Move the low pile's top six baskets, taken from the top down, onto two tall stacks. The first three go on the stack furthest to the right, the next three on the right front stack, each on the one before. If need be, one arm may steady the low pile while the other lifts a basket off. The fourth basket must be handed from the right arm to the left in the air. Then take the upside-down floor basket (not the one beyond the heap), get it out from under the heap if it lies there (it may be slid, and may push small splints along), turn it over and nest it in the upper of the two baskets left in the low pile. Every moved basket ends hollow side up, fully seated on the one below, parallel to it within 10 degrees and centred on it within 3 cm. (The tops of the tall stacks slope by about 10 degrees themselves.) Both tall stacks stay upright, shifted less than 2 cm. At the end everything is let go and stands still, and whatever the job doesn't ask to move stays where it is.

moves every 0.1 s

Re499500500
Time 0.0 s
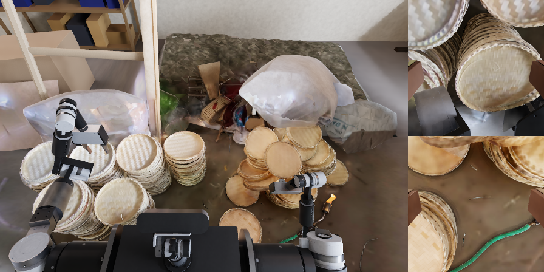C551 R603784376501597526600500496075e626779312 L376712393500600500600500499074e342710372

R498501500499498500500e498501500
R496503501499495501500e496501500
R494504502499493501500e493502500
R492505501498491501500e490503501
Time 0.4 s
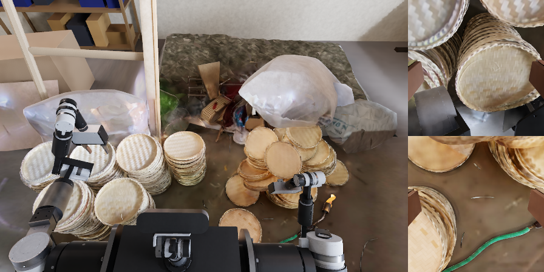C551 R601786376498597524600501505075e623779312 L376712393500600500600500499074e342710372

R490505501497489502500e489503501
R489506501497488503500e487503501
R487508502498486503500e485504500
R485509501498484504500e484504500
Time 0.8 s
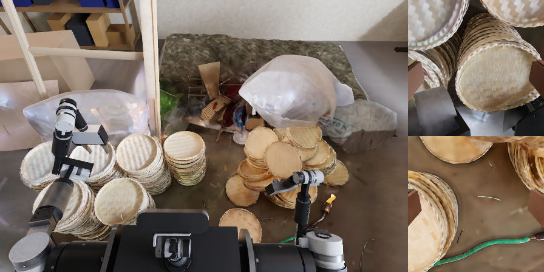C551 R596789377489598519596506526075e617781313 L376712393500600500600500499074e342710372

R483509501497483505500e482504501
R482510501498482505500e481504502
R481510500499481505500e480504500
R479510499499480506500e479503501
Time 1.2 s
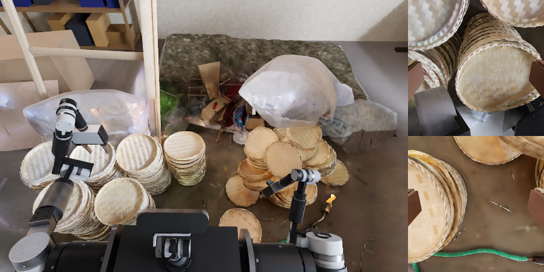C551 R588793377477597511584514553075e609783313 L376712393500600500600500499074e342710372

R477511499499479507500e478503500
R476511498500479508500e477503500
R475510497501479509500e477502499
R474510497501478509500e477502499
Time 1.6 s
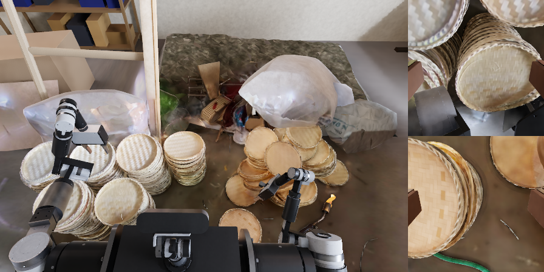C551 R577798376463593502559522578075e599784313 L376712393500600500600500499074e342710372

R474510496502478510500e477501499
R473510495503479511500e477501497
R472509495504480511500e477501497
R472508494505481511500e478500497
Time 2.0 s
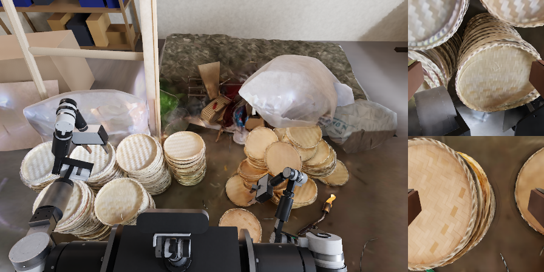C551 R565802375449586492526524594075e589784312 L376712393500600500600500499074e342710372

R473507493505481511500e479500497
R473506493505482511500e480499498
R474506493505484511500e480499497
R475505492505485511500e481498497
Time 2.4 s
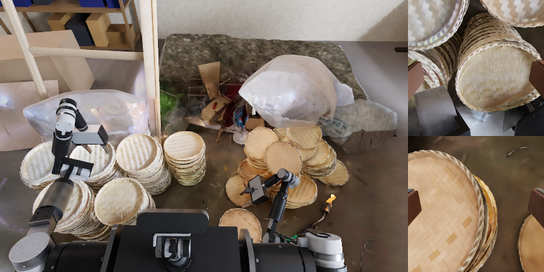C551 R554805372438577484496517598075e580784311 L376712393500600500600500499074e342710372

R476504493505486511500e483498497
R478503493505487510500e485498498
R481502493505489509500e486498497
R483502494505491508500e488498497
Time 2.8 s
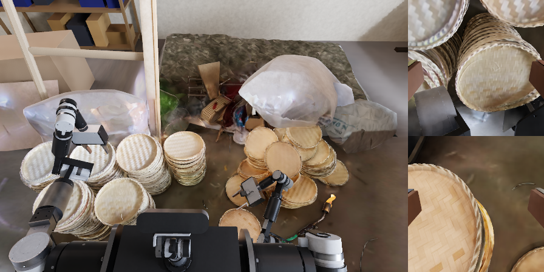C551 R544806369431569478475506597075e574783310 L376712393500600500600500499074e342710372

R485501495504493507500e490499498
R488501496503494506500e493499499
R492501497502496504500e495499500
R496500498501498502500e497499500
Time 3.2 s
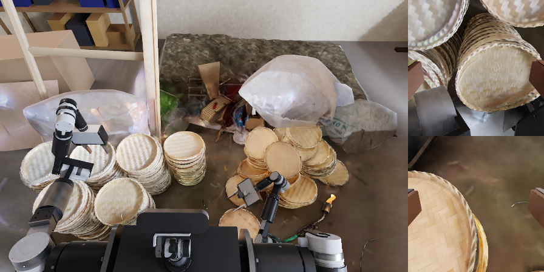C551 R540806367428565475468500595075e571782309 L376712393500600500600500499074e342710372

Re499500500
hold
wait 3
R502518501e505502496
R506551501e513507489
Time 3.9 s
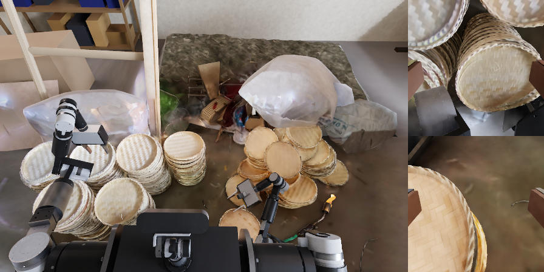C551 R540813368428564475467499594075e572783308 L376712393500600500600500499074e342710372

R507556498e514507487
R504526496e507503494
R501504498
hold
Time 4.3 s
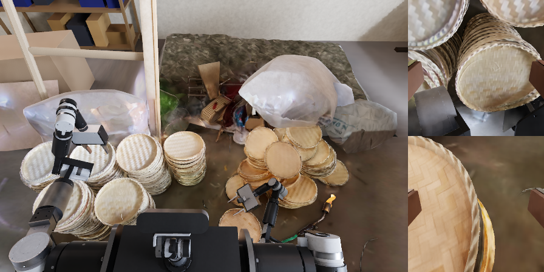C551 R542824367428564475467500594075e575785305 L376712393500600500600500499074e342710372

hold
hold
R500504500500500500460
R499507500500500500460
R499508500500500500481
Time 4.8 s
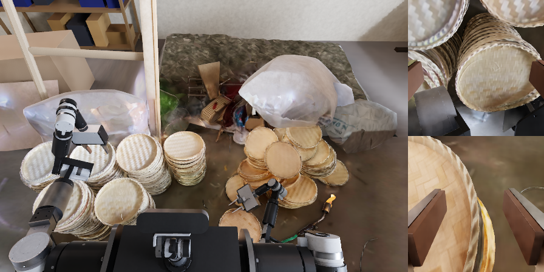C551 R541825367428564475467500594039e575785305 L376712393500600500600500499074e342710372

R499508500500500500494
R499508500
R500508500
R500508499
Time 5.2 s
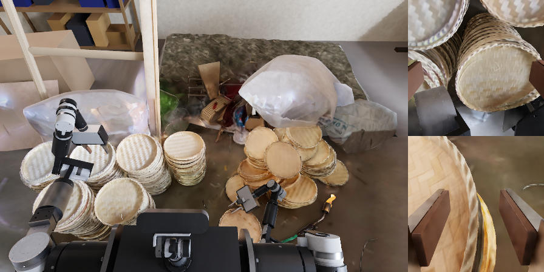C551 R541829367428564475467500594034e576785305 L376712393500600500600500499074e342710372

R500508499
R500506500
R500505500
R500504500
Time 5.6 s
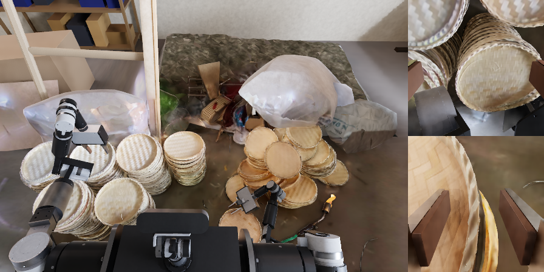C551 R541832367428564475467500594034e576785304 L376712393500600500600500499074e342710372

R500503500
R500502500500500500466
R500501500500500500466
R500500500500500500489
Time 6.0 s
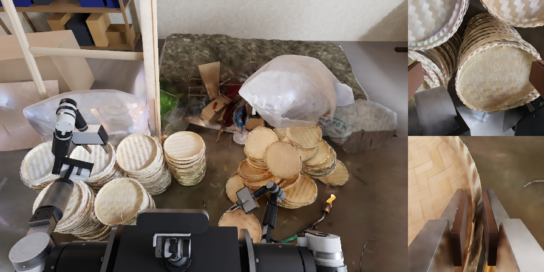C551 R541833367428564475467500594009e576785304 L376712393500600500600500499074e342710372

R500500500500500500491
R500500500500500500491
R500500500500500500491
R500494500
R500488500
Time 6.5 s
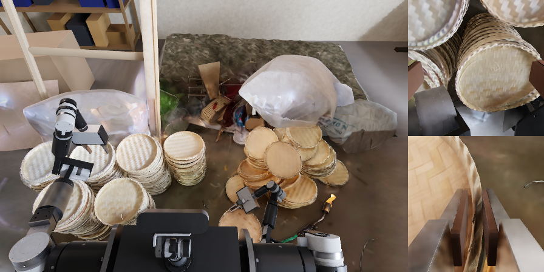C551 R541831367428564475467500594009e576785304 L376712393500600500600500499074e342710372

R500487500
R500487500
R500487501
R499487501
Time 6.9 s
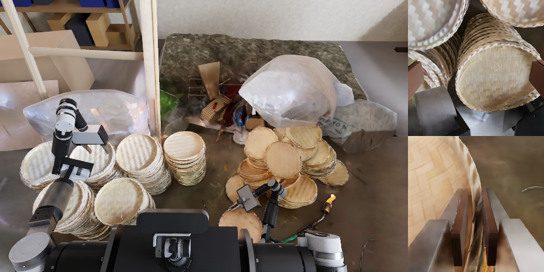C551 R541825367428564475467500594009e575785305 L376712393500600500600500499074e342710372

R499492501e504501501
R500498500e505501500
hold
hold
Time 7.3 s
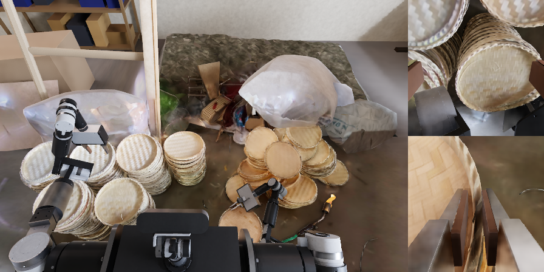C551 R541824367428564475467500594009e576785305 L376712393500600500600500499074e342710372

hold
R499497503e499499503
R496490512499502499492e498497509
R493480523499505498492e495493517
R490470531499507497492e492490523
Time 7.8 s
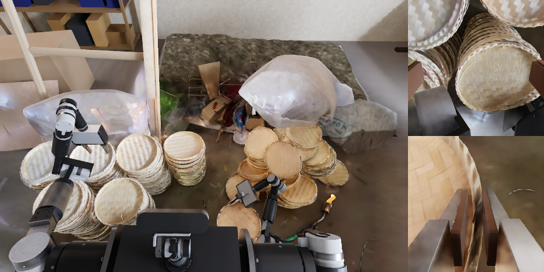C551 R539818374428566478472502596009e574783311 L376712393500600500600500499074e342710372

R486461538499509496492e491486529
R484452543499510496492e490482534
R483445545499511496492e488478538
R481439545499512496492e487474539
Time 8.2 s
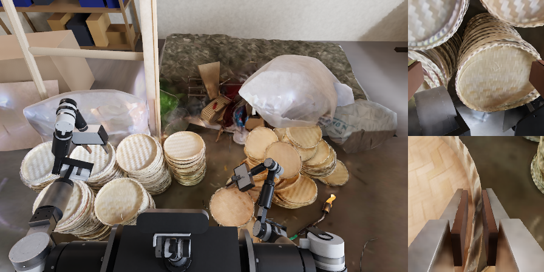C551 R532796393429570488489506599009e570774325 L376712393500600500600500499074e342710372

R480433543499513497492e487471538
R481429540500514498492e487469537
R481429535500514499492e487467534
R482430529500513499492e487466532
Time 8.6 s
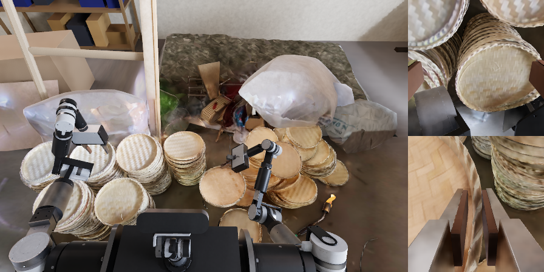C551 R524765409430572502511508599009e564761341 L376712393500600500600500499074e342710372

R483433523500512499492e488466529
R485438518500512500492e490469524
R487445513500510501492e491472520
R489456509500508501492e492476515
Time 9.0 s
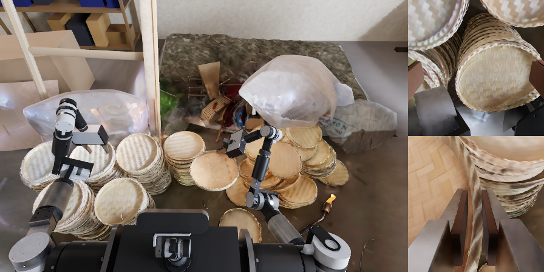C551 R519742416431572512526509596009e560749350 L376712393500600500600500499074e342710372

R492468506500506501492e494482511
R495481503500503500492e497489506
R498493501e499496503
hold
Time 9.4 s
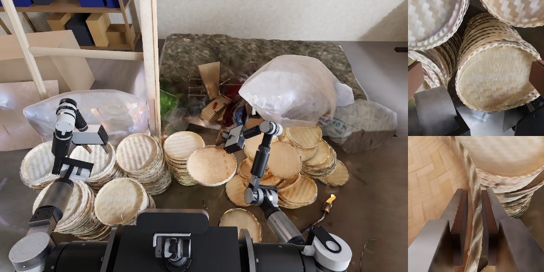C551 R516733418432572516532509594009e559744353 L376712393500600500600500499074e342710372

hold
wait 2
R498501504499502500492e500500500
R491505514498506500492e499499500
R483511525496511499492e497499500
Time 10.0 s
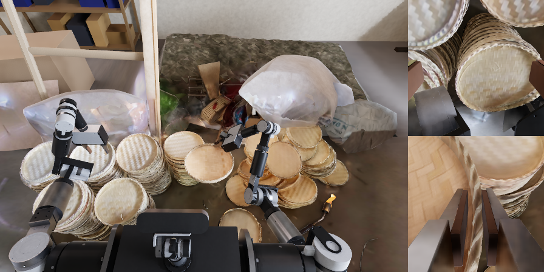C551 R513735423433572519539511591009e558744353 L376712393500600500600500499074e342710372

R478517534495516498492e496498500
R475522541496519497492e496497500
R473527544496521497492e495496501
R474529545497522497492e495496501
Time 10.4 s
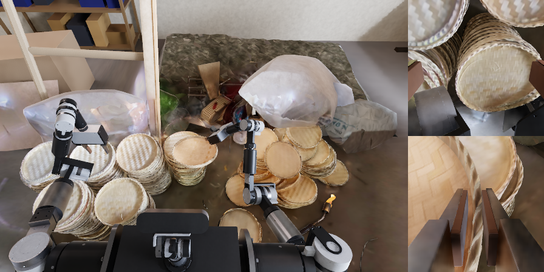C551 R503745442445576534566515573009e557743353 L376712393500600500600500499074e342710372

R478530543499521497492e495496501
R482529540501519498491e496497500
R485527535502517499491e496498500
R489523528503514499491e497498500
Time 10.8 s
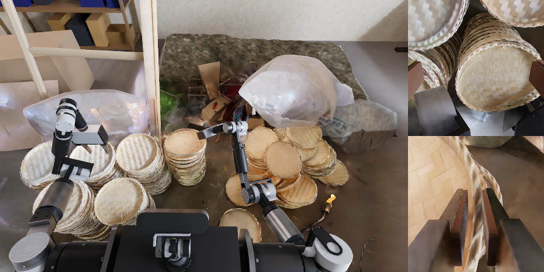C551 R496756458458576549584513553009e555741354 L376712393500600500600500499074e342710372

R493516519503510499491e498499500
R496509510502505499492e499499500
R498503503e499499500
hold
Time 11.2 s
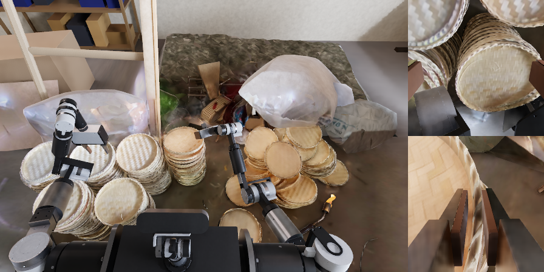C551 R494761464464575555589510545009e554741354 L376712393500600500600500499074e342710372

hold
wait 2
R501504497
R502507493
R502507493
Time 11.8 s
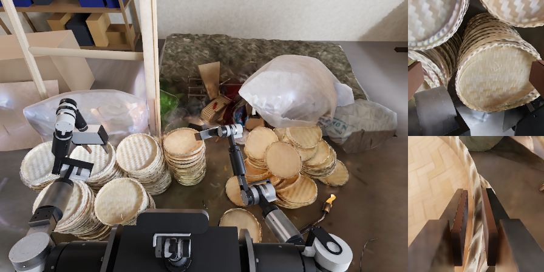C551 R494762462463575555589510545009e554743353 L376712393500600500600500499074e342710372

R501507497
R501509498e508505501
R501506499e510504503
R501505500
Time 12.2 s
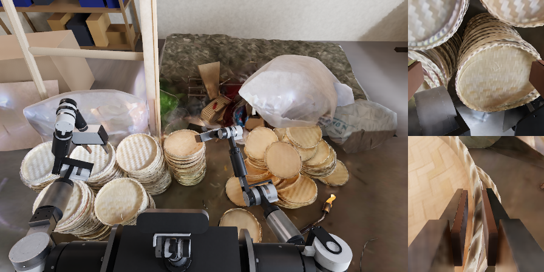C551 R494765461463575555588510546009e557745352 L376712393500600500600500499074e342710372

R500505500
R500504500499501500525
R500501500499500500525
R500500500500500500511
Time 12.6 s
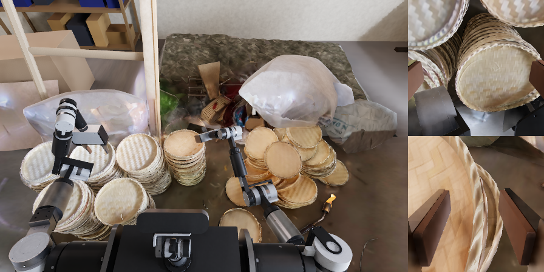C551 R494766461464575555589510545033e557745352 L376712393500600500600500499074e342710372

hold
hold
hold
R500494500
R500488500
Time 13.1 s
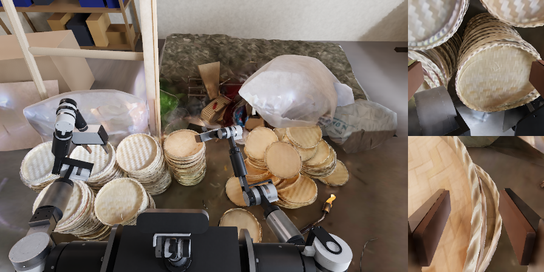C551 R494765461464576555589510545033e557745353 L376712393500600500600500499074e342710372

R500490500
R500490500e506496506
R500487501e507495507
R502490502
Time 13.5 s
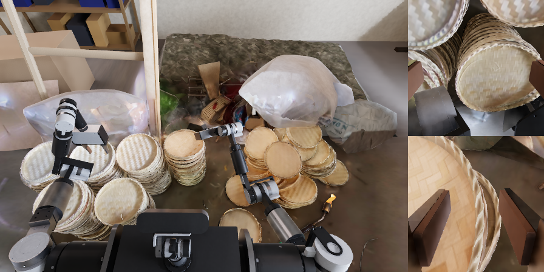C551 R494760461464575555589510545033e558743355 L376712393500600500600500499074e342710372

R500496500
hold
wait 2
R502499498500499500500e501501500
R506498493499495499500e502502499
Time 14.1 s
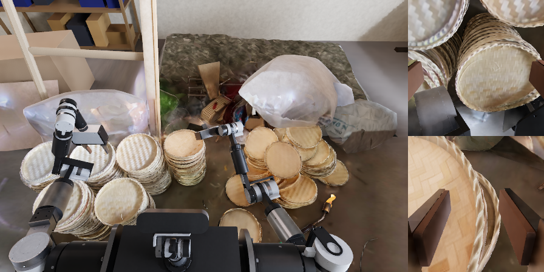C551 R495759460463576554588510547033e558743355 L376712393500600500600500499074e342710372

R511497487497491499500e503502499
R514495482497488499500e504503499
R518493477497485498500e505504499
R522491474497483499500e506504499
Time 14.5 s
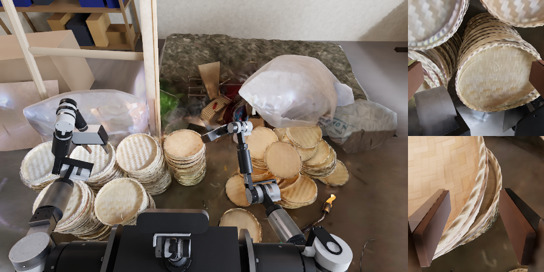C551 R502756451455579541576510564033e560744355 L376712393500600500600500499074e342710372

R524490473499482500500e506505498
R524490473500482501500e506506498
R523490474500484502500e506504499
R521492478501486502500e505504499
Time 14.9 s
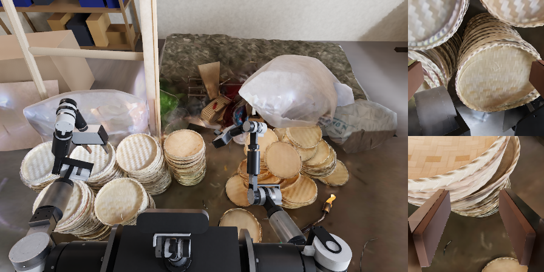C551 R512752438444579527556511582033e563746354 L376712393500600500600500499074e342710372

R516494484501489501500e504503499
R509496491501494501500e503501500
R503498497e501501499
hold
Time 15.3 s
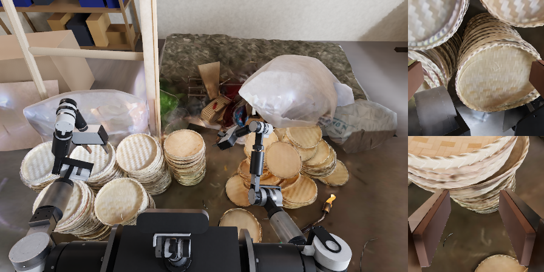C551 R515751435442578523549511586033e564747354 L376712393500600500600500499074e342710372

hold
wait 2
R501503498e500501499
R504510494500497500500e501506496
R507519489500493500500e502510493
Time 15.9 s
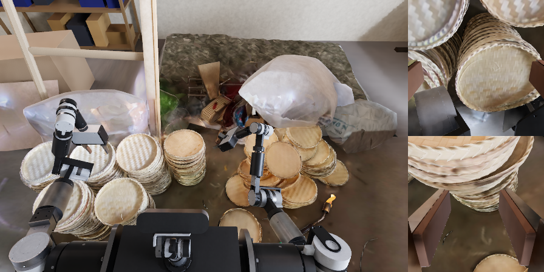C551 R516754433441578521545511588033e564749352 L376712393500600500600500499074e342710372

R510528483500491500500e502516488
R512535477500490500500e503521484
R515540472500488501500e504524480
R517544468500486502500e504525477
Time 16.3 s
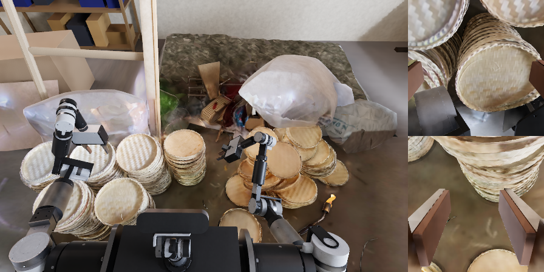C551 R522770422437577510528510595033e565758344 L376712393500600500600500499074e342710372

R518546463500486503500e504527473
R520547459501485504500e504528470
R521547456501485504500e505527468
R521545453501486504500e505526466
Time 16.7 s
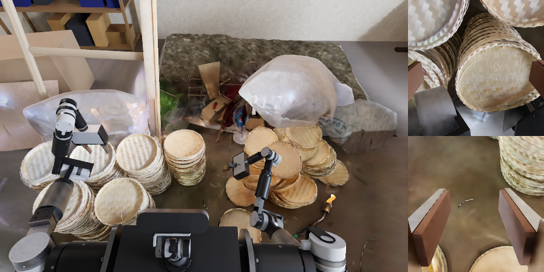C551 R531790403432573496504509600033e567770331 L376712393500600500600500499074e342710372

R521542452502487505500e505524465
R520538453503488506500e504522465
R518533455503489506500e504518467
R517528458502490505500e504515470
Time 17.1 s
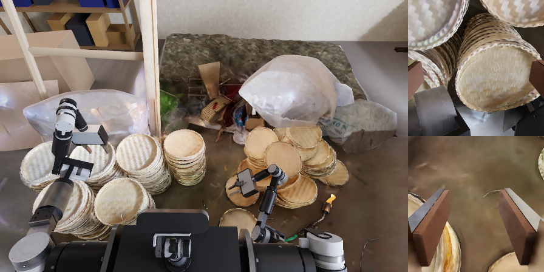C551 R539805382428568486484504599033e569779317 L376712393500600500600500499074e342710372

R515524462502492504500e504512474
R512519469502494504500e503510478
R509513477501496503500e502506484
R505507487e501503491
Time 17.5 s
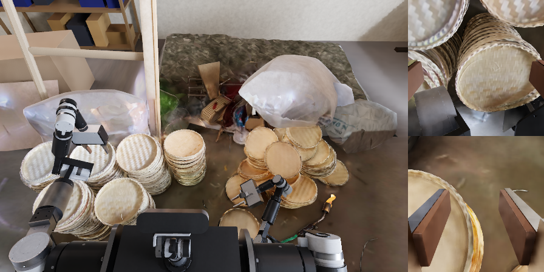C551 R543812370426564481476500597033e570782308 L376712393500600500600500499074e342710372

R501502496e501501497
hold
hold
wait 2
R500520501500499500500e505502497
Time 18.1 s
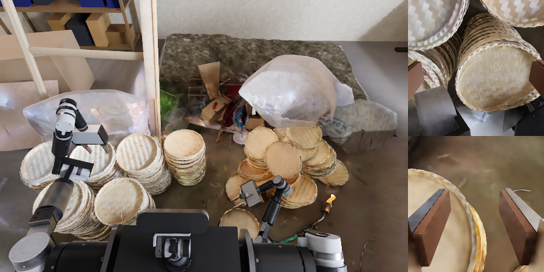C551 R544815370426564481476500597033e570783307 L376712393500600500600500499074e342710372

R501558500e511506489
R501564495e511507487
R501529495e505503493
R501504498
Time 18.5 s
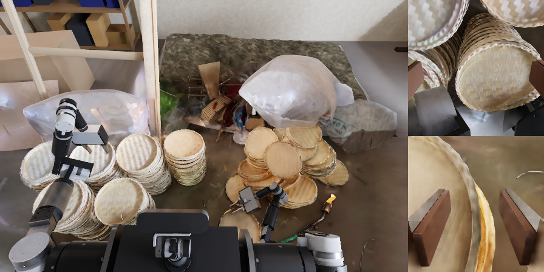C551 R544833369426564481475500597033e573785304 L376712393500600500600500499074e342710372

hold
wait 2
R500504500
R501509500
R501508500
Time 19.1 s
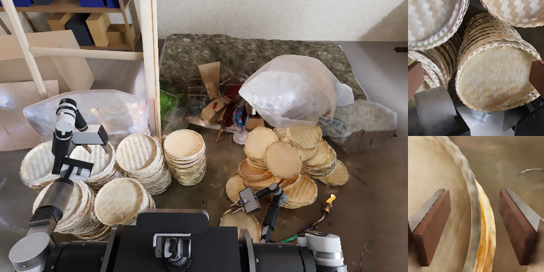C551 R544834369426564481475500597033e574785304 L376712393500600500600500499074e342710372

R500505500
R500504500
R500503500
R500502500500500500466
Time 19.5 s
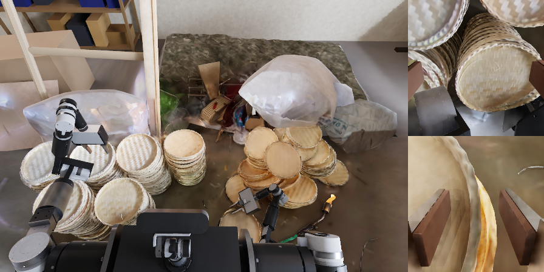C551 R544836369426564481475500597022e574785304 L376712393500600500600500499074e342710372

R500501500500500500466
R500500500500500500489
R500500500500500500490
R500500500500500500490
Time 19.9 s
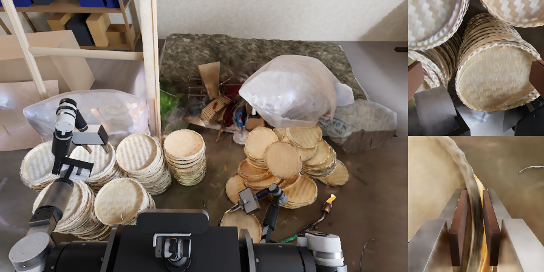C551 R544836369426564481475500597011e574785304 L376712393500600500600500499074e342710372

R500500500500500500490
R500494500
R500488500
R500487500
R500487500e503501499
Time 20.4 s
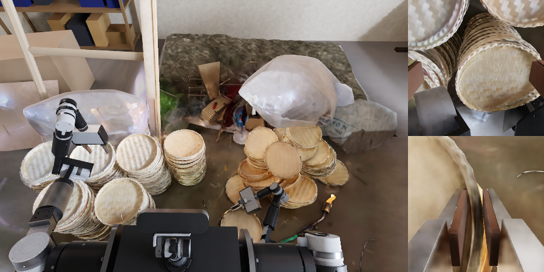C551 R544832369426564481475500597011e574785304 L376712393500600500600500499074e342710372

R500487501e504501499
R500488500
R500493500
hold
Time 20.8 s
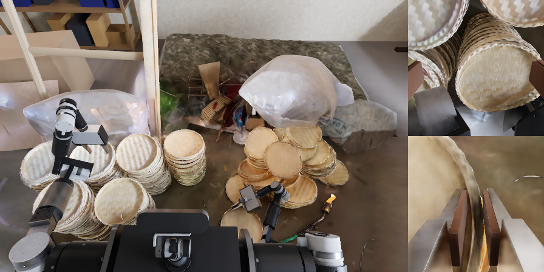C551 R544828369426564481475500597011e574785304 L376712393500600500600500499074e342710372

hold
hold
R499497503e499499502
R496490510499502499490e497497507
R493481520499505498490e495495514
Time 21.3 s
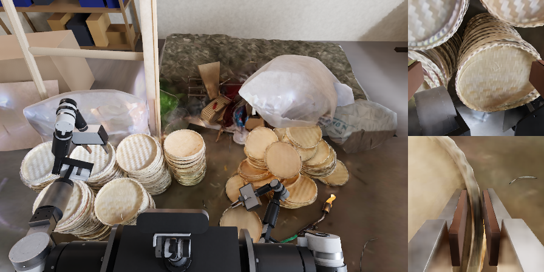C551 R543825372426565482478501597011e574784307 L376712393500600500600500499074e342710372

R490471528499506497490e493492520
R488462534498507496490e492488527
R486454539499509496490e490485531
R484446542499511496490e489482533
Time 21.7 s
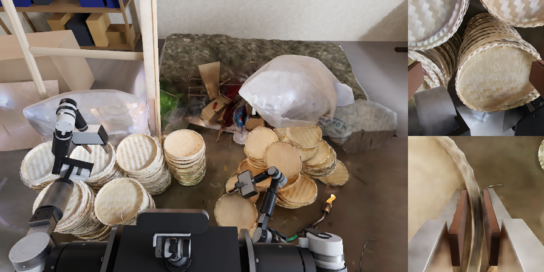C551 R539810386428568488489505599011e570779316 L376712393500600500600500499074e342710372

R482440541498512495490e489478536
R482435539499512496490e488475536
R482431536500513497490e487473535
R482430532500514497490e487471533
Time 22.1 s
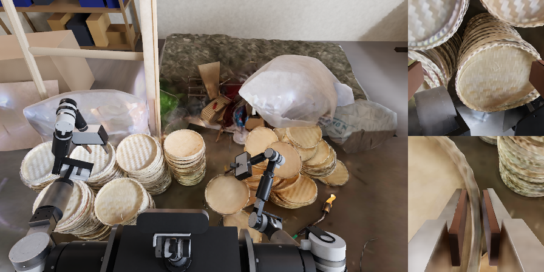C551 R530778405432573502513508599011e565767333 L376712393500600500600500499074e342710372

R482430528500514498490e488470532
R483432523500514499490e488469529
R485436517500513499490e489470525
R486442512501512500490e491473522
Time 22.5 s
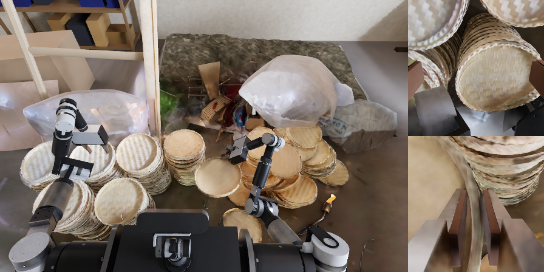C551 R524752413435574514532509594011e560756344 L376712393500600500600500499074e342710372

R488449509501510501490e492476517
R491459505500508501490e493479514
R493470503501506501490e495485509
R496483502501503500490e497492505
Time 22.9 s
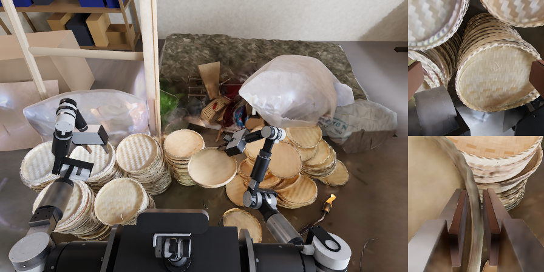C551 R520733416436573524544509589011e557747350 L376712393500600500600500499074e342710372

R499494500e499497502
hold
hold
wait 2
R498501503499501500490e500500500
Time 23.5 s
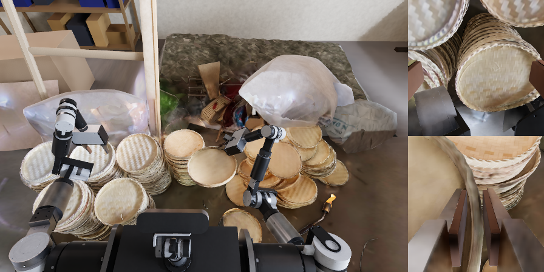C551 R519733416437574524545509589011e557746351 L376712393500600500600500499074e342710372

R493504509498505499490e499499500
R487507516497510498490e498499500
R482511523495513498490e497498500
R479514528495516497490e497497501
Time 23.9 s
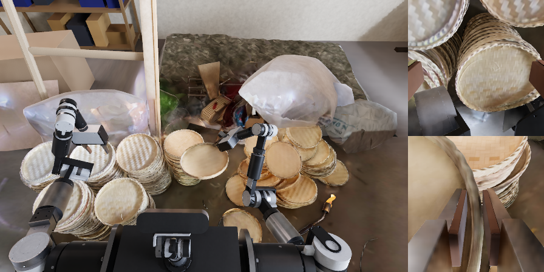C551 R513736425444577531560513579011e556746351 L376712393500600500600500499074e342710372

R478517532496519497490e497497501
R478520534497520497490e496497501
R478521534498521496490e496496501
R480521533500521497490e496496502
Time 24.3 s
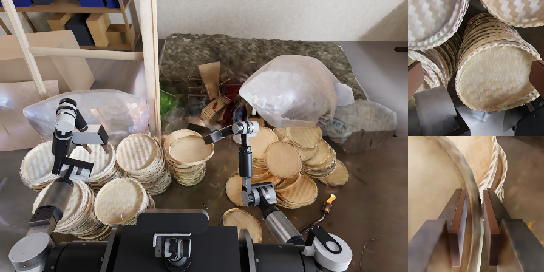C551 R504745441460580544583512554011e555744352 L376712393500600500600500499074e342710372

R483520532502519498490e497498501
R486519529503517498490e497497501
R489516525504515498490e498498501
R492513521504512499490e499498501
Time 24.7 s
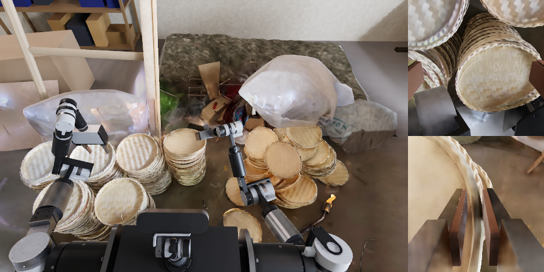C551 R498753453474578557595508531010e553743352 L376712393500600500600500499074e342710372

R495509515504508500490e499499500
R497505508502504500490e499500500
R499503502e500499500
hold
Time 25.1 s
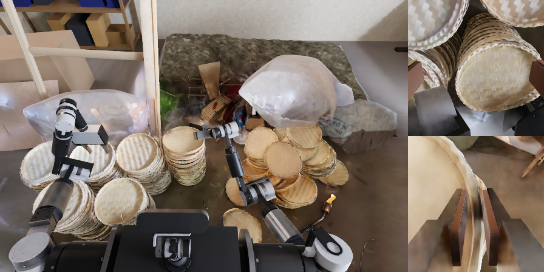C551 R497755457478577560596507526010e553743352 L376712393500600500600500499074e342710372

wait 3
R500503501
R500506503
R500508502
R500508501
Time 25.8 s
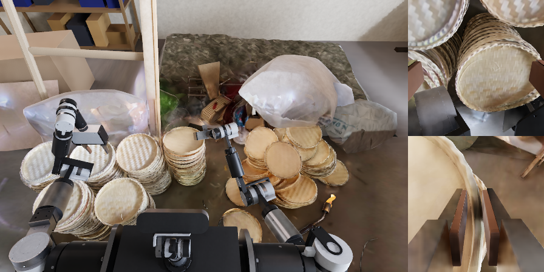C551 R497757457478577560596507526010e554743352 L376712393500600500600500499074e342710372

R501508501
R501508500e509503502
R500507500e509503503
R501506501
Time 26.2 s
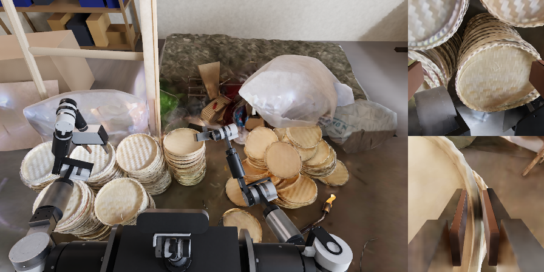C551 R497760458478577560596507526010e556745353 L376712393500600500600500499074e342710372

R500503500500500500524
R500501500500500500524
R500500500500500500510
hold
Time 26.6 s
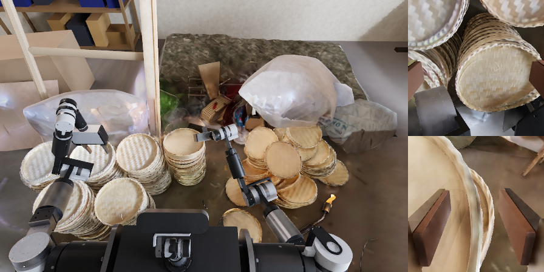C551 R497761458478577560596507526033e556745353 L376712393500600500600500499074e342710372

hold
hold
R500494500
R500488500
R500490500
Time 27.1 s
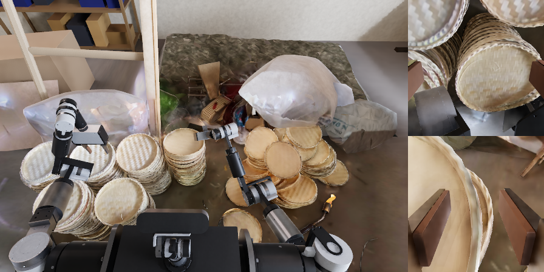C551 R497759458478577560596507526033e556744353 L376712393500600500600500499074e342710372

R500490500
R500487500
R499490501e504494506
R499496501e505497504
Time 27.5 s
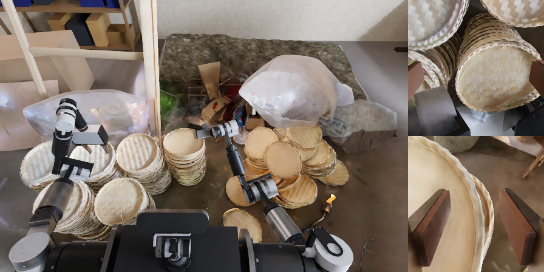C551 R497754458478577560596508526033e556741355 L376712393500600500600500499074e342710372

hold
hold
hold
R501498498e500502499
R505495494500496500500e499506496
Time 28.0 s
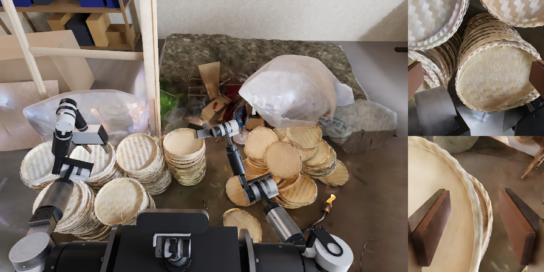C551 R498753457477577560596507527033e556742355 L376712393500600500600500499074e342710372

R510491490500491501500e499510492
R515490487500490502500e498513490
R522491487501490502500e498514488
R528493488501490502500e499514488
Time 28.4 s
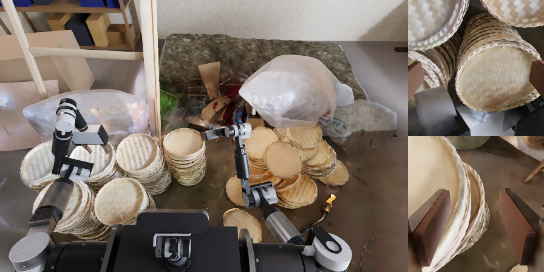C551 R506749451466576556590509542033e556747351 L376712393500600500600500499074e342710372

R529495489501492502500e499512489
R525498491502494502500e499510491
R516500494501497501500e500507494
R506501498e500502498
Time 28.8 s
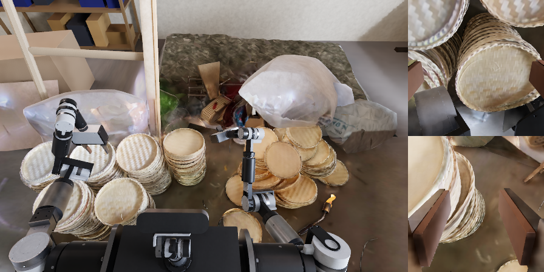C551 R515748448461574555587510549033e556750347 L376712393500600500600500499074e342710372

hold
hold
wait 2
R500502499500499500500e500501499
R502508496499497499500e501503498
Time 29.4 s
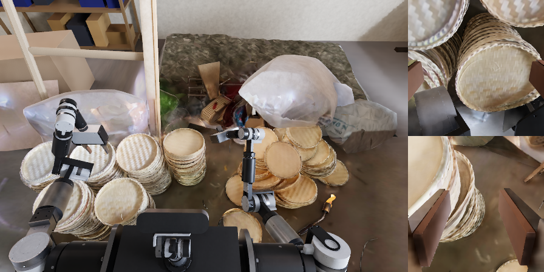C551 R515749448460574554586509550033e556751347 L376712393500600500600500499074e342710372

R504517492498494498500e503506496
R506525488497492498500e505510494
R508531483496490497500e505512491
R509536479496487497500e506514489
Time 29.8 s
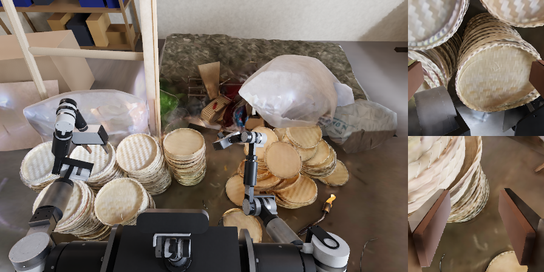C551 R517759442457578546580509560033e557755344 L376712393500600500600500499074e342710372

R510540475496485498500e508517487
R512543471496484499500e508518485
R513544468496482500500e509519483
R513544464497481501500e510519482
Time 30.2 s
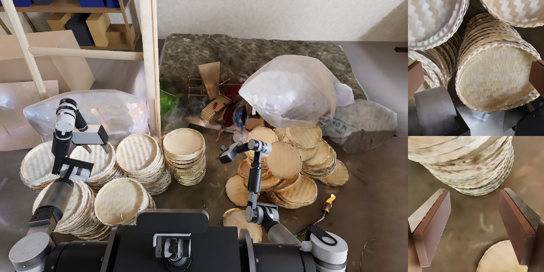C551 R522779427447581526558512581033e561763337 L376712393500600500600500499074e342710372

R514543460498480502500e510520480
R515542458498480503500e510519479
R515539457499480504500e511519478
R516536455500480506500e511519477
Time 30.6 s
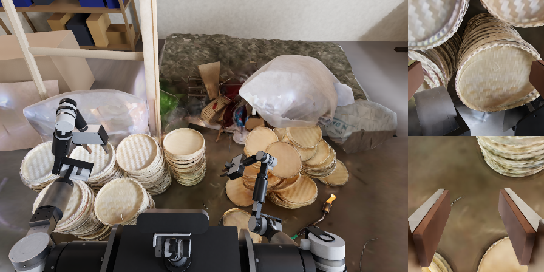C551 R528795411439579508532515594033e565771329 L376712393500600500600500499074e342710372

R516533455501482507500e510518475
R516529455502483508500e510517475
R516525456503483509500e510515476
R515522459503485509500e510513477
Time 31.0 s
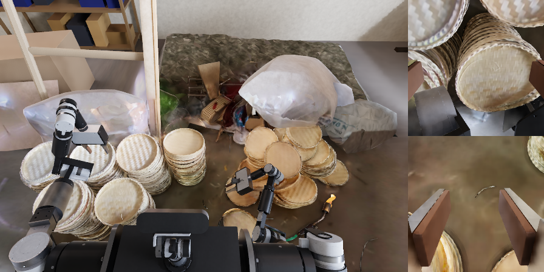C551 R535809388428569491499512599033e570779317 L376712393500600500600500499074e342710372

R514519461504487508500e509512477
R513515464504489508500e508511478
R512512469504491508500e508509482
R511510474504492507500e506507484
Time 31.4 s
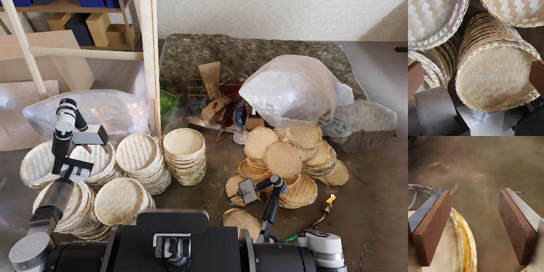C551 R540815373423561482481504598033e573783308 L376712393500600500600500499074e342710372

R509508479503494505500e505505488
R506505485502496504500e504504491
R503502491501498502500e502502495
R501501497e501501499
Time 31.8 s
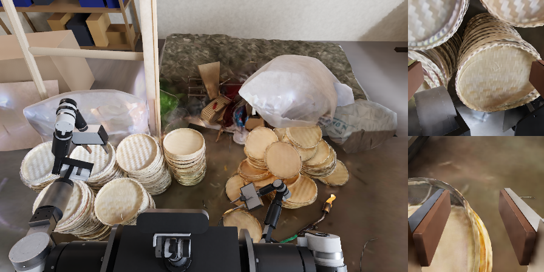C551 R542816368421558480476500597033e575785304 L376712393500600500600500499074e342710372

hold
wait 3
R500512502e503501500
R500539504e509502498
R500557501e512503497
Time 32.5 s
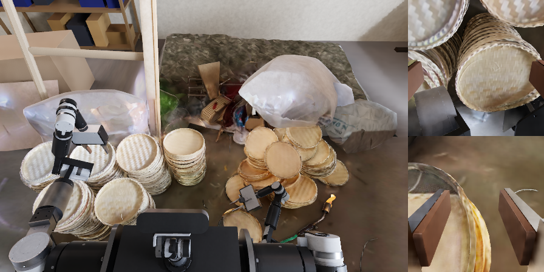C551 R542828369421558480476499597033e577785304 L376712393500600500600500499074e342710372

R500545497e509502498
R500518497e504501500
R500503499
hold
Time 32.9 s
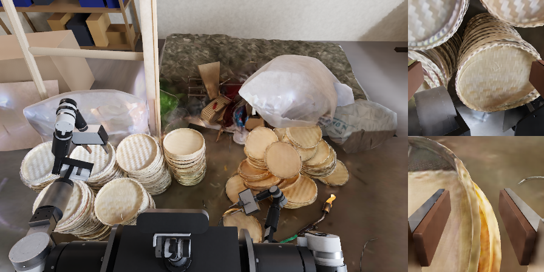C551 R542836368421558480475500597033e578786303 L376712393500600500600500499074e342710372

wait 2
R501503500
R501505500
R500505500
R500506500
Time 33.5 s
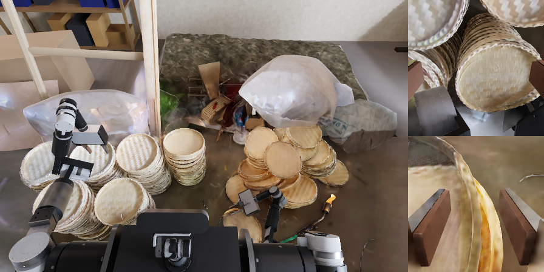C551 R542838368421558480475500597033e579786303 L376712393500600500600500499074e342710372

R501506500
R501505500
R500503501
R500503501
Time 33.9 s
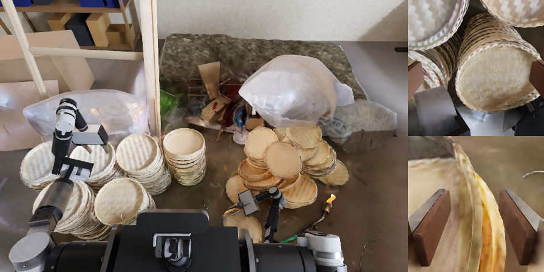C551 R542841368421558480475500597033e579786303 L376712393500600500600500499074e342710372

R500502500500500500467
R500500500500500500467
R500500500500500500490
R500500500500500500490
R500500500500500500490
R500494500
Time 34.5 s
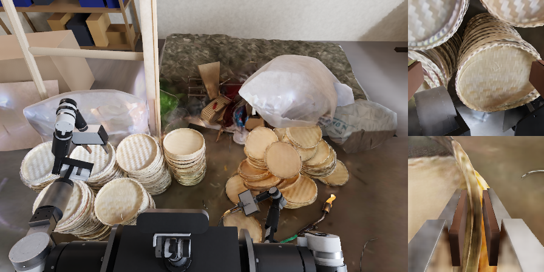C551 R543840368421558480475500597010e579786303 L376712393500600500600500499074e342710372

R500488500
R500487500
R500487500
R499487500
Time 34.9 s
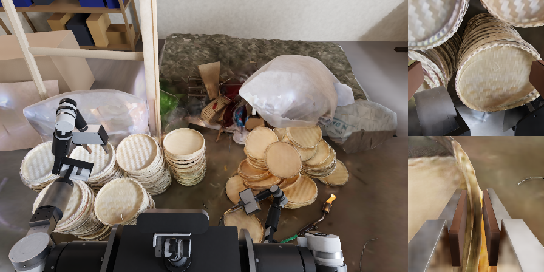C551 R543835368421558480475500597010e579786303 L376712393500600500600500499074e342710372

R499487500
R500493500
hold
hold
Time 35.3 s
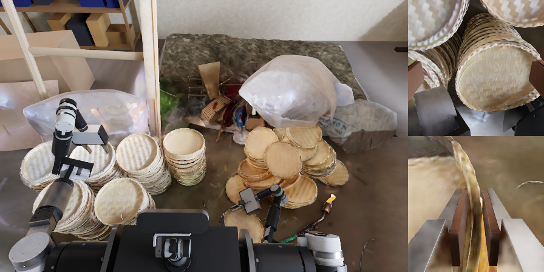C551 R543832368421558480475500597010e578786304 L376712393500600500600500499074e342710372

hold
R499498503e500499503
R496491511499501499490e498497508
R493480522499503498490e495494515
R490470531499505497490e493492521
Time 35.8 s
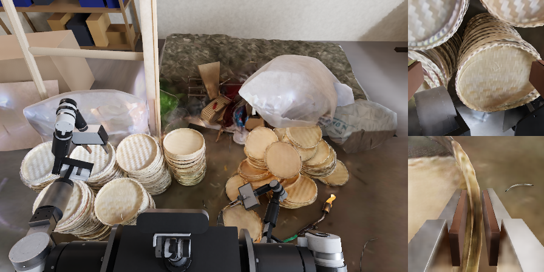C551 R541828373421559481478502597010e577784307 L376712393500600500600500499074e342710372

R487461537499507497490e491489526
R485452542499508497490e489485530
R484445544499509496490e489482534
R483438545499510496490e488479535
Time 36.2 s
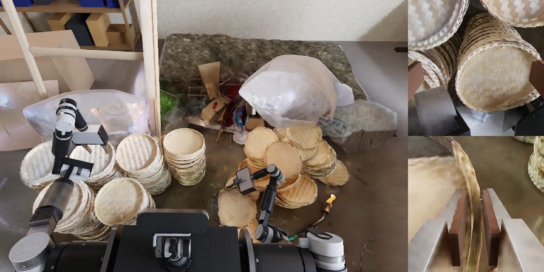C551 R534804394423563491493506600010e572777322 L376712393500600500600500499074e342710372

R481433543499511497490e487476536
R481429540499512497490e486473535
R481426535500512497490e486471534
R481426529500512499490e487471531
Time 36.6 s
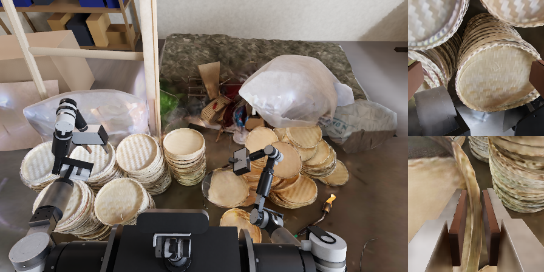C551 R526772410425566504513508599010e566765337 L376712393500600500600500499074e342710372

R482429524500511500490e488470529
R484433519500511500490e488470526
R486438514500510500490e489473522
R488446509501508500490e491476518
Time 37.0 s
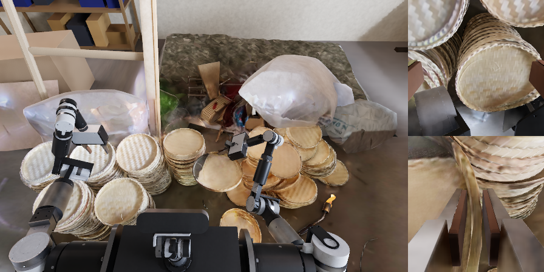C551 R520747417427566514527509596010e562754347 L376712393500600500600500499074e342710372

R490457506501507501490e493481513
R492469503500505501490e495486509
R496482501e497491505
R499493501e499497502
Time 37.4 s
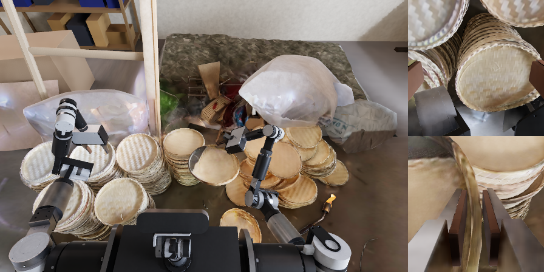C551 R517733419427566520534509594010e560748351 L376712393500600500600500499074e342710372

hold
hold
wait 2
R497501504500503500490e499501499
R489504515498507499490e498499500
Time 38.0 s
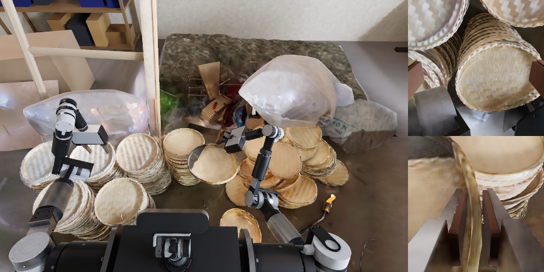C551 R516733421428566522538510592010e559747351 L376712393500600500600500499074e342710372

R480508528495511498490e497496502
R474512538495516498490e497494503
R471516544496520498490e496495503
R470520547496521497490e496493504
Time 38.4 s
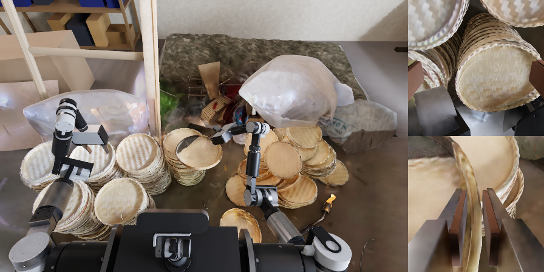C551 R506738437436569534559514580010e558746352 L376712393500600500600500499074e342710372

R472521548498521497490e496491505
R476521546501521498490e496493504
R481520540502519499490e497494503
R486516533503515499490e497494503
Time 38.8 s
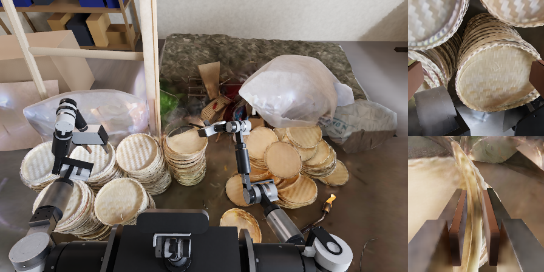C551 R495747458453570553582513556010e557742354 L376712393500600500600500499074e342710372

R490511524503511499490e498494503
R495507513502506499490e499497502
R498503504e499499501
hold
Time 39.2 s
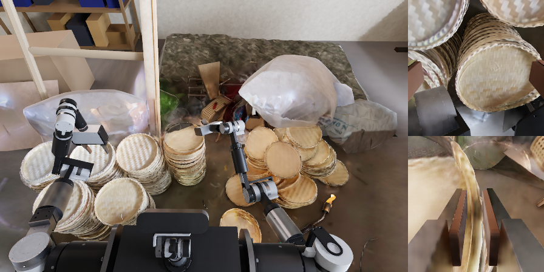C551 R493750465459569560587510547010e556741355 L376712393500600500600500499074e342710372

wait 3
R499503501
R499506501
R499507500
R499508500
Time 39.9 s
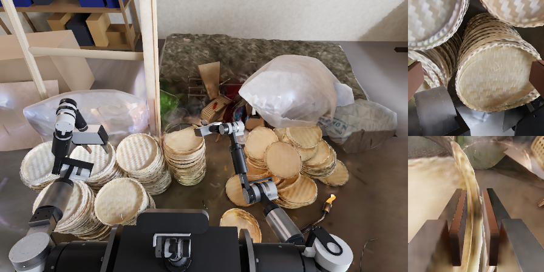C551 R492752465459569560588510547010e556742354 L376712393500600500600500499074e342710372

R499508500
R499508500e508503502
R500507500e509503503
R502506501
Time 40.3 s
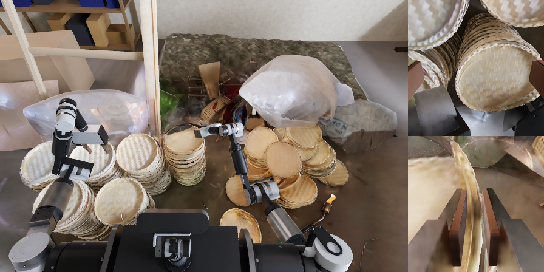C551 R492755465459569560587510548010e558743355 L376712393500600500600500499074e342710372

R500503500500500500524
R500501500500500500524
R500501500500500500510
hold
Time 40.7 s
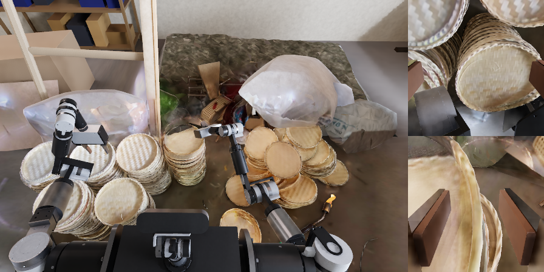C551 R492756465459569560587510547033e558743355 L376712393500600500600500499074e342710372

hold
hold
R500494500
R500488500
R500490500
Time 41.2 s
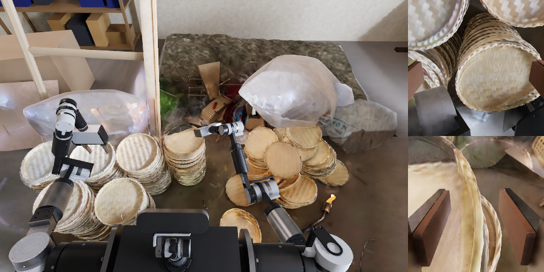C551 R492753465459569560587510547033e558742355 L376712393500600500600500499074e342710372

R500490500
R500487500
R500489501
R500495501e504497504
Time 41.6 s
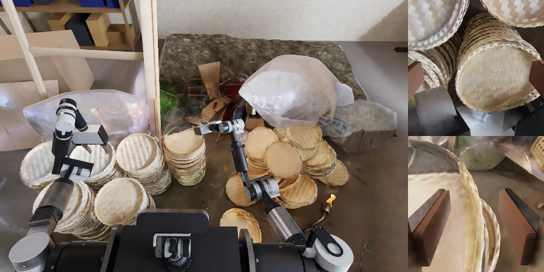C551 R492749465459569560587510547033e558740356 L376712393500600500600500499074e342710372

Re505499503
hold
hold
hold
R502499497499498500500e501500500
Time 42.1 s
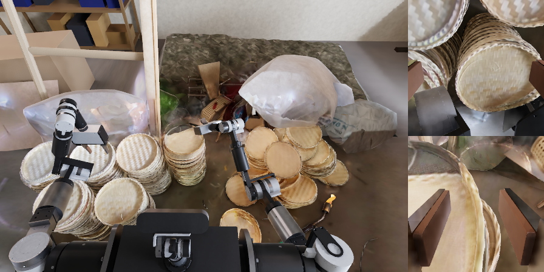C551 R492749465459569559587511548033e559740357 L376712393500600500600500499074e342710372

R506495487498494498500e501501499
R512490477498489496500e501503498
R518486468498484495500e502504498
R524483462498481495500e503504498
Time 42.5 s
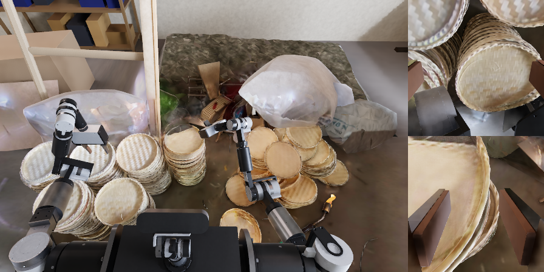C551 R498744452453574547576507565033e560741356 L376712393500600500600500499074e342710372

R527483459499480496500e503505498
R529484459500480497500e503505497
R528487463501482498500e503504498
R522490470501486499500e502504498
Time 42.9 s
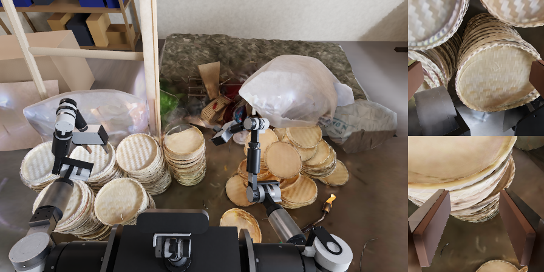C551 R510738435445577532554504584033e561742356 L376712393500600500600500499074e342710372

R513495482501491499500e501502499
R504498495501497500500e501501500
hold
hold
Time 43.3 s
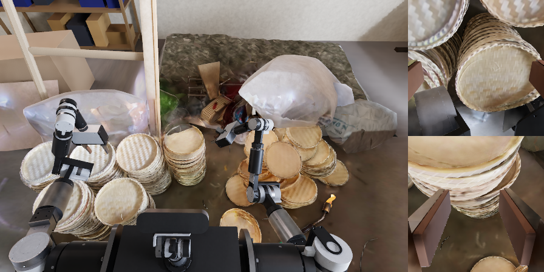C551 R512737432443577530549503587033e561743355 L376712393500600500600500499074e342710372

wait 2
R501503499e501502499
R504513496500497499500e502507496
R507525492500494498500e503513492
R510536488499492497500e504519488
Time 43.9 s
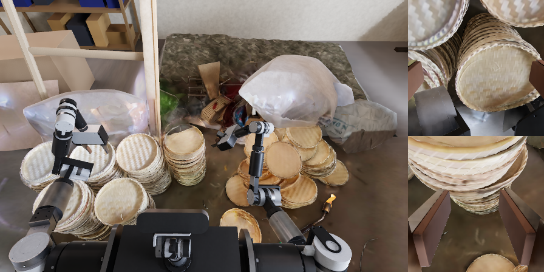C551 R515745429443578526544502590033e562748352 L376712393500600500600500499074e342710372

R513545484499489497500e506523484
R516553479499487497500e507528479
R518559473499486497500e508531475
R519562468499485498500e509533471
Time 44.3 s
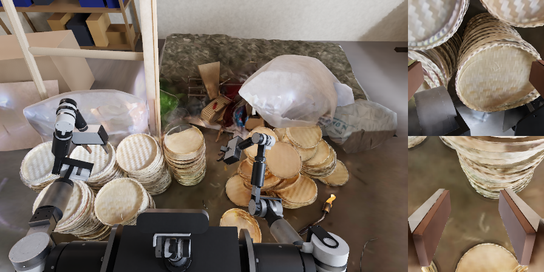C551 R522769419443581513524501597033e565760343 L376712393500600500600500499074e342710372

R520563463499484499500e509533468
R520563459500483499500e509532465
R520561455500483500500e509530463
R520557452499484501500e509527463
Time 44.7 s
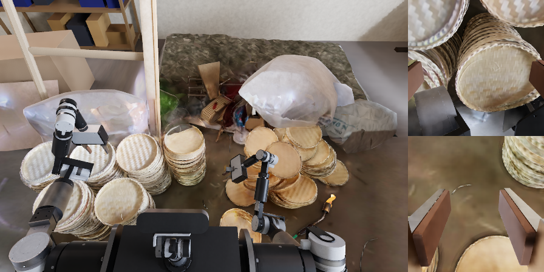C551 R529793403442582500500500600033e569772329 L376712393500600500600500499074e342710372

R519553452499484501500e509524463
R518547453499485501500e508520465
R516540456500487502500e507517466
R514533460500489503500e507514469
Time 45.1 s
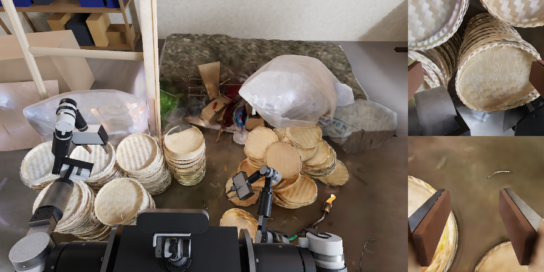C551 R538815380442580485474500597033e572782313 L376712393500600500600500499074e342710372

R511526466499491502500e506511475
R508518476500494501500e504507482
R505510486500497501500e502504489
R502504495e500501496
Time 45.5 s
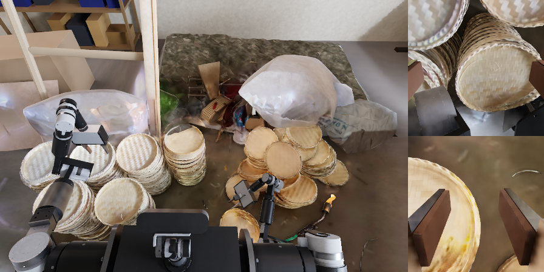C551 R541822371442579480467500594033e574785306 L376712393500600500600500499074e342710372

hold
hold
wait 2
R499512501e501501498
R498539504e504502495
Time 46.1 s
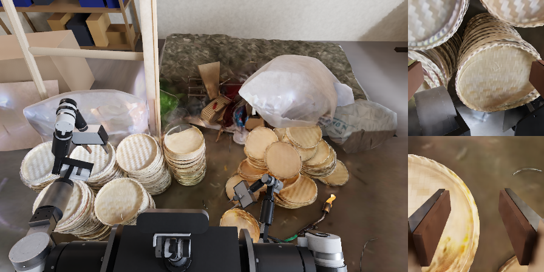C551 R540824371442579480467500594033e574785306 L376712393500600500600500499074e342710372

R499557502e507503493
R500546498e506503494
R501518497e502501498
R501502499
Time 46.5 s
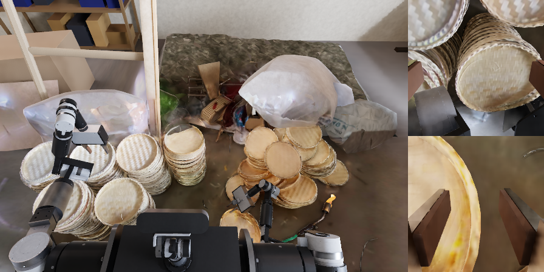C551 R540841372442579480467500594033e576786303 L376712393500600500600500499074e342710372

hold
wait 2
R500504500
R499508500
R500508500
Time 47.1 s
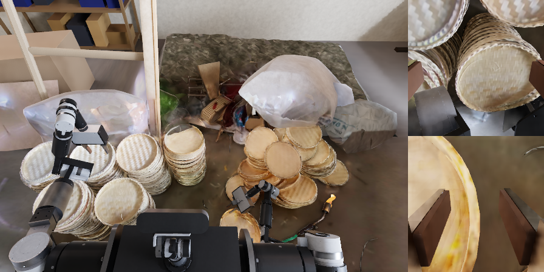C551 R540843372442579480467500594033e576786303 L376712393500600500600500499074e342710372

R500508499
R500507499
R500505500
R500504500
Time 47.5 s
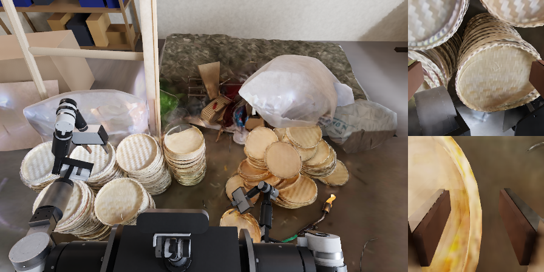C551 R540846372442579480467500594033e576786303 L376712393500600500600500499074e342710372

R500503500
R501502500500500500467
R501501500500500500467
R500500500500500500487
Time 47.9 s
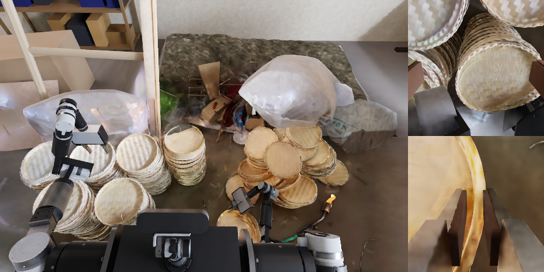C551 R540847372442579480467500594011e577786303 L376712393500600500600500499074e342710372

R500500500500500500490
R500500500500500500490
R500500500500500500490
R500494500
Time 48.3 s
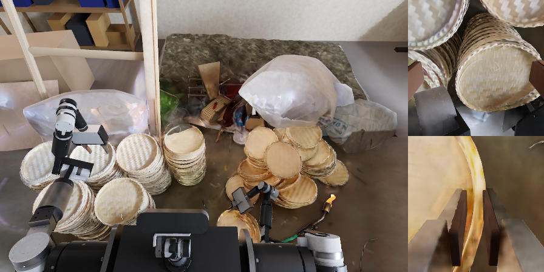C551 R540846372442579480467500594010e576786303 L376712393500600500600500499074e342710372

R500488500
R500487500
R500487500
R499487500
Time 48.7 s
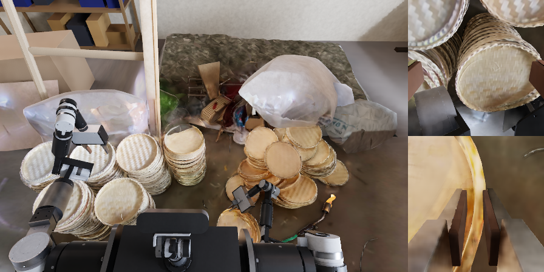C551 R540841372442579480467500594011e576786303 L376712393500600500600500499074e342710372

R499487501
R500493501
hold
hold
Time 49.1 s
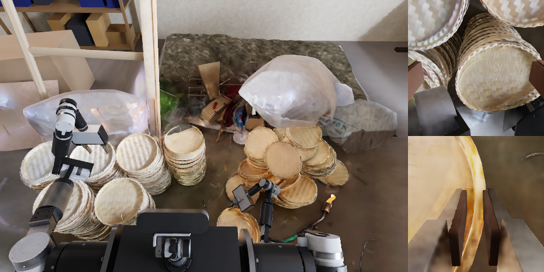C551 R540838372442579480467500594011e575786304 L376712393500600500600500499074e342710372

hold
R500498501e500500501
R500494506500502499490e499499504
R499488512500504497490e498497507
R498482517500506497490e498496511
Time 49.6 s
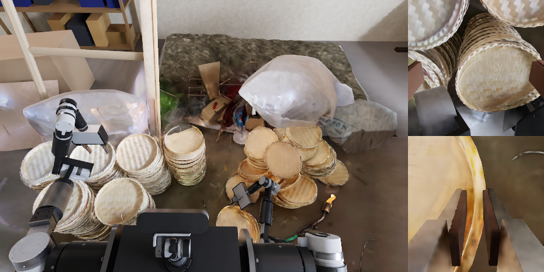C551 R540834375443580482471501596011e575785306 L376712393500600500600500499074e342710372

R499477522500507497490e498495515
R499471525500509496490e497493518
R498465528500511495490e497492520
R497461530500512495490e497490523
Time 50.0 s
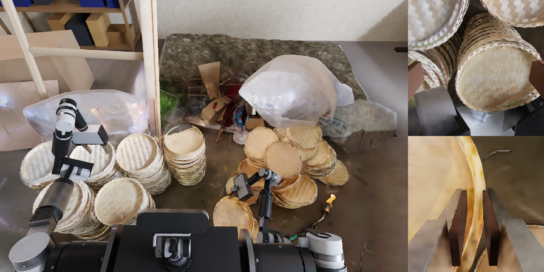C551 R539821387446584490487504599010e574781314 L376712393500600500600500499074e342710372

R497457532501513495490e496488524
R497453532501515496490e495487525
R497449530501516496490e495486525
R497447529502517496490e495484526
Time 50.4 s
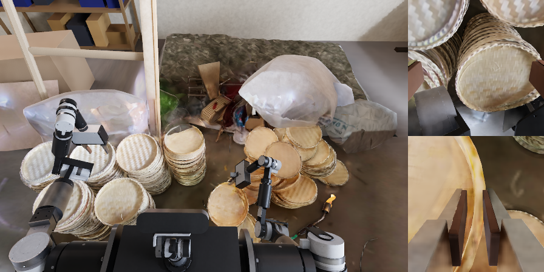C551 R538799400451587503512503599010e572775325 L376712393500600500600500499074e342710372

R497445527503518497490e495483525
R496443524503518499490e495482525
R496442522503518500490e495481525
R497443518503518500490e496480525
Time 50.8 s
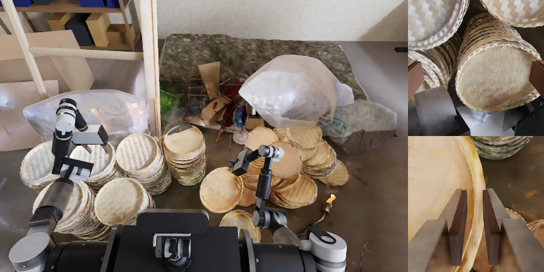C551 R537777409456588518537500593010e570769335 L376712393500600500600500499074e342710372

R496444515503518501490e496480523
R496446513504518502490e495480522
R497448510504517503490e495480520
R497451506503516504490e496480518
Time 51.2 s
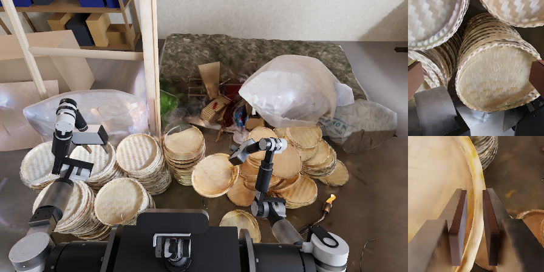C551 R536754415461585534562497579010e568760344 L376712393500600500600500499074e342710372

R497455504504515504490e497482516
R497460503504513504490e497483514
R498466501503511504490e497484512
R498471500502509503490e497486510
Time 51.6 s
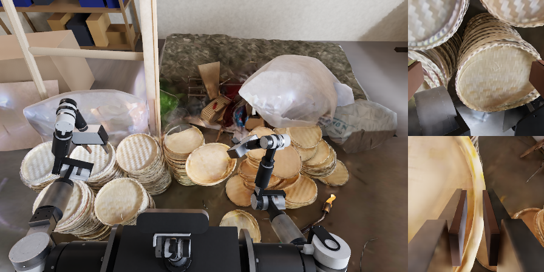C551 R535735416464581547578499562010e567752351 L376712393500600500600500499074e342710372

R498477500502507503490e498489508
R499483500502505503490e499493505
R500491500501503501490e499496503
R500497500e500498501
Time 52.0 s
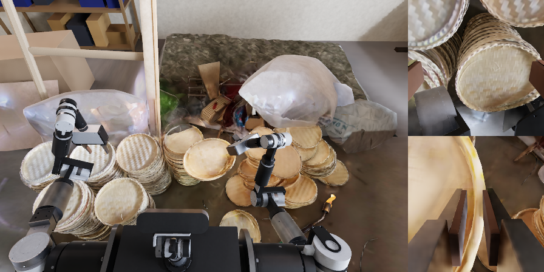C551 R534729416465579551582500557010e566749353 L376712393500600500600500499074e342710372

hold
hold
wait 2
L503500501500501499500e501500500
L511501504500504497500e504500501
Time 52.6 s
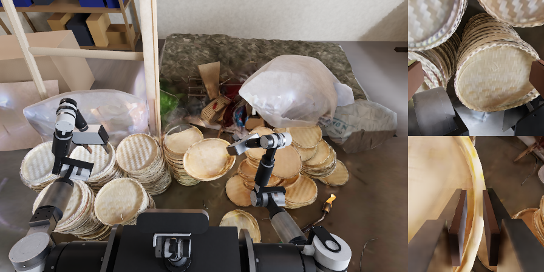C551 R534728416465579551582500557010e566749353 L377712394501600500600499497074e343710372

L523503507499507495500e509501503
L534504510499510493500e513501504
L543503512500513491500e516501505
L551503514501515489500e519501505
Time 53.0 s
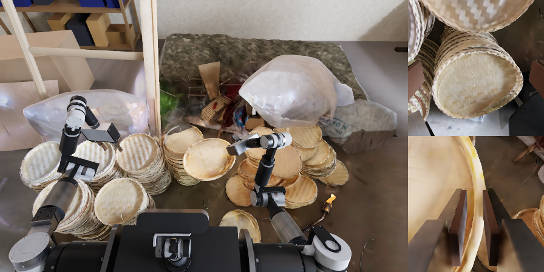C551 R534728416465579551582500557010e566749353 L394714399514599498597486479074e349710374

L558503517502517488500e522501506
L563502518503518487500e526501506
L568501518505519486500e528501505
L572500519506520486500e529500505
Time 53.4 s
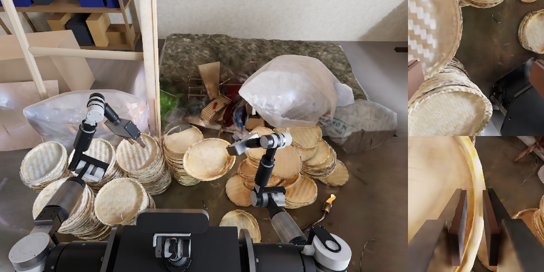C551 R534728416465579551582500557011e566749353 L424714407534594497582469451074e360710376

L574499519508520486500e531499504
L575498518510519486500e531499503
L574498518511519487500e531499502
L572497518513518487500e532498501
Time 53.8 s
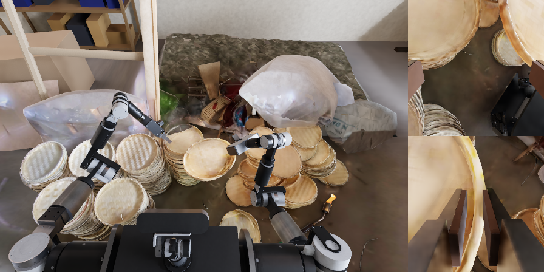C551 R534728416465579551582500557011e566749353 L458713416554584499555464424074e374710378

L570496516514516488500e531499500
L566496515515515490500e530497499
L562496514516514490500e529497498
L556495512515513491500e526498498
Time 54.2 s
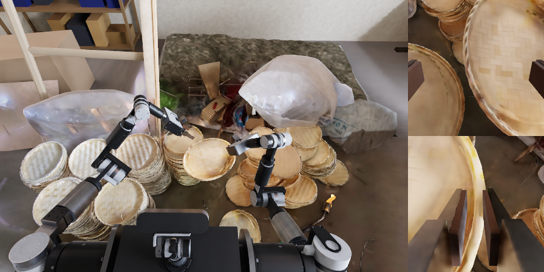C551 R534728416465579551582500557011e566749353 L487711422568573504530477407074e386709377

L550496510514511493500e525496497
L544496508514509494500e522497497
L536497506512507496500e518498497
L528497505510506497500e515497498
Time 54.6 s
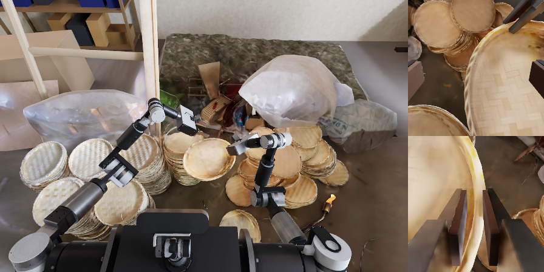C551 R534728416465579551582500557010e566749353 L505709426575566509516495401074e395708376

L520497503507504498500e510498498
L511499501504502499500e506499499
L504500500e502500500
hold
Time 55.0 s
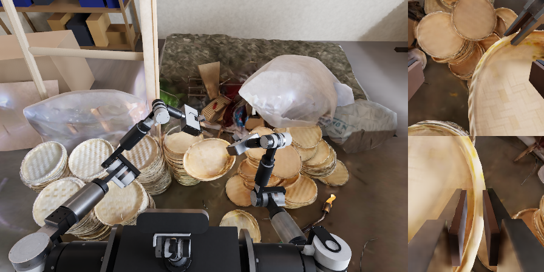C551 R534728416465579551582500557010e566749353 L509708427576564510513500401074e398708375

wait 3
L500514502e499510499
L500541505e496527495
L499546505e495530494
L499523502e497515497
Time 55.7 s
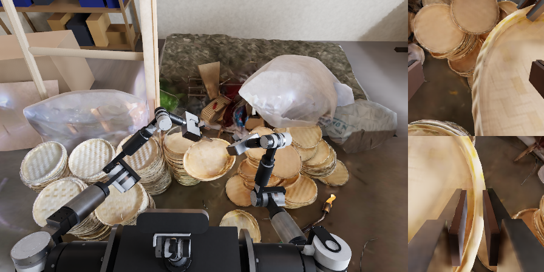C551 R534728416465579551582500557010e566749353 L509721428576564510513500401074e397716374

L500505500
hold
hold
hold
L500503500500500500460
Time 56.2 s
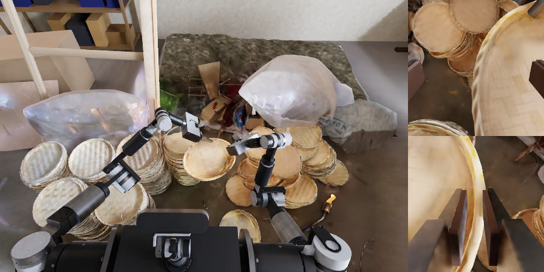C551 R534728416465579551582500557010e566749353 L509723428576564510513500401074e396716374

L500505500500500500460
L500505500500500500481
L501505500500500500494
L501505500e493497503
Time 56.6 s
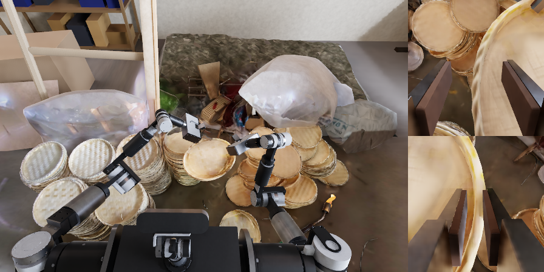C551 R534728416465579551582500557010e566749353 L510725428576564510513500401035e396718373

L500504500e492496503
L499503501
L500503501
L500504500
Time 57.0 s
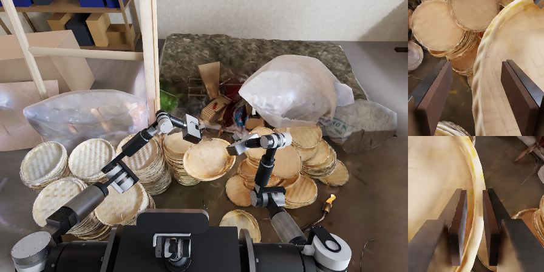C551 R534728416465579551582500557010e566749353 L510726428576564510513500401034e394717374

L500503500
L500502500
L500503500e494497502
L500503500e493496502
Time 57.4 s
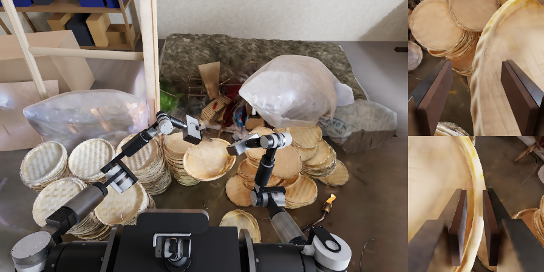C551 R534728416465579551582500557010e566749353 L510728428576564510513500401034e393717374

hold
L500501500
L500502500
L500502500
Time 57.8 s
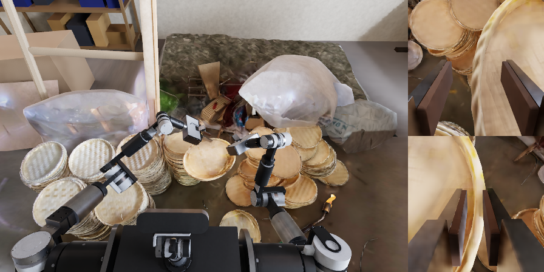C551 R534728416465579551582500557010e566749353 L510728428576564510513500401034e393717374

L500502500
L500502500
L500503500
L499503500
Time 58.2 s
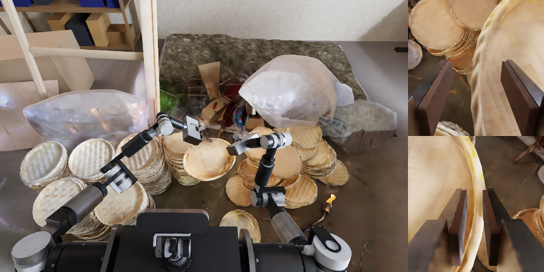C551 R534728416465579551582500557010e566749353 L510729428576564510513500401034e392717374

hold
L500500500500500500466e496496502
L500500500500500500466e497496502
L499500501500500500489
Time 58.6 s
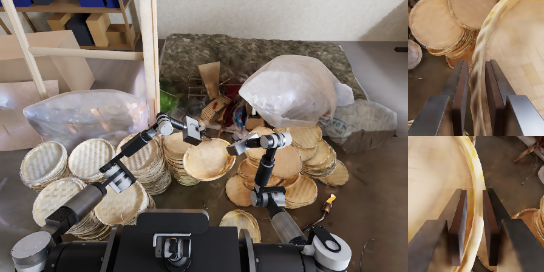C551 R534728416465579551582500557010e566749353 L510730428576564510512500401011e392717375

L500500500499500500489
L500500500499500500489
hold
hold
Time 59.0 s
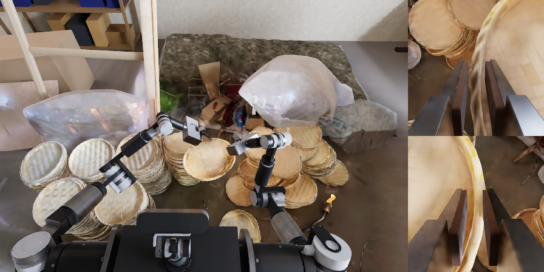C551 R534728416465579551582500557010e566749353 L510730428576564509512500401011e392717375

hold
hold
R500500500500500500524
R500500500500500500524
R500500500500500500510
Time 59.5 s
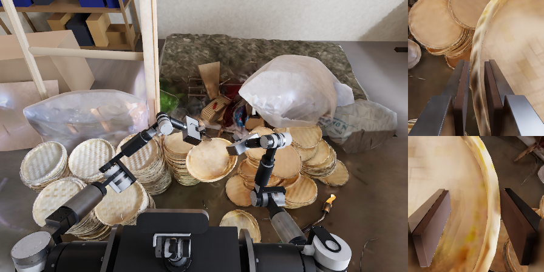C551 R534728416465579551582500557034e566749353 L509730428576564509513499401010e392717375

hold
hold
hold
R500494500
R500488500
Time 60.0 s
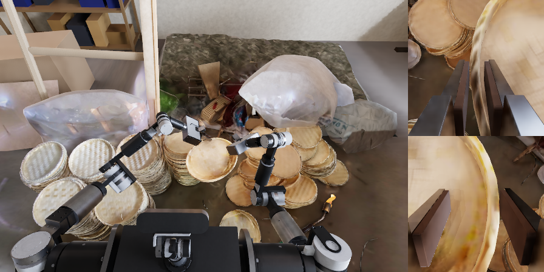C551 R534727415465579551582500557034e566748354 L509730428576564509512499401010e392717375

R499489500
R499489500
R500487500
R500489501e506491508
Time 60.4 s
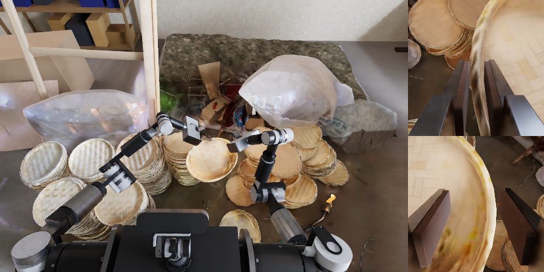C551 R534722415465579551582500557034e566744357 L509730428576564509512499401010e392717375

R500495501e507496505
hold
hold
hold
L495502498501501501491e495501501
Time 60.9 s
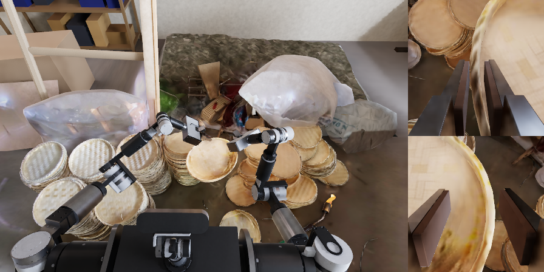C551 R534721416465579551582500557034e567743358 L509730428576564509512499401010e392717375

L480506491502507503491e483501502
L461510483503514505491e469501504
L447511476503518505491e457500504
L440510469503521505491e451498502
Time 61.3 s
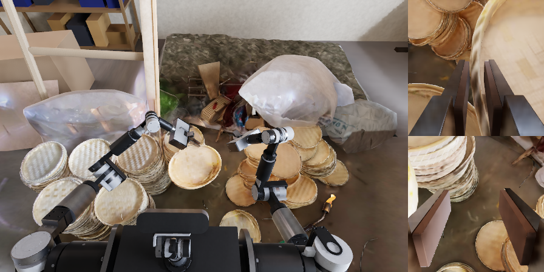C551 R534721416465579551582500557034e567743358 L490734418572569494488504401010e377717376

L438509465504522505491e451497500
L442506465504521504491e456496498
L453504471502517503491e465496497
L472502483501510501491e479497498
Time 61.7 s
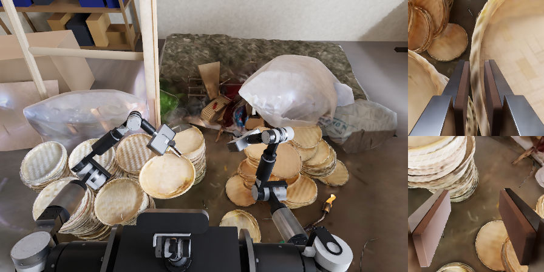C551 R534721416465579551582500557034e567743358 L468736405564574478460507409010e360715376

L490500495501503500491e492499499
L498500499
hold
hold
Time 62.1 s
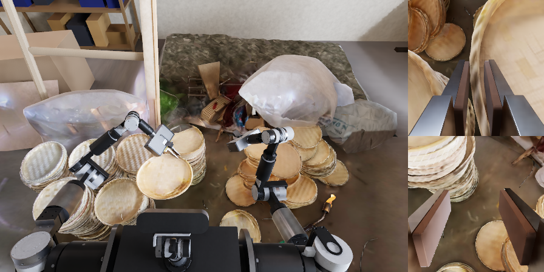C551 R534721416465579551582500557034e567743358 L467736404563574477458508410010e358715375

hold
L489506495500503500491e492503498
L459519482500510501491e469509491
L428531464501518501491e444514481
L411535449501522500491e429514471
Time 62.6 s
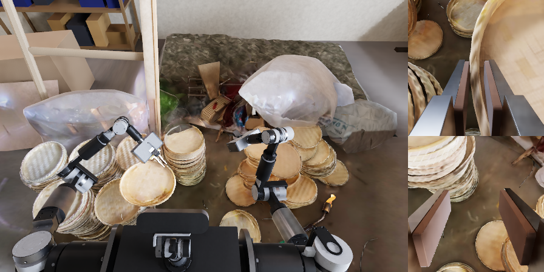C551 R534721416465579551582500557034e567743358 L444746392557575465440509421010e341719370

L410531441499523499491e430510466
L424523445498520499491e443505468
L453513464498512499491e465501478
L483504487499504500491e487500491
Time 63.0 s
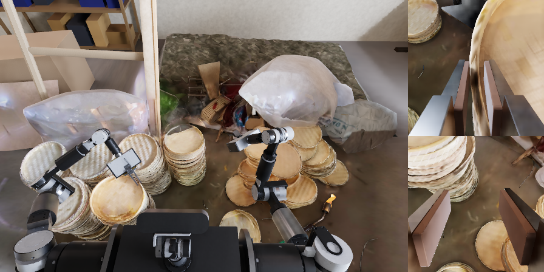C551 R534721416465579551582500557034e567743358 L417754373548573451423508437010e320722359

L497501498
hold
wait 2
L499503501
L498506503
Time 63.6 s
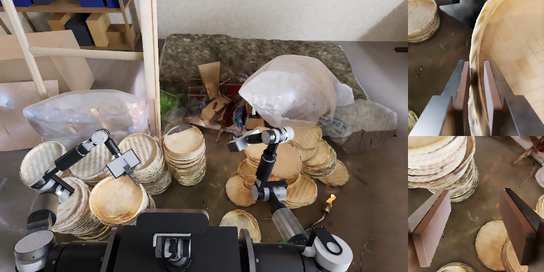C551 R534721416465579551582500557034e567743358 L416755373547573451422508437010e319722358

L498507503
L498507502
L498507501
L499507500
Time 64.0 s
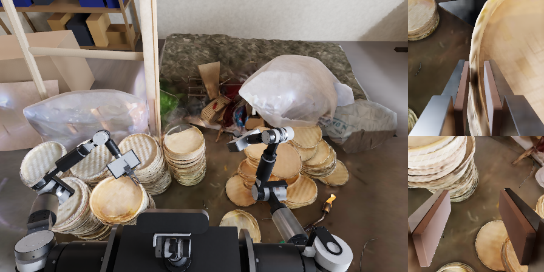C551 R534721416465579551582500557034e567743358 L415758374547573451422508437010e319723358

L500506500
L500506500e502509498
L500504499500500500524e502508498
L500501499500500500524
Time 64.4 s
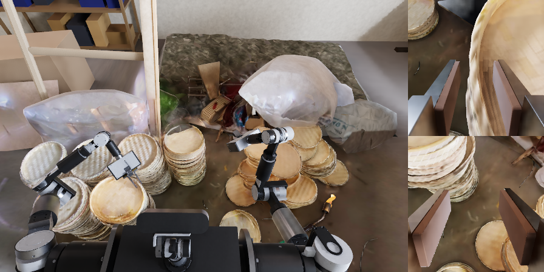C551 R534721416465579551582500557034e567743358 L416760374547573451422508437028e320726357

L500500500500500500510
hold
hold
hold
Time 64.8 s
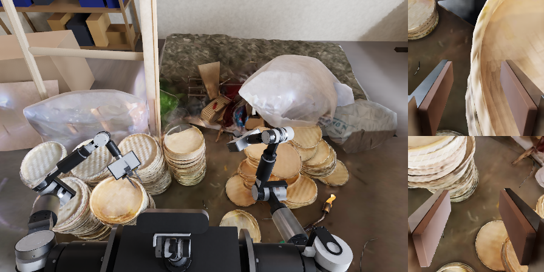C551 R534721416465579551582500557034e567743358 L416760374547573451422508437033e320725357

L500494500
L500488500
L500490501
L500490501
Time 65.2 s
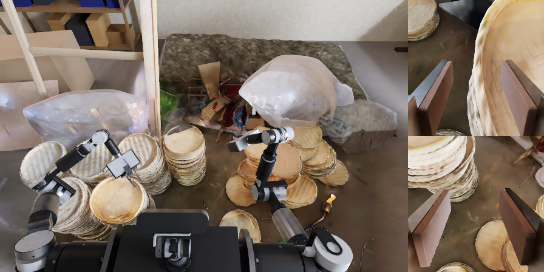C551 R534721416465579551582500557034e567743358 L415756374547573451422508437033e320724358

L500487500
L500490500
L501496500
hold
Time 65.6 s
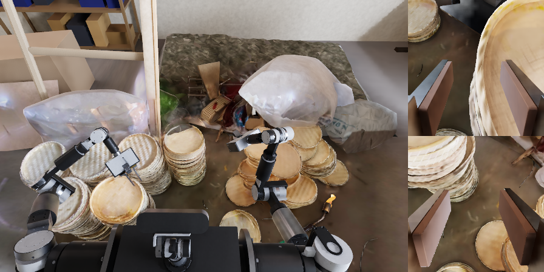C551 R534721416465579551582500557034e567743358 L415753374547573451423508437033e320722359

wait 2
R500501500e500501499
R501506500499498499500e500504498
R501514500499495498500e501507495
R502521500498493497500e502512493
R503527499497491497500e502514491
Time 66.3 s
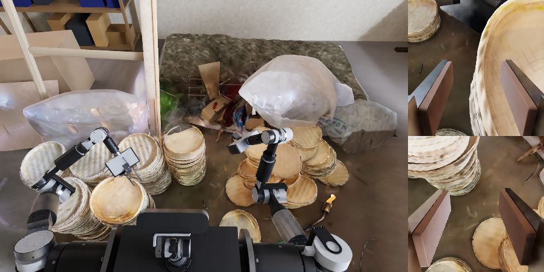C551 R535728416464581546577498564034e568747355 L415753374547573451423508437033e320722359

R503532498498489497500e502517488
R504538497497487496500e502519486
R504543496496486496500e502520484
R504546494497485496500e503522482
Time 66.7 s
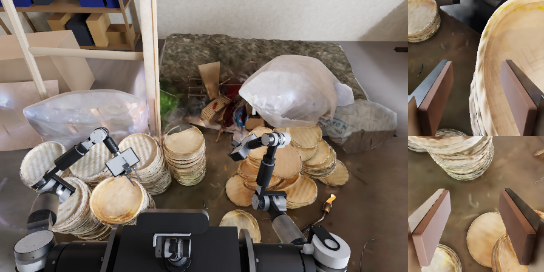C551 R536745414460585534561497579034e569755349 L415753374547573451423508437033e320722359

R505550490497483497500e504523480
R505553487496482498500e503523478
R505554485496482498500e503523477
R506555483497482499500e504523475
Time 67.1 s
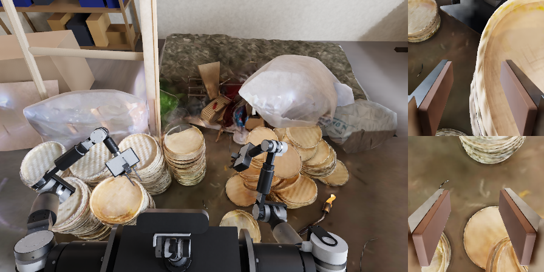C551 R539768409456588518536499593034e570765339 L415753374547573451423508437033e320722359

R506556479497482501500e504523473
R505556476497482502500e504522472
R505554474498482502500e504520472
R505552472499482503500e503519472
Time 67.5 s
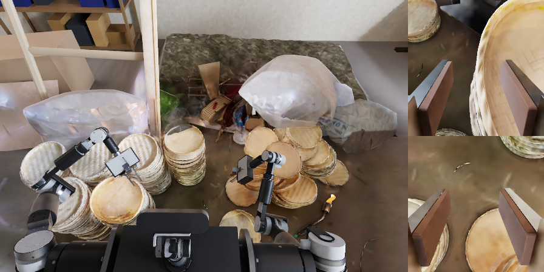C551 R541792398450587502507502600034e572774328 L415753374547573451423508437033e320722359

R505550470499484504500e503517472
R505547469498485504500e504515473
R505543469499486504500e504513475
R504539470500487505500e503512475
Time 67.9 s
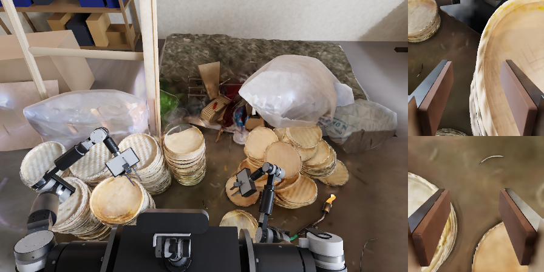C551 R543812385446583489484502599034e573780316 L415753374547573451423508437033e320722359

R503535472500489505500e502510478
R503530474500491504500e502508480
R503525477500492504500e502506484
R502519482500494503500e502505488
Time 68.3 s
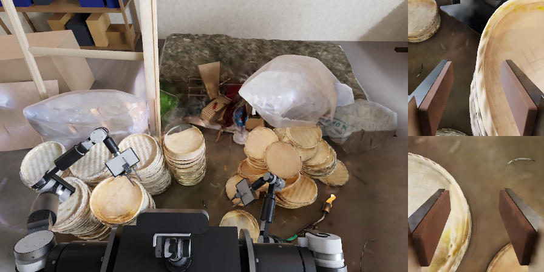C551 R544824374443580482470500595034e574784308 L415753374547573451423508437033e320722359

R501513486500496502500e502503491
R501508492500497502500e501502495
R501503497e500500499
hold
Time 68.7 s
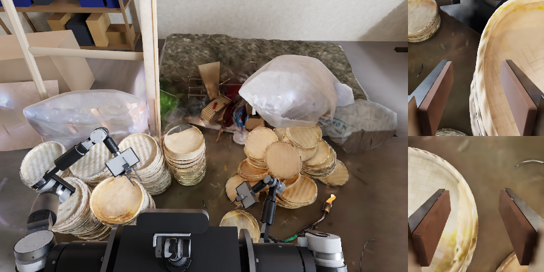C551 R544827372442579480467500594034e574785306 L415753374547573451423508437033e320722359

hold
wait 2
R500512501e501500499
R499539503e504502497
R500557500e507503495
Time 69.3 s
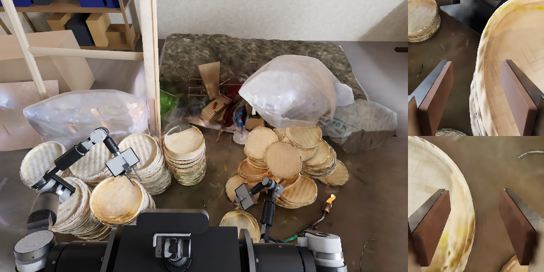C551 R544835373442579480467499594034e575785305 L415753374547573451423508437033e320722359

R501546496e506503496
R500518497e503501498
R500503499
hold
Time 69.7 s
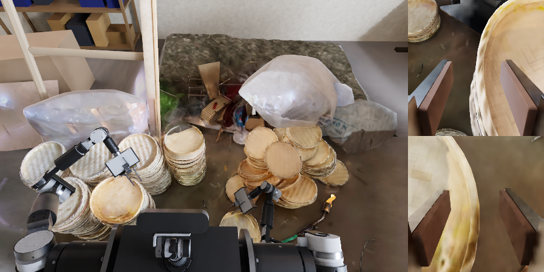C551 R544847372442579480467499594033e577786304 L415753374547573451423508437033e320722359

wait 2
R500504500
R500507500
R500508500
R500509500
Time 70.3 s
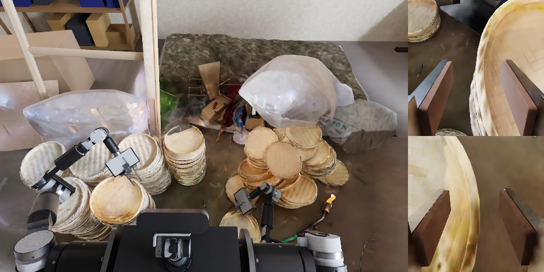C551 R544850372442579480467500594033e577786304 L415753374547573451423508437033e320722359

R500507500
R500505500
R500504500
R500503500
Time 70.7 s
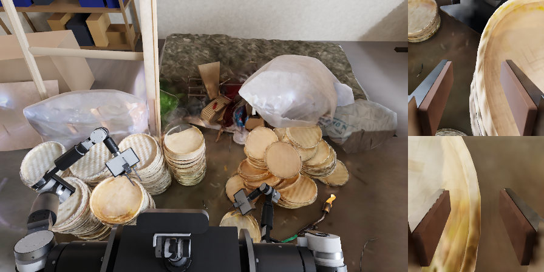C551 R544852372442579480467500594033e577786304 L415753374547573451423508437033e320722359

R500502501500500500467
R500500501500500500467
R500500500500500500489
R500500500500500500490
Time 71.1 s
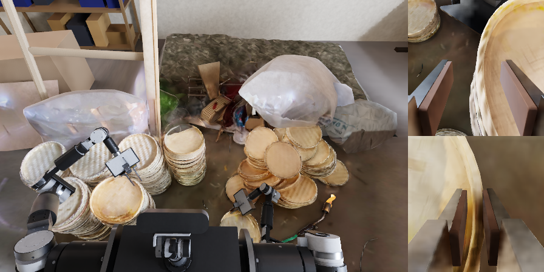C551 R544852372442579480467500594010e577786304 L415753374547573451423508437033e320722359

R500500500500500500491
R500500500500500500491
R500494500
R500488500
R500487500
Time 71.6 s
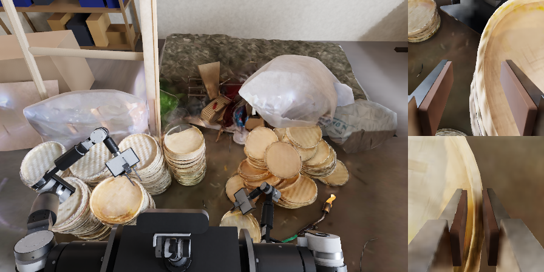C551 R544849372442579480467500594010e577786304 L415753374547573451423508437033e320722359

R500487500
R500487500
R499487500
R499493500
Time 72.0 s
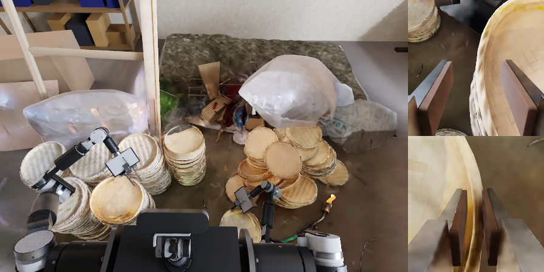C551 R544844372442579480467500594010e576786304 L415753374547573451423508437033e320722359

hold
hold
hold
R500498502e500500501
R499494506500502499491e499499504
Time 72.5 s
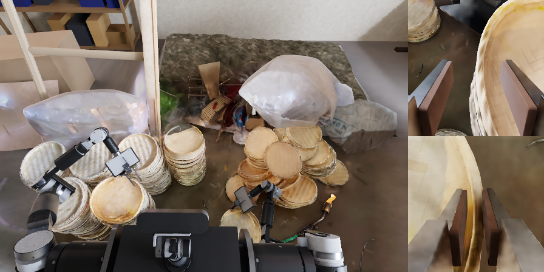C551 R544843373442579480467500595010e576785305 L415753374547573451423508437033e320722359

R499487512500504497491e498497507
R498480518499505497491e498496512
R497474524500507497491e497494516
R497468528501509496491e496493517
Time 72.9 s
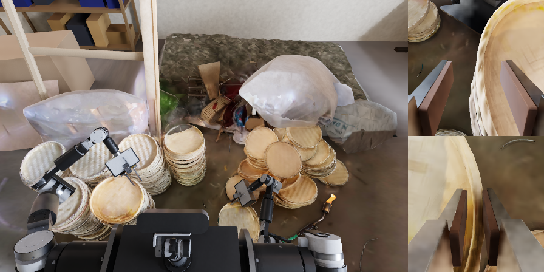C551 R543833381444582485477502597010e575783310 L415753374547573451423508437033e320722359

R497463530500510496491e496491520
R496458532500512496491e495489523
R495453533501513496491e495488524
R495448533501514496491e495486526
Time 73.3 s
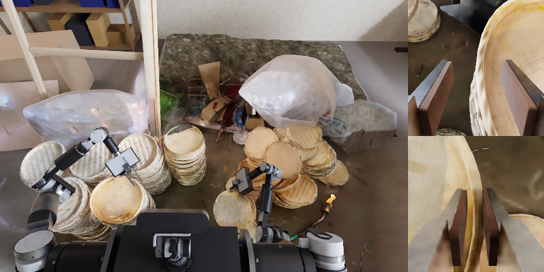C551 R541814395448585496497503600010e573778320 L415753374547573451423508437033e320722359

R495445532501515496491e494484527
R495442530502516497491e494483526
R494440527502517498491e494482526
R494439524502517498491e494481526
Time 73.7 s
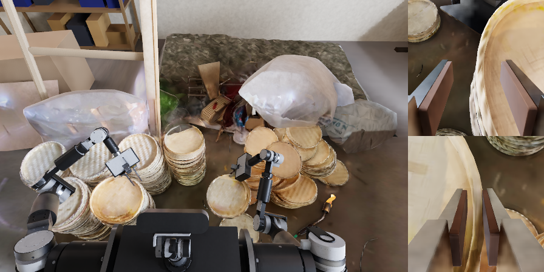C551 R539788408452587510523502597010e570771332 L415753374547573451423508437033e320722359

R494438521503518499491e494480525
R494438517503518500491e494479524
R495440513503517501491e494479523
R495442511504517502491e494479521
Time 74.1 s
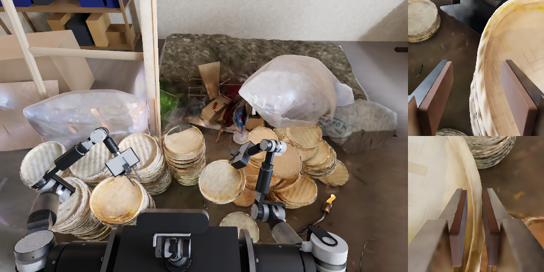C551 R537761414457586526550498587010e568762342 L415753374547573451423508437033e320722359

R494445508504516503491e495479520
R495449504503515503491e495479518
R496453502503514504491e495480516
R496458501503512504491e496482514
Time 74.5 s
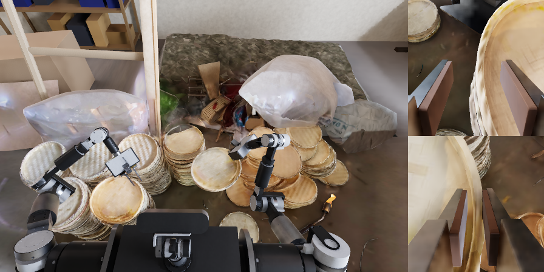C551 R535740416460583540569498573010e566753349 L415753374547573451423508437033e320722359

R496464499503510503491e496484512
R497469498503509503491e497487509
R498476498502507503491e498490507
R498484499501505503491e498493505
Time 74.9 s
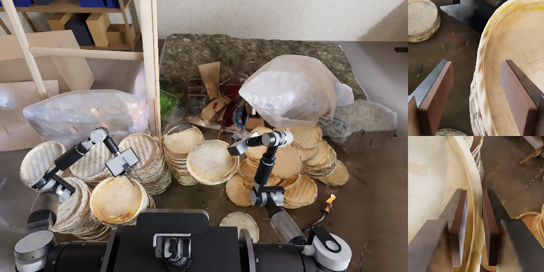C551 R534727415462579547577500563010e565748353 L415753374547573451423508437033e320722359

R499491499501503502491e499496502
R500496500e500499501
hold
hold
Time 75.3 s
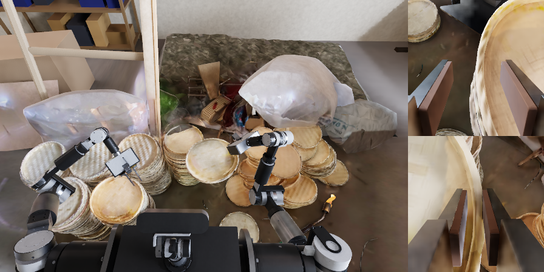C551 R534726415462578549578500562010e564747354 L415753374547573451423508437033e321722359

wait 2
L507497507501498500500e506500504
L527486524502493501500e522496515
L552470541503487501500e543489528
L572455550503483500500e559482534
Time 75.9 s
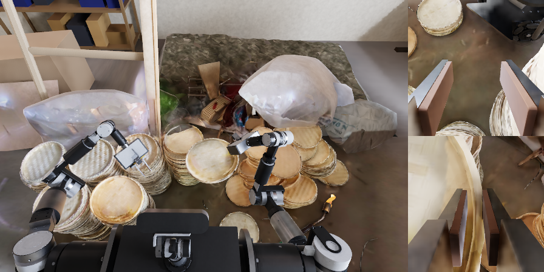C551 R533726415462578549578500562010e564747354 L432743387553575461433509426033e334718367

L583444548502482500500e571474535
L586439539502482500500e574468530
L581440527501484499500e569466521
L564451515500488499500e556471513
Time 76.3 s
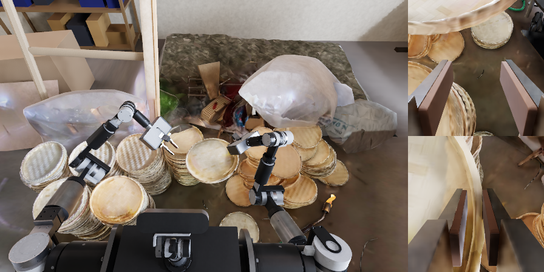C551 R533726415462578549578500562010e564747354 L467719403562575477455510411033e362707378

L538470506499493499500e534481506
L514489501e512493502
L502498500
hold
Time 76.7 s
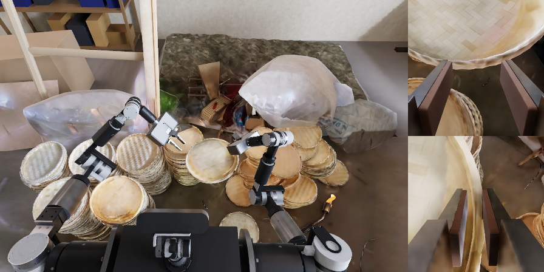C551 R533726415462578549578500562010e564747354 L474713403563575479459510409033e370703379

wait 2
L506499504500498500500e505500500
L519497514499492499500e516502500
L535494524498485497500e528505500
L546491530497480496500e538507498
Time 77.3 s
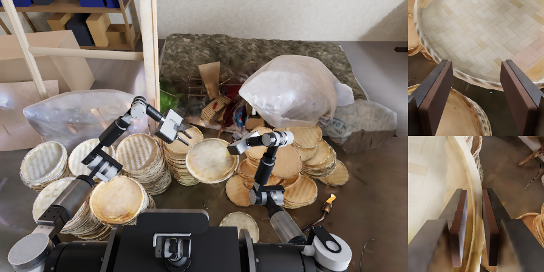C551 R533726415462578549578500562010e564747354 L485711412568572490476509403033e378704378

L550490531496478495500e544507496
L550489528495479494500e544506494
L544490523495481494500e540505492
L534492517496485495500e532504493
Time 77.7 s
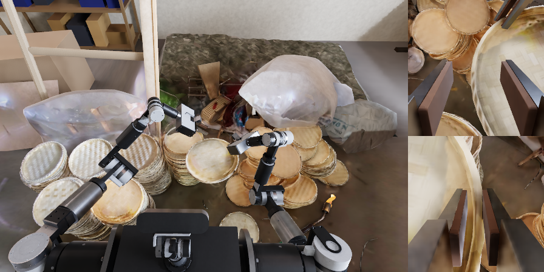C551 R533726415462578549578500562010e564747354 L505706424575566508508502400033e395706376

L521495509497492496500e519502495
L508498502499498498500e507501498
hold
hold
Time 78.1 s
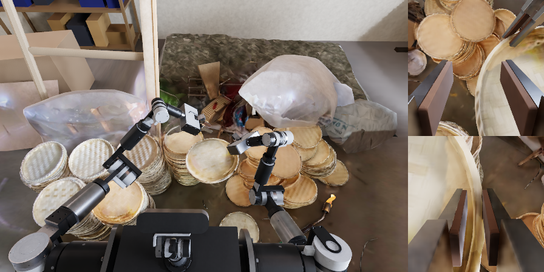C551 R533726415462578549578500562010e564747354 L509706425576564510513500401033e399708375

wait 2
L500515500e499510499
L500542500e495530495
L500546499e495533494
L499523498e498516497
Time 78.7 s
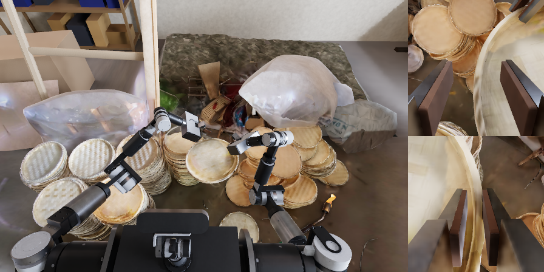C551 R533726415462578549578500562010e564747354 L509718425576564510513500401033e398716373

L499505499
hold
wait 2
L501503501
L501506501
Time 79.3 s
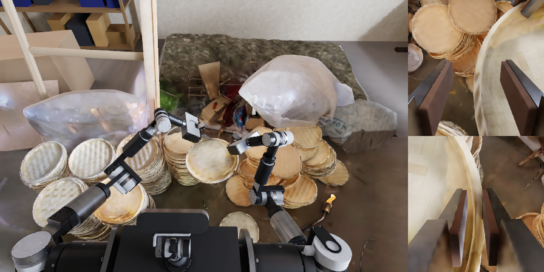C551 R533726415462578549578500562010e564747354 L509720425576564510513500401033e398718373

L501505500
L501505500e492496503
L500505500e490494504
L499504501
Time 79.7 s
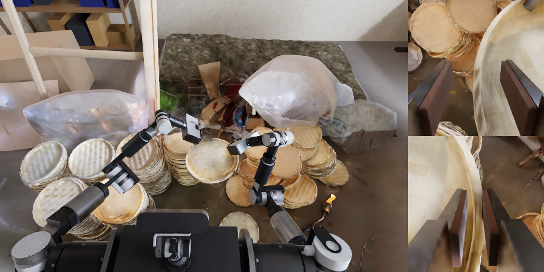C551 R533726415462578549578500562010e564747354 L510723425576564510513500401033e395717374

L500503500
L500503500
L500504500
L500503500e495496502
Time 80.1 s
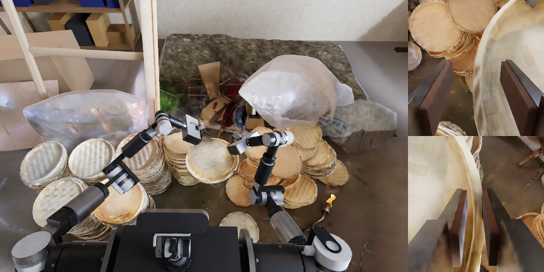C551 R533726415462578549578500562010e564747354 L510724425576564510513500401033e395718374

L500502500e494495503
L499502501
L500502500
L500502500
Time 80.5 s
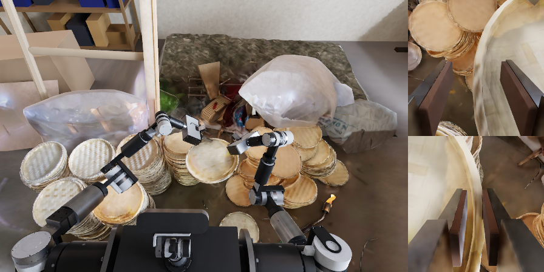C551 R533726415462578549578500562010e564747354 L510725425576564510513500401033e393717374

L500502500
L500502500
L500503500e496496502
L500503500e495496502
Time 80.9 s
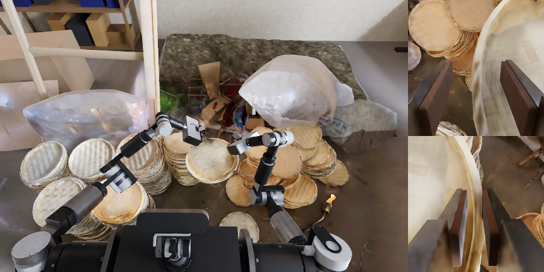C551 R533726415462578549578500562010e564747354 L510726425576564510513500401033e392717374

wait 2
L500501500
L500502500
hold
L500501500500500500467
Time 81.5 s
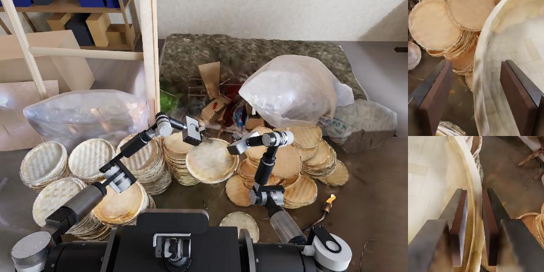C551 R534726415462578549579500562010e564747354 L510727425576564510513500401033e392717374

L500501500500500500467
L500501500500500501489
L500501500500500501489
L500500500500500500489
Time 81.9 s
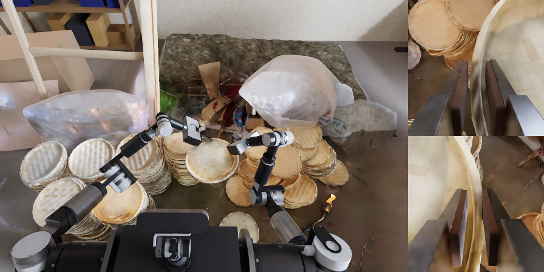C551 R534726415462578549579500562010e564747354 L510727425576565510513500401012e392717375

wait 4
R500500500500500500524
R500500500500500500524
R500501500500500500510
hold
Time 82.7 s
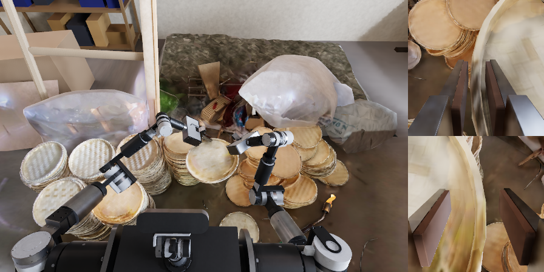C551 R533726415462578549578500562033e564747354 L510727425576565510513500401012e392717375

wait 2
R500494500
R500488500
R500489500
R500489500
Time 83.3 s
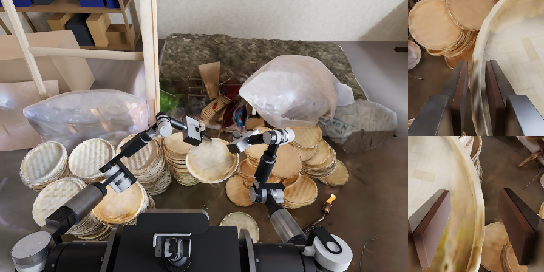C551 R534722415462578549578500562033e564744356 L510727425576565510513500401012e392717375

R500487500e507489510
R500489500e508490509
R501495501
hold
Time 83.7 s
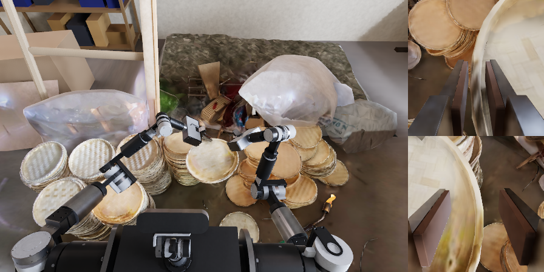C551 R533718415462578549578500562033e566741359 L510727425576565510513500401012e391717375

hold
hold
L493502500500501500490e494501501
L473507497500505502490e479504502
L448513493500510503490e461506503
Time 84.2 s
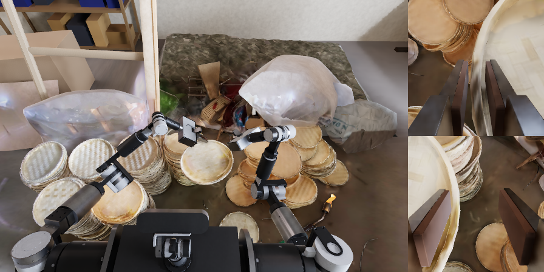C551 R533718415462578549578500562033e566741359 L501729424575566505506501400012e384718375

L429513487500514503490e445508501
L418511480501518503490e437506498
L414507473503520501490e433504494
L417503469503519500490e434502489
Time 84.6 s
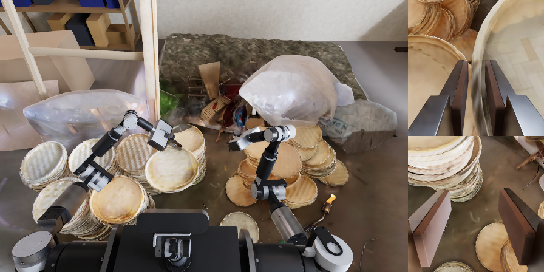C551 R533718415462578549578500562033e566741359 L465733413571569485477503403011e358720374

L427500468503518500490e443499488
L443498473503514499490e456498488
L466498484502508499490e474499492
L488500495e492499497
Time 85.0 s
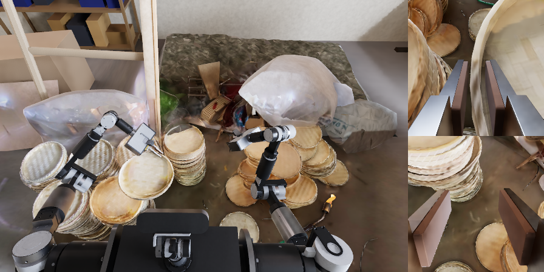C551 R533718415462578549578500562033e566741359 L445733403568569475460507409011e341720370

hold
hold
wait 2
L494504494500503501490e495500498
L477516478502511502490e481500493
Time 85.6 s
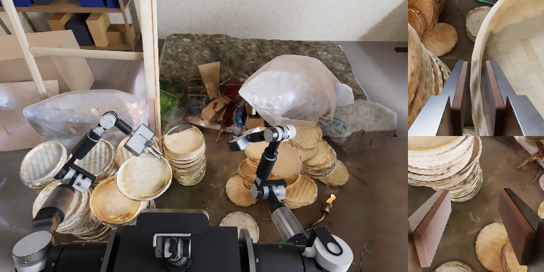C551 R533718415462578549578500562033e566741359 L442735400566570472455507411011e338720369

L458527460504519503490e466501485
L446532447504524503490e458500480
L444529443502525502490e458498478
L452522450500521501490e465497480
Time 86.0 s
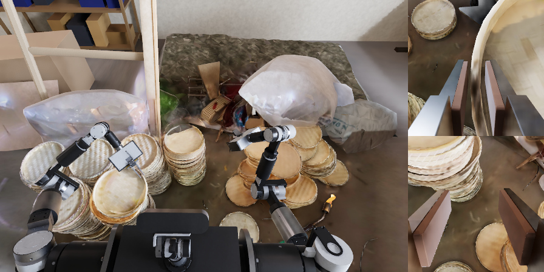C551 R533718415462578549578500562033e566741359 L419747378550573454426509433011e323720361

L470513469500513500490e478498487
L488505489500504500490e492499495
L498501498
hold
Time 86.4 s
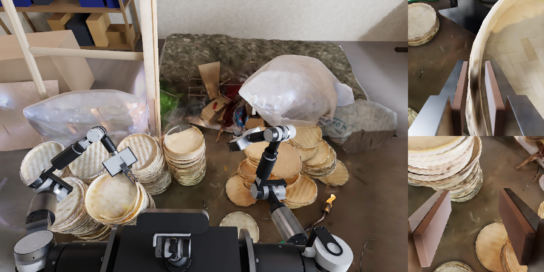C551 R533718415462578549578500562033e566741359 L414749373547573450421509439011e318719358

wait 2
L505503500
L510506500
L508504500
L507504500
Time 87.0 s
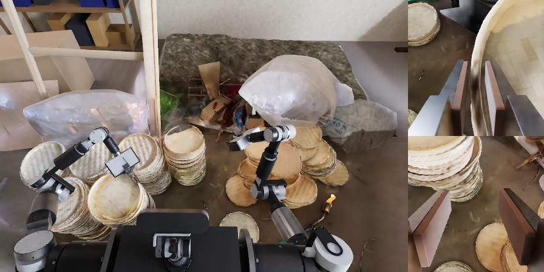C551 R533718415462578549578500562033e566741359 L417751373547573450421509439011e320721359

L508506500
L505504499
L502505499
L500507500e504509499
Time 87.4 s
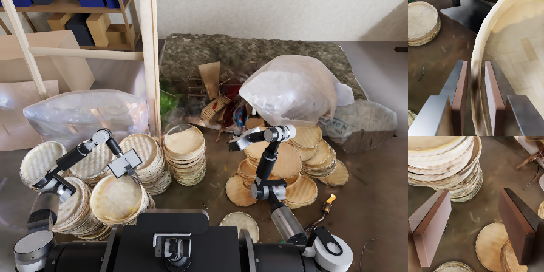C551 R533718415462578549578500562033e566741359 L419753372547573450421509439011e321722359

L500506500e504509499
L501506500
L500503500500500500522
L500501500500500500522
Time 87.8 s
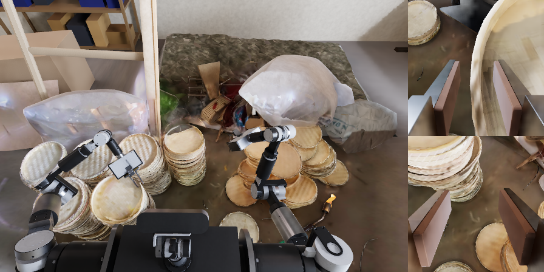C551 R533718415462578549578500562033e566741359 L419755372547573450421509439028e322725359

L500500500500500500510
hold
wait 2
L500494500
L500488500
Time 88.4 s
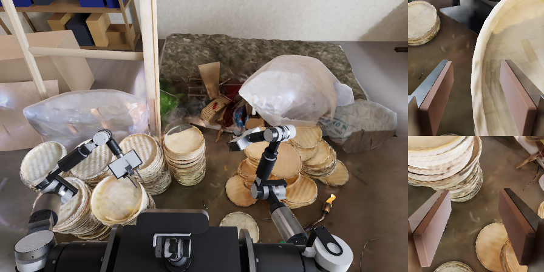C551 R533718415462578549578500562033e566741359 L419753372547573450421509439032e322724359

L500490501
L500490500
L500487500
L500490501
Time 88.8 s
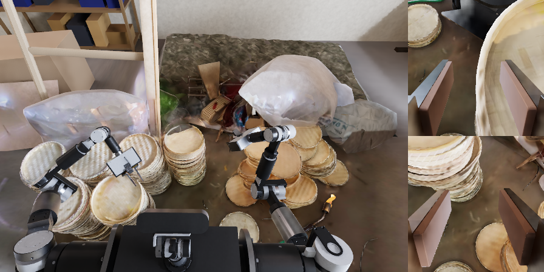C551 R533718415462578549578500562033e566741359 L419749372547573450421509439032e322721360

L500496500
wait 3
R500502500e500500500
R500507500499498499500e500503498
R501514500499495497500e501507496
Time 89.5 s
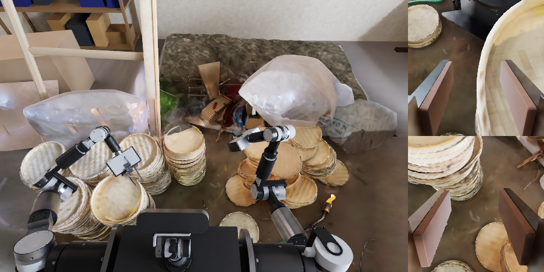C551 R534720415461579547577499564033e566742358 L419748372547573450421509439032e322721360

R502521501499493497500e502512493
R503529501498491497500e502515491
R504535499497490496500e503518488
R504540498497488496500e503520486
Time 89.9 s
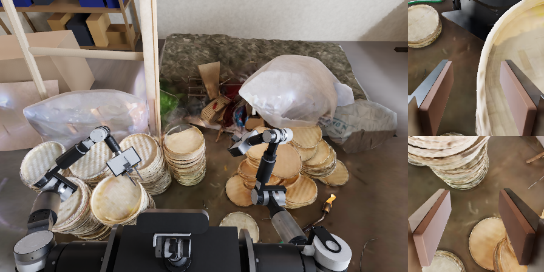C551 R535734415460583539566497575033e567749353 L419748372547573450421509439032e322721360

R505544497497486497500e503522484
R505549494496485497500e504523482
R505553491497484497500e505525479
R506556489497484498500e505526477
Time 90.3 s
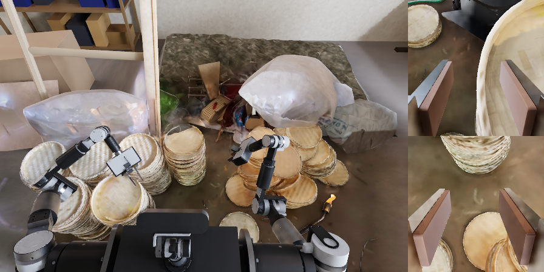C551 R537753413456586527548497587033e569758346 L419748372547573450421509439032e322721360

R506558486497483499500e504525475
R506559482497482499500e504525474
R507560478497482500500e505524472
R507559476498483501500e505523471
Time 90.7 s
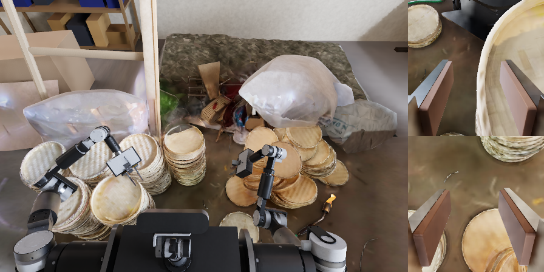C551 R540782404451587509519500598033e571770333 L419748372547573450421509439032e322721360

R506558473498483502500e505522470
R506556470498483503500e505520470
R506553469498485503500e505518470
R506550468499486504500e504517470
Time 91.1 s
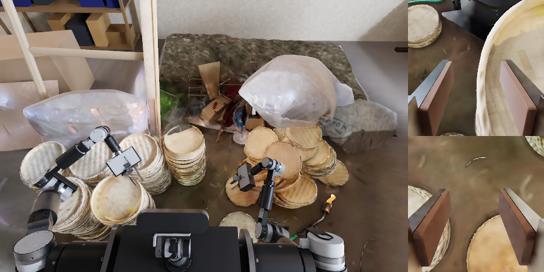C551 R542806391447585494493502600033e573778321 L419748372547573450421509439032e322721360

R506547467499487505500e504515471
R505542467499488504500e504513473
R505537469500489504500e503511476
R504532472500491504500e503509478
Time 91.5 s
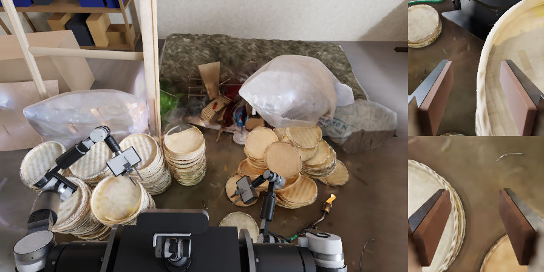C551 R544823378444581484475501597033e574783310 L419748372547573450421509439032e322721360

R503526476500493503500e503507482
R503521480500494503500e502505486
R502515485500495502500e502503490
R501508491e501502494
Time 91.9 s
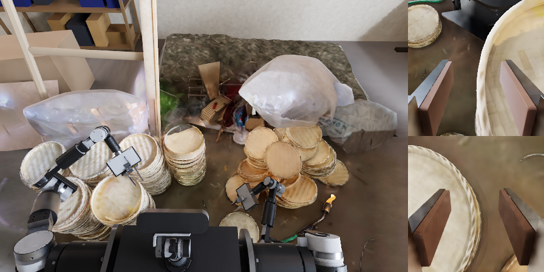C551 R545831371442579480467500595033e575785304 L419748372547573450421509439032e322721360

R500503497e500501498
hold
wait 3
R500512501e502500500
R500539503e505501498
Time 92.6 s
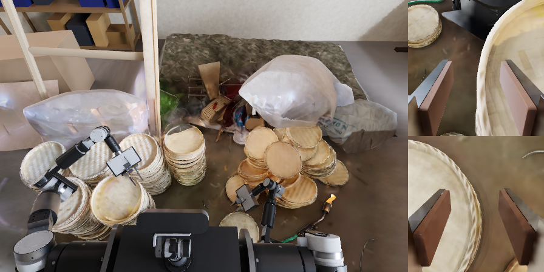C551 R545837371442579480467499594033e576786303 L419748372547573450421509439032e322721360

R500557500e507502497
R500545496e506502498
R501518496e503501499
R500503499
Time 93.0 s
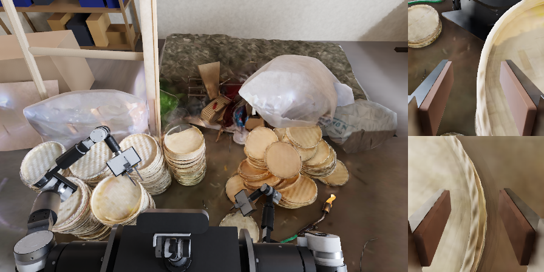C551 R545851370442579480467500594033e578786302 L419748372547573450421509439032e322721360

hold
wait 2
R500503500
R500507500
R500507500
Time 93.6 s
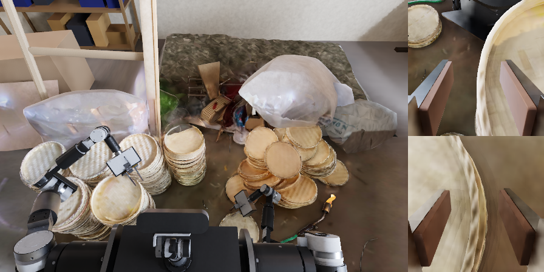C551 R545853370442579480467500594033e578786302 L419748372547573450421509439032e322721360

R500507501
R500506501
R500505500
R500504500
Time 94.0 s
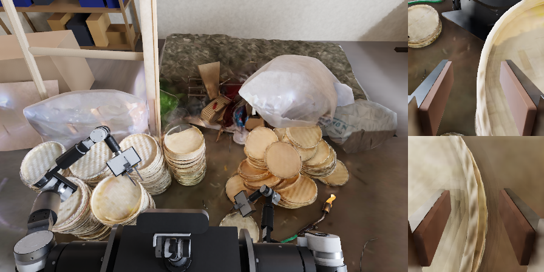C551 R545856370442579480467500594033e578786302 L419748372547573450421509439032e322721360

R500503500
R501502500500500501467
R501501500500500501467
R500500500500500500490
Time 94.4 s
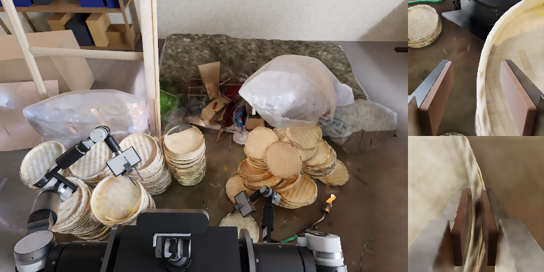C551 R545857370442579480467500594009e579786303 L419748372547573450421509439032e322721360

R500500500500500500492
R500500500500500500492
R500500500500500500492
R500494500
R500488500
R500487500
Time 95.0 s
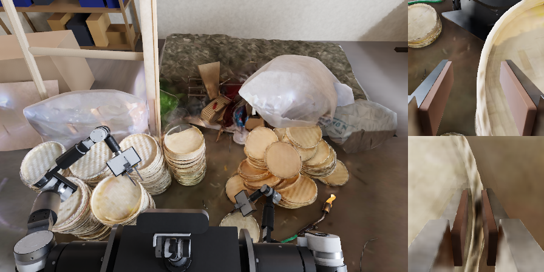C551 R545854370442579480467500594009e578786303 L419748372547573450421509439032e322721360

R499487500
R499487500
R500488500
R500493500
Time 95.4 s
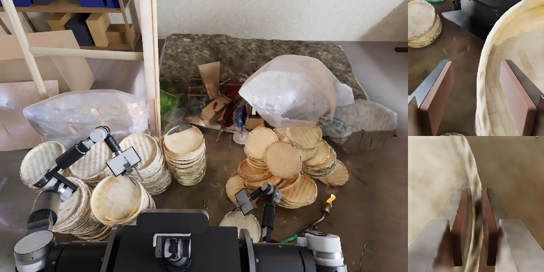C551 R545848370442579480467500594009e578786302 L419748372547573450421509439032e322721360

hold
hold
hold
R499499501e500500501
R499493506500502499492e499499504
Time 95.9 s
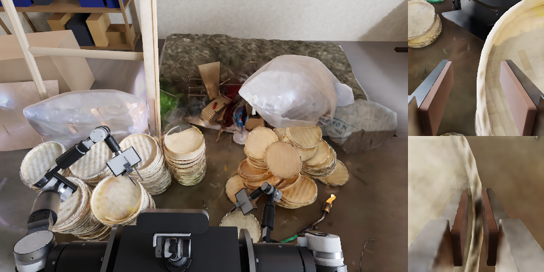C551 R545848371442579480467500594009e577786302 L419748372547573450421509439032e322721360

R498486514500504498492e498497509
R497479520499505497492e497495514
R496472525500507497492e496494517
R495466530501508497492e495493519
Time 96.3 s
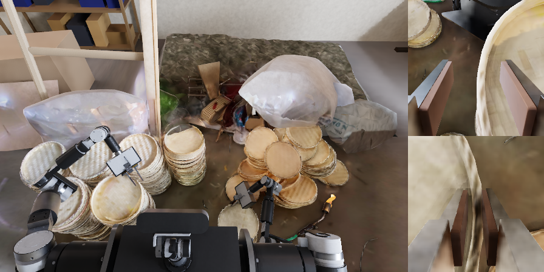C551 R544837380444581485477502597009e576784309 L419748372547573450421509439032e322721360

R495460532500510496492e495491523
R494454534500512496492e495489525
R494449535501512496492e494487527
R494445535501513496492e493485528
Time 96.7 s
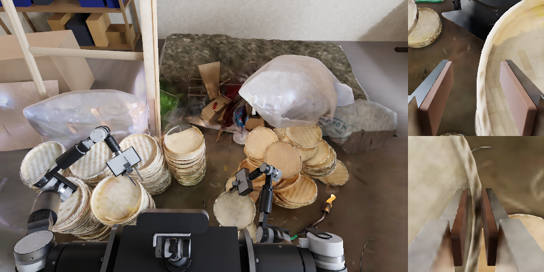C551 R541816395447585495496503600009e574779319 L419748372547573450421509439032e322721360

R493441533501515496492e493483528
R492437531502516497492e493482528
R492435528502516498492e493481528
R493435524502517499492e493479528
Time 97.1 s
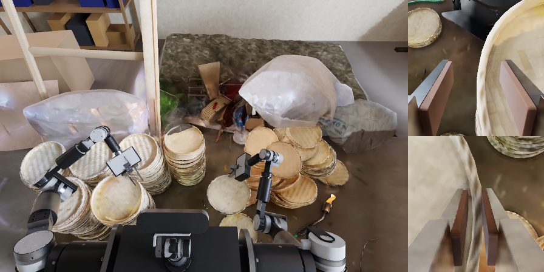C551 R538788408451587509522501598009e571771332 L419748372547573450421509439033e322721360

R493434520503517499492e492478526
R492435516503517500492e492477526
R492437513503517501492e493477524
R494439509503516502492e494476523
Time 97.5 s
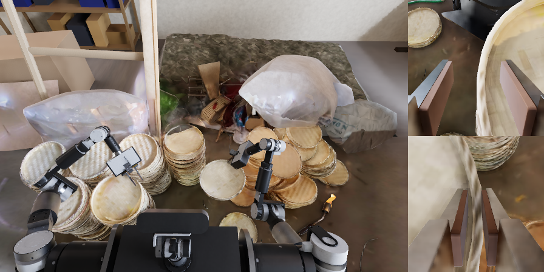C551 R536763414455586523544499590009e568762342 L419748372547573450421509439033e322721360

R494442506503516503492e494477521
R494446503503515503492e494478519
R495451500503514503492e494479516
R495456499503513504492e495481514
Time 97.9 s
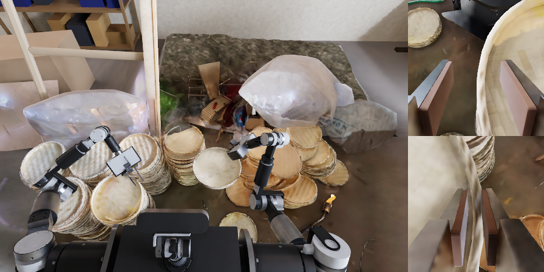C551 R533737415459583539567498575009e565752350 L419748372547573450421509439033e322721360

R496462498503510504492e496483512
R497469497503508503492e496485510
R497475497502507503492e497488507
R498482498501505502492e498491505
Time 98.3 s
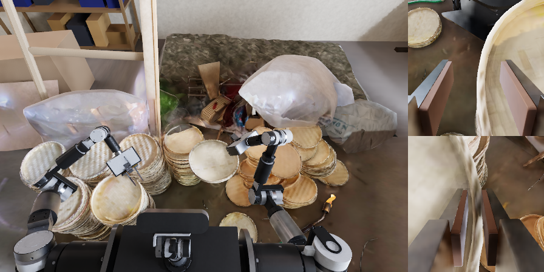C551 R532726414460579546575499567009e564746354 L419748372547573450421509439033e322721360

R499490499501503501492e499495503
R499497499e499499500
hold
hold
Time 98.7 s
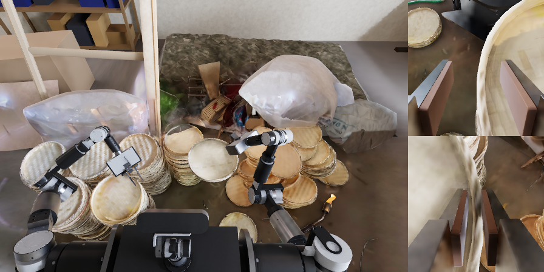C551 R531723413460579547576499565009e563745355 L419748372547573450421509439033e322721360

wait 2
L508497507500498500500e507499505
L527486523502493501500e523495515
L550471540503487502500e543488527
L569456548503483501500e559480532
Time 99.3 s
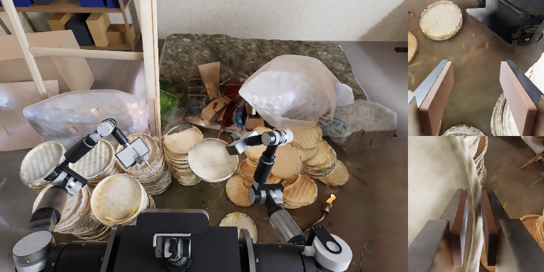C551 R531723413460579547576499565009e563745355 L431742382551575458429509430033e332718367

L581445545503482500500e569473532
L583440537501482499500e571468527
L576443525500484499500e566467519
L561453514500488499500e554472511
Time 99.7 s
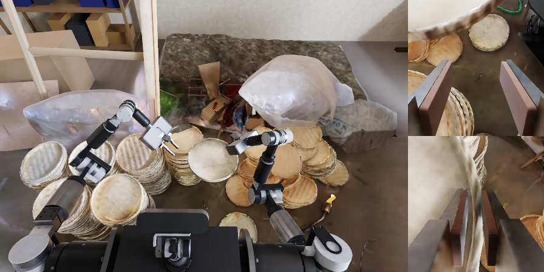C551 R531723413460579547576499565009e563745355 L466718399561575475452510413033e362706378

L538471506500493499500e533482505
L514490501e512493502
L502498500
hold
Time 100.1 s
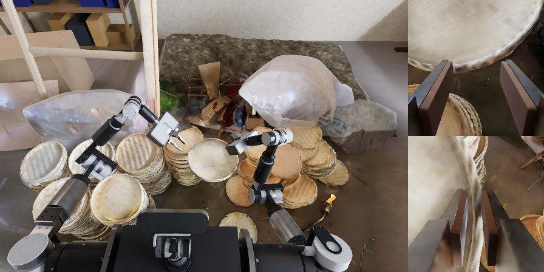C551 R531723413460579547576499565009e563745355 L475710400563575479457511410033e370701379

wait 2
L505500503499498500500e504500500
L518498512499492499500e515503500
L533496523498484498500e527508499
L543494528496480496500e536510498
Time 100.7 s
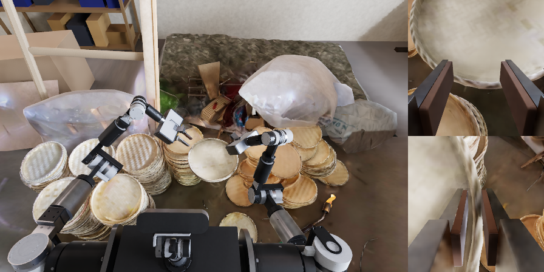C551 R531723413460579547576499565009e563745355 L483709407566574487471509405033e377703379

L548492529495478494500e541511495
L548490528495478494500e541510494
L542490523495480494500e538508493
L532491516496485494500e529508493
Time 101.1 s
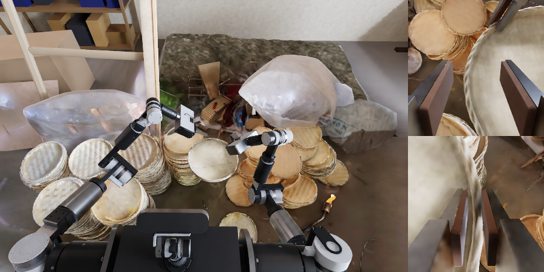C551 R531723413460579547576499565009e563745355 L505704420575566507508502400033e395707376

L519495509497492496500e518505495
L507499503499497499500e507502498
hold
hold
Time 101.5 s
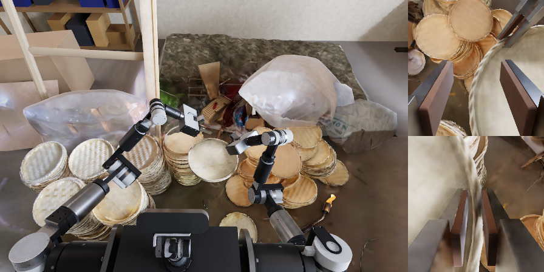C551 R531723413460579547576499565009e563745355 L508703422576564510513500401033e399709375

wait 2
L500515502e498511498
L500541505e495530495
L499546505e494532494
L499523501e496516497
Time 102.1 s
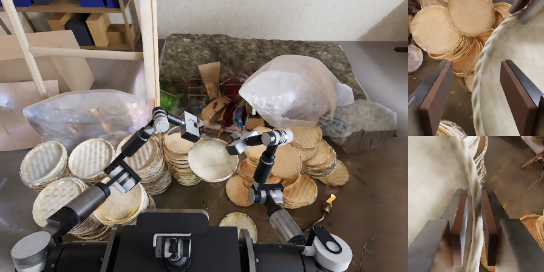C551 R531723413460579547576499565009e563745355 L508717423576564510513500401033e397717373

L499505500
hold
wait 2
L500503500
L501505501
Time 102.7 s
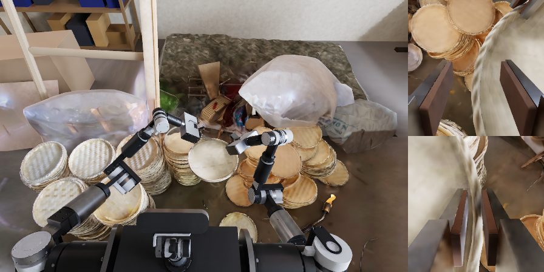C551 R531723413460579547576499565009e563745355 L508718423576564510513500401033e397718373

L501505501
L500505500e491497503
L500504500e489496504
L499504501
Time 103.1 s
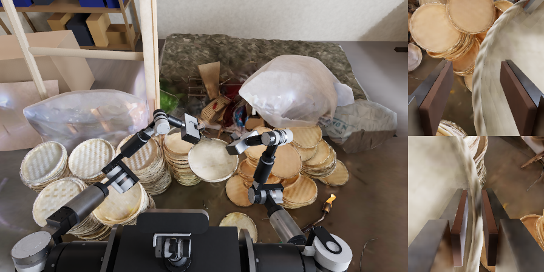C551 R531723413460579547576499565009e563745355 L509720423576564510513500401033e395717374

L500503501
L500503500
L500503500
L500503500e493497502
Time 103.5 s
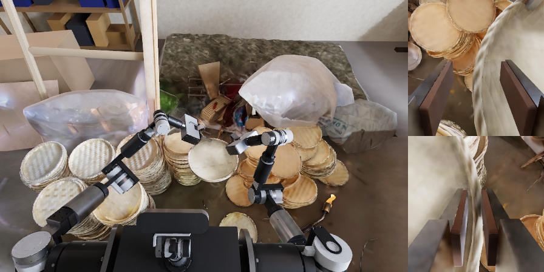C551 R531723413460579547576499565009e563745355 L509721423576564510513500401033e394718374

L500503500e492496503
L499503501
L500502500
hold
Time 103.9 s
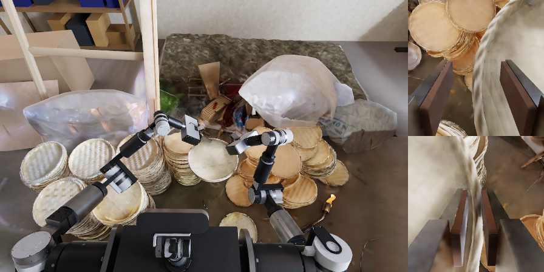C551 R531723413460579547576499565009e563745355 L509722423576564510513500401033e393717374

L500502500
L500502500
L500502500
L500503500
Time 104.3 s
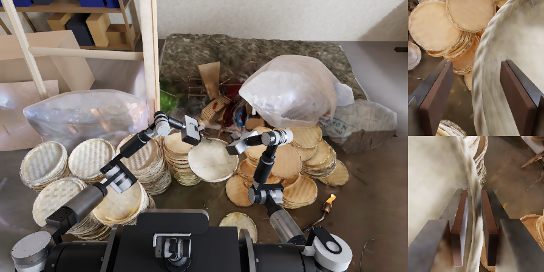C551 R531723413460579547576499565009e563745355 L509723423576564510513500401033e392718374

L500502500e494497502
L499501500e494496502
L499502501
L500502500
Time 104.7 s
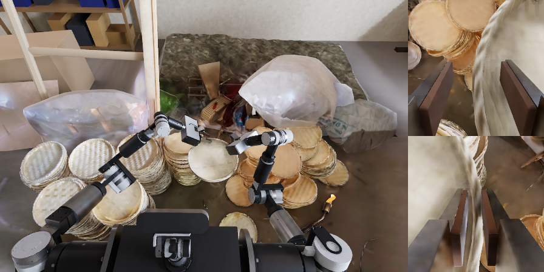C551 R531723413461579547576499564009e563745355 L509724423576564510513500401033e391717375

L500501500500500500467
L500501500500500500467
L500500500500500500489
L500500500500500500489
L500500500500500500489
L500500501
hold
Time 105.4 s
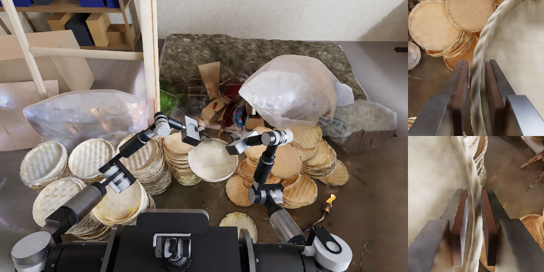C551 R531723413461579548577500564009e563745355 L509724423576564510513500401011e391717375

L500500500
hold
R500500500500500500525
R500500500500500500525
R501500500500500500511
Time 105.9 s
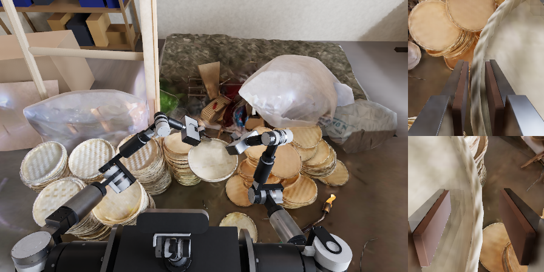C551 R531723413460579548576499565033e563745355 L509724423576564510513500401011e391717375

hold
hold
hold
R500494500500500500518
R500488500500500500518
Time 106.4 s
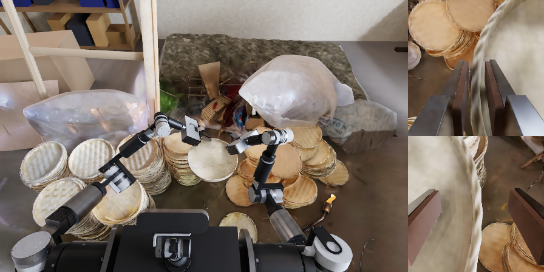C551 R531722413461579547576499565049e563743356 L509724423576564510513500401011e391717375

R500489501500500500505
R500489501500500500520
R500487500500500500520e507489509
R500489500500500500505e508491509
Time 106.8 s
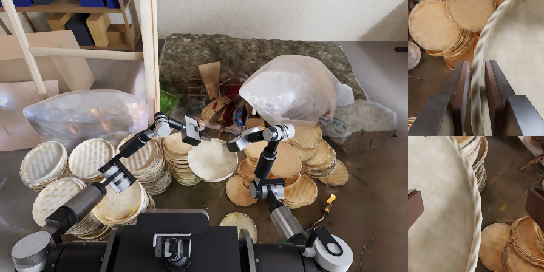C551 R531717413460579547576500565071e564739359 L509724423576564510513500401011e391717375

R501495500
hold
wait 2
L490502500500501500490e492501501
L465504501500505502490e471500504
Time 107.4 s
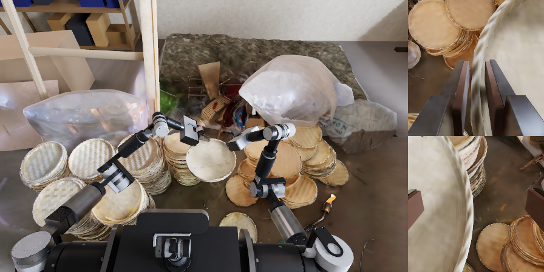C551 R531716413460579547576499565071e565738360 L507725423576564509512500401011e389718375

L438505500501510503490e450498505
L423502496503513502490e436497502
L421499492503513501490e434495498
L432496490503511501490e444493496
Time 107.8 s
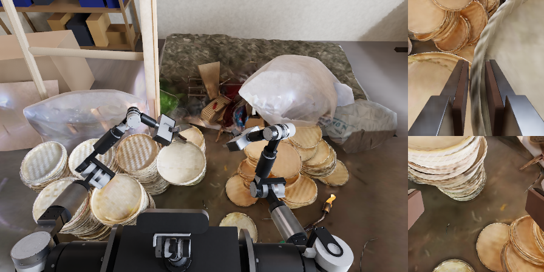C551 R531716413460579547576499565071e565738360 L473726420574567496491504401011e363716376

L457496492503507501490e465495496
L485498497e487498498
L498499500
hold
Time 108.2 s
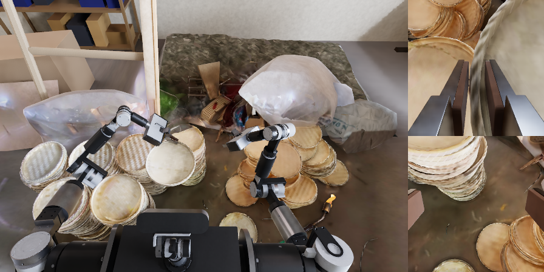C551 R531716413460579547576499565071e565738360 L465725419574567494487506401011e354715375

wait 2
L493503496500502500490e493502498
L473512486502507501490e475504493
L450523472504513502490e454507486
L434530458504518503490e440506478
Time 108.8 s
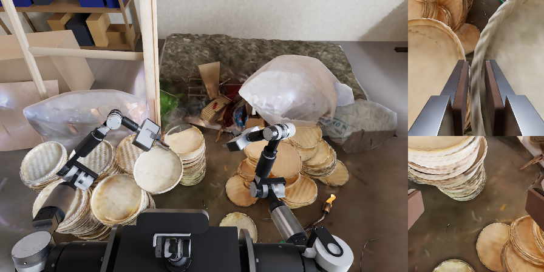C551 R531716413460579547576499565071e565738360 L454730412572569488475509404011e344717372

L426532447503520503490e433503471
L426528440502521502490e434500465
L434522440501519501490e442497465
L450516450500515500490e455495470
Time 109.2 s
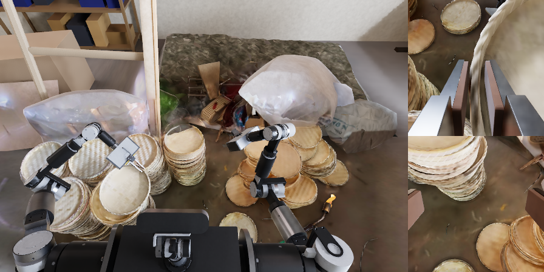C551 R531716413460579547576499565071e565738360 L420742384562571467443512419011e315716358

L470509469500509500490e474496481
L489503489e490498492
L498501498
hold
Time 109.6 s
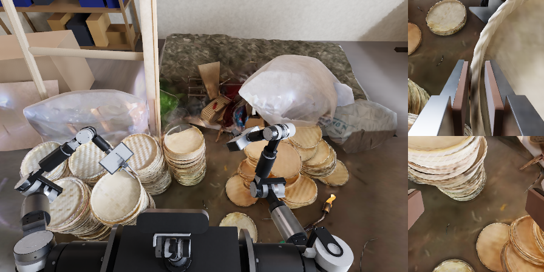C551 R531716413460579547576499565071e565738360 L415744379560571464439512422011e310715353

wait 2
L497503498
L494506497
L494508497
L495508498
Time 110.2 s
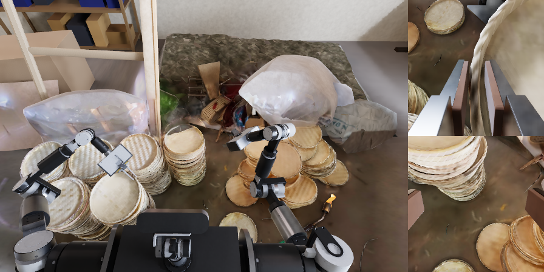C551 R531716413460579547576499565071e565738360 L412746377560571464439512422011e308716352

L497507499
L499507500
L500507500
L500507500
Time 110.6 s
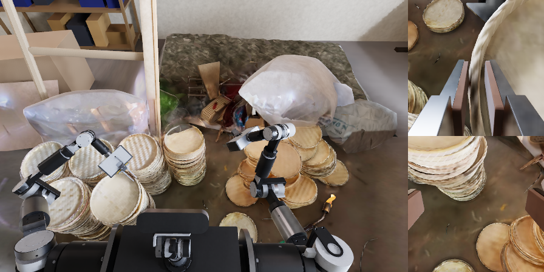C551 R531716413460579547576499565071e565738360 L412749377560571464439512422011e307718351

L500504500500500500523
L500501500500500500523
L500500500500500500510
hold
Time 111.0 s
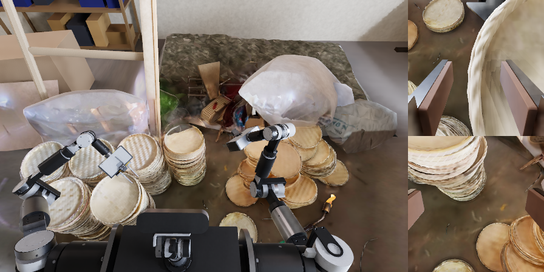C551 R531716413460579547576499565071e565738360 L412750377560571464439512422033e307718350

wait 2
L500494500
L500488500
L500490500
L500490500
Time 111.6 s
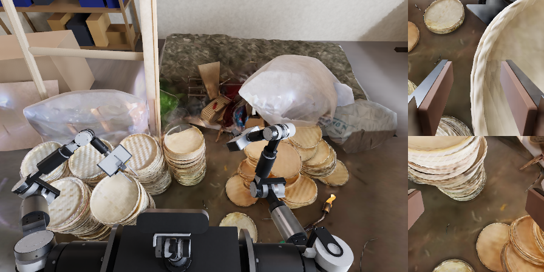C551 R531716413460579547576499565071e565738360 L412747377560571464439512422033e307716351

L500487500
L500486500
L500486500
L500490501
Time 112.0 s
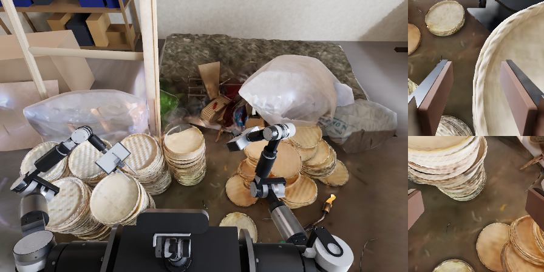C551 R531716413460579547576499565071e565738360 L412741377560571464439512422033e307713352

L501490501
L501487500
L500485500
L500485500
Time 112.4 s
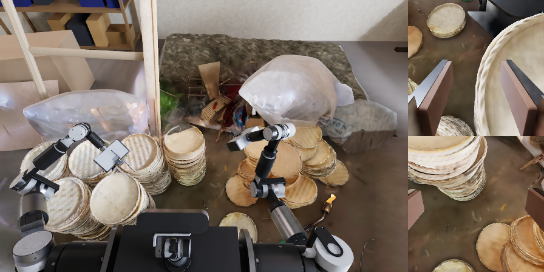C551 R531716413460579547576499565071e565738360 L412735377560571464439512422033e308711353

L500486501
L500492501
L501498500e504506501
Le503507501
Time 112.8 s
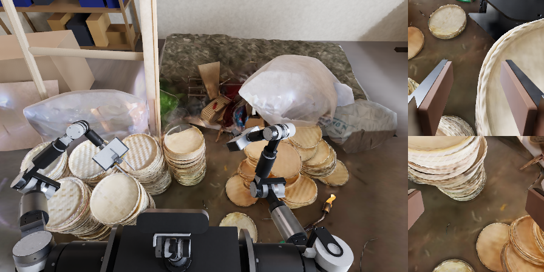C551 R531716413460579547576499565071e565738360 L412732377560571464439512422033e309710354

hold
hold
hold
R498506503499502500500e500503499
R494526510495505498500e502510495
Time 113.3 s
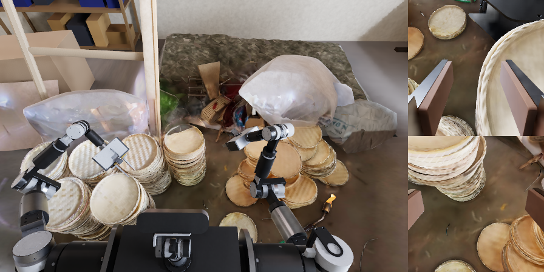C551 R531717414461579547577500564071e565739359 L412732377560571464439512422033e309711354

R490553516489508494500e504519491
R489580519485511491500e506525487
R491604517484513488500e509532482
R498624509484515484500e510535478
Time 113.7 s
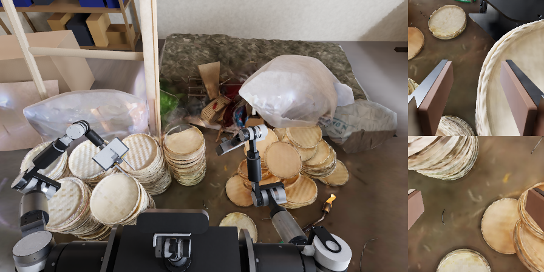C551 R527750422479591535587501550071e568750354 L412732377560571464439512422033e309711354

R509637498484516481500e511536475
R521642486486515480500e512535473
R531637475489514480500e512533471
R539623467492511480500e511529473
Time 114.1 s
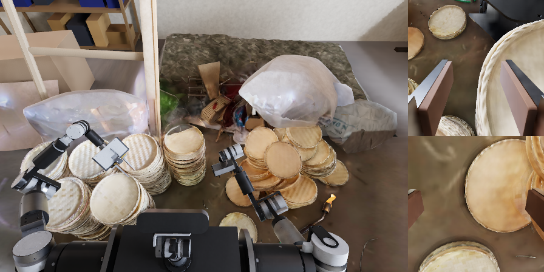C551 R537818416518597515594479527071e573765341 L412732377560571464439512422033e309711354

R541601466494508482500e511523476
R535574470496506487500e508516482
R521541481498503493500e505510488
R508514492e502504496
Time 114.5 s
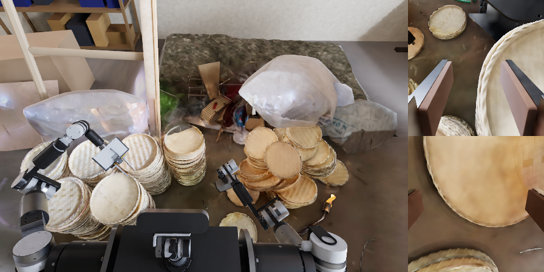C551 R549844406534594508591465521071e576772334 L412732377560571464439512422033e309711354

R501503498
hold
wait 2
R499515499e496500498
R497542497e490501496
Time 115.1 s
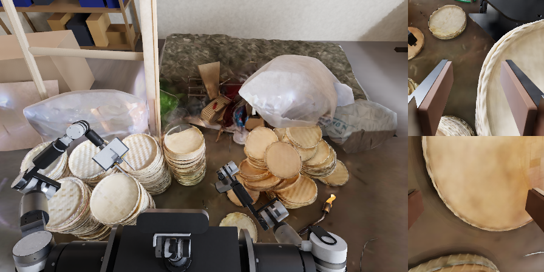C551 R549851406534594509591465521071e575772333 L412732377560571464439512422033e309711354

R498545494e489501496
R500520495e495500498
R500503498
hold
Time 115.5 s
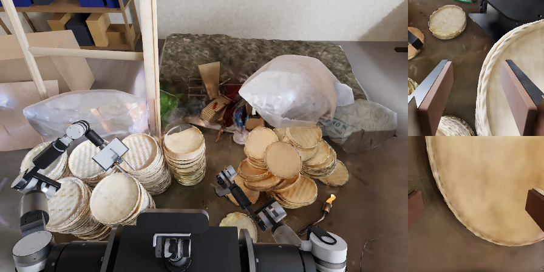C551 R548859404535593508591464521071e573772332 L412732377560571464439512422033e309711354

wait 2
R501506501
R502511502
R502507501
R503506502
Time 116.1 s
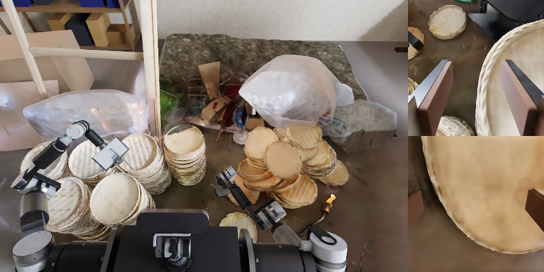C551 R549862405535593508591465521071e572772333 L412732377560571464439512422033e309711354

R505508503
R505506502
R506503502
R507500503
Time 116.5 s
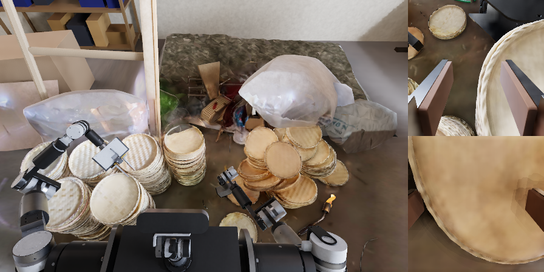C551 R551865405535593508591465521071e573772333 L412732377560571464439512422033e309711354

R507500503
R507500503
R506500503
R505500502
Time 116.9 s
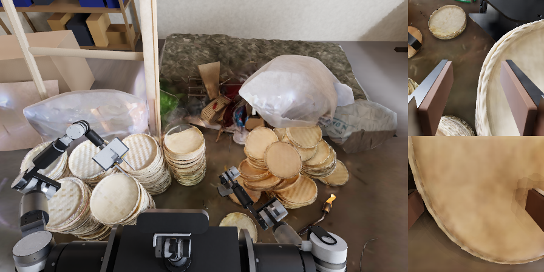C551 R554865407535593508591465521071e574772334 L412732377560571464439512422033e309711354

R505500502
R505500502
R504500502
R504500502
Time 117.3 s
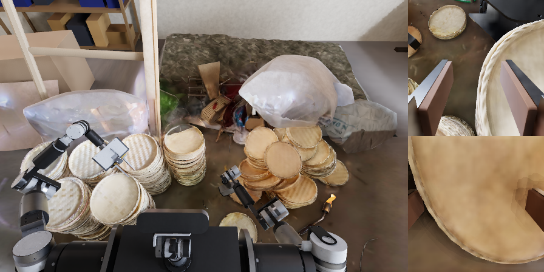C551 R556865408535593508591465521071e576772334 L412732377560571464439512422033e309711354

R503500501
R503500501
R503499501
R503500501
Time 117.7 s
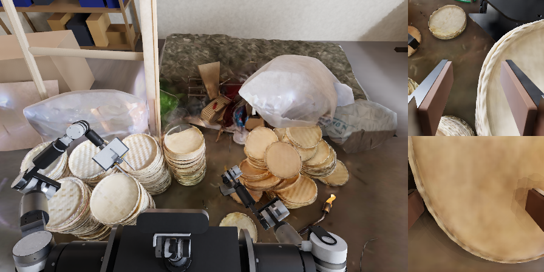C551 R557864408535593508591464521071e576772334 L412732377560571464439512422033e309711354

R502500501
R502500501
R503500501
R503500501
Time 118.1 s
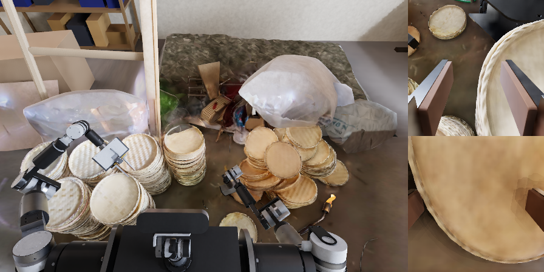C551 R558864408535593508591464521071e577772334 L412732377560571464439512422033e309711354

R502500501
R502500501
R502500501
R501501501
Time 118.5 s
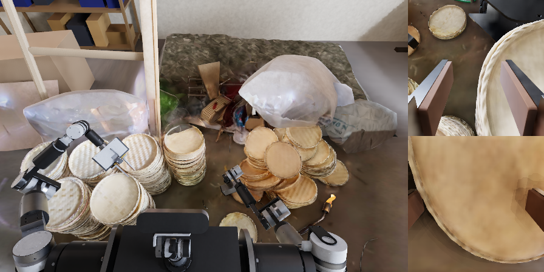C551 R559865409535593508591464521071e577772334 L412732377560571464439512422033e309711354

R500502500
R500502500
hold
hold
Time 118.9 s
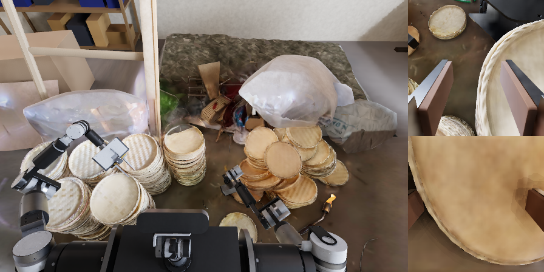C551 R559865409535593508591465521071e577772335 L412732377560571464439512422033e309711354

hold
hold
hold
R500501500
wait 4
R500501500
R500502500
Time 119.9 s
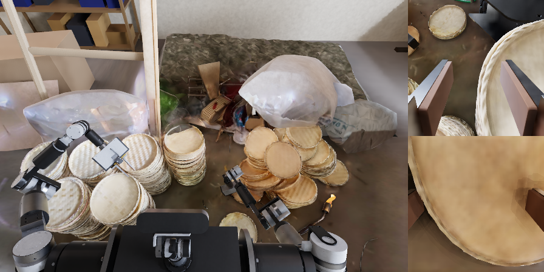C551 R559866409535593508591465521071e577772335 L412732377560571464439512422033e309711354

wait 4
R500501500
R500502500
hold
R500501500
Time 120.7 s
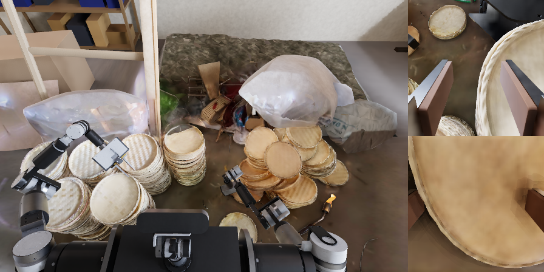C551 R559866409535593508591464522071e577772335 L412732377560571464439512422033e309711354

hold
hold
R501499499
R501497499
R501498500
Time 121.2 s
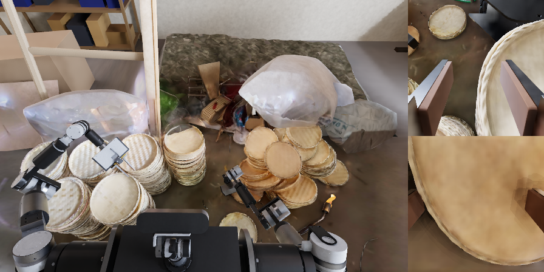C551 R559865409535593508591464521071e577772335 L412732377560571464439512422033e309711354

R502500501
R502500501
R502500501
R502500501
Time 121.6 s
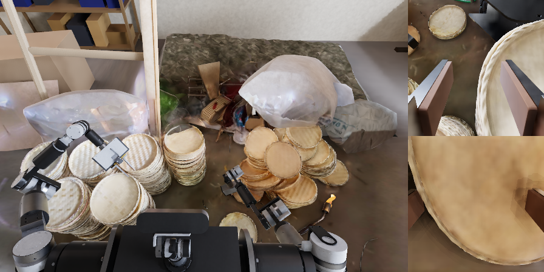C551 R560865409535593508591464521071e578772335 L412732377560571464439512422033e309711354

R502500501
R502500501
R503500500
R503500500
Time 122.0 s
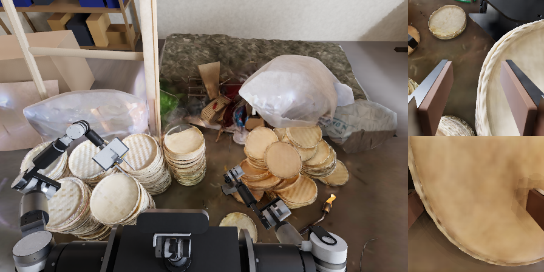C551 R560865410534594508591465521072e578772335 L412732377560571464439512422033e309711354

hold
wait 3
R501502500
R501503500
R501502500
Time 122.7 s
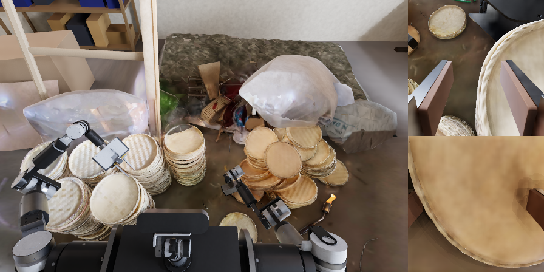C551 R560866409534594508591465522073e578772335 L412732377560571464439512422033e309711354

R501501500
hold
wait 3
R501500499502500499500
R501499499505500500500
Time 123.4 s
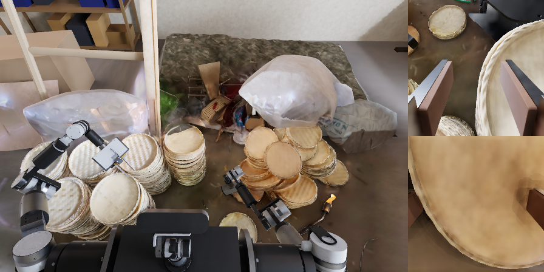C551 R560865410534593511591464521073e579773333 L412732377560571464439512422033e309711354

R501499499508500500500
R501498498509500500500
R502498497512499500500
R502499497514499500500
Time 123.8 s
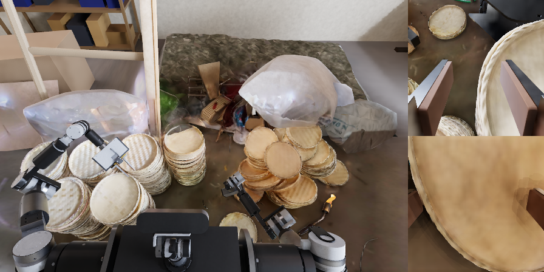C551 R560864410534590527591461515073e585780324 L412732377560571464439512422033e309711354

R502499495514500500500
R502499496514500500500
R502499496514500499500
R502499496515500499500
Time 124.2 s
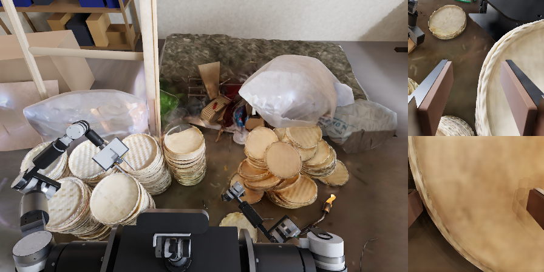C551 R560863409534581547591459506073e591786313 L412732377560571464439512422033e309711354

R502500497514500500500
R502500496514501500500
R502499496515501499500
R501500497514500499500
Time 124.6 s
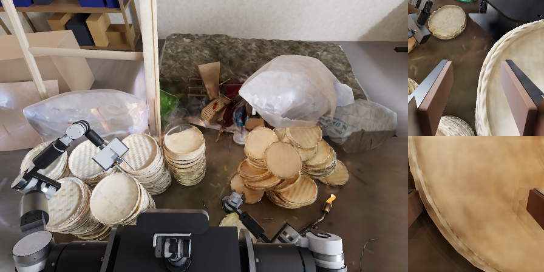C551 R560862408535568565591458495073e593789304 L412732377560571464439512422033e309711354

R500499498506497494500
R500497499498495489500
R499496503497495488500
R498496503497496487500
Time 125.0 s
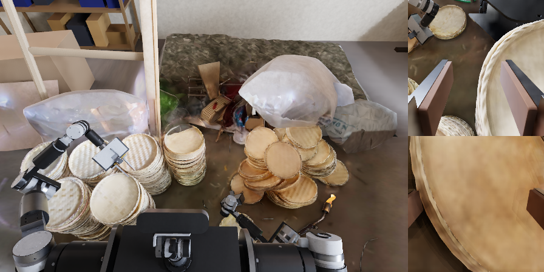C551 R560861408541562567583444502073e591788305 L412732377560571464439512422033e309711354

R498495502497495487500
R497496502497495488500
R498497502497495488500
R497496503497495488500
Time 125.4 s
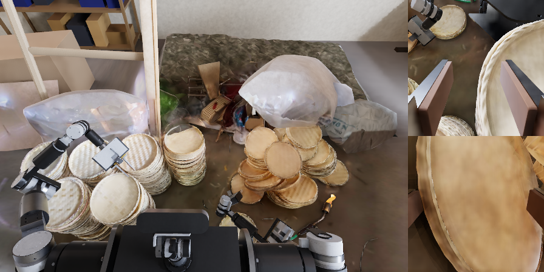C551 R559859409547557567570430511073e585787308 L412732377560571464439512422033e309711354

R497496502497495488500
R497496502497495487500
R497497502498495487500e482499498
R495497502498494488500e482499495
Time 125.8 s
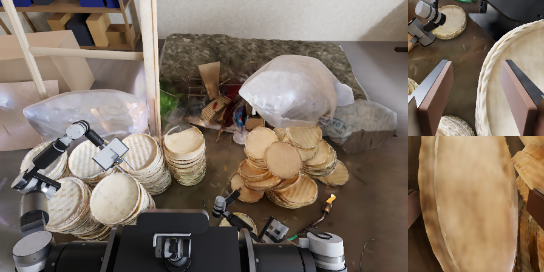C551 R559857410552550569553417519072e580786310 L412732377560571464439512422033e309711354

R498500499498498494500
R500500500
R501500501499501500500
hold
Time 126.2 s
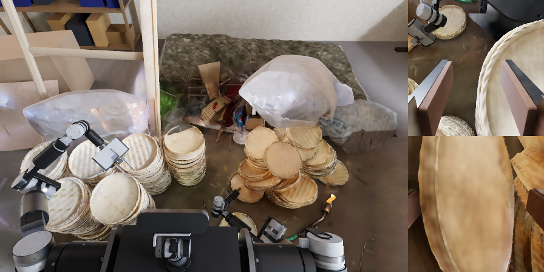C551 R559858410554549569550416521072e577786310 L412732377560571464439512422033e309711354

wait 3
R501501500
R503501501500501499500
R505501502499503498500
R506501503499503498500
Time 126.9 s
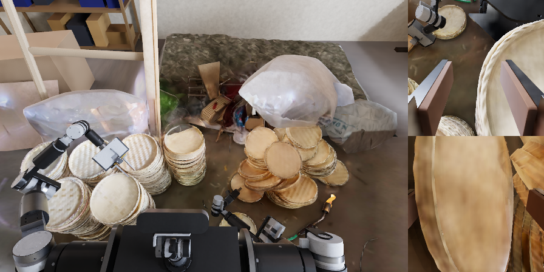C551 R561858411557549566549415520072e575785312 L412732377560571464439512422033e309711354

R506501504499503499500
R506502503499503499500
R506501503499503499482
R506501503499503498482
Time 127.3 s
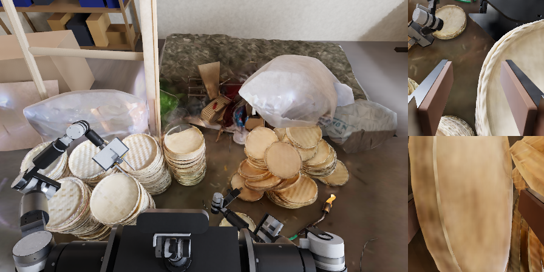C551 R563859412560549563549415520061e573783314 L412732377560571464439512422033e309711354

R501501501499501499475
R495500499500500500479
R496500498500500500484
R497500499500500500490
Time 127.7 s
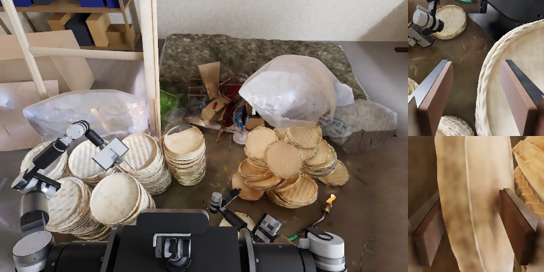C551 R562859412561549562548414520032e571782315 L412732377560571464439512422033e309711354

R498500499500500500486
R497500499500500500487
R494500498500500500478
R492499497500500501478
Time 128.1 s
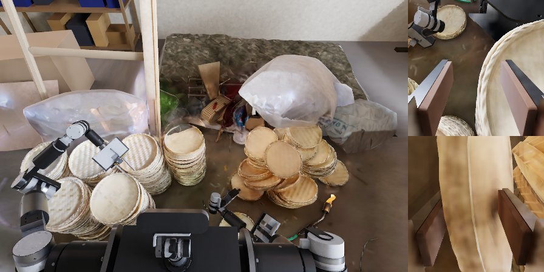C551 R561858411562548562547414520031e569782315 L412732377560571464439512422033e309711354

R490498495500501502470
R489498492499501502470
R488498492498501503470
R489498492498501503490
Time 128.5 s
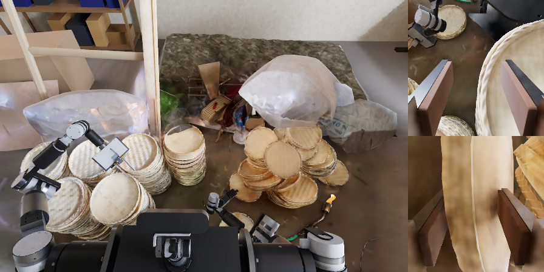C551 R556857409561551561549416522030e568782314 L412732377560571464439512422033e309711354

R489497492499501502490
R488498492499502502490
R488498492499502503490
R488497493499501503490
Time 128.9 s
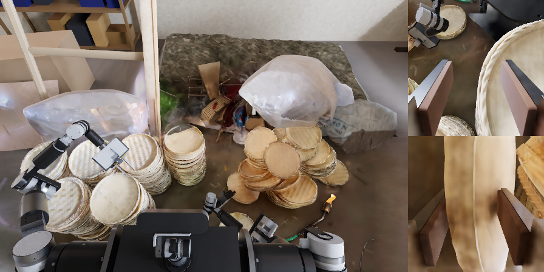C551 R552856406561554559552417522029e566782313 L412732377560571464439512422033e309711354

R488498492498501503490
R489497492498501502490
R489497493499501502490
R488497493499501503490
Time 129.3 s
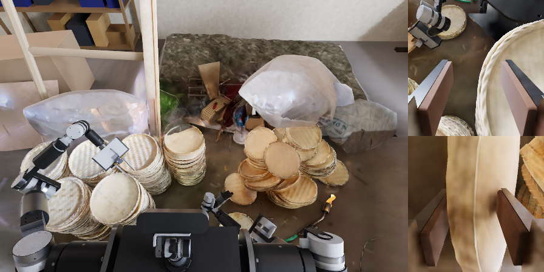C551 R547854403560557556554419523029e564782312 L412732377560571464439512422033e309711354

R493499495
R495497496
R493493494499501501490
R491491494e500499503
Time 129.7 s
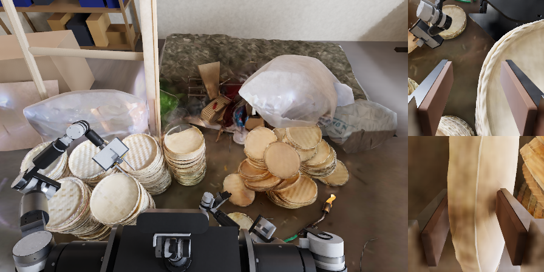C551 R544852400559559555556421524028e563782311 L412732377560571464439512422033e309711354

R491491495499501501490e501499504
R492491496
R494493497
R495492497
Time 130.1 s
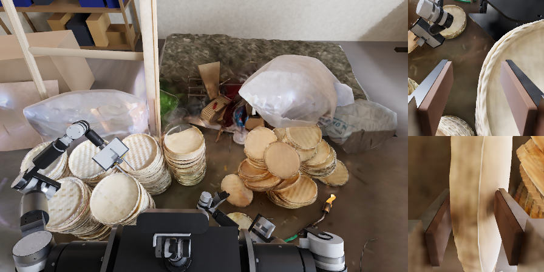C551 R540847398559560554557422524025e563781311 L412732377560571464439512422033e309711354

R496489497
R496488497
R495488497
R495489497500500501478
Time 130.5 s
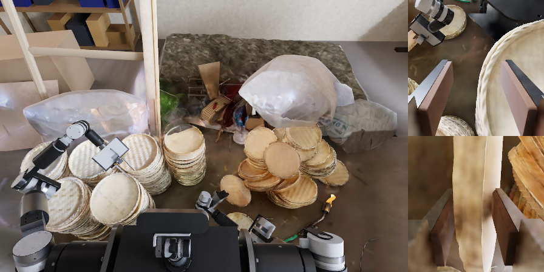C551 R538842397559560554557422524021e563781311 L412732377560571464439512422033e309711354

R496489497500500501479
R497490498500500500480e503499505
R496490498e502499506
R496488498
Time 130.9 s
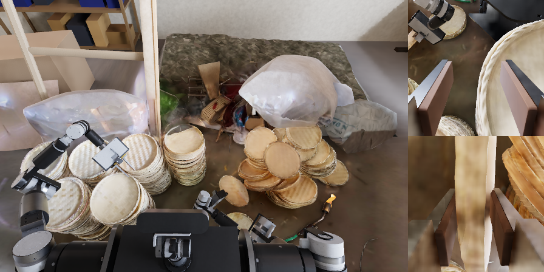C551 R537837396559560554558422524019e563781312 L412732377560571464439512422033e309711354

R496488497
R495488498
R495488498
R495488498
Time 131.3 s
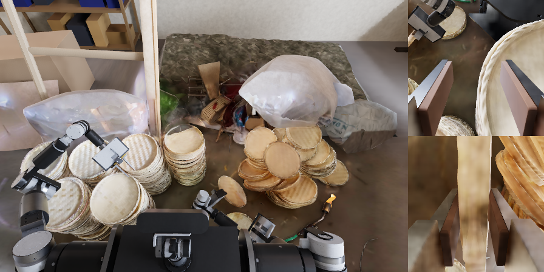C551 R535832394559560554558422524016e563781312 L412732377560571464439512422033e309711354

R496490498
R496490498
R496488497
R495487497
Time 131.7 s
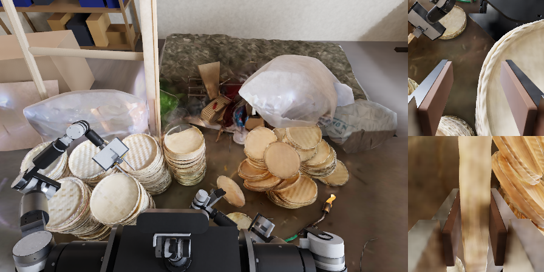C551 R533827393559560554558422524015e562781312 L412732377560571464439512422033e309711354

R495488498
R496488498
R496488498
R496489498e499497507
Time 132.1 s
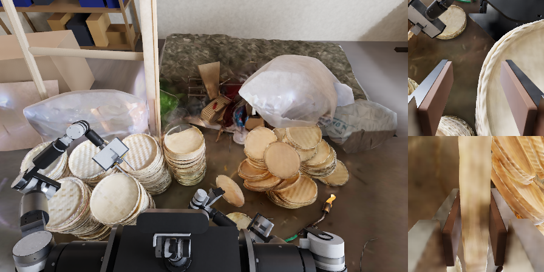C551 R531821392559560554558422524015e561780313 L412732377560571464439512422033e309711354

R498495499e500498506
hold
hold
hold
R501500500498501500490e500499503
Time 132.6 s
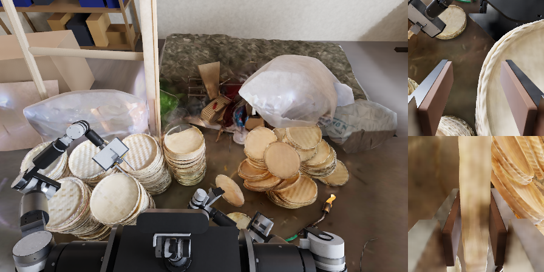C551 R531821392559561553558422525015e562779315 L412732377560571464439512422033e309711354

R504499500494500500490e502497509
R507497500488498499490e506495516
R510494498482497498490e508491523
R510489497478495499490e510488528
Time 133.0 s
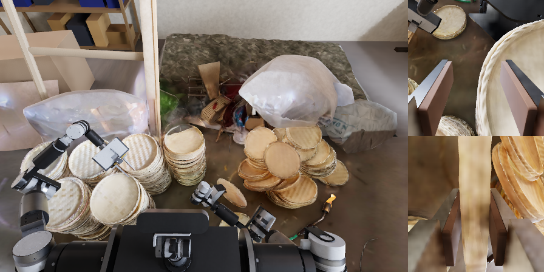C551 R534819390558570541555429544015e564777322 L412732377560571464439512422033e309711354

R509484496475493500490e511485532
R507478495474490501490e513482534
R506471494473486502490e514480535
R506465493473484503490e514478534
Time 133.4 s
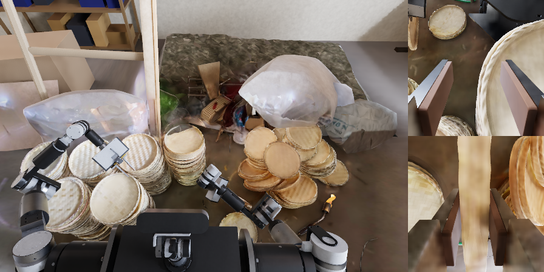C551 R537809387551584518544457578015e570769336 L412732377560571464439512422033e309711354

R506462492475483504490e513477532
R506461491477482504490e513477529
R506462492481482504490e511478525
R506466493485484504490e509482520
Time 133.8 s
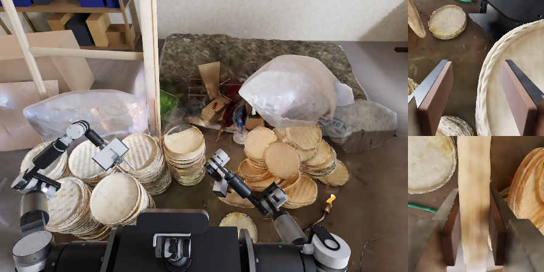C551 R539792382543590502521488597015e575760348 L412732377560571464439512422033e309711354

R505473494488488503490e507486515
R503484497493493501490e503491509
R501494500e501496503
hold
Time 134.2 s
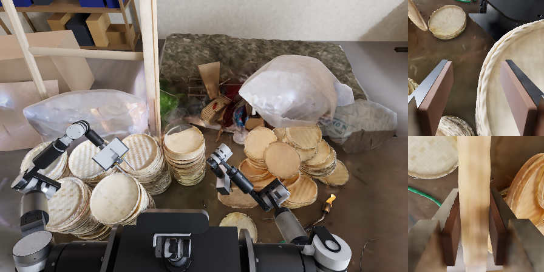C551 R540787381542591498512497599015e577757351 L412732377560571464439512422033e309711354

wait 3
R502503497497498500490e502501499
R506513491490492500490e508504498
R512525482481485501490e514507496
R517532474473480503490e519510495
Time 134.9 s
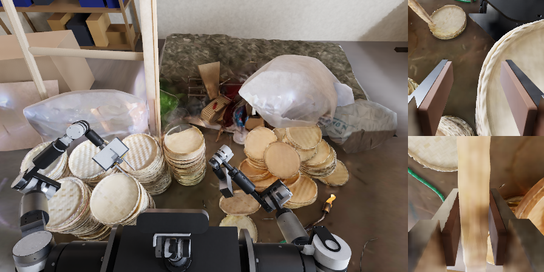C551 R543793377541590488499514599015e580758351 L412732377560571464439512422033e309711354

R520535469469479505490e521511493
R521533466468480507490e522511492
R521529465469481509490e521510492
R519523469473485510490e519509493
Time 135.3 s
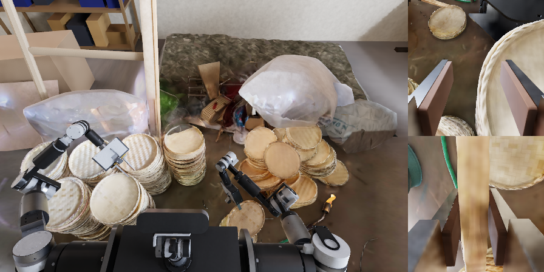C551 R551807362540582459464555575015e589763347 L412732377560571464439512422033e309711354

R515516475479490508490e515506494
R509509485487495505490e509504496
R503503495496499502490e503501499
hold
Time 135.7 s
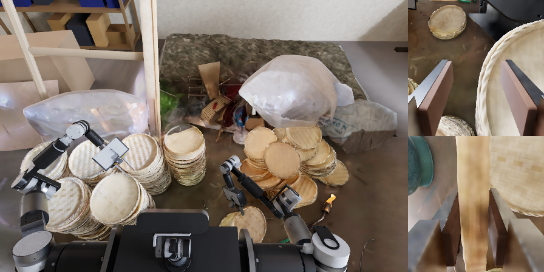C551 R555812355537576446452565559015e594765345 L412732377560571464439512422033e309711354

hold
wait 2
R495502497501499500490
R491504494502498500490
R491504493502499500490
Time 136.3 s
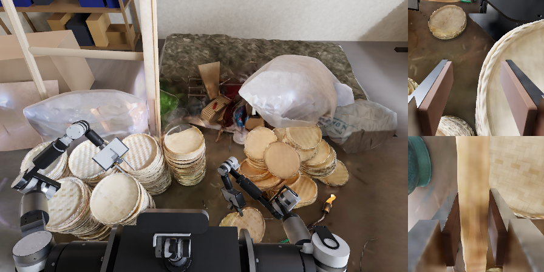C551 R553813353538577448452564559015e592766345 L412732377560571464439512422033e309711354

R491505493503499500490
R490505493503498499490
R492504494502499499490
R495505496
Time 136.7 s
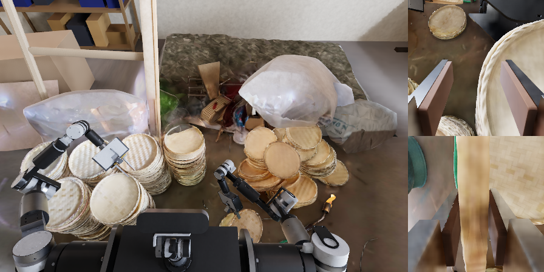C551 R549815351540578452451562561015e590767343 L412732377560571464439512422033e309711354

R497507498501499500490
R498507499
R500506499e497506493
R500503499500500500530e497505494
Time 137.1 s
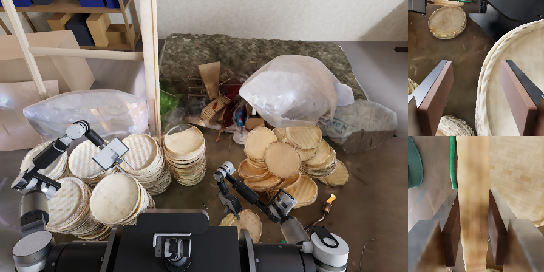C551 R549817350540579453451562561022e589769341 L412732377560571464439512422033e309711354

R499501499500500501530
R500500500500500500516
hold
hold
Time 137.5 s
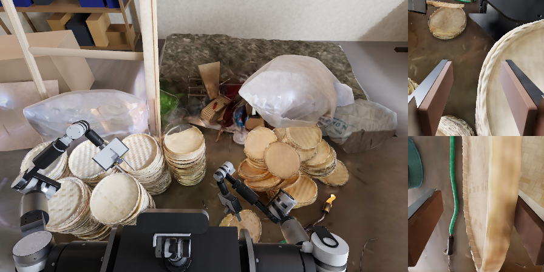C551 R549818350540579453451562561044e589769341 L412732377560571464439512422033e309711354

hold
R498505503
R496510505
R495511505500500501500
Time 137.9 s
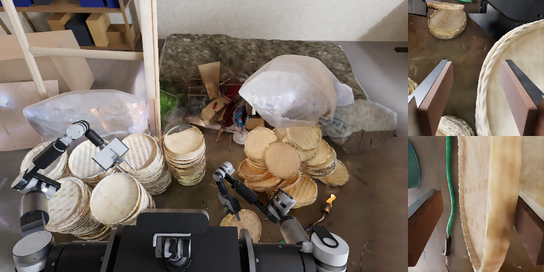C551 R548820352540579453451562561044e587769341 L412732377560571464439512422033e309711354

R495511505
R496511506
R496510506501500500500
R495510505e491503495
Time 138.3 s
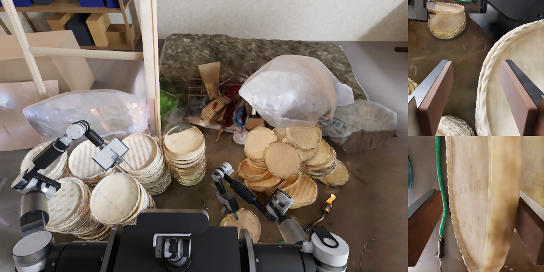C551 R546825354539579454451561562044e585768341 L412732377560571464439512422033e309711354

R495511505e490503494
R494511504500500501500
R495511505
R495511505
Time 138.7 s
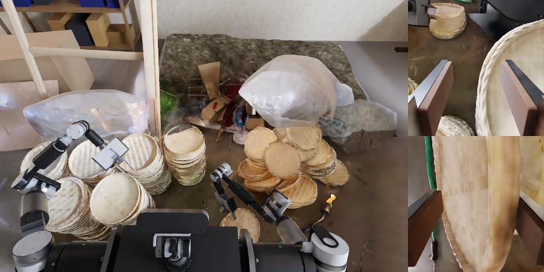C551 R544830357538580454450560562044e581768340 L412732377560571464439512422033e309711354

R496507504501500501500
R497508504
R497511504
R496511504e490502496
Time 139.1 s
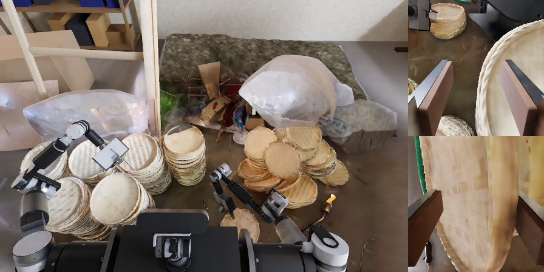C551 R542834358538581455450559563044e580768341 L412732377560571464439512422033e309711354

R496512504e489502495
R496512503500500501500
R497508503
R498509502
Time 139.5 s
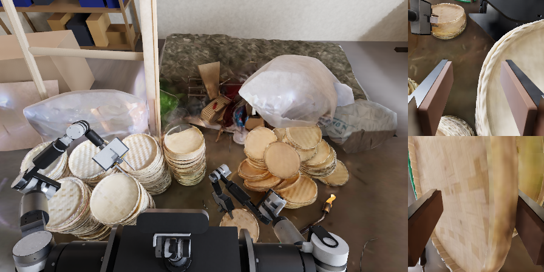C551 R541839360537581455449558563044e576768340 L412732377560571464439512422033e309711354

R498512503501499500500
R497512503
R497512502
R497512503501500501500
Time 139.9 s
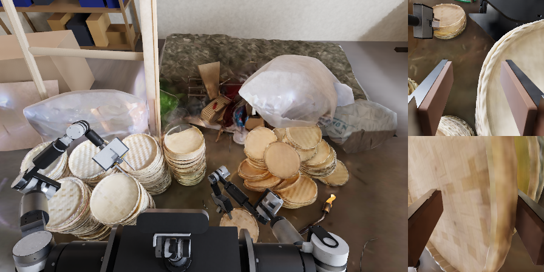C551 R539845362537582456449557564044e573768339 L412732377560571464439512422033e309711354

R498508502
R499509501
R499512501
R499512501
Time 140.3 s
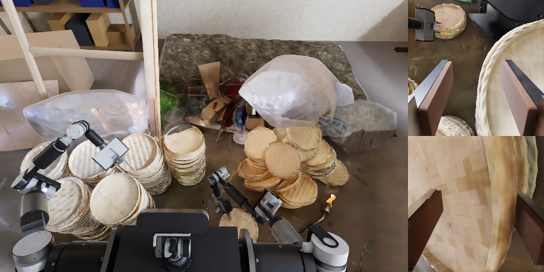C551 R539849362537582457448557564044e571767339 L412732377560571464439512422033e309711354

R498513502
R498513502501500501500
R499508501e495502495
R499498501e494500498
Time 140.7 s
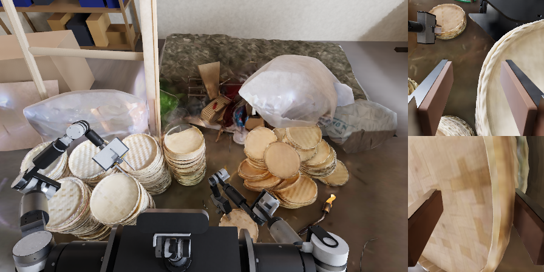C551 R538854363536583458448556565044e568767338 L412732377560571464439512422033e309711354

R495491503
R495490506
R495490506
R497488503
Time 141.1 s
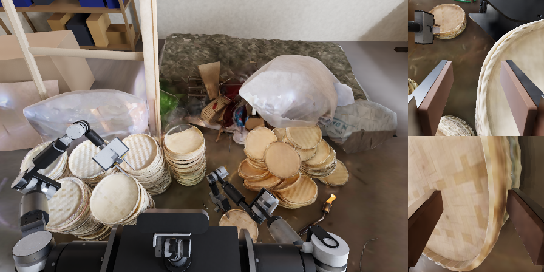C551 R536849365536583458448556565044e567766340 L412732377560571464439512422033e309711354

R499486500
R500487500
R500488501
R500492501
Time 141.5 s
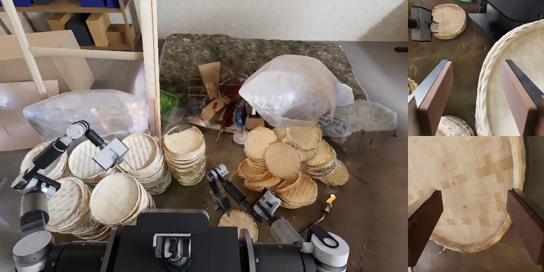C551 R536844365536583457448556564044e569766340 L412732377560571464439512422033e309711354

R500491500
R500488500
R500487500
R500487500
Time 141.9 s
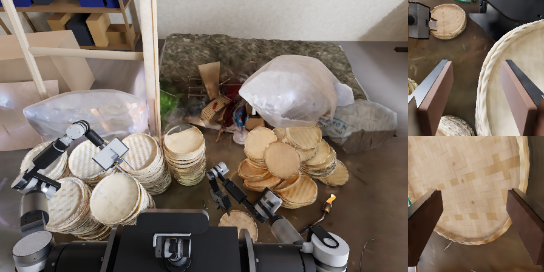C551 R536839365536583457448556564044e570766341 L412732377560571464439512422033e309711354

R500487501
R500486501
R500487500
R500490500
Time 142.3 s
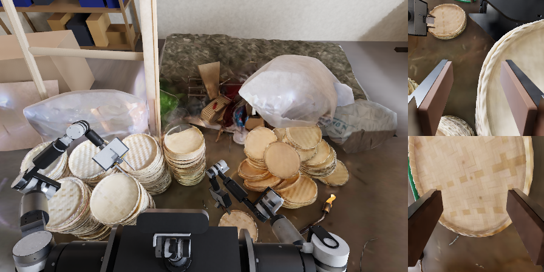C551 R536833365536583457448556564044e572765342 L412732377560571464439512422033e309711354

R500496501
hold
hold
hold
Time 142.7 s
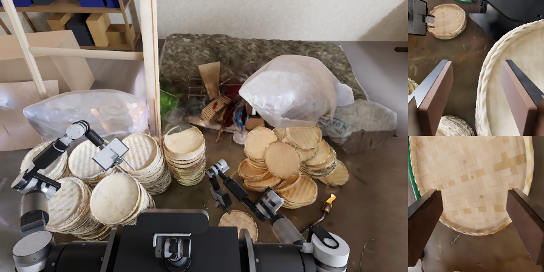C551 R536832365536583457448556565044e572765342 L412732377560571464439512422033e309711354

hold
hold
hold
hold
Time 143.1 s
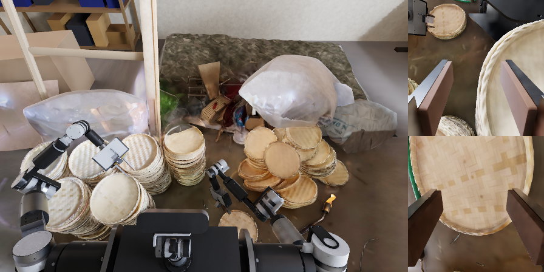C551 R536832365536583457448556565044e572765342 L412732377560571464439512422033e309711354

hold
hold
hold
hold
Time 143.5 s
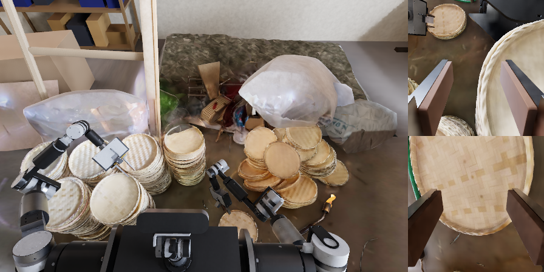C551 R536832365536583457448556565044e572765342 L412732377560571464439512422033e309711354

done
